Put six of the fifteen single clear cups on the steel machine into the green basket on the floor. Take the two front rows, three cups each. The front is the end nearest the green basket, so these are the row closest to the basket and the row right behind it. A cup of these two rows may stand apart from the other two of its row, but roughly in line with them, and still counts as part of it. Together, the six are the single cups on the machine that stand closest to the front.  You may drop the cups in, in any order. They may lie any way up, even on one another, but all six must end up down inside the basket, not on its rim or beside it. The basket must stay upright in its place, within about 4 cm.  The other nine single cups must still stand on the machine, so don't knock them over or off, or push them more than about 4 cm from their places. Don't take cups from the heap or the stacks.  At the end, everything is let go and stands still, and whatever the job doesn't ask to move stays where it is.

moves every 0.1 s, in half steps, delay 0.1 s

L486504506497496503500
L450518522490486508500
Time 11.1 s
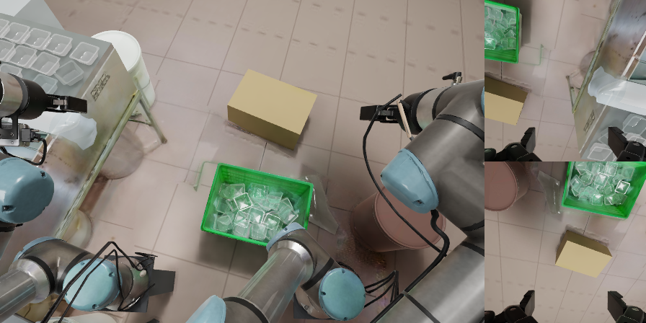C567 R583629332503586550400500506087 L401636340500589545400498504088

L392538542480474517500
L321562557466458526500
L252590558453446531500
L287578544459454525500
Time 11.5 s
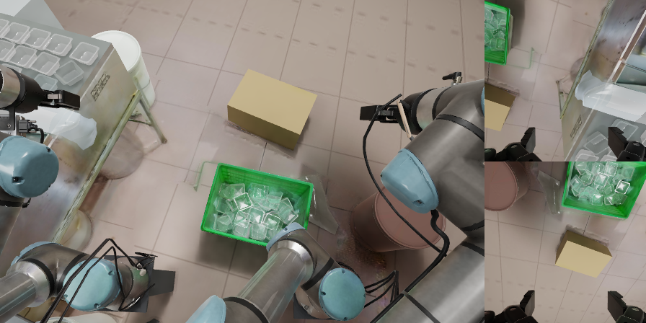C567 R583629332503586550400500506087 L387641346488593536401490492088

L249596526452450524500
L227610500447450519500
L279590493457460515500
L266600471455458511500
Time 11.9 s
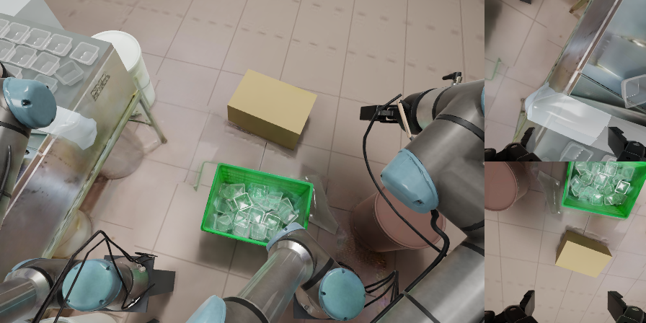C567 R583629332503586550400500506087 L357653349474596512406478475088

L284596458458462508500
L317584455463468505500
L368562464473478503500
L418538474483486501500
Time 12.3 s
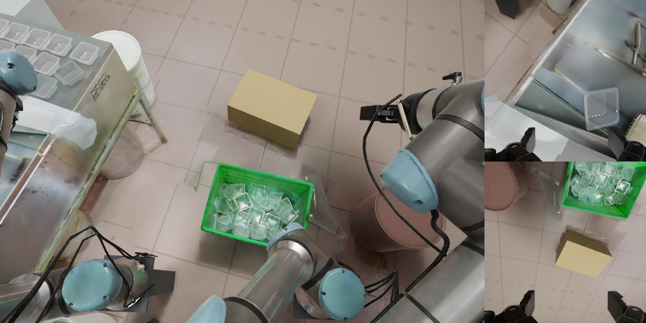C567 R583629332503586550400500506087 L333664345471595493411470466088

L455520487492494500500
L477510493
L490504496
L494502497
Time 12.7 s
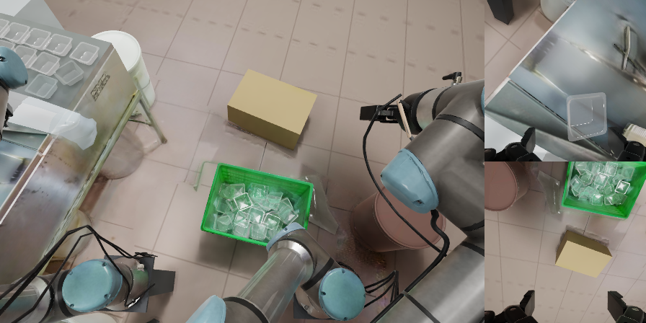C567 R583629332503586550400500506087 L328666343471595488412469465088

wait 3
L489532498500496500500
L471590490500490500500
L462620485500486500500
L468608485500488500500
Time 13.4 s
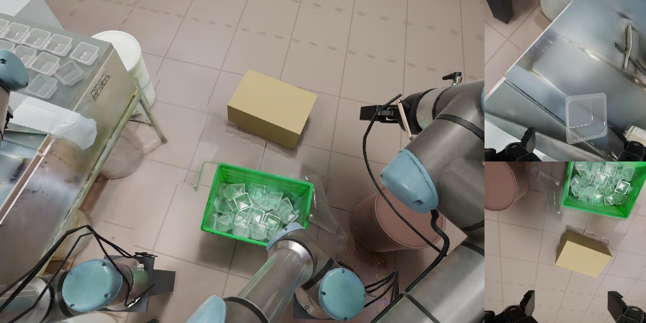C567 R583629332503586550400500506087 L326672343471595488413469463088

L478578488500492500500
L488546492
L494524495
L497512497
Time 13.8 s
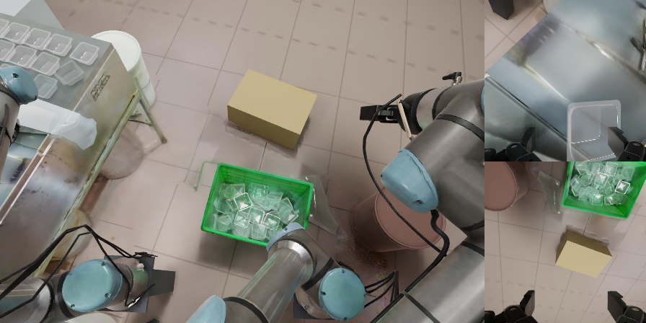C567 R583629332503586550400500506087 L323681341471595487414469460088

L499506499
hold
hold
hold
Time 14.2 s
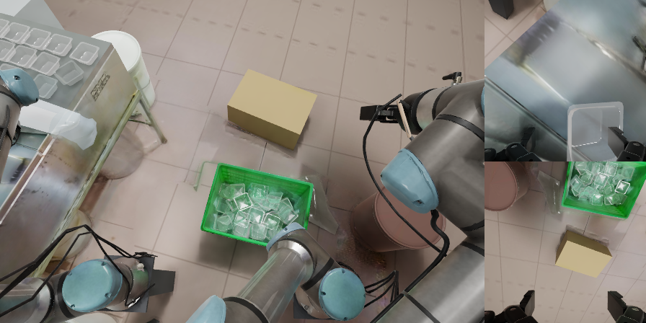C567 R583629332503586550400500506087 L323682341471595487414469460088

hold
hold
L501498501500500500460
L501496501500500500460
L501496501500500500460
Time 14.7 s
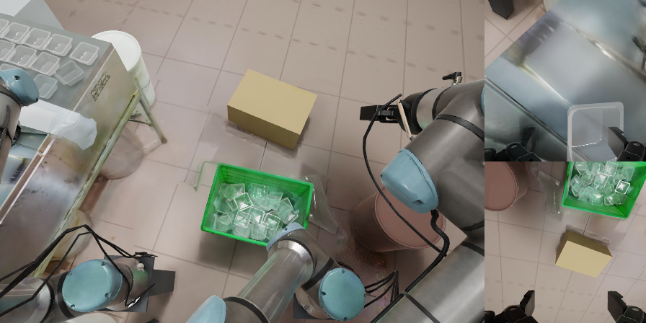C567 R583629332503586550400500506087 L323682341471595487414469460087

hold
L500498503500500500460
L500498503500500500460
L500500500500500500460
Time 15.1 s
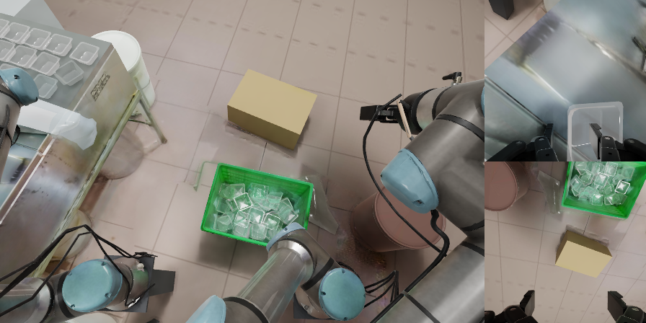C567 R583629332503586550400500506087 L323681341472595487414469460047

L500500500500500500460
L501496501500500500467
L501496501500500500481
L501496501500500500492
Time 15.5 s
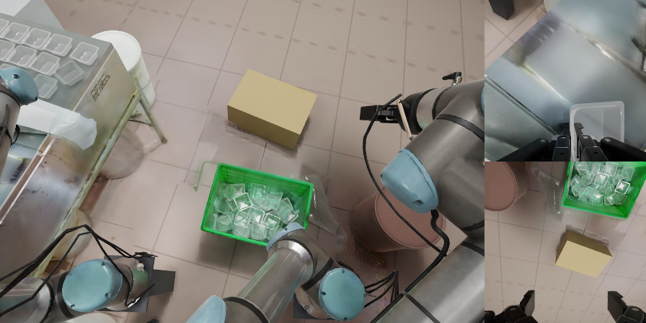C567 R583629332503586550400500506087 L323681341472595487414469460007

L500496503500500500493
L500478503
L500460503
L516426501
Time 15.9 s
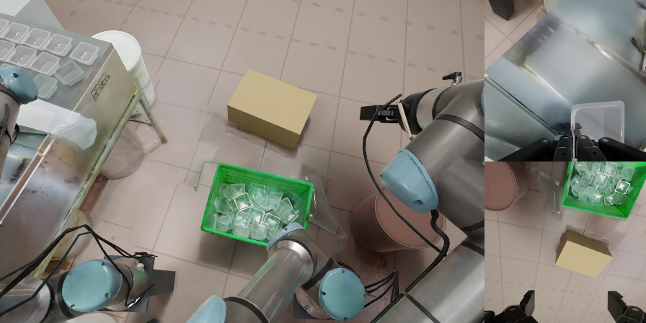C567 R583629332503586550400500506087 L323680341472595486414469460004

L531398499
L569384495
L604380489
L634384487
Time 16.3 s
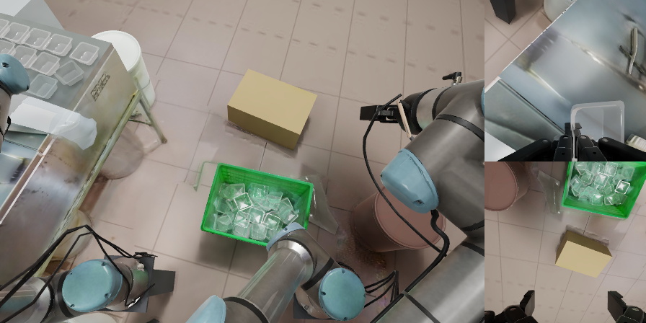C567 R583629332503586550400500506087 L328668341472595486414469460004

L613412489
L623416487
L630416488
L645408486
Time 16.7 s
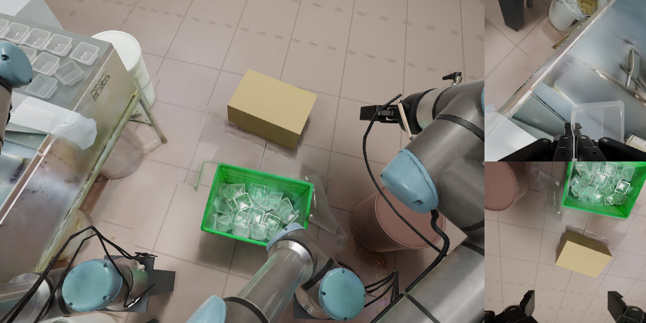C567 R583629332503586550400500506087 L343657340472595486414469460004

L658402484
L624422486
L627420486
L611430488
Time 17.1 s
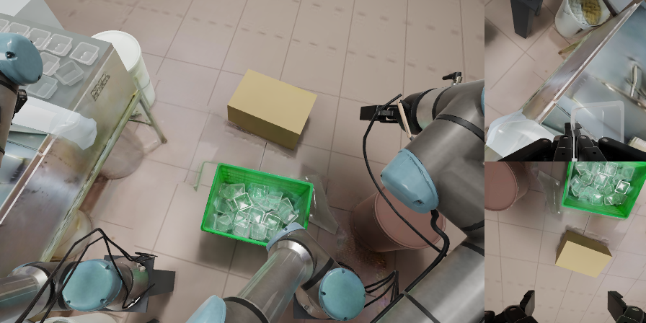C567 R583629332503586550400500506087 L360647338472595486414468460004

L604436489
L577452492
L551468495
L528482496
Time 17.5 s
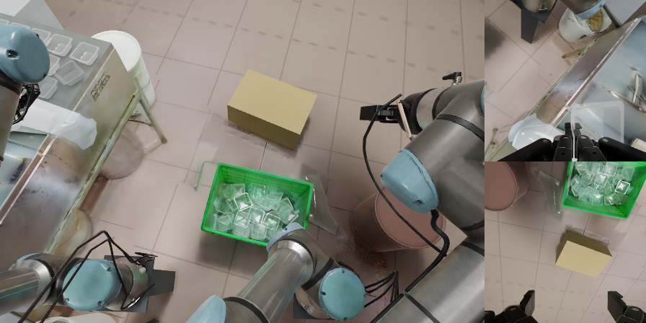C567 R583629332503586550400500506087 L372640337472595486414468460004

L514490497
L507494498
L503496500
hold
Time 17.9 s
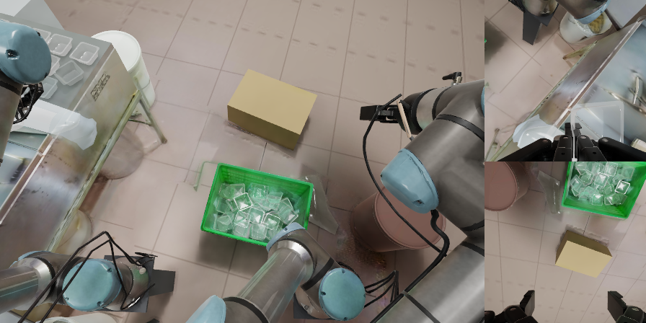C567 R583629332503586550400500506087 L373639337472595486414468460004

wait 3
L504502504
L515512519501504499497
L532526542503506497497
L554546571504512496497
L580568597504516493497
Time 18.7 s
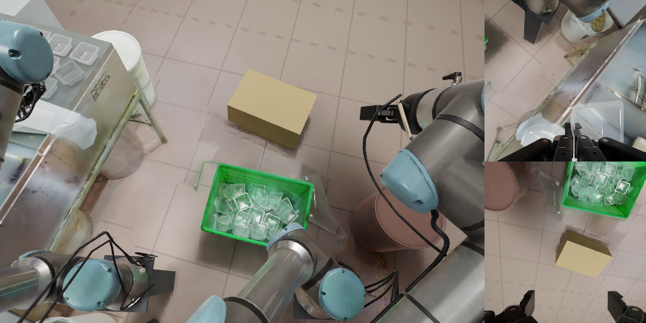C567 R583629332503586550400500506087 L375640340472595488413470461004

L608590622507522490497
L637612641506526487497
L666632654508530485497
L636608621505524488497
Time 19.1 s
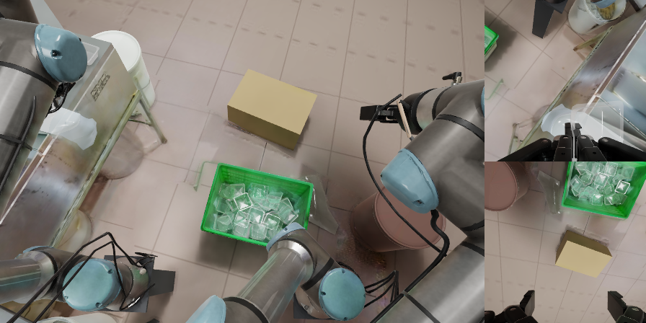C567 R583629332503586550400500506087 L389651355475597493409474468004

L657624621506528487497
L683640620508530485497
L650616593506526487497
L683638596508530485497
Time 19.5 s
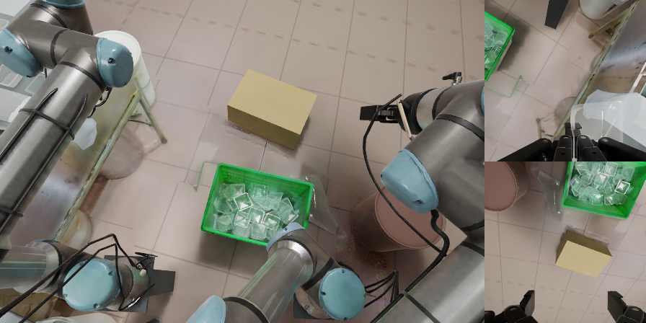C567 R583629332503586550400500506087 L408666370480598499404481478004

L711660589508534483497
L675632570505528486497
L705656563505534483497
L732674549506538481497
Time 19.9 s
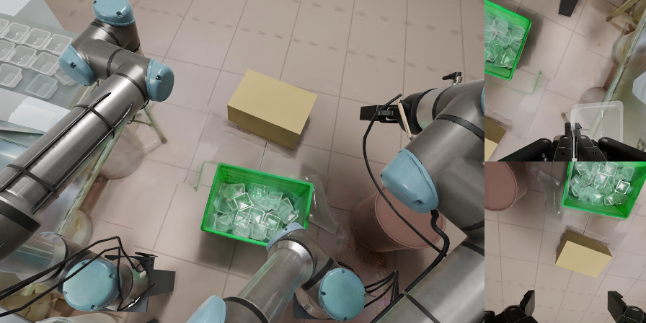C567 R583629332503586550400500506087 L430682380487599504401487490004

L688644534505530486497
L718664520505536483497
L659622507504526487497
L691648492504532484497
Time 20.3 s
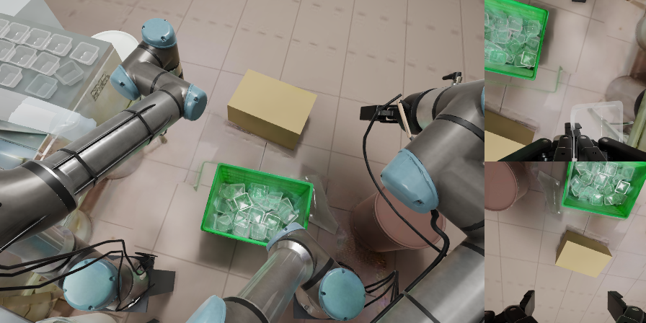C567 R583629332503586550400500506087 L455700385495600507400494504004

L715670471503538481497
L677642472504532484497
L699660451503538481497
L708672427502540480497
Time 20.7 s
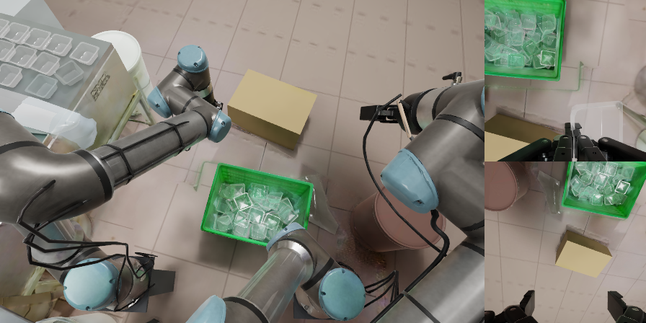C567 R583629332503586550400500506087 L478718383503600509402501518004

L665638434501532484497
L674652413501536482497
L675656391501540482497
L637626409501532484497
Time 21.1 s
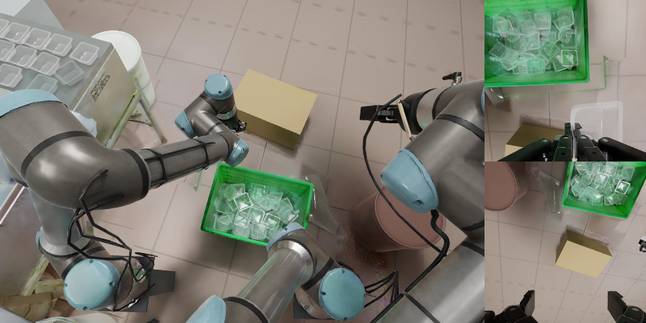C567 R583629332503586550400500506087 L500736374512599509406509532004

L639634389499534483497
L634636373501536482497
L635640355499540480497
L627640343499540480497
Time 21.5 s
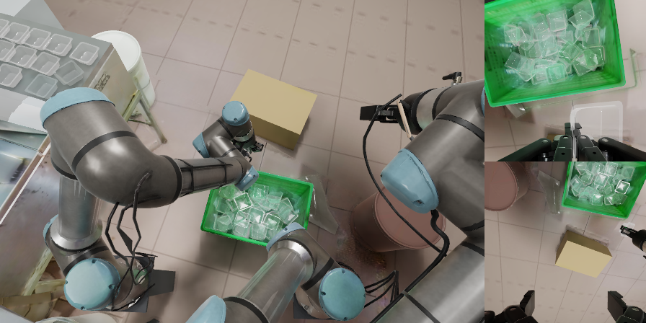C567 R583629332503586550400500506087 L518752361521598507412515546004

L613632340498540482497
L593618347499536483497
L574602359498532485497
L555584377498528487497
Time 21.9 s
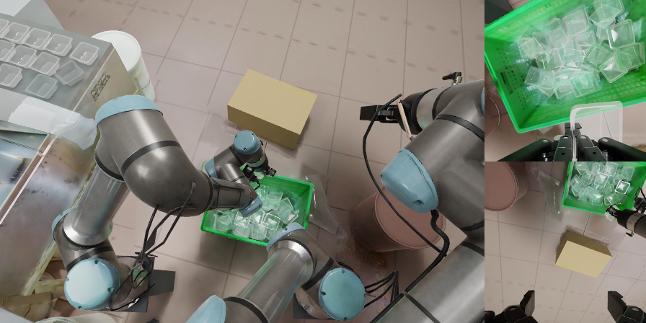C567 R583629332503586550400500506087 L532767342529596502422522559004

L539566400498522490497
L526546427498516493497
L513530453498510496497
L507518471500506497497
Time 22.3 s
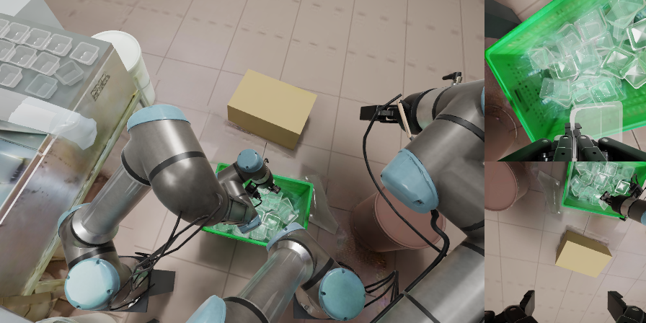C567 R583629332503586550400500506087 L537774331533594499429526565004

L501510484
L500506492
L498506496
L497504497
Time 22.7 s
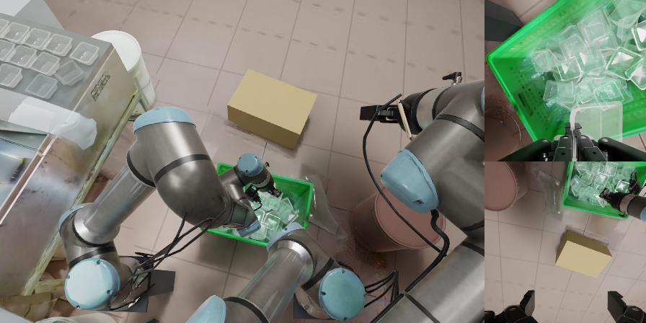C567 R583629332503586550400500506087 L537775330534594499430526566004

L497504497
L497504497
L497504497
L496504499
L497504500
L497502500
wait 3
L500496500500500500534
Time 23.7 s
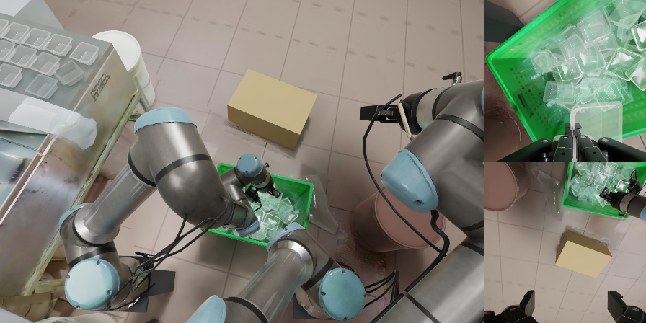C567 R583629332503586550400500506087 L537775329534594499430526566004

L500490500500500500534
L483478506500500503534
L468466514502500504534
L438446527502500507519
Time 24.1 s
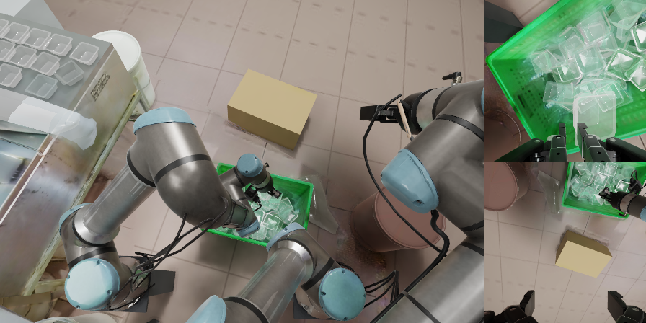C567 R583629332503586550400500506087 L536774329533594498430526566032

L411432538505500510505
L388416549505500513500
L369406554506500514500
L358398560506500514500
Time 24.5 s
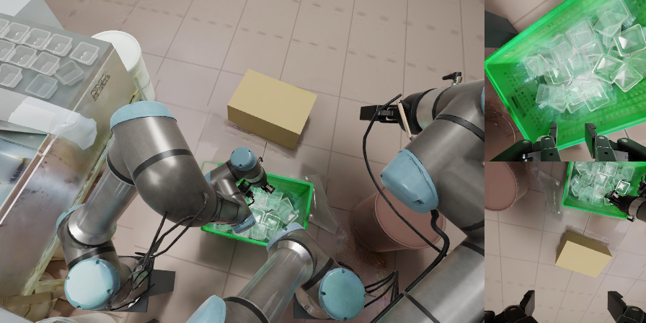C567 R583629332503586550400500506087 L525766334529596500429522567037

L387420546506500511500
L383418548506500511500
L380416548505500513500
L369408554505500513500
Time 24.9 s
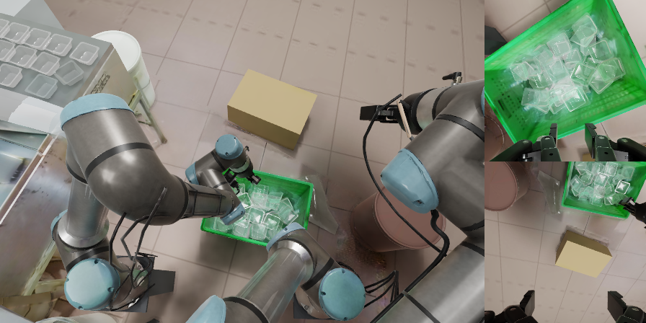C567 R583629332503586550400500506087 L511756340524597502428516567037

L357400559506500514500
L387420546505498510500
L385418546505498513500
L380416548505498513500
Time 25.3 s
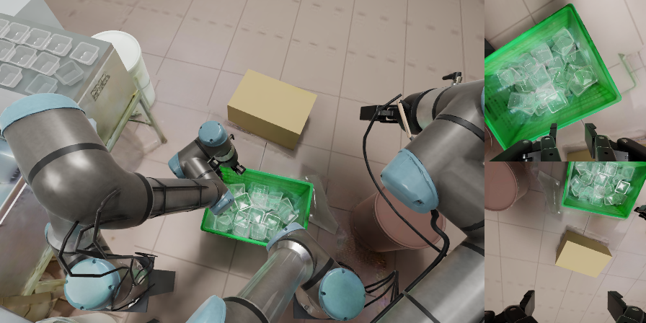C567 R583629332503586550400500506087 L496745346519598504427511568037

L369408554506500514500
L357400559506500514500
L387420546506500511500
L383418548506500511500
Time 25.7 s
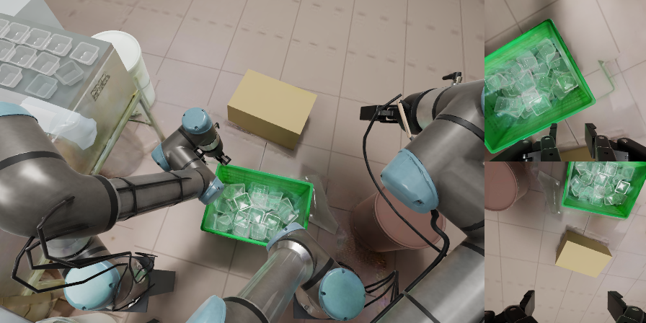C567 R583629332503586550400500506087 L480735352513599506426505568037

L382414549505500513500
L368408556506500514500
L357400559506500514500
L387420546506500511500
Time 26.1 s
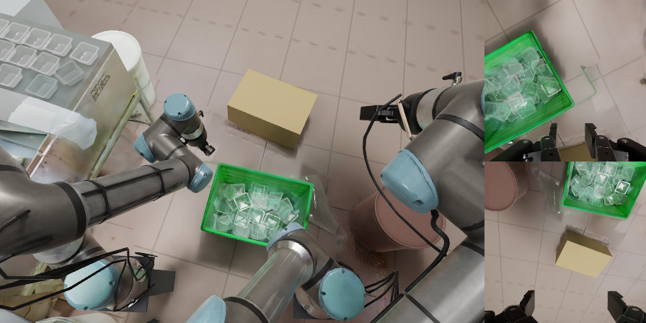C567 R583629332503586550400500506087 L466725358508599509426500568037

L383418548506500511500
L379416550505500513500
L368408556505500513500
L357400559506500514500
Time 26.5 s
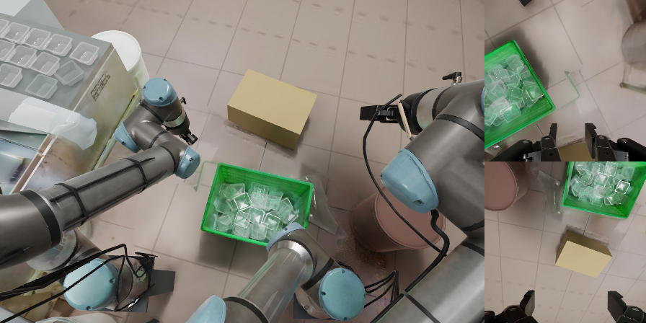C567 R583629332503586550400500506087 L452716364503599511427495568037

L387420546506500511500
L383418548505500513500
L379416550505498513500
L367408554506498514500
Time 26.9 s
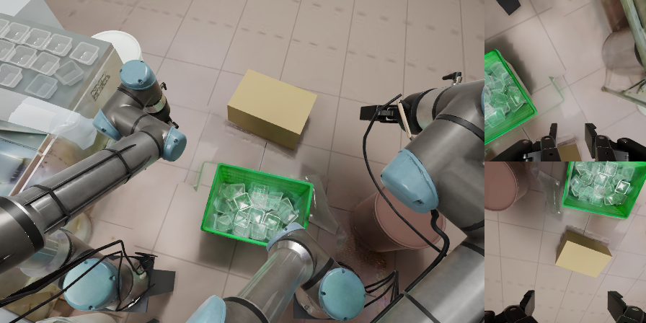C567 R583629332503586550400500506087 L437706370498599513427490568037

L354400559506498514500
L385420546506500511500
L382418547506500511500
L378416548505500513500
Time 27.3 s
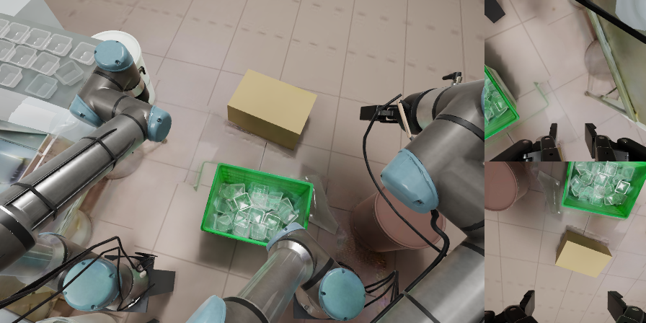C567 R583629332503586550400500506087 L422695377492599515428484567037

L367408554506500514500
L354400559506500514500
L385422546505500513500
L382422547505500513500
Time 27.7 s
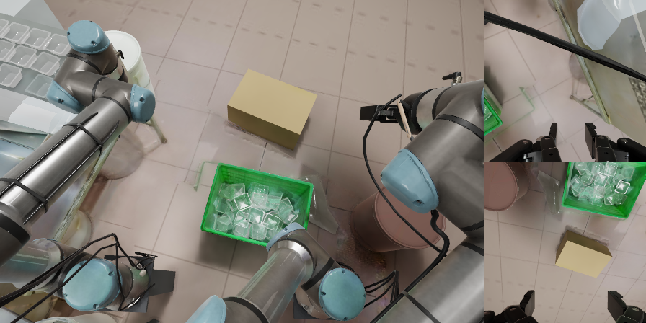C567 R583629332503586550400500506087 L406685383487598517429479567037

L378420548505500513500
L365412553506500514500
L364410555506500514500
L365412553506500514500
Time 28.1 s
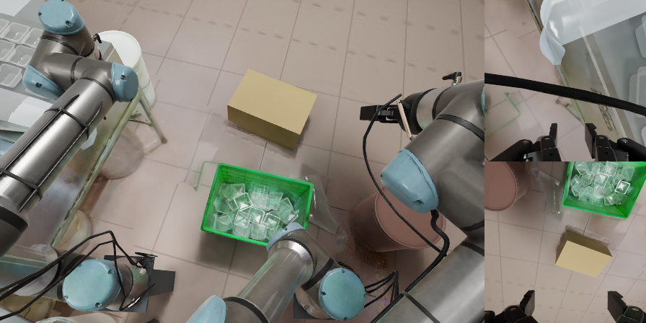C567 R583629332503586550400500506087 L392675389482596520430473566037

L386426545503500511500
L404438537503498508500
L435458524503498506500
L458474516
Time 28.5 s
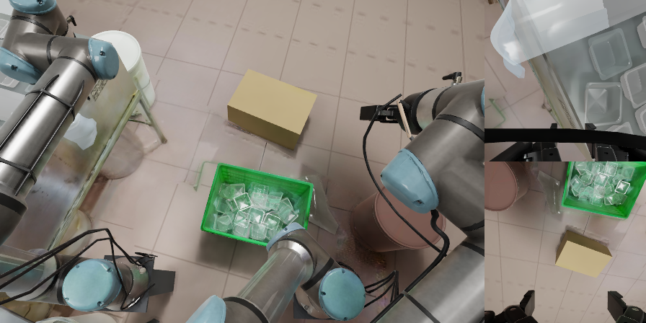C567 R583629332503586550400500506087 L379667394478595521431469566037

L476484508
L487492505
L493494502
L496496502
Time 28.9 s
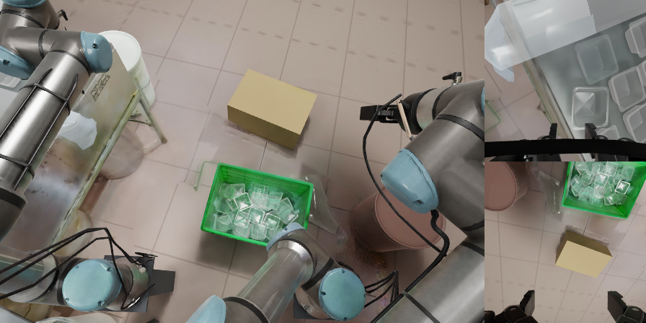C567 R583629332503586550400500506087 L376665395477595522431468565037

L497498500
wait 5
L482534508500502500500
L453600516500506500500
L439634520499508499500
L446620515499506499500
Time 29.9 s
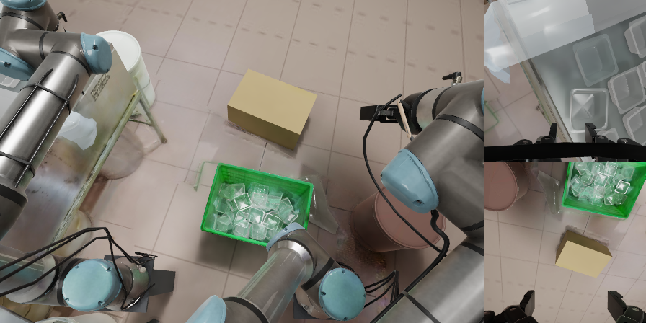C567 R583629332503586550400500506087 L373671397477595522432468566037

L462586509
L478550504
L490526502
L497514500
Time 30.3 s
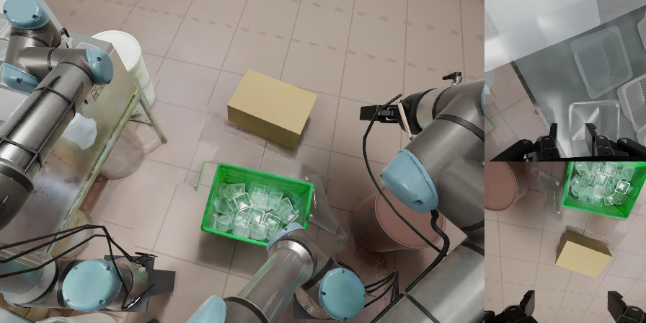C567 R583629332503586550400500506087 L368681398478595522433469567037

L500508500
L500504500
hold
hold
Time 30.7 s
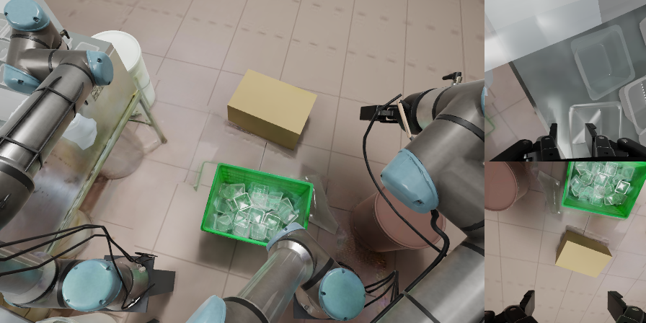C567 R583629332503586550400500506087 L368682398478595522433469567037

hold
L501502499500502500463
L501502499500502500463
L501502499500500500463
hold
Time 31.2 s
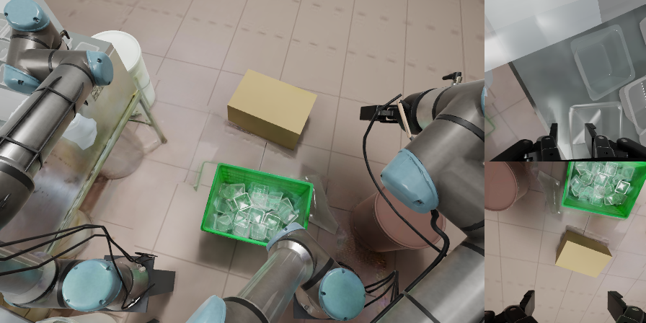C567 R583629332503586550400500506087 L368682398478595522433469568022

L500500500500500500478
L500500500500500500493
hold
hold
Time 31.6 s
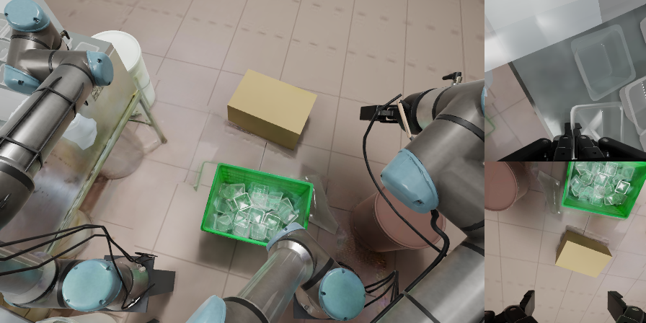C567 R583629332503586550400500506087 L368682398478595522433469568004

L500484500
L500466500
L510436495
L515408492
L544394478
L571390464
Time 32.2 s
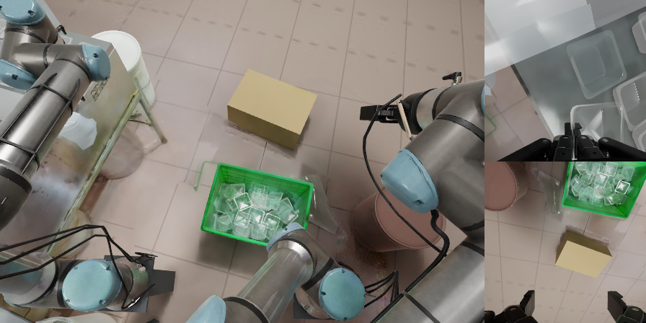C567 R583629332503586550400500506087 L369675397478595522433469568004

L580404459
L582420458
L561444469
L540464480
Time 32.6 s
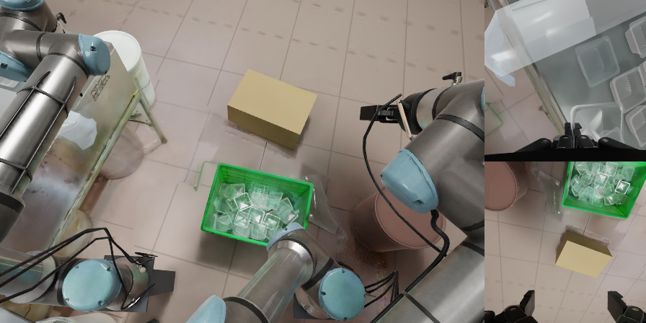C567 R583629332503586550400500506087 L378664392478595522433469568004

L522478488
L511486494
L506492497
L504494498
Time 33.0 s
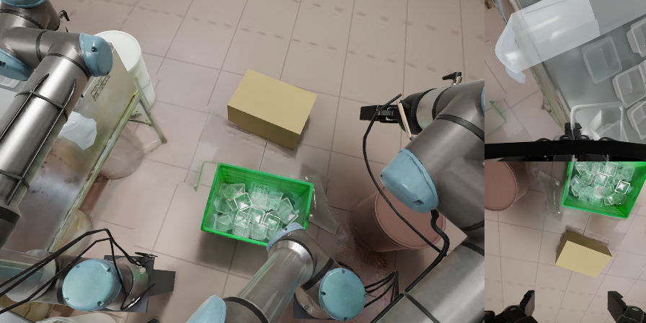C567 R583629332503586550400500506087 L380662391478595522433469568004

L503494500
L503496500
L503496500
L503496500
L503496500
L503496500
L503496500
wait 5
L509508505
L539528519503500497496
L590560538504500493496
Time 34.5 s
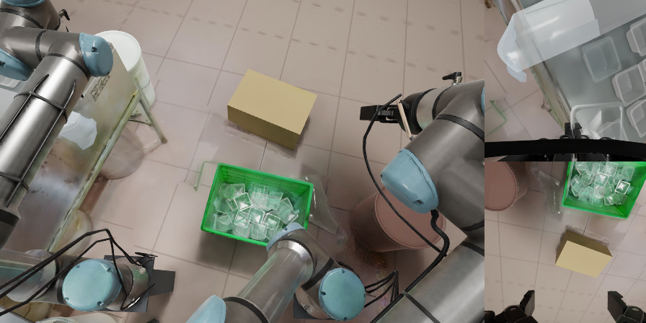C567 R583629332503586550400500506087 L382661391478595522433469568004

L651604557505502488496
L718648566505502483496
L688628552502502486496
L736658544503502481496
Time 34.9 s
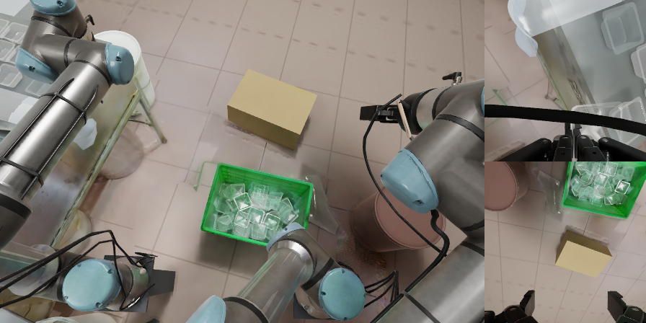C567 R583629332503586550400500506087 L400673398483595525432470567004

L680622526502502486496
L736658512502502483496
L681624503501500487496
L747664481501500482496
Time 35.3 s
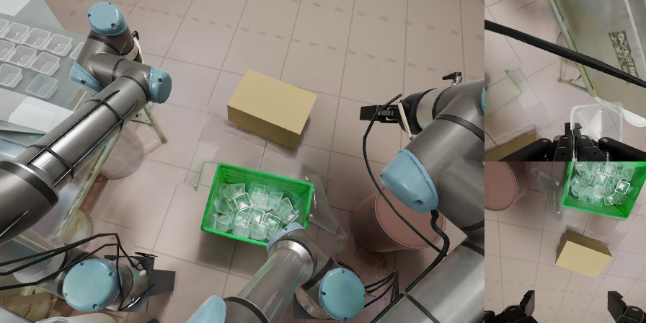C567 R583629332503586550400500506087 L425690402490596526431474567004

L692630480499500486496
L754672447496502480496
L696636451498502485496
L749676410495502479496
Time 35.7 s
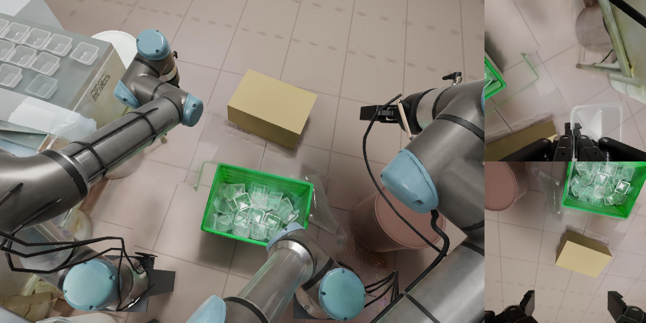C567 R583629332503586550400500506087 L452707399496596526429479568004

L692638423495502485496
L738674376493502480496
L681636397494500486496
L715668344489502482496
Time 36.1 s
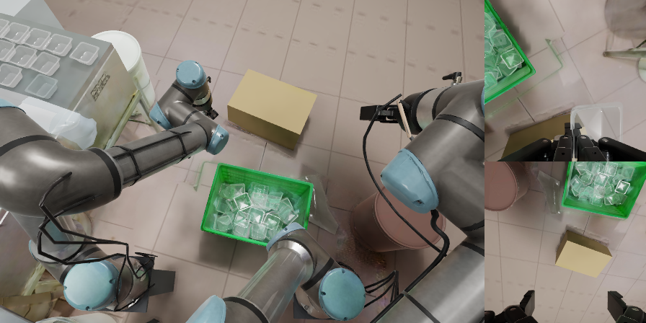C567 R583629332503586550400500506087 L478725388504597524428486568004

L661630374491500486496
L687660321488502484496
L638622358490500488496
L654646307487502485496
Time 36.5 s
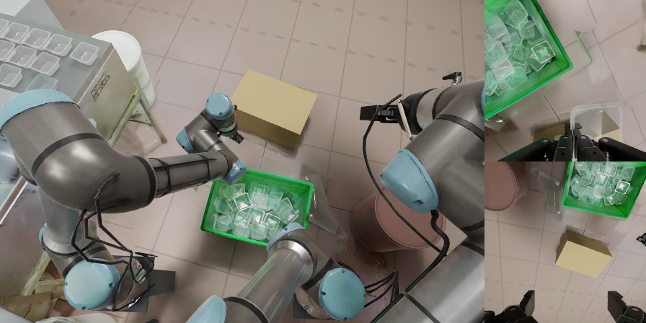C567 R583629332503586550400500506087 L500742371510597521428493569004

L612612348490500491496
L620632303487502488496
L585600347488500492496
L587614309485502489496
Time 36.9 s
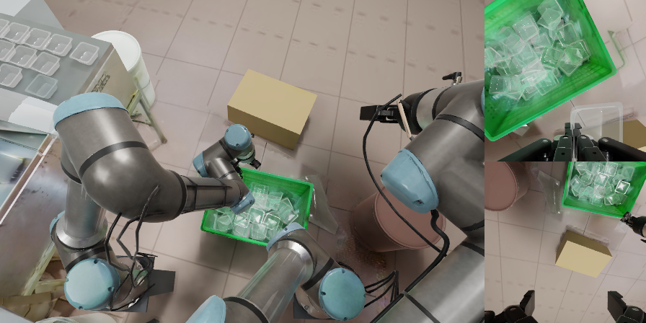C567 R583629332503586550400500506087 L516756350516597516428500570004

L578618287484502491496
L558596326485502492496
L548594317485500492496
L534586326486500495496
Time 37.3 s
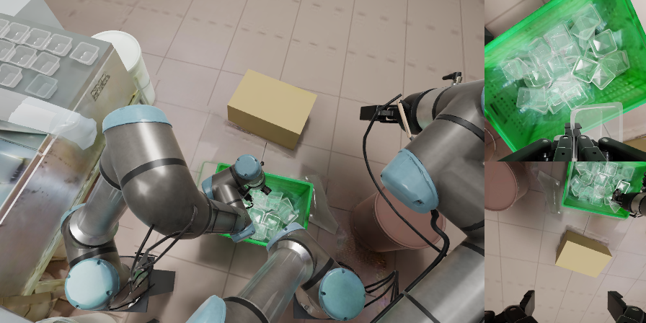C567 R583629332503586550400500506087 L525769328520598510429507570004

L524576340487500496496
L514560372489500498496
L506542413493500499496
L502526448
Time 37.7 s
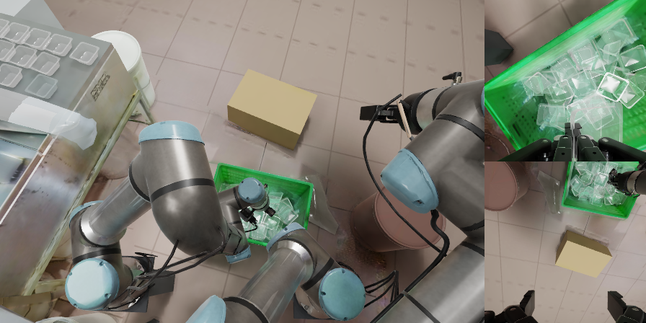C567 R583629332503586550400500506087 L528777311521598505429512569004

L499514472
L497508486
L495506493
L496504496
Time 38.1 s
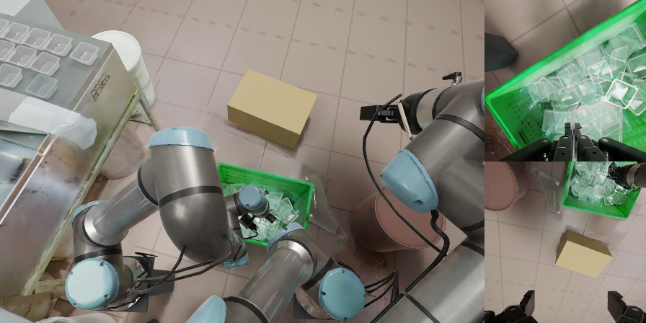C567 R583629332503586550400500506087 L529778308522598505429512569004

L496504496
L496504499
L496504499
L496504499
L496504499
L496504499
L496504499
L496502499
L499502499
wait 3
L501494501500500500533
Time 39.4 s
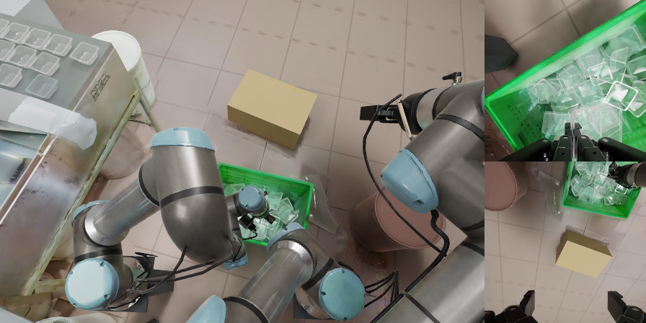C567 R583629332503586550400500506087 L528779307521598505429512569004

L501488501500500500533
L486478512500500500533
L473466524500498503533
L445446545502496504519
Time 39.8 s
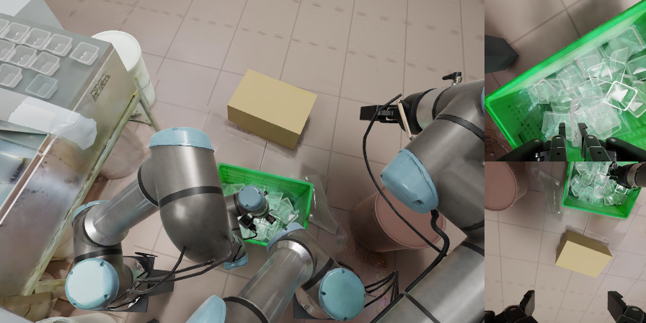C567 R583629332503586550400500506087 L527777308521598504429512569032

L421430563502494507505
L399414581502492510500
L383404593503492511500
L406422574503494508500
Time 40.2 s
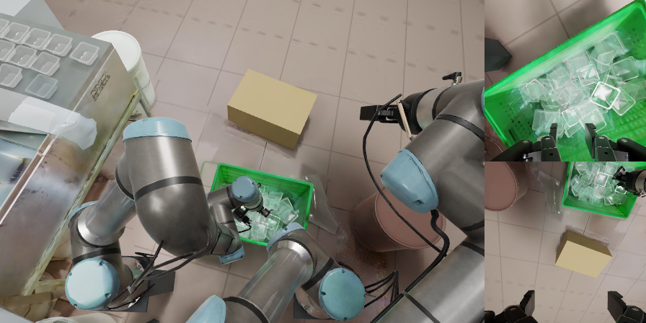C567 R583629332503586550400500506087 L518769315518598505427509567037

L399418578503494508500
L393414581502492510500
L382406590502492510500
L406424574500492508500
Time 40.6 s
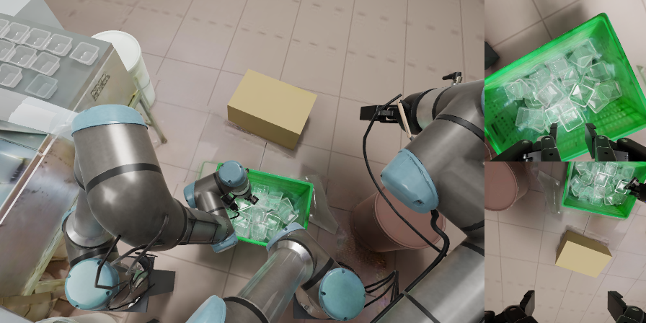C567 R583629332503586550400500506087 L505759325514599507425506565037

L399418578502492510500
L393414581502492510500
L382406590503492511500
L407422575503494508500
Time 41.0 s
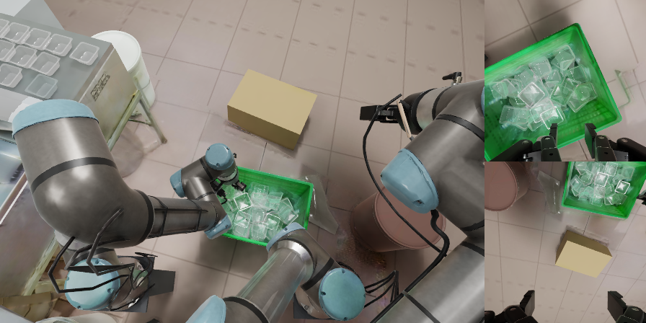C567 R583629332503586550400500506087 L493750334509599508422502563037

L400418580503494508500
L395414583503492508500
L383404593502492510500
L404422575503492508500
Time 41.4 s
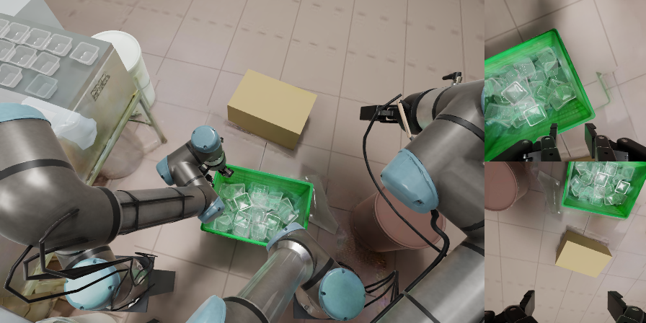C567 R583629332503586550400500506087 L481740344505599509421499561037

L399418578502492510500
L395414583502492510500
L383404593503492511500
L404422575503494508500
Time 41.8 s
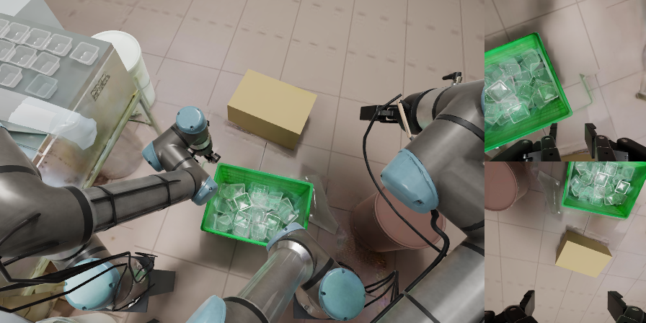C567 R583629332503586550400500506087 L468730354501600510419495558037

L399418578503494508500
L393414581503492508500
L381404592503492511500
L403422574503494508500
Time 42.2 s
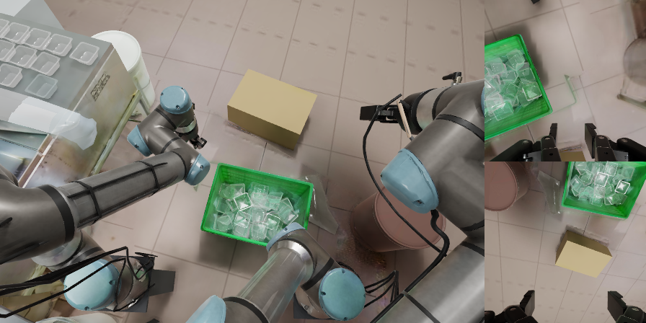C567 R583629332503586550400500506087 L456721364496599511417491556037

L398418580502492510500
L392414583502492510500
L381404592503492511500
L403422574503494508500
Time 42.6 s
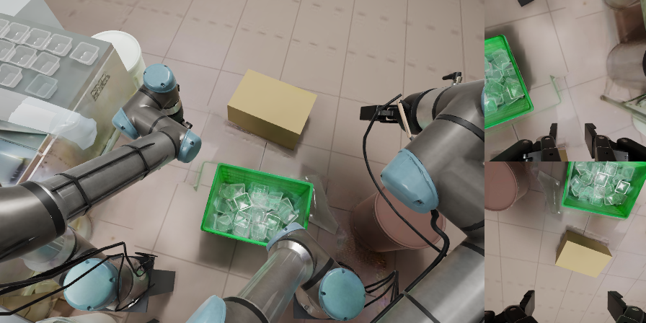C567 R583629332503586550400500506087 L444711373492599511416487553037

L397418577503492508500
L392414580502492510500
L380406591503492511500
L403426574502494510500
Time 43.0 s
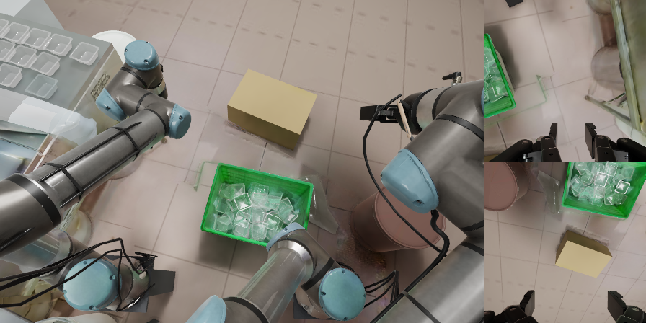C567 R583629332503586550400500506087 L431701383488599512415483550037

L396420578502492510500
L391416582502492510500
L380408591502492510500
L401426573502494510500
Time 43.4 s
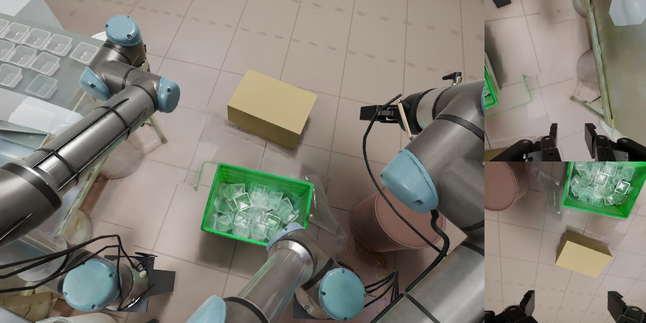C567 R583629332503586550400500506087 L419692393483598513414479547037

L397422577502492510500
L391418582502492510500
L380408591503492511500
L401426573502494510500
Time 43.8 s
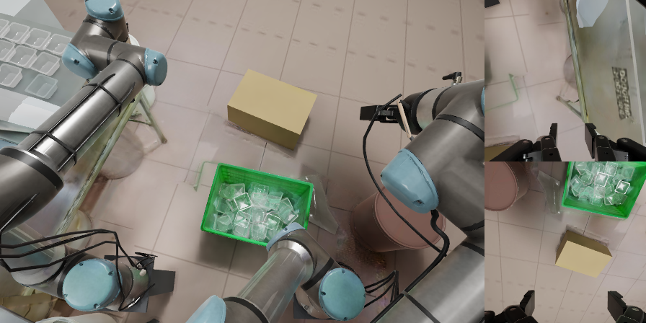C567 R583629332503586550400500506087 L406682403479597513414476545037

L395422577502492510500
L399424573502492510500
L395422577502492510500
L407430569503494508500
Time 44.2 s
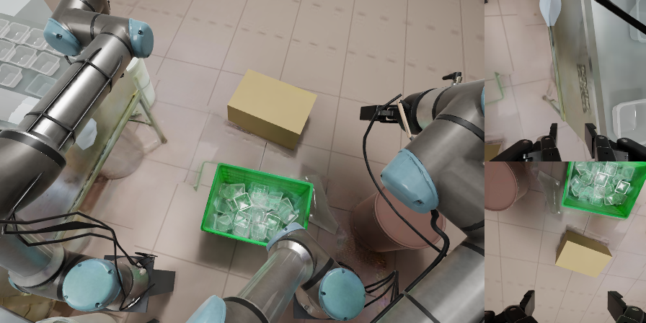C567 R583629332503586550400500506087 L394673412475596513414472542037

L419440559502494507500
L444458541502496504500
L463472526
L478484512
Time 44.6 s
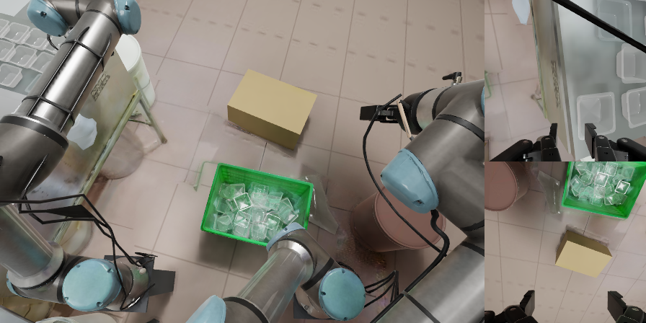C567 R583629332503586550400500506087 L386667419472595513414469540037

L487490505
L493494502
L494496500
L496496502
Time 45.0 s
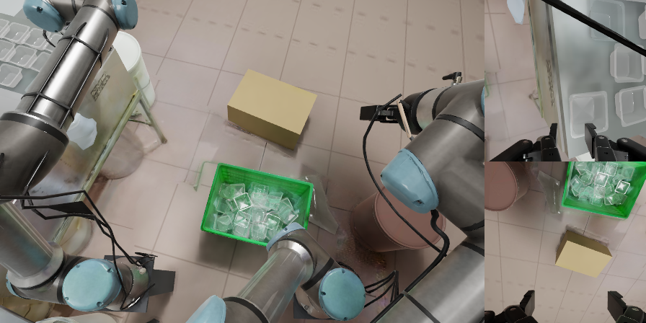C567 R583629332503586550400500506087 L385666419472595513413469539037

L497498500
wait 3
L487530505500498500500
L467588513500492500500
L457618515500488500500
L461606510499490501500
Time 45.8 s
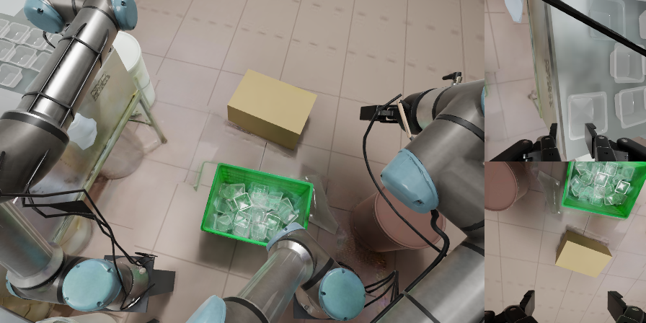C567 R583629332503586550400500506087 L382671420472595513413469538037

L472576507499492501500
L483544504
L492524500
L497512500
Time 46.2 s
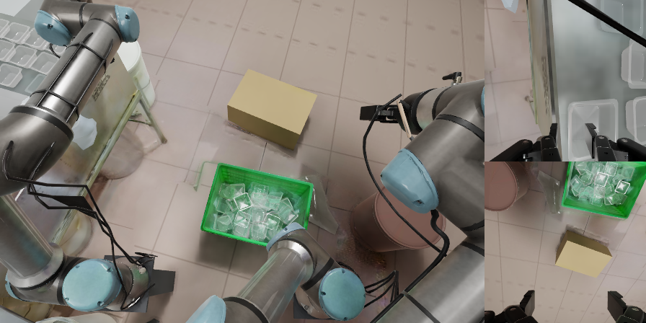C567 R583629332503586550400500506087 L379680421471595511412469535037

L499506499
L499504499
hold
hold
L500502500500500500463
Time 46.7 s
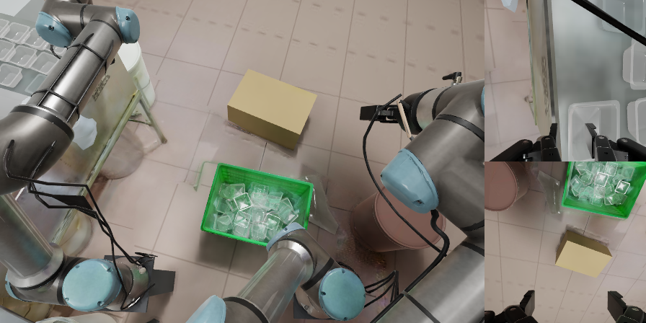C567 R583629332503586550400500506087 L379680421471595511412469535037

L500500500500500500463
L500500500500500500463
hold
L500500500500500500478
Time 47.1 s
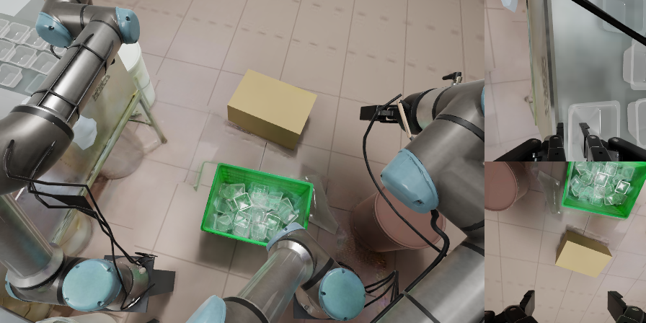C567 R583629332503586550400500506087 L379680421471595511412469535008

L500500500500500500493
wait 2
L500484500
L500466500
L508436494
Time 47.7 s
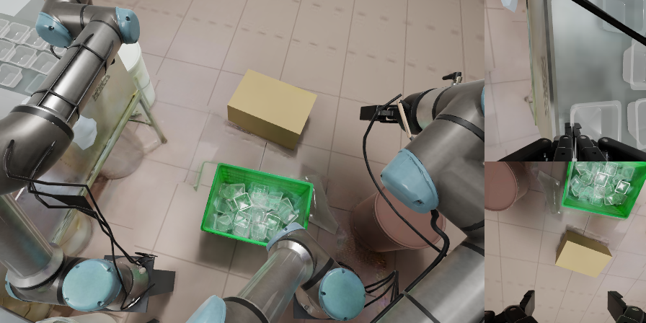C567 R583629332503586550400500506087 L379680421471595511412469535004

L514408491
L538392470
L563386452
L571400446
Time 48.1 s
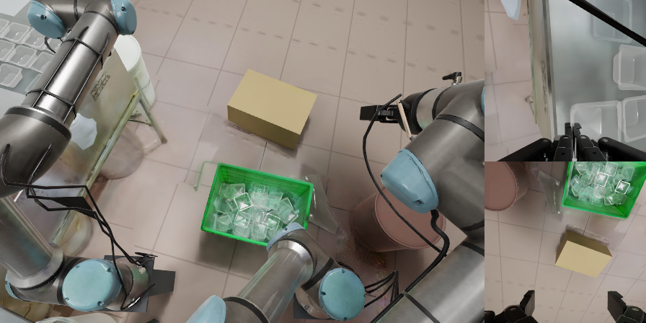C567 R583629332503586550400500506087 L381670419471595511412469535004

L571416443
L555442458
L535462470
L520478483
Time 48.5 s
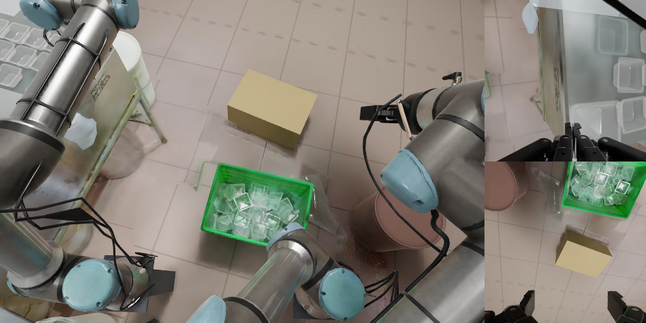C567 R583629332503586550400500506087 L389661413471595511412469535004

L511488491
L507492495
L504494498
L504494498
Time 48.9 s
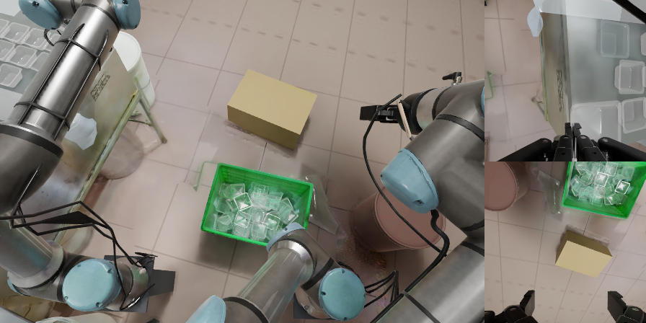C567 R583629332503586550400500506087 L390660412471595511412469535004

L501494499
L501494499
L501494499
L501494499
L503496500
L503496500
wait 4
L510506504
L537528510503500497497
L582560520504500493497
L639604526505500488497
L697650528506502484497
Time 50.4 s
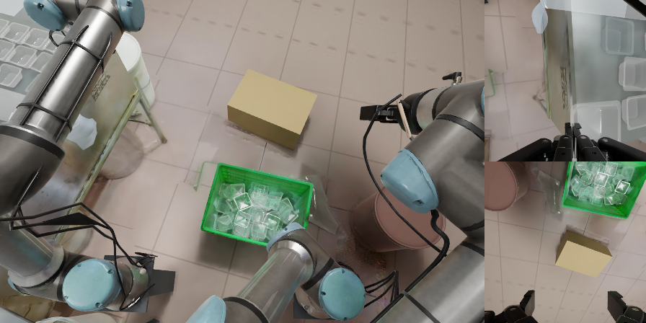C567 R583629332503586550400500506087 L396663413472595512411470535004

L669630522504502487497
L710660510504502484497
L660624502501502487497
L707658486502502483497
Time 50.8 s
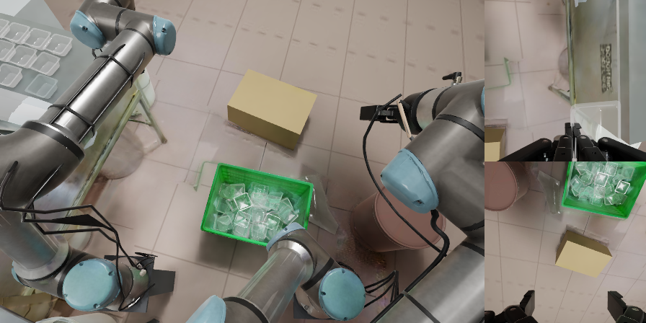C567 R583629332503586550400500506087 L419680416478596515410474535004

L661624484501500487497
L715666460501500482497
L665630464499500486497
L719672432499502480497
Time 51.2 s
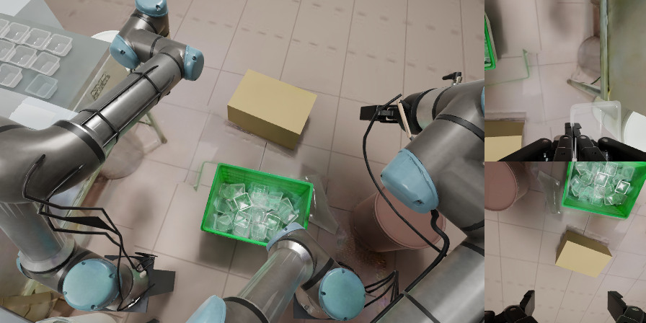C567 R583629332503586550400500506087 L441697413485598516408480535004

L670636441499502486497
L716674402496502480497
L665636417497500486497
L704672372495500482497
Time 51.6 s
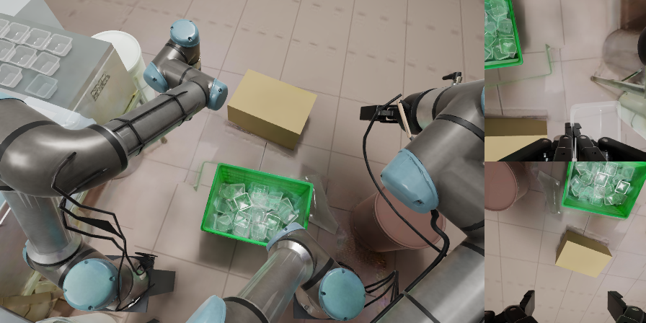C567 R583629332503586550400500506087 L465715405492598515408487536004

L654634394494500486497
L687666345492502482497
L639628375494502486497
L662656325491502483497
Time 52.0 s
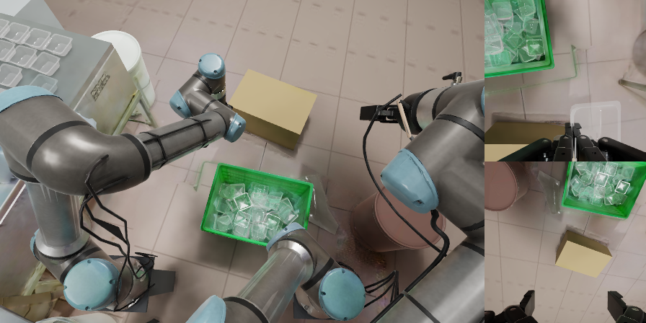C567 R583629332503586550400500506087 L486732391499599513407494536004

L618618361492500488497
L634642314487500485497
L596608352490500488497
L604626308487502488497
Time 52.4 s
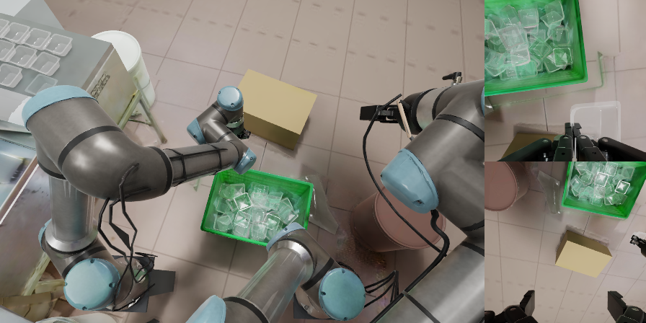C567 R583629332503586550400500506087 L502748372505599509407501537004

L600634274484502485497
L577608311485502489497
L568610289485502489497
L549602285484500491497
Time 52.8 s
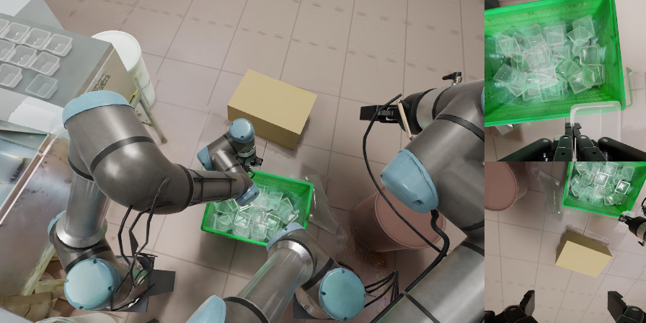C567 R583629332503586550400500506087 L513761348510599504407508537004

L538596280483500492497
L523586291483500492497
L510568323484502494497
L502550367487502496497
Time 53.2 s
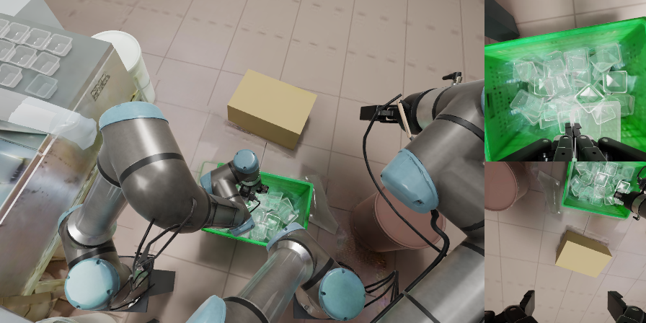C567 R583629332503586550400500506087 L518772323514599497408514536004

L497532414491502498497
L496520451
L497512473
L497508486
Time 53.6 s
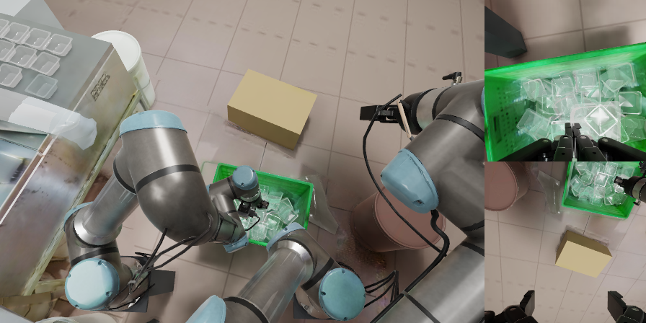C567 R583629332503586550400500506087 L518776313515599494408516537004

L498504493
L497504497
L497504497
L497504497
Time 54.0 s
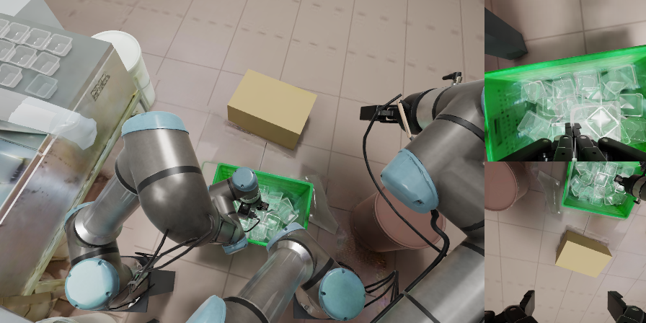C567 R583629332503586550400500506087 L518776312515599493408516537004

L497504497
L499504499
L499504499
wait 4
L499496501500500500534
L499490501500500500534
L485478513501500501534
L471466525502500504534
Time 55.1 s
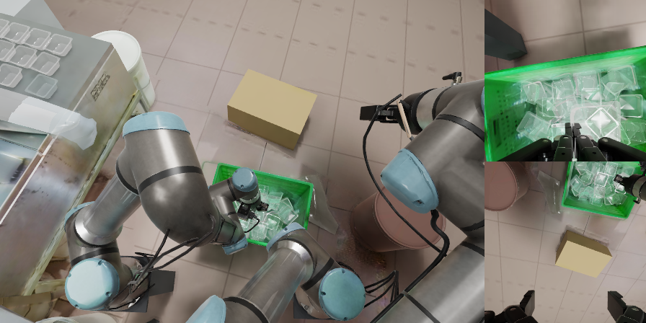C567 R583629332503586550400500506087 L518776312514599493408516537017

L447448549503500506520
L425432567505498507505
L403416585503498508500
L388404596505498510500
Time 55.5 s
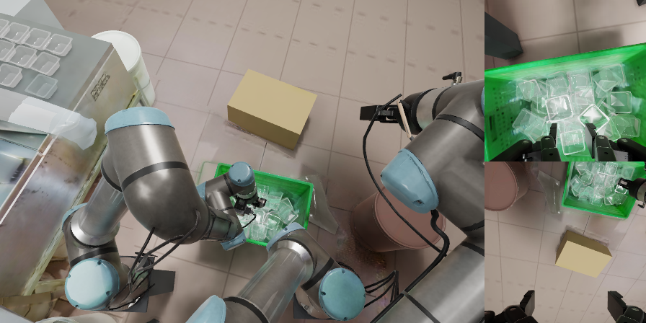C567 R583629332503586550400500506087 L512770318512599494408513537037

L409424576503500508500
L402420578503500508500
L395416580505500510500
L380408588505500510500
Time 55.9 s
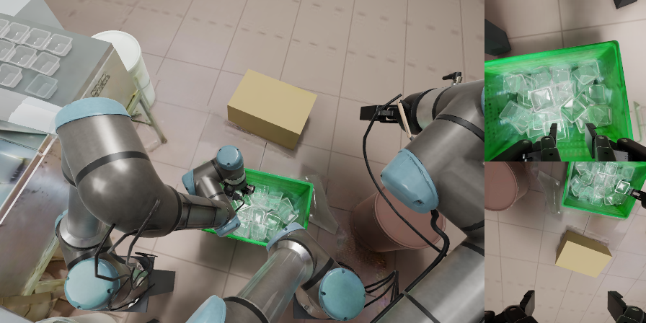C567 R583629332503586550400500506087 L500760328508600496407509537037

L403424571503500508500
L396420573503500508500
L390416576505500510500
L379406582505500510500
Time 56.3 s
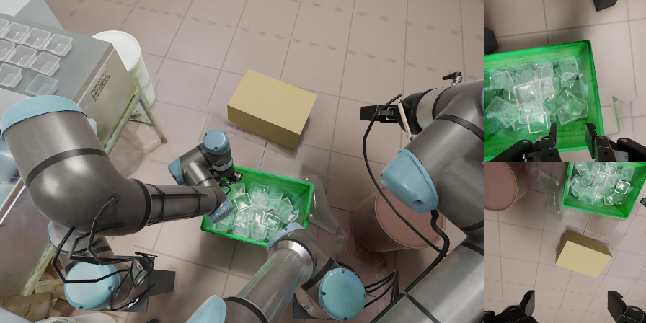C567 R583629332503586550400500506087 L487751337505600497407505537037

L403424565503500508500
L394420569505500510500
L387416570505500510500
L373406574505500510500
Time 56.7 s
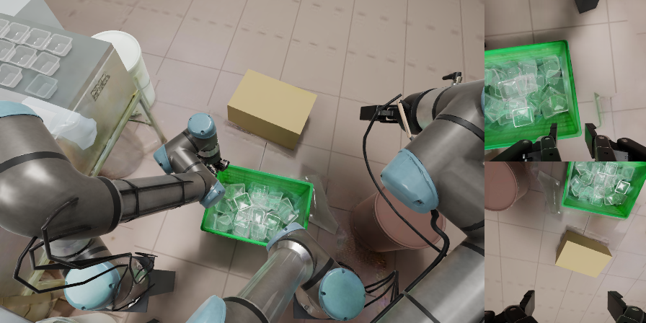C567 R583629332503586550400500506087 L474741346501600499407501537037

L397424560505500507500
L390420562503500508500
L383416561505500510500
L369406567505500510500
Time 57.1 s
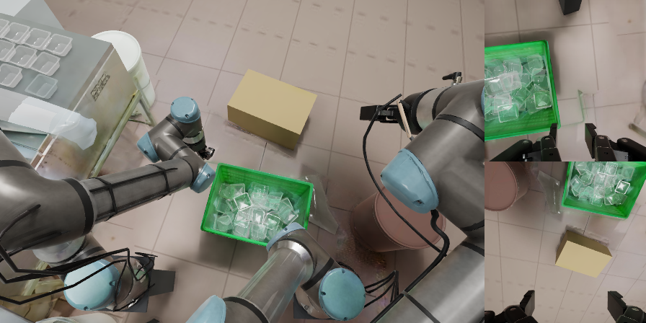C567 R583629332503586550400500506087 L461732353497600500407497537037

L394424555505500510500
L385420555505500510500
L379416555505500510500
L364406560505500510500
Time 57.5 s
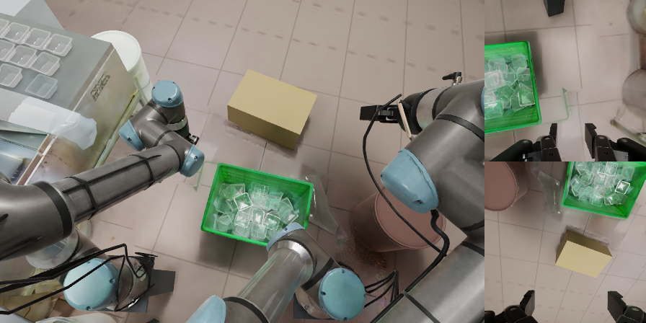C567 R583629332503586550400500506087 L447722360493600502407493537037

L390424546505498507500
L382420547503498508500
L376416547505498510500
L361406552505500510500
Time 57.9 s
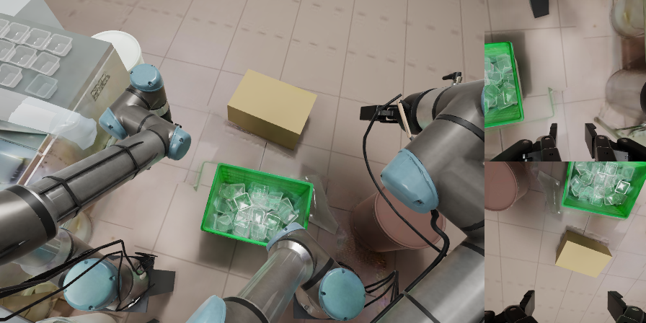C567 R583629332503586550400500506087 L433713366489599503407489536037

L387424541503500508500
L379420541505500510500
L372416540505500510500
L357408541506500511500
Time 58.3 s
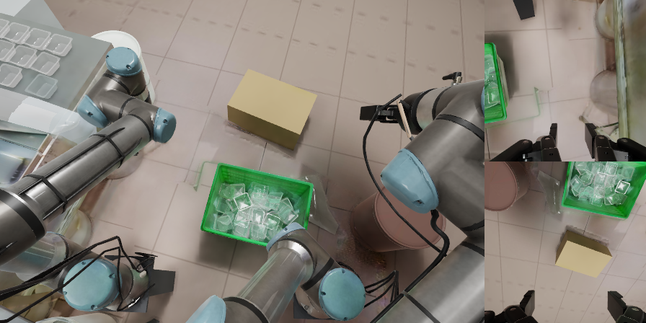C567 R583629332503586550400500506087 L419703372486599505408485536037

L384424532503500508500
L376420533505500510500
L368416532505500510500
L356408534505500510500
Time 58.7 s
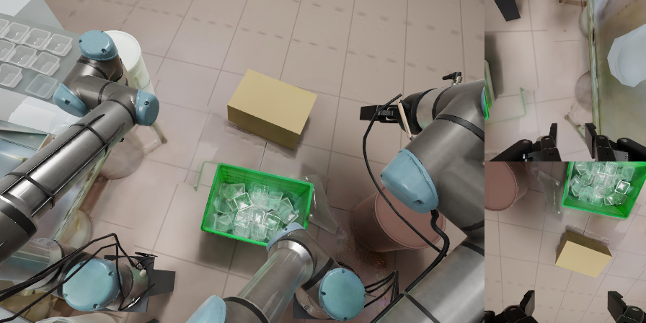C567 R583629332503586550400500506087 L404694376482598507409480536037

L382424525503500508500
L375420524505500510500
L368416523505500510500
L353408525505500510500
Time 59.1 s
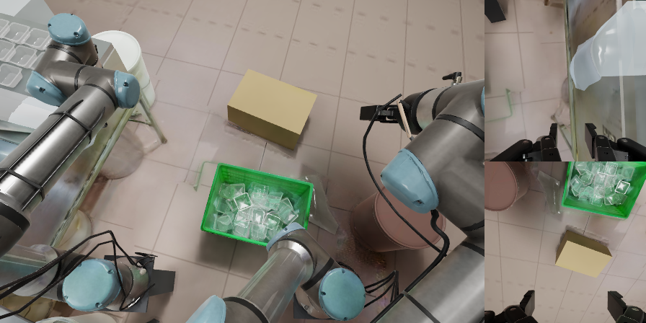C567 R583629332503586550400500506087 L389685380478597508410476536037

L381424518503500508500
L372422519503500508500
L378426516503500508500
L373424514505500510500
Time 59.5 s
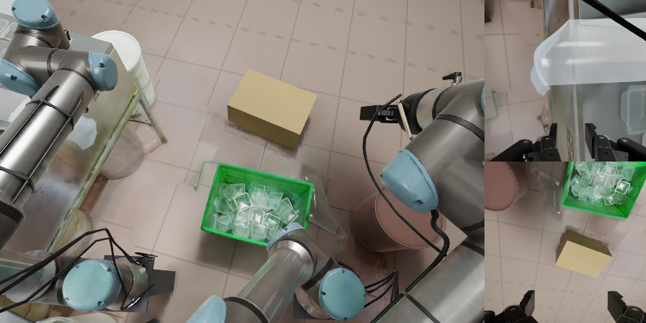C567 R583629332503586550400500506087 L373675383475596510410473535037

L386432512503500508500
L400440509503498508500
L431458505
L455472502
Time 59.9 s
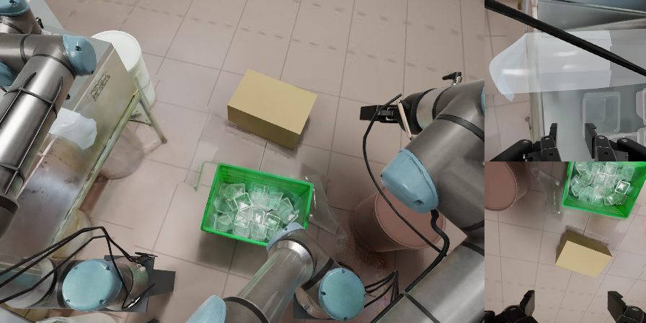C567 R583629332503586550400500506087 L360667384471595511411469535037

L475484501
L487492499
L493496499
L494496497
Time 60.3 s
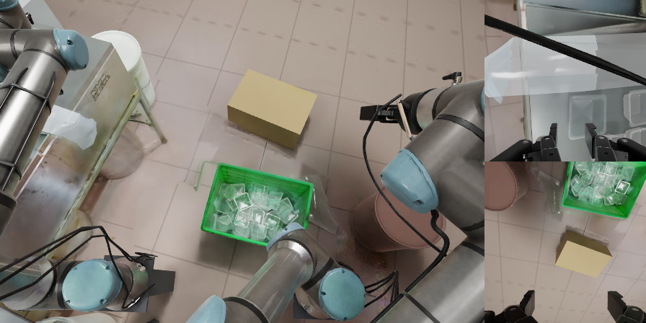C567 R583629332503586550400500506087 L358666384470595512411468534037

L496498499
L496498499
L496498499
L496498499
L497498497
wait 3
L490530505500502500500
L472586515500504500500
L464618519
L470606516
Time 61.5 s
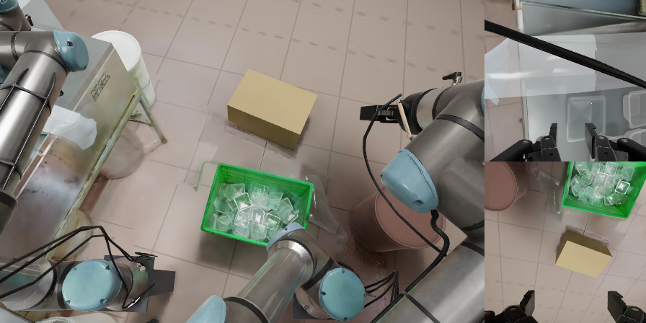C567 R583629332503586550400500506087 L355670385470595512412468535037

L478578510
L487546505
L493524502
L497514500
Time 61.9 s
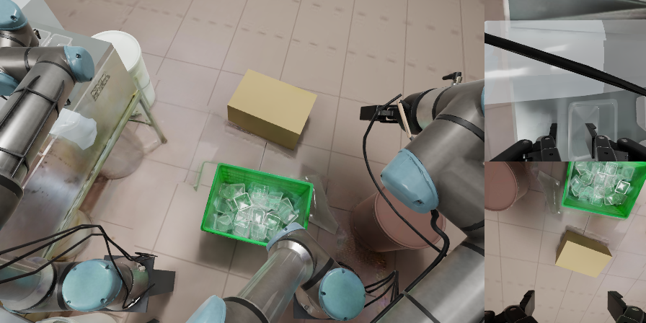C567 R583629332503586550400500506087 L353679387470595512412468535037

L500508500
hold
hold
hold
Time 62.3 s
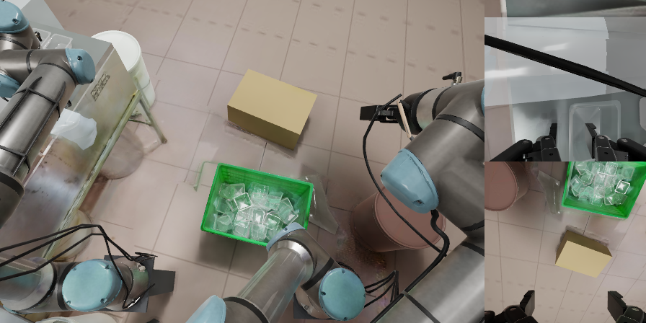C567 R583629332503586550400500506087 L352681387470595512412468536037

L503496500
L503496500
L503496500
L501496501
L501494501
L500496500
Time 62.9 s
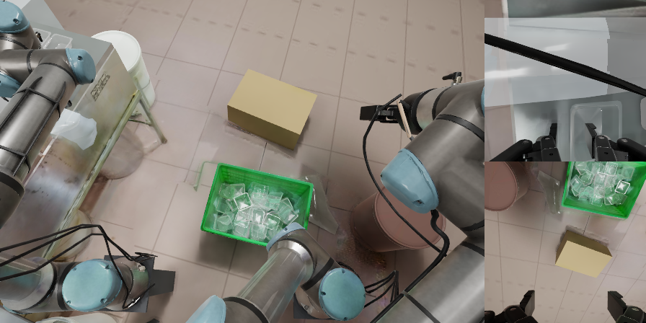C567 R583629332503586550400500506087 L353681386471595512412468536037

hold
hold
hold
hold
L500500500500502500463
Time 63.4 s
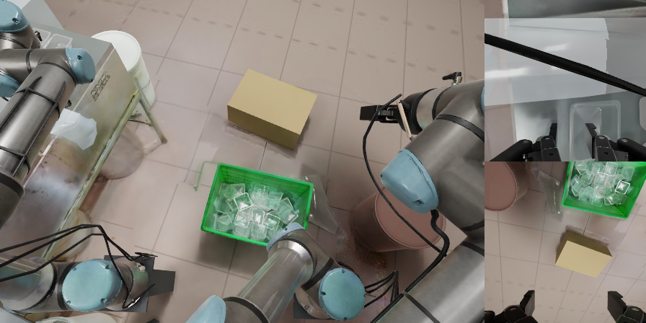C567 R583629332503586550400500506087 L353680386471595512412468536037

L499500501500502500463
L500500500500502500463
hold
L499502499499500499478
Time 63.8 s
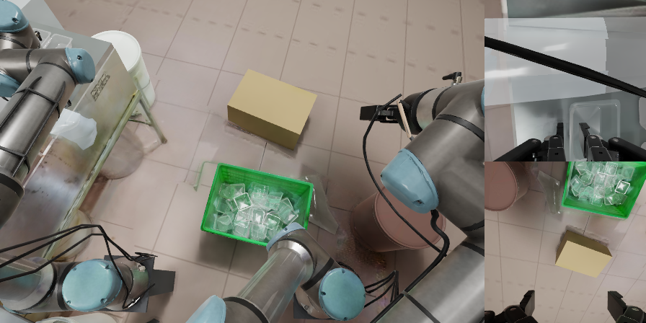C567 R583629332503586550400500506087 L353680387471595512412468536008

L499502499499500499492
hold
hold
L499486499
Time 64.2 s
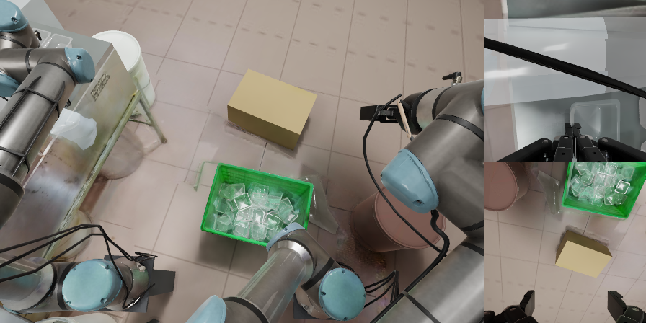C567 R583629332503586550400500506087 L353680387471595512412469536003

L497470500
L507440498
L514414497
L545398487
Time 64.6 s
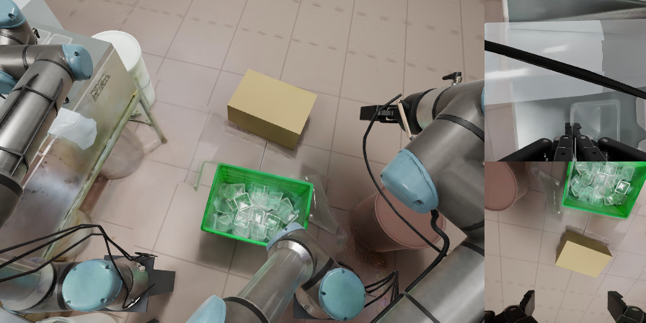C567 R583629332503586550400500506087 L353676386471595511412469536003

L574392478
L601396470
L619400465
L612416466
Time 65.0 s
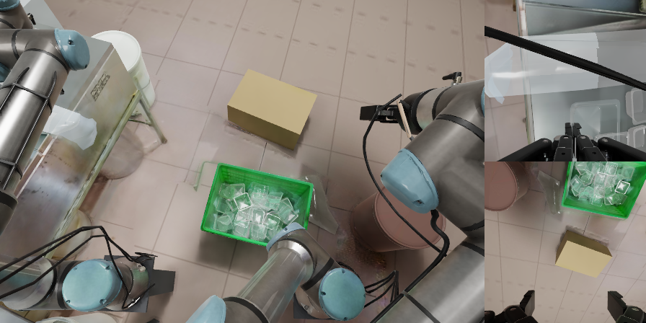C567 R583629332503586550400500506087 L362663384471595511412469536003

L601428470
L570450477
L545468487
L524482492
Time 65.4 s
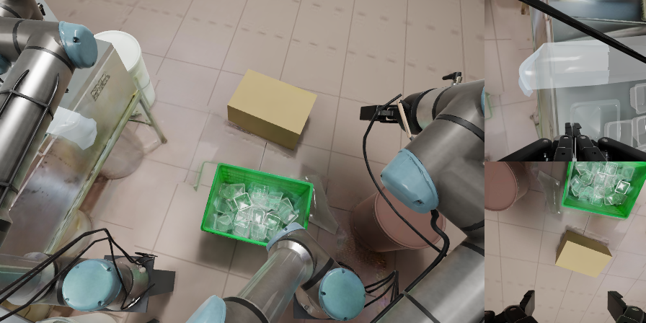C567 R583629332503586550400500506087 L373656380471595511412469536003

L511490497
L506494500
L503496500
hold
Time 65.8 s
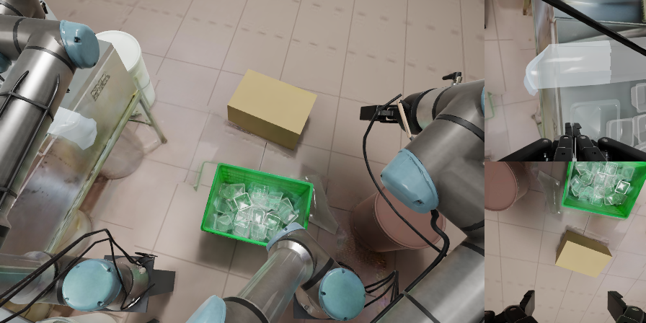C567 R583629332503586550400500506087 L375655380471595511412469536003

hold
L512506508
L542530525503500497497
L593566552504500493497
L655614579506502487497
L724664596506502481497
L693642579505502483497
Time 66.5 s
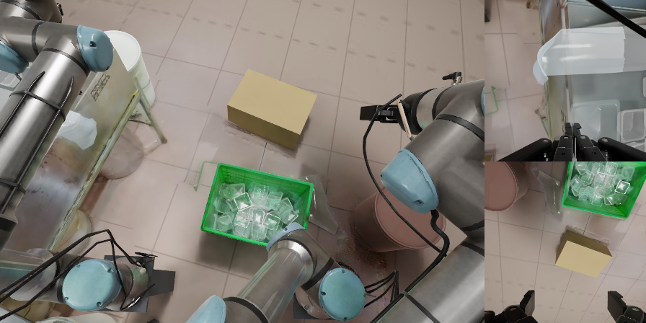C567 R583629332503586550400500506087 L387663387475596514411471536003

L741676574503504479497
L683634548502502483497
L741674538500504479497
L688636522501502484497
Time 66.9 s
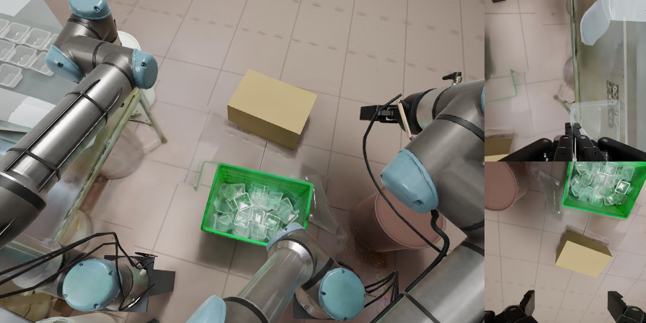C567 R583629332503586550400500506087 L413681395483597516410478537003

L754682507499504480497
L697642498498502485497
L759688471495502479497
L701648469496502483497
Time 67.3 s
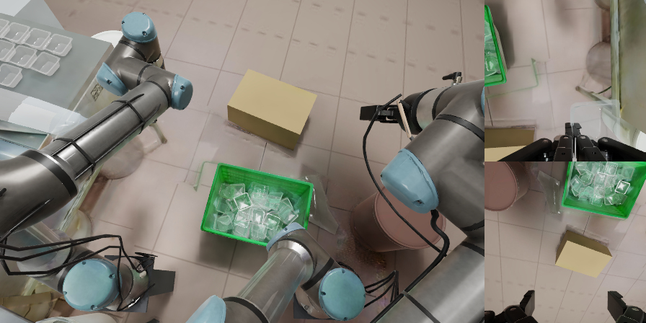C567 R583629332503586550400500506087 L440700397490598516409485538003

L756692433492502479497
L695650440494502483497
L743688397491504481497
L683646412492502485497
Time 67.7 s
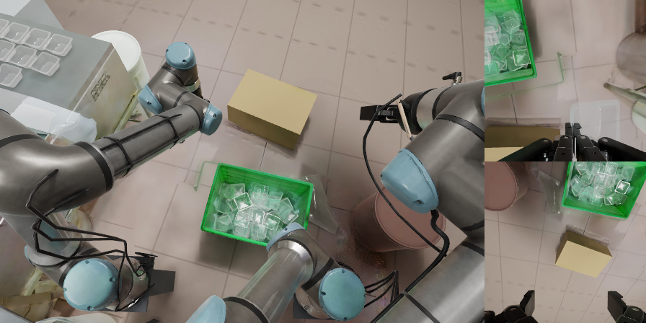C567 R583629332503586550400500506087 L467720390498599513408493539003

L719680367489504482497
L662638390491502486497
L688666347487502485497
L639628377488502489497
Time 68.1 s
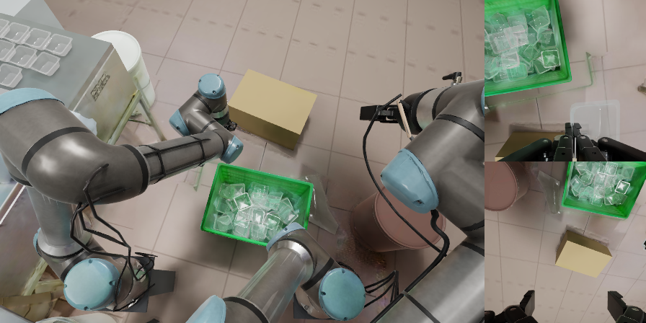C567 R583629332503586550400500506087 L491739377505599509408501540003

L654650337485502487497
L611614372490502491497
L620630339485502489497
L613634319484502491497
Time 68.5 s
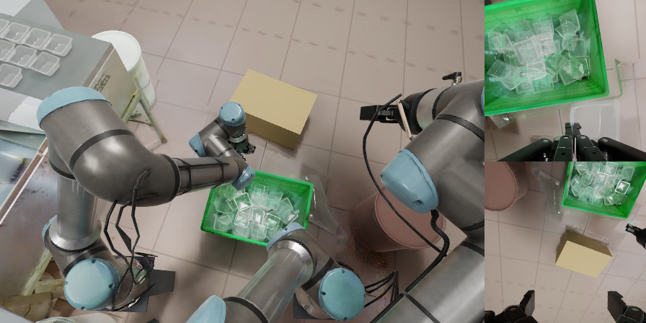C567 R583629332503586550400500506087 L508755360511599504409508540003

L589608351485502492497
L578606346485502492497
L561590361487502494497
L544574386490502496497
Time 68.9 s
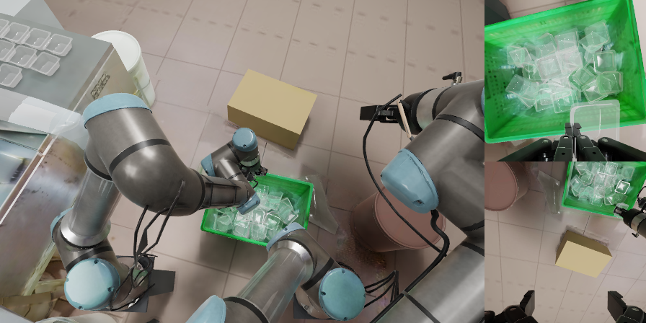C567 R583629332503586550400500506087 L519768341514599498410514541003

L530552419493502499497
L516532450
L507518471
L502510486
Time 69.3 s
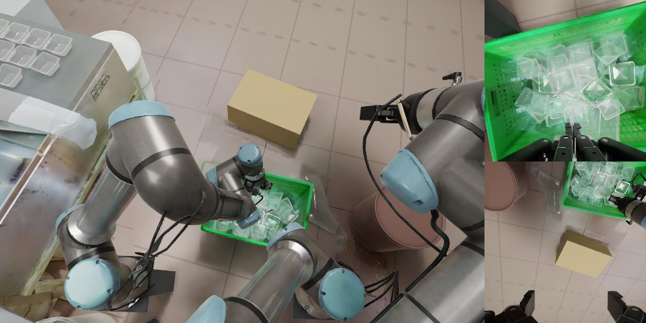C567 R583629332503586550400500506087 L523773332515599495410516541003

L500506492
L498506496
L497504497
L499504499
L499504499
L499504499
L499504499
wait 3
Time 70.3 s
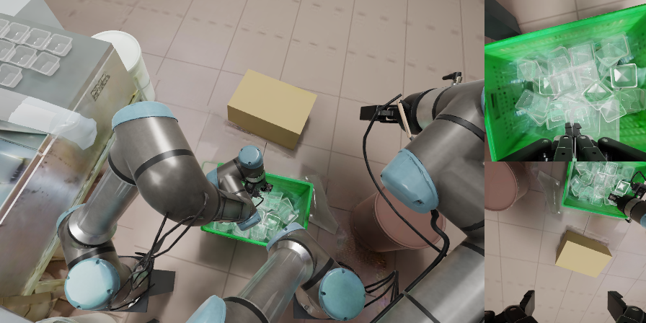C567 R583629332503586550400500506087 L523774331515599495410515541003

hold
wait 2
L500494500500500500534
L500488500500500500534
L483478506500500500534
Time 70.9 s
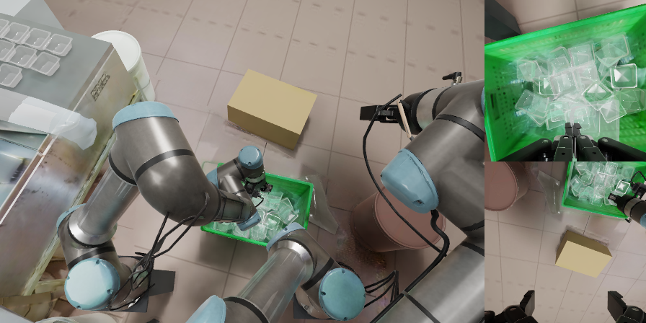C567 R583629332503586550400500506087 L523775331515599495410515541003

L468466514501500501534
L436448528502500504520
L411434541503500506506
L385418552503498508500
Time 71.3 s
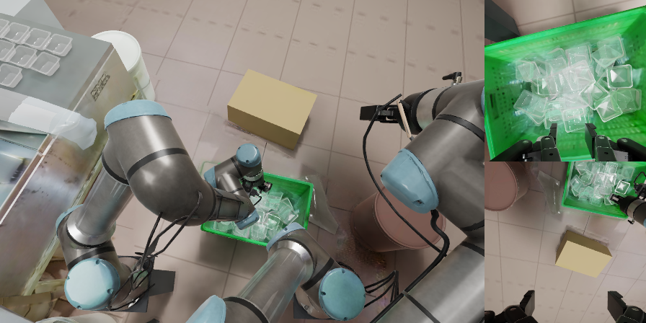C567 R583629332503586550400500506087 L518770333514599495410514541037

L368408559505498510500
L356402563505500510500
L388422549503500508500
L383420551503500508500
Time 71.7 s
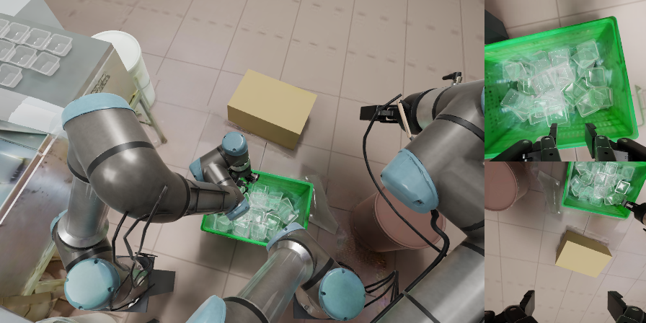C567 R583629332503586550400500506087 L503760340510599497409510541037

L381418551503500508500
L368410559505500510500
L357402562505500510500
L388422549503500508500
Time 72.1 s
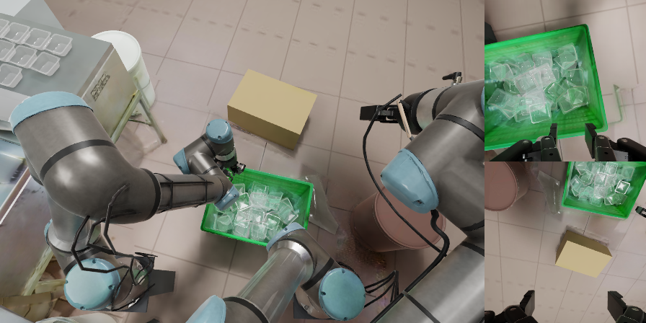C567 R583629332503586550400500506087 L489750346506600498409506541037

L382420549503500508500
L378418551505500510500
L367410557505500510500
L357402562506500511500
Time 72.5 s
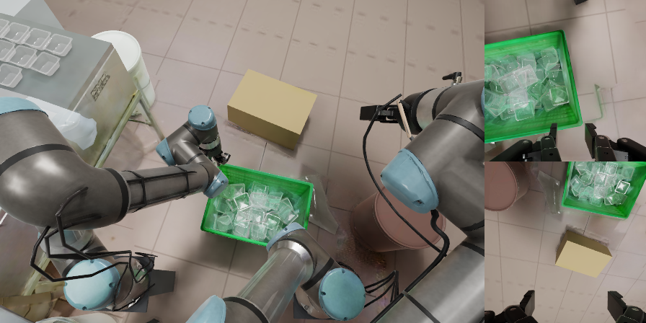C567 R583629332503586550400500506087 L475741352502600500409502541037

L388422549503500508500
L383420551503500508500
L379418552503500508500
L368410559505500510500
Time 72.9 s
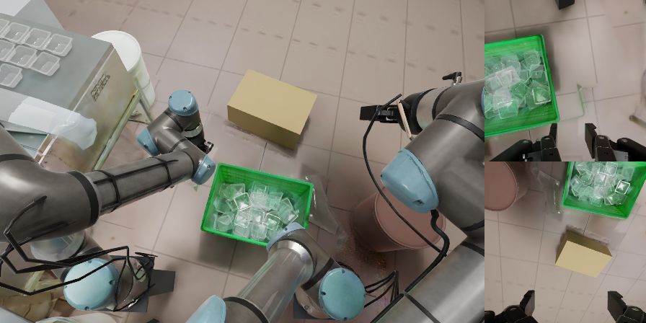C567 R583629332503586550400500506087 L460731359499600501409498541037

L356402563505498510500
L388422549505498507500
L383420551505498510500
L379416552505500510500
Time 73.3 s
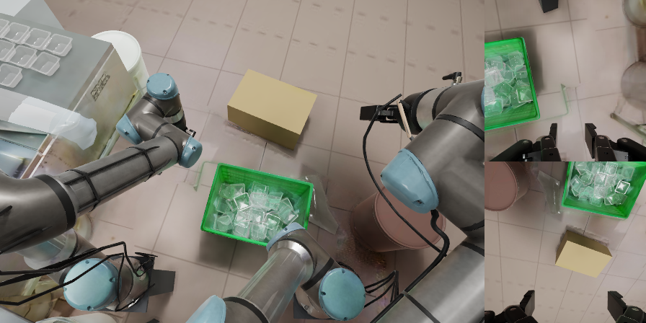C567 R583629332503586550400500506087 L445721365495600503409494541037

L367408557505500510500
L356402563505500510500
L386422548503500508500
L382420549503500508500
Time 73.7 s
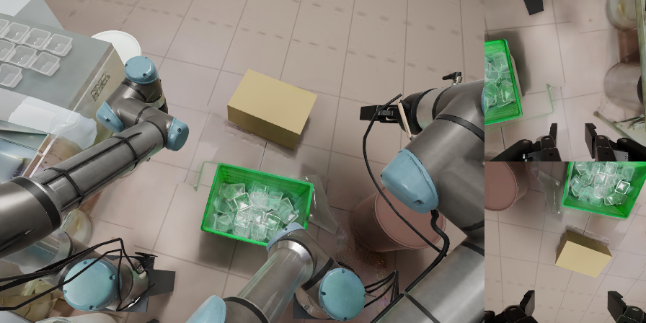C567 R583629332503586550400500506087 L430711372491599505409490541037

L378416551505500510500
L367408557505500510500
L354402562506500511500
L386422548503500508500
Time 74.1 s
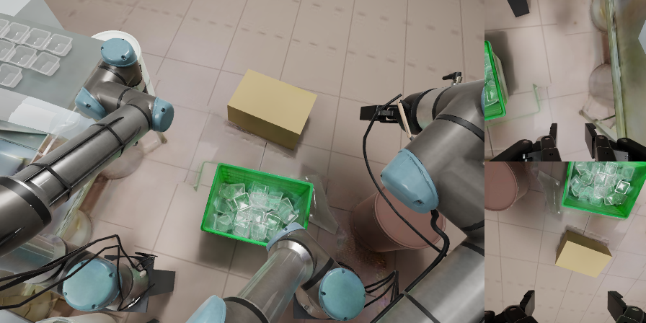C567 R583629332503586550400500506087 L416701379487599506410486541037

L382420549503500508500
L378418551503500508500
L365410556505500510500
L356404561505500510500
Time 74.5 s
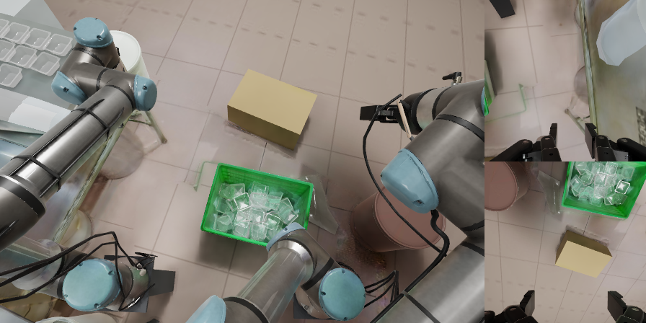C567 R583629332503586550400500506087 L402691385484598508410482541037

L385424546503500508500
L382424549503500508500
L378422551505500510500
L365414556505500510500
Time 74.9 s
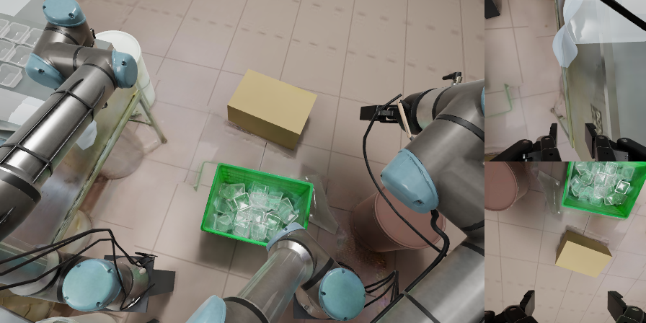C567 R583629332503586550400500506087 L387682391480598509411478540037

L353406561505500513500
L385426546503498508500
L380422548503498508500
L386426545503498508500
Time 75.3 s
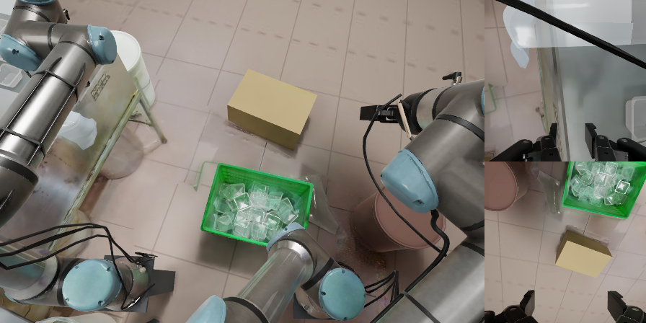C567 R583629332503586550400500506087 L372672398476597511412474540037

L383424548503500508500
L397434542503500508500
L411442535502500507500
L436460523
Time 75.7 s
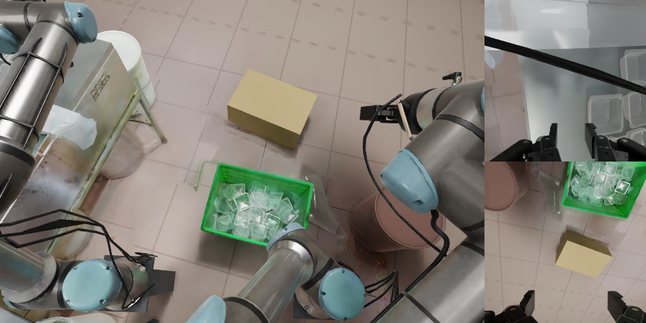C567 R583629332503586550400500506087 L359664404473596512413470539037

L458474513
L475486507
L486492503
L492496500
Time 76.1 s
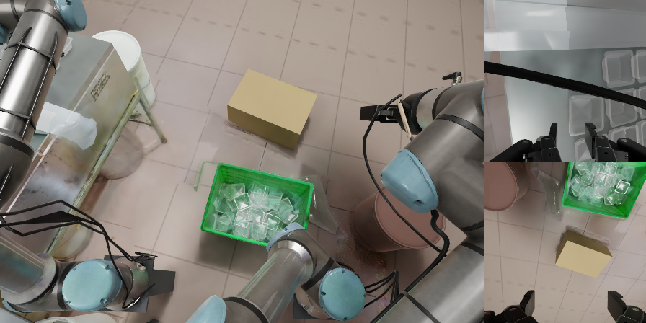C567 R583629332503586550400500506087 L355661406472595513413469539037

L496498499
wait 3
L489540509
L469618523501498501500
L459658527
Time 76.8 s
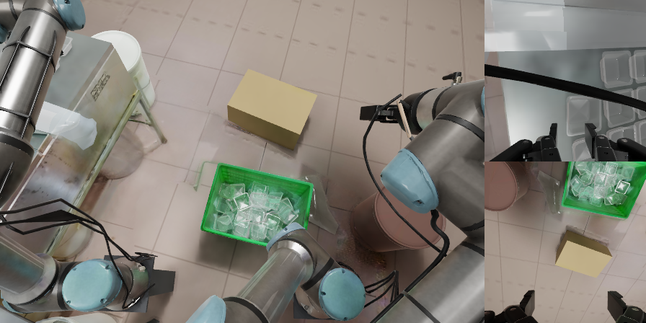C567 R583629332503586550400500506087 L354663406472595513413469539037

L463640523
L474602514
L485560505
L493530502
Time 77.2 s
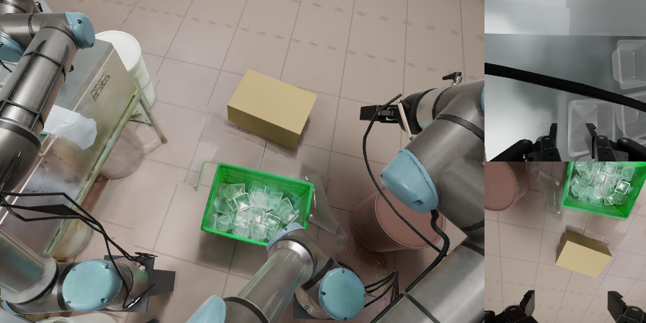C567 R583629332503586550400500506087 L349678409471595513413468538037

L497516500
L497508500
L500504500
hold
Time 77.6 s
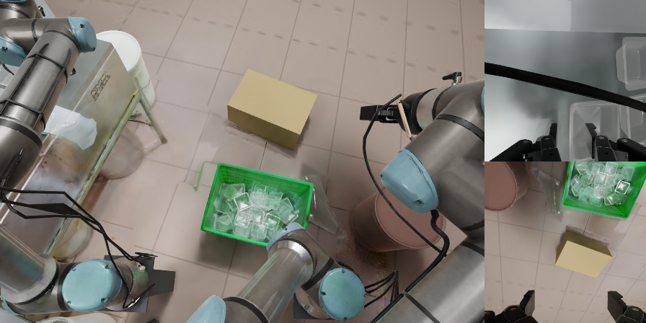C567 R583629332503586550400500506087 L349680409471595513413468538037

hold
hold
L500502500500498500463
L500502500500498500463
L500502500500498500463
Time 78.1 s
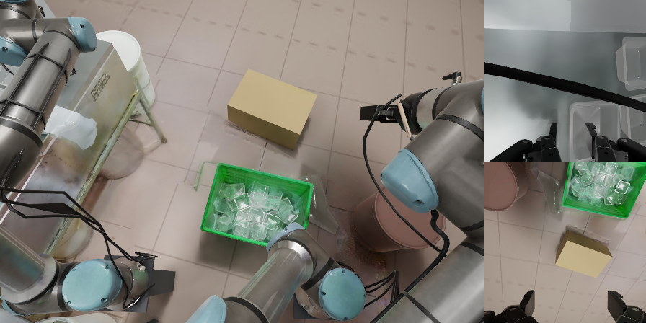C567 R583629332503586550400500506087 L349680409471595513413468538037

hold
L500500500500500500478
L500500500500500500493
hold
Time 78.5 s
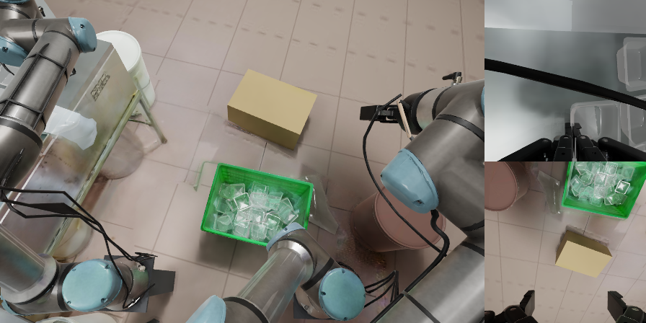C567 R583629332503586550400500506087 L349680409471595513413468537004

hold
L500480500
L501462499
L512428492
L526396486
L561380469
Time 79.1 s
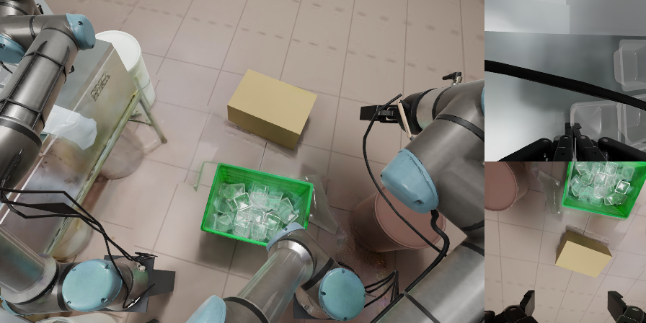C567 R583629332503586550400500506087 L349676409471595512413469537004

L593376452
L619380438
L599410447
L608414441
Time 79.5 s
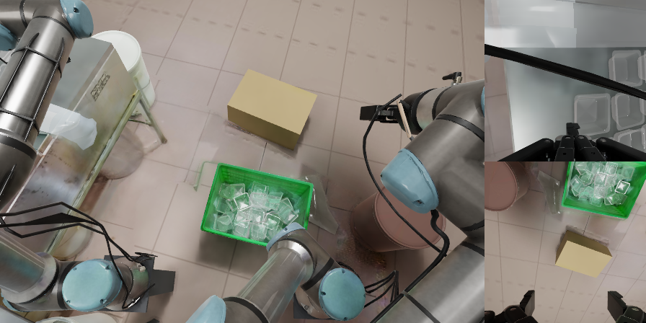C567 R583629332503586550400500506087 L360661403471595513413468537000

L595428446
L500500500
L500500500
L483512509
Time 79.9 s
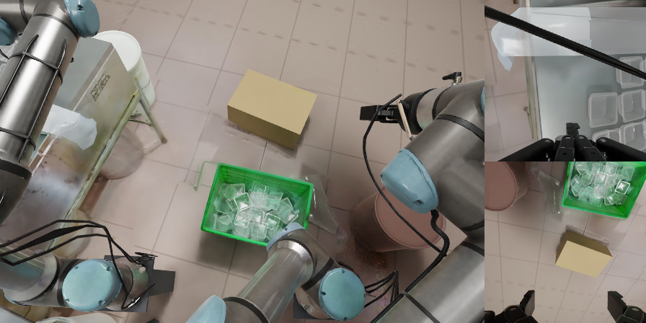C567 R583629332503586550400500506087 L368656400471595513413468537000

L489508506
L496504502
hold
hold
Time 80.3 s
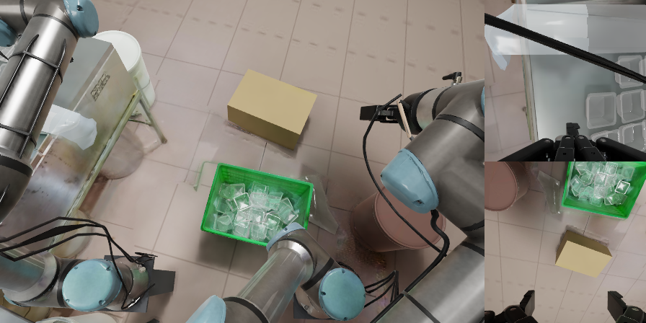C567 R583629332503586550400500506087 L366657400471595513413468537000

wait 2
L500500500500500500537
L500498500500500500537
L500498500500500500537
L500498500500500500536
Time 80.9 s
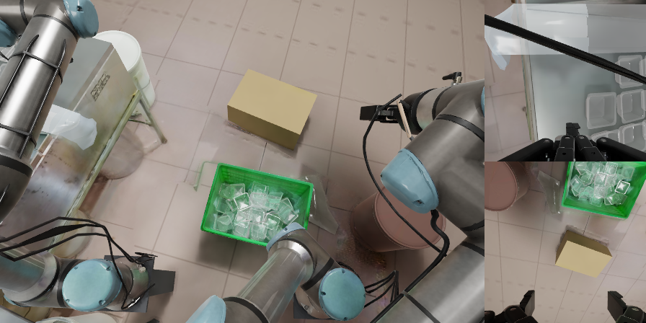C567 R583629332503586550400500506087 L366657400471595513413468537015

L500498500500500500522
L500498500500500500508
hold
hold
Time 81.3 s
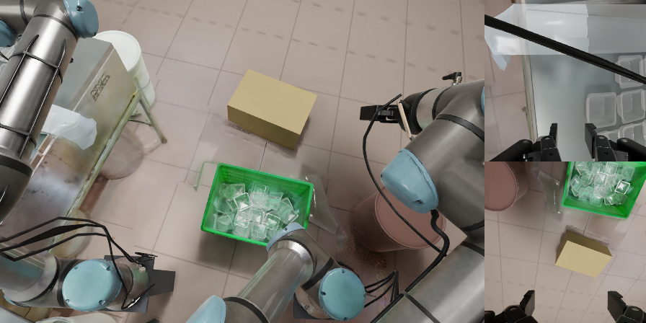C567 R583629332503586550400500506087 L366657400471595513413468537038

L481528515
L434594540500496500500
L385660561
L373680560500494500500
L394648545
L429600527
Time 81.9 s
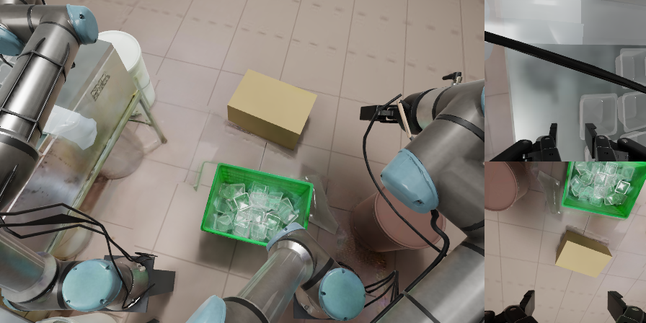C567 R583629332503586550400500506087 L354674407471595512412468536038

L461558513
L482530505
L490516502
L497510500
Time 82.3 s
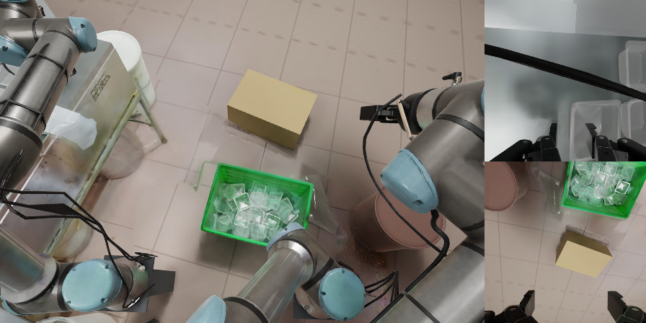C567 R583629332503586550400500506087 L349680409471595512412468535038

L499506499
L499504499
L499504499
hold
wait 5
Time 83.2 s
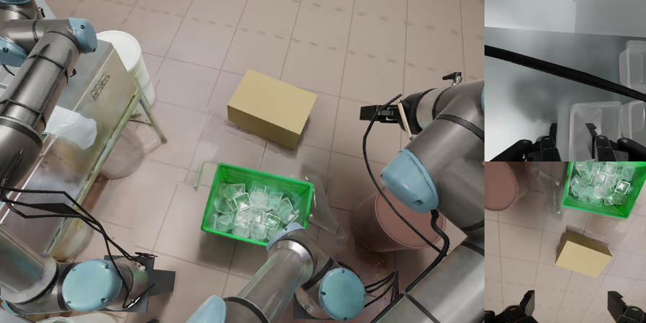C567 R583629332503586550400500506087 L349681409471595512412468535038

L501500501499500499463
L501500501500500500463
L501498501500500500463
hold
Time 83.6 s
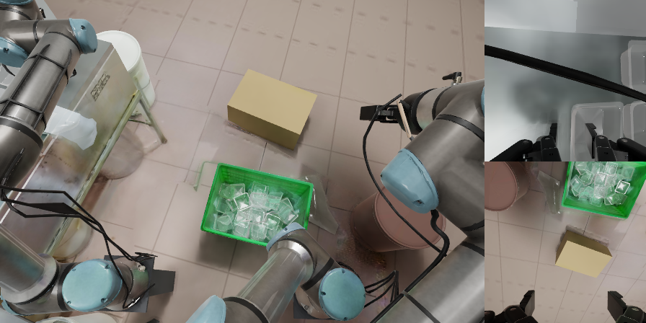C567 R583629332503586550400500506087 L349681409471595512412469535023

L500496500500500500478
L500496500500500500492
hold
hold
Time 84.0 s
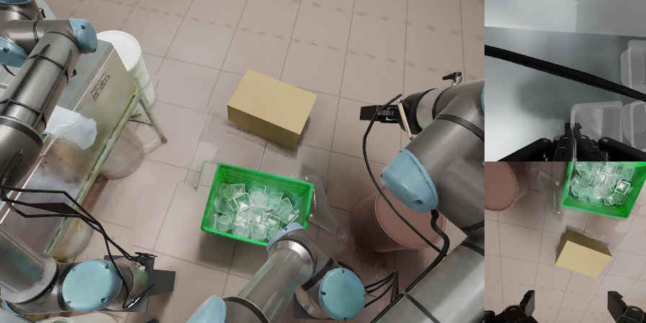C567 R583629332503586550400500506087 L349681409471595512412469535004

L500478500
L501458501
L513424495
L525394488
L561382469
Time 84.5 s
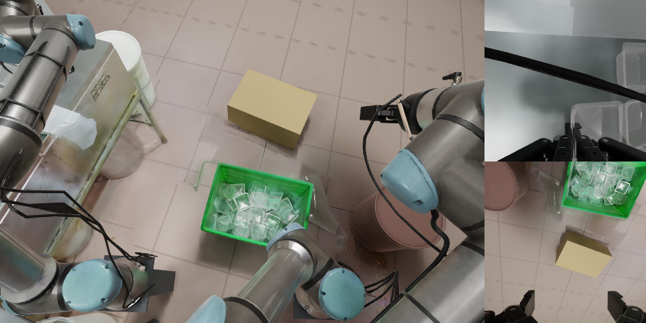C567 R583629332503586550400500506087 L349676408471595511412469535004

L594378453
L619382438
L599410447
L609414442
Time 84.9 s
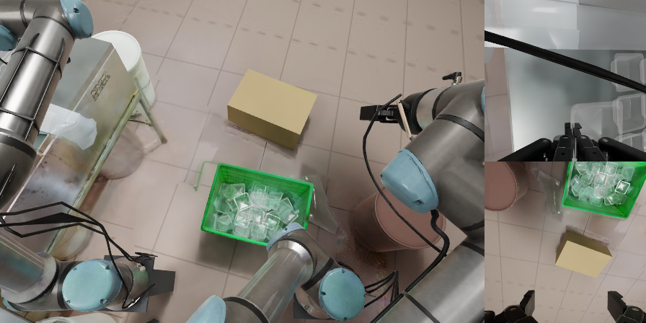C567 R583629332503586550400500506087 L360662403471595511412469535004

L597428447
L591434450
L569452463
L544468475
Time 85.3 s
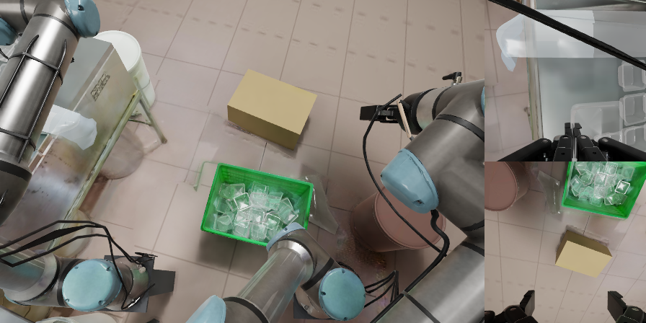C567 R583629332503586550400500506087 L371654397471595511412469535004

L526482486
L514490494
L508494497
L504496498
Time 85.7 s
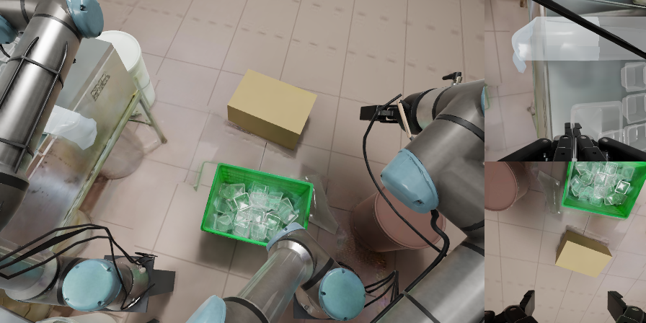C567 R583629332503586550400500506087 L374652395471595511412469535004

L503496500
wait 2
L514506505
L548534519503500497497
L604576538503500494497
L671630556504502490497
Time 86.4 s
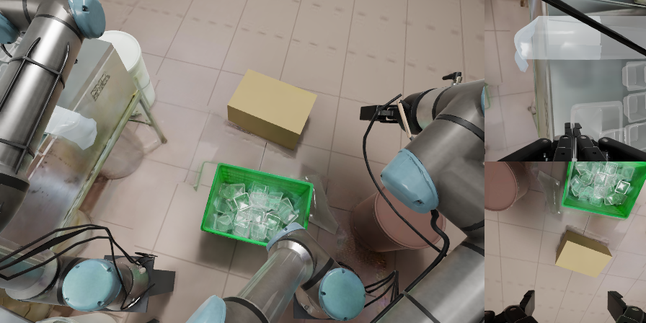C567 R583629332503586550400500506087 L377653396471595512412469535004

L745684561504502484497
L709658547504502487497
L759694530502502483497
L695648515501502487497
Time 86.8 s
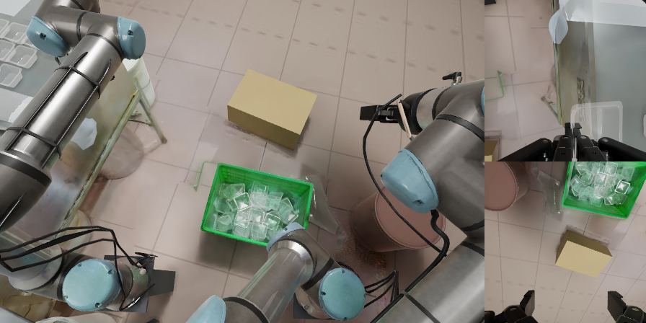C567 R583629332503586550400500506087 L403672403477596514410473535004

L753690492501502484497
L695648488499500489497
L757696455498500485497
L699652457499500489497
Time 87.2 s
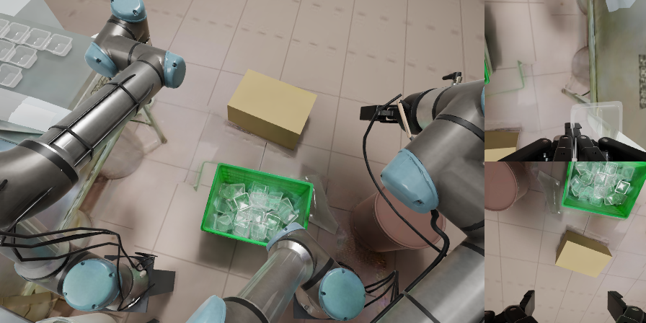C567 R583629332503586550400500506087 L429692403482597514409478535004

L754700414498502485497
L695654426497502489497
L739698377495502485497
L681652397494500489497
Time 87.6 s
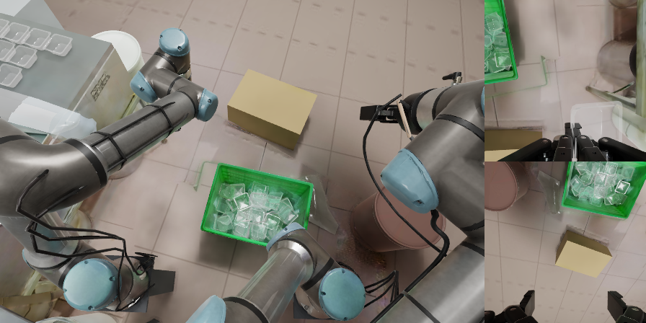C567 R583629332503586550400500506087 L456713395488598514408484536004

L715690344492500488497
L660644372494500489497
L681676319491500489497
L635634355492500490497
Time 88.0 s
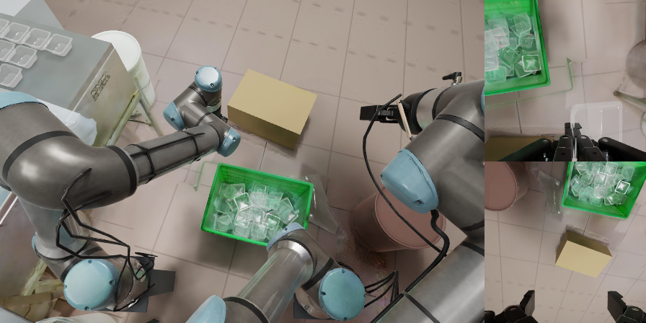C567 R583629332503586550400500506087 L480733379493599511407490536004

L644658306490500491497
L603620348493500493497
L607638305490500493497
L597642277488500492497
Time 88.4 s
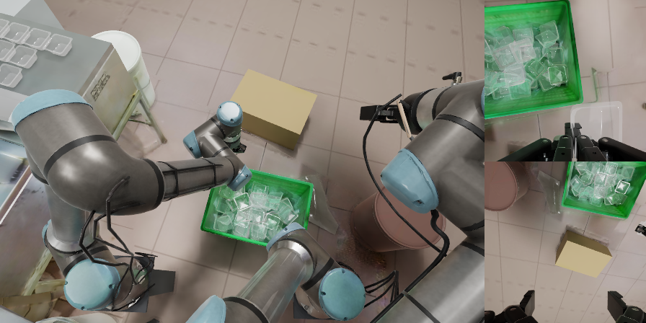C567 R583629332503586550400500506087 L496750359497600507407494537004

L575614317491500495497
L562612305488500495497
L542600314490500496497
L529588329490500499497
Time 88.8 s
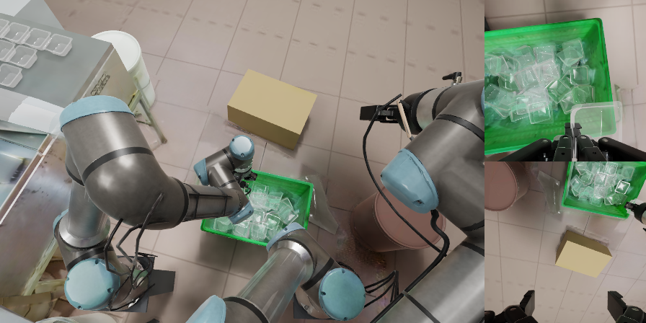C567 R583629332503586550400500506087 L505764335499600503407498537004

L518570362493500499497
L510546406
L503528443
L500514470
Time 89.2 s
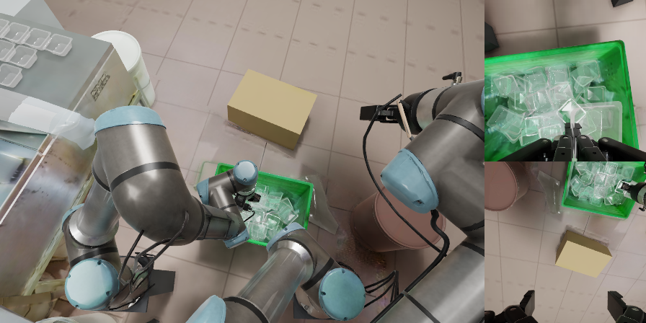C567 R583629332503586550400500506087 L507772320500600500407500537004

L501508484
L500504492
L500504497
hold
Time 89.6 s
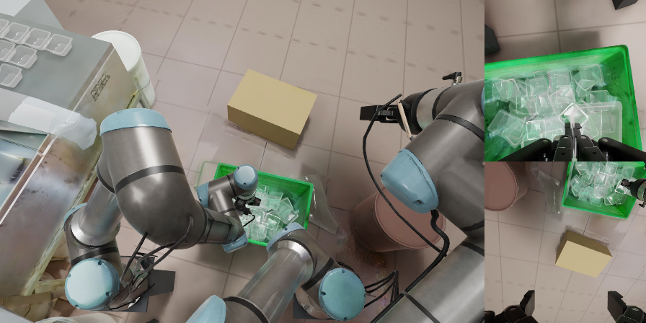C567 R583629332503586550400500506087 L508772318500600500407500537004

hold
hold
L499496499499500499534
L500492500499500499534
L486480509499500501534
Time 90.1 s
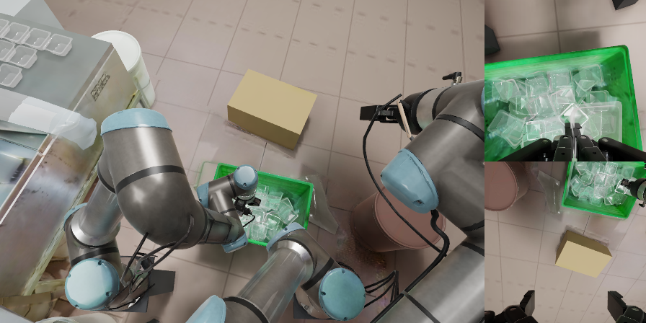C567 R583629332503586550400500506087 L507773318500600500407500537004

L471468523500500503534
L445450542502498504519
L423434557502498504505
L403420574503498506500
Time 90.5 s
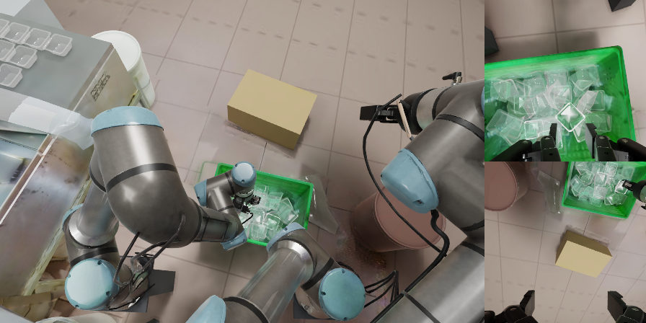C567 R583629332503586550400500506087 L504769321499600500407499537038

L387408586502498507500
L375402592502498507500
L401422573503498506500
L399420573503498506500
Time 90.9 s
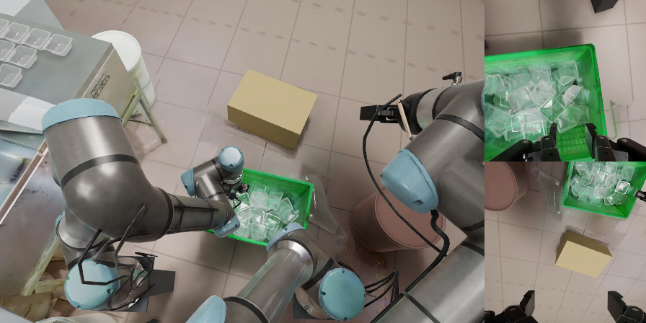C567 R583629332503586550400500506087 L491758331496600501407496536037

L396418576503498506500
L385410585502498507500
L375402592502498507500
L404422572
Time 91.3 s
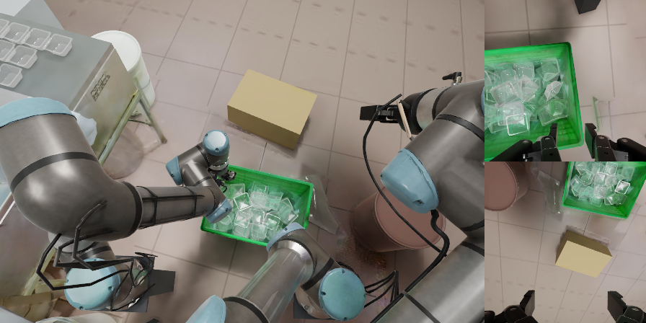C567 R583629332503586550400500506087 L478749340494600501407493535037

L402420575503498506500
L397418577503498506500
L387410586503498506500
L377402594502498507500
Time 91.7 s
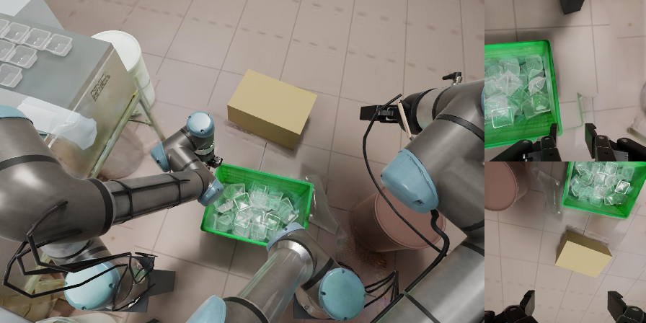C567 R583629332503586550400500506087 L466739349491600502407491534037

L403422574503500506500
L400420574503498506500
L397416577503498506500
L387408586503498506500
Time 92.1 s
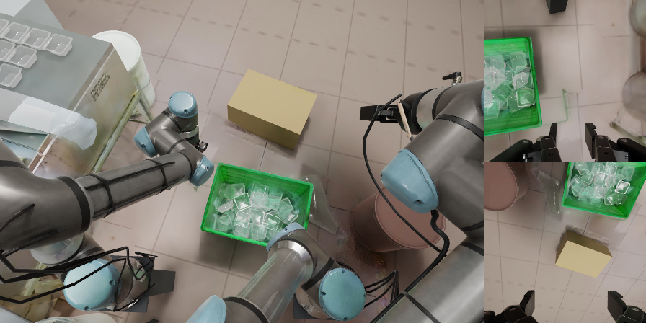C567 R583629332503586550400500506087 L453729359489599503407488534037

L377402594503498508500
L401422573503498506500
L399420576502498507500
L396418576503498506500
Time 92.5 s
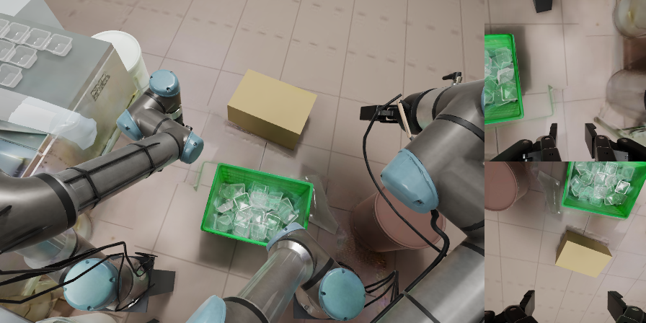C567 R583629332503586550400500506087 L440719369486599504407485533037

L385408585502498507500
L375402592502498507500
L401422573503500506500
L399420576503500506500
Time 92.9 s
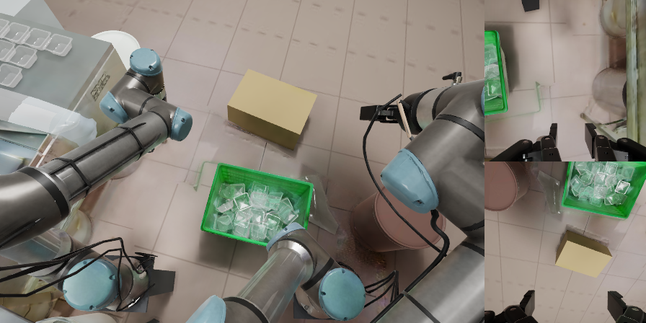C567 R583629332503586550400500506087 L427708379483598505407483532037

L395420577503498506500
L385412585502498507500
L375406592502498507500
L401426573502498507500
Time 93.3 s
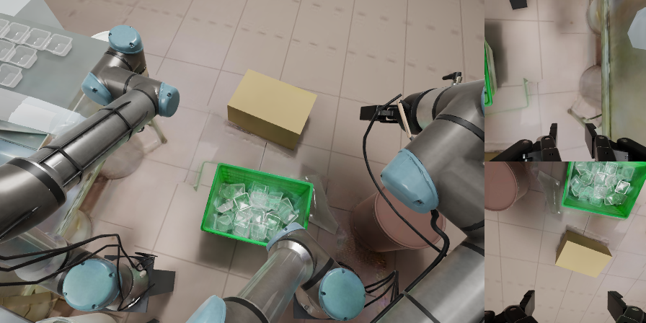C567 R583629332503586550400500506087 L415699388481598506407480532037

L397424574502498507500
L395422577502498507500
L385414585502498507500
L375406592502498507500
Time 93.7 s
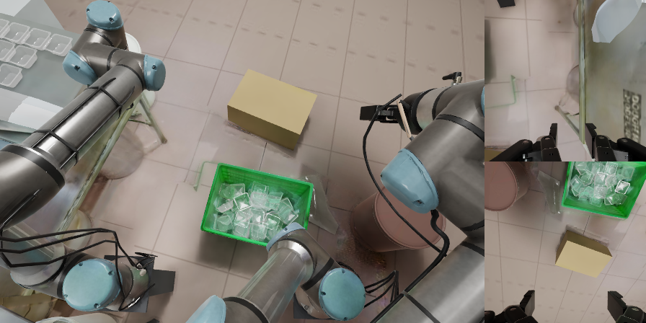C567 R583629332503586550400500506087 L403690398478597506408477531037

L400426571503498506500
L397424574503498506500
L393422576503498506500
L384414583502498507500
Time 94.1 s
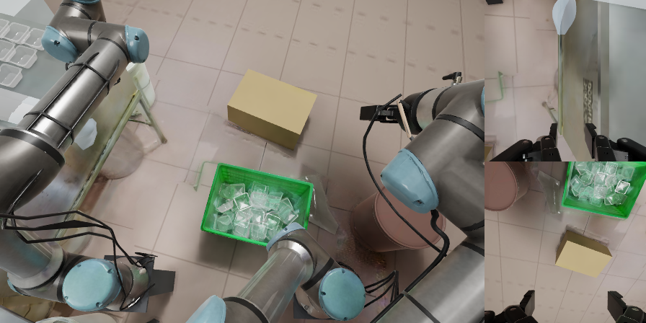C567 R583629332503586550400500506087 L390680407476597507408475530037

L374406591502498507500
L400426571502498507500
L397424574502498507500
L403428571502500507500
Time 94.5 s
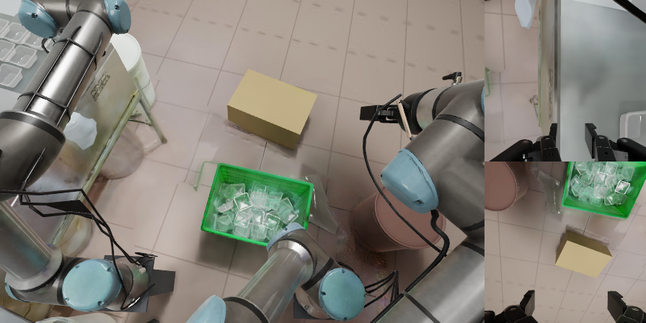C567 R583629332503586550400500506087 L377670417473596508408472529037

L401426573502500507500
L411436565
L423444555
L445462537
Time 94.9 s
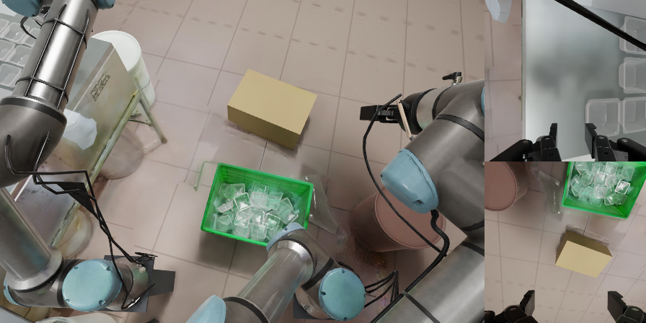C567 R583629332503586550400500506087 L366662426471595509409469529037

L464476521
L479486511
L489494506
L493496502
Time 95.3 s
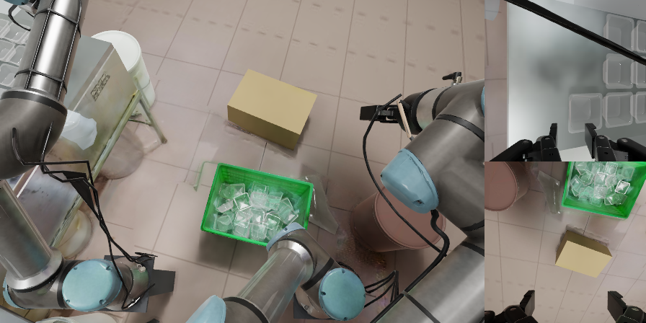C567 R583629332503586550400500506087 L362659429470595509409469529037

L496498502
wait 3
L490528505
L472590513
L456650519
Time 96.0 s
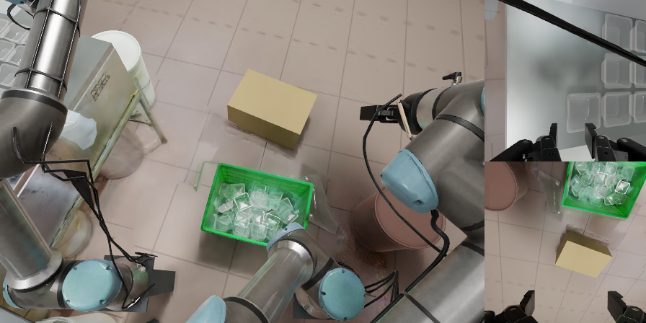C567 R583629332503586550400500506087 L361660429470595509409469529037

L451666515
L461634510
L475592504
L486552501
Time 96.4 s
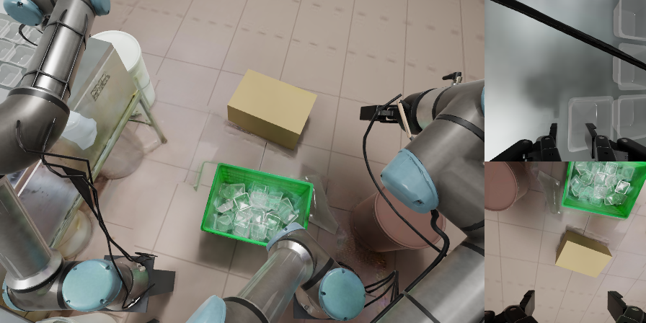C567 R583629332503586550400500506087 L356678431470595509409469529037

L493526499
L496514499
L499508499
L500504500
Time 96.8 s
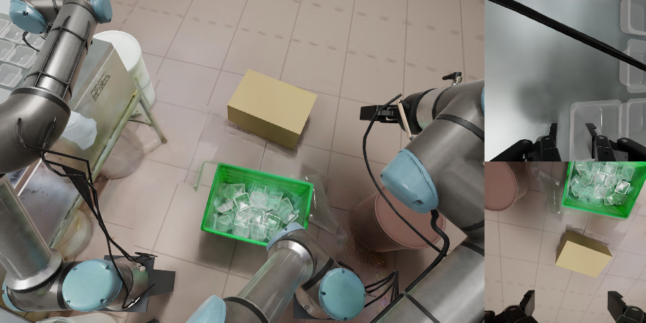C567 R583629332503586550400500506087 L355681431470595509409469529037

hold
hold
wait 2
L500498500501500501463
L500498500501500501463
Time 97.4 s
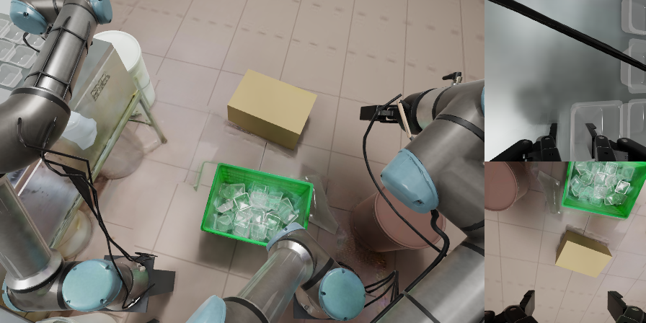C567 R583629332503586550400500506087 L355681431470595509409469529037

L500498500501500501463
hold
L501496499501500499478
L503496500501500499493
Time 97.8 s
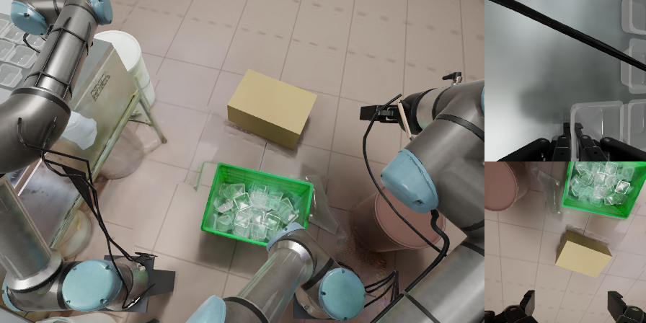C567 R583629332503586550400500506087 L355681431470595509409468528004

L503496500
hold
L500478500
L500460500
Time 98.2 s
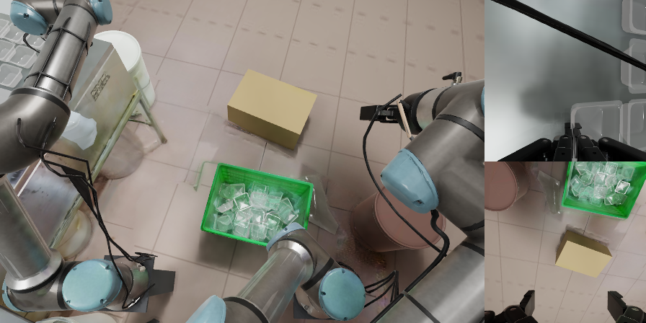C567 R583629332503586550400500506087 L355681431470595509409469528004

L512426492
L525396488
L559384467
L593380452
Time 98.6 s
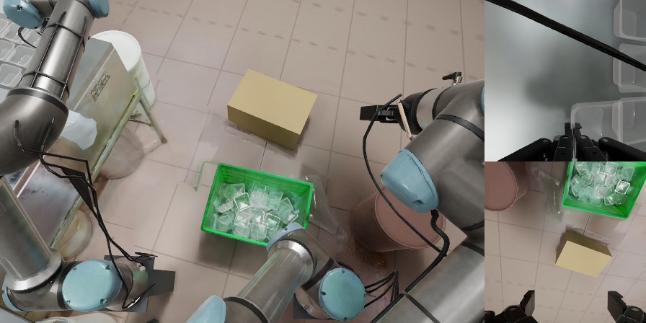C567 R583629332503586550400500506087 L357672430470595509409469528004

L617384436
L598412449
L608418441
L595432446
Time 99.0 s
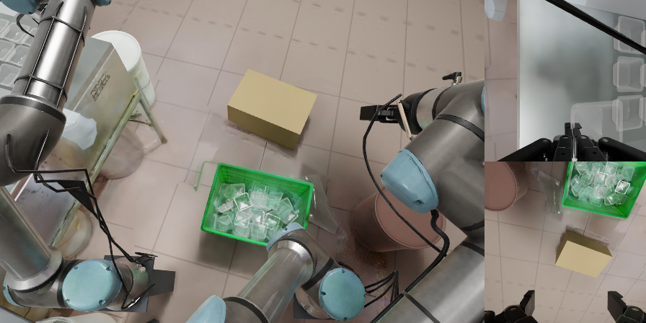C567 R583629332503586550400500506087 L369659424470595510409469528004

L591436450
L568454461
L544470475
L525484485
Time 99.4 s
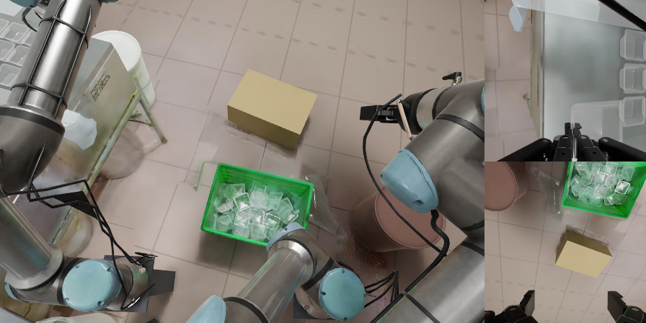C567 R583629332503586550400500506087 L379653418470595510409469528004

L512492492
L506496497
L503498497
hold
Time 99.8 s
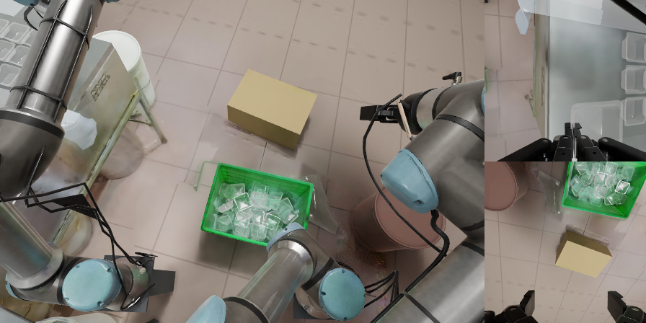C567 R583629332503586550400500506087 L380652418470595510409469528004

hold
L514510502
L553540516500500497496
L615586529503502494496
L689642539504502490496
L670630533502502491496
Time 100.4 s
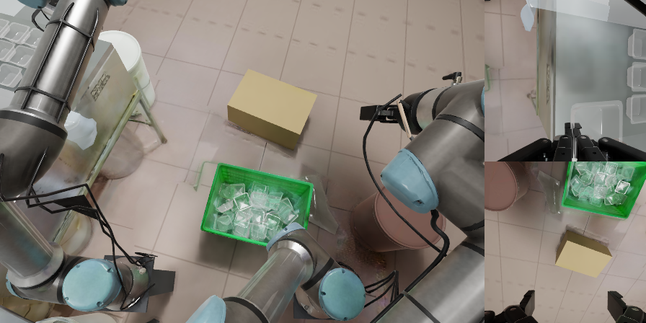C567 R583629332503586550400500506087 L388657420472595510409470528004

L729674525502502486496
L676636514501502490496
L739684496501502484496
L686646491499502489496
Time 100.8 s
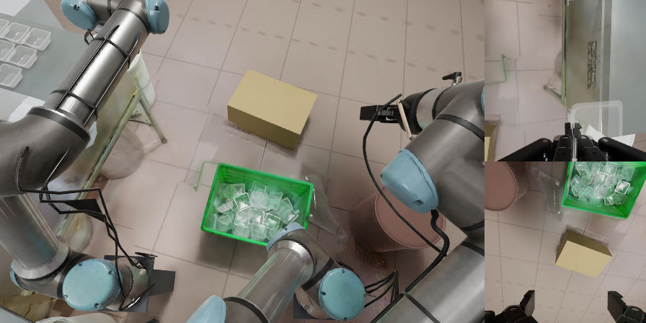C567 R583629332503586550400500506087 L413675423477596512408474529004

L753698463498502485496
L698656464499500489496
L760708423498500485496
L702664432498500487496
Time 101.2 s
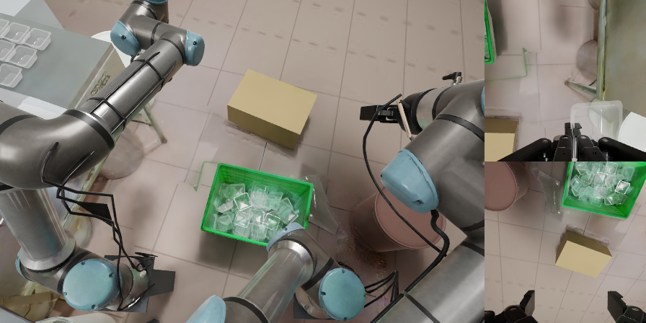C567 R583629332503586550400500506087 L439696419482598512407479529004

L650624445498500490496
L694664400495500487496
L649628417495500490496
L710686356492502488496
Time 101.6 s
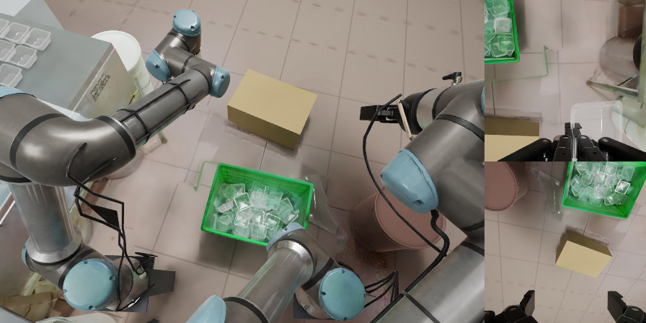C567 R583629332503586550400500506087 L462714410487599511406484529004

L664650379495502490496
L697690319492502488496
L647646353492500490496
L665676298491500489496
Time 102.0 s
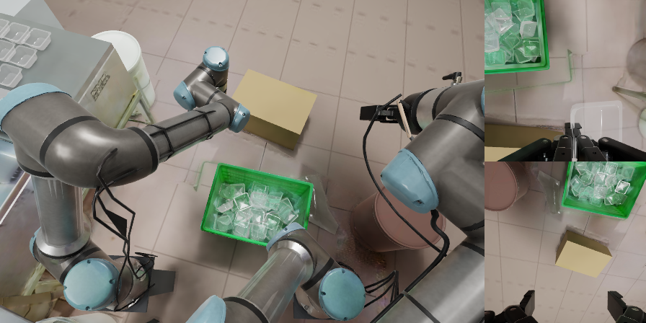C567 R583629332503586550400500506087 L484734393492599509405490530004

L619632340491500492496
L626654293488500492496
L587616339491500495496
L588630302490500493496
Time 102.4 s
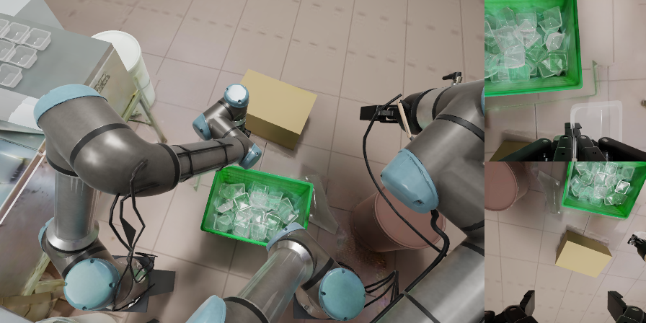C567 R583629332503586550400500506087 L500751372496600505405495530004

L578632281488500495496
L557604322490500496496
L544598318490500496496
L528582339490500496496
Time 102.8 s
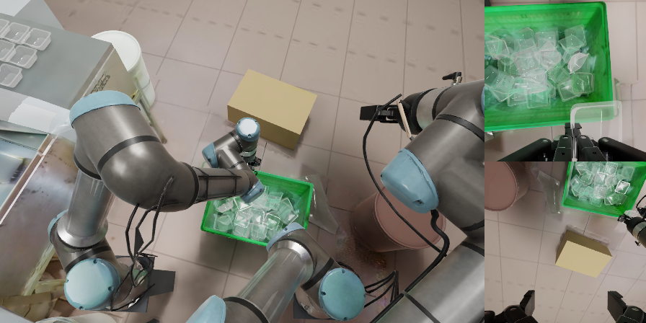C567 R583629332503586550400500506087 L509765349498600501405498531004

L519566369491500498496
L511546407493500499496
L506528443
L501516469
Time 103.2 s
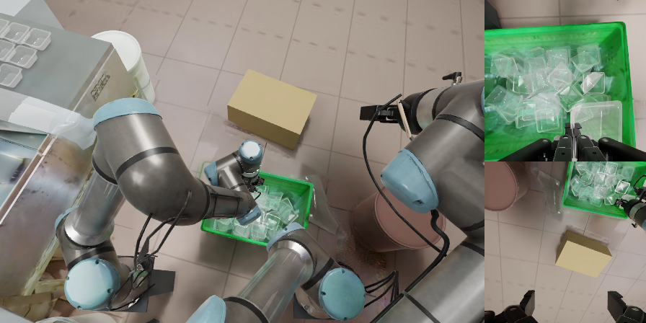C567 R583629332503586550400500506087 L511772335499600498405500531004

L501510484
L500506492
L498506496
L500504497
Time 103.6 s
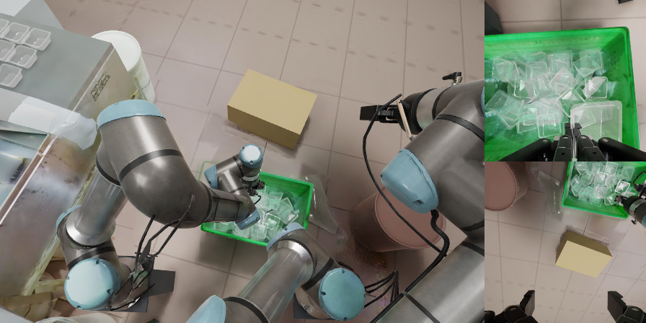C567 R583629332503586550400500506087 L511772333499600497405500531004

L500504497
hold
hold
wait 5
L500494503501500499533
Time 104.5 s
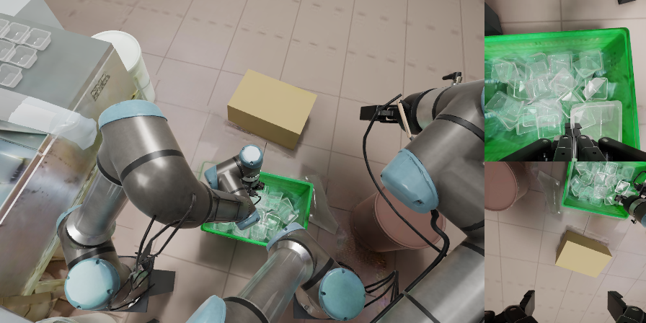C567 R583629332503586550400500506087 L511773332499600497405500531004

L500488503501500499533
L500468503501500499533
L500450503500500500533
L499412501500500500519
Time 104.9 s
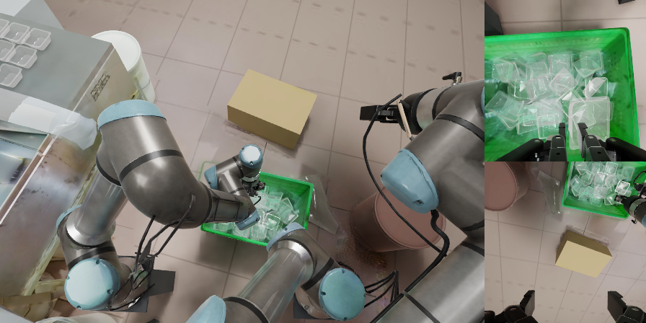C567 R583629332503586550400500506087 L511771333499600497405500531032

L499384501500500500505
L499358501
L499344501
L499350501
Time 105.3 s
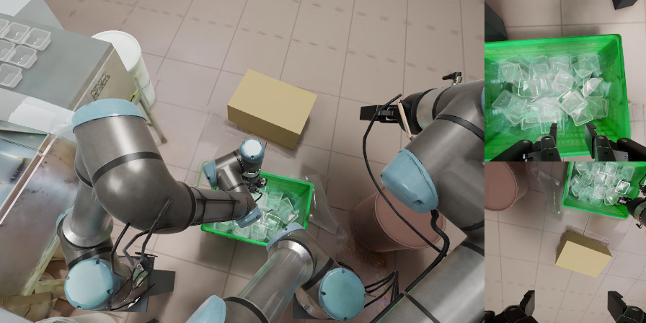C567 R583629332503586550400500506087 L511758332499600497405500531037

L501362501
L500398500
L499432501
L499460501
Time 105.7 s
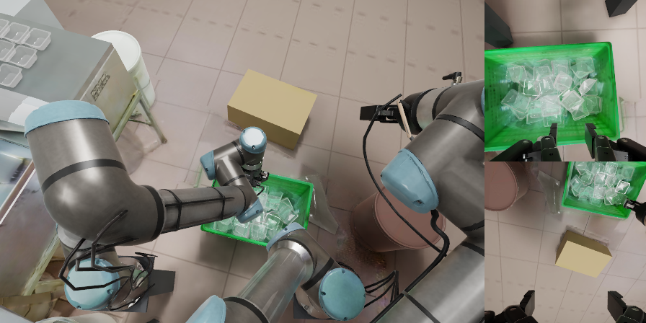C567 R583629332503586550400500506087 L511743332499600497405500531037

L500478503
L501488501
L501492501
L501494501
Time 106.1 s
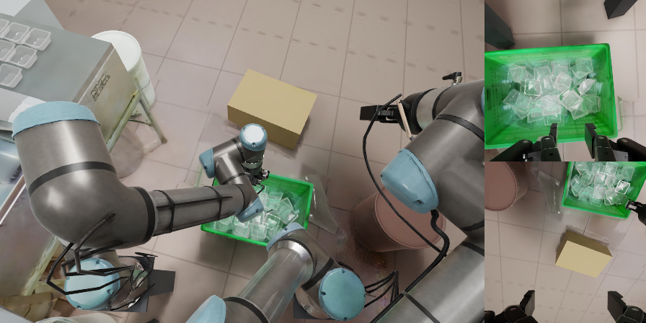C567 R583629332503586550400500506087 L511741332499600497405500531037

L501494501
L500494503
L500496503
hold
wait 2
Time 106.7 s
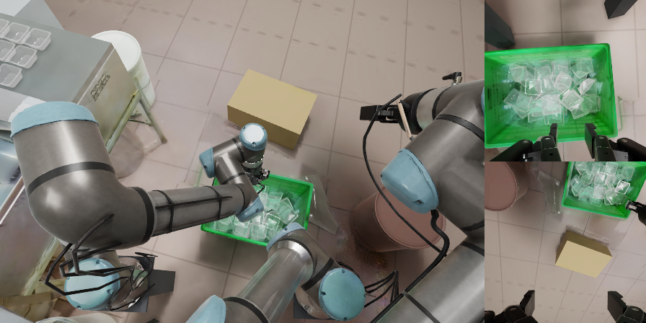C567 R583629332503586550400500506087 L511741333499600497405500531037

hold
hold
hold
hold
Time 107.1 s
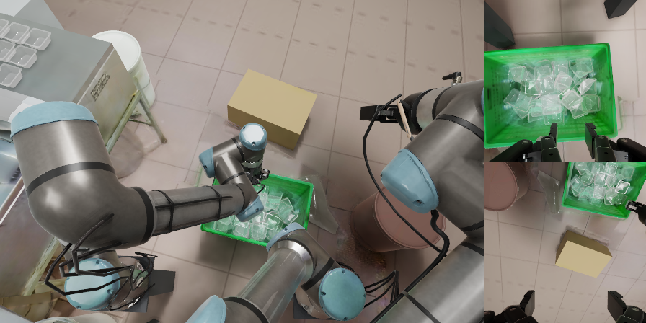C567 R583629332503586550400500506087 L511741333499600497405500531037

hold
hold
hold
hold
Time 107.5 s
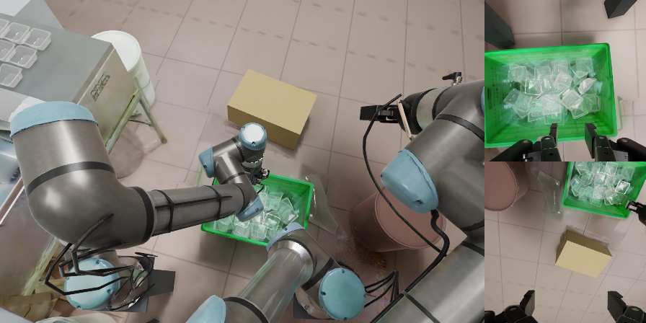C567 R583629332503586550400500506087 L511740333499600497405500531037

hold
hold
hold
hold
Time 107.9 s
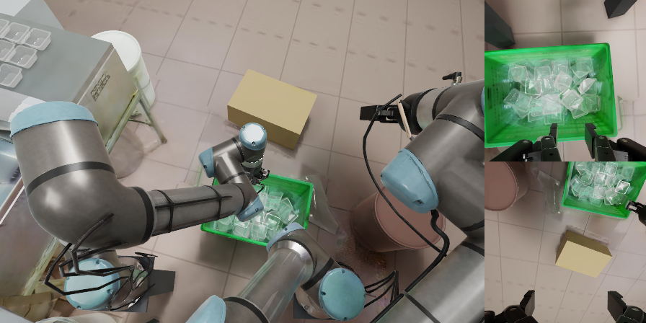C567 R583629332503586550400500506087 L511740333499600497405500531037

done
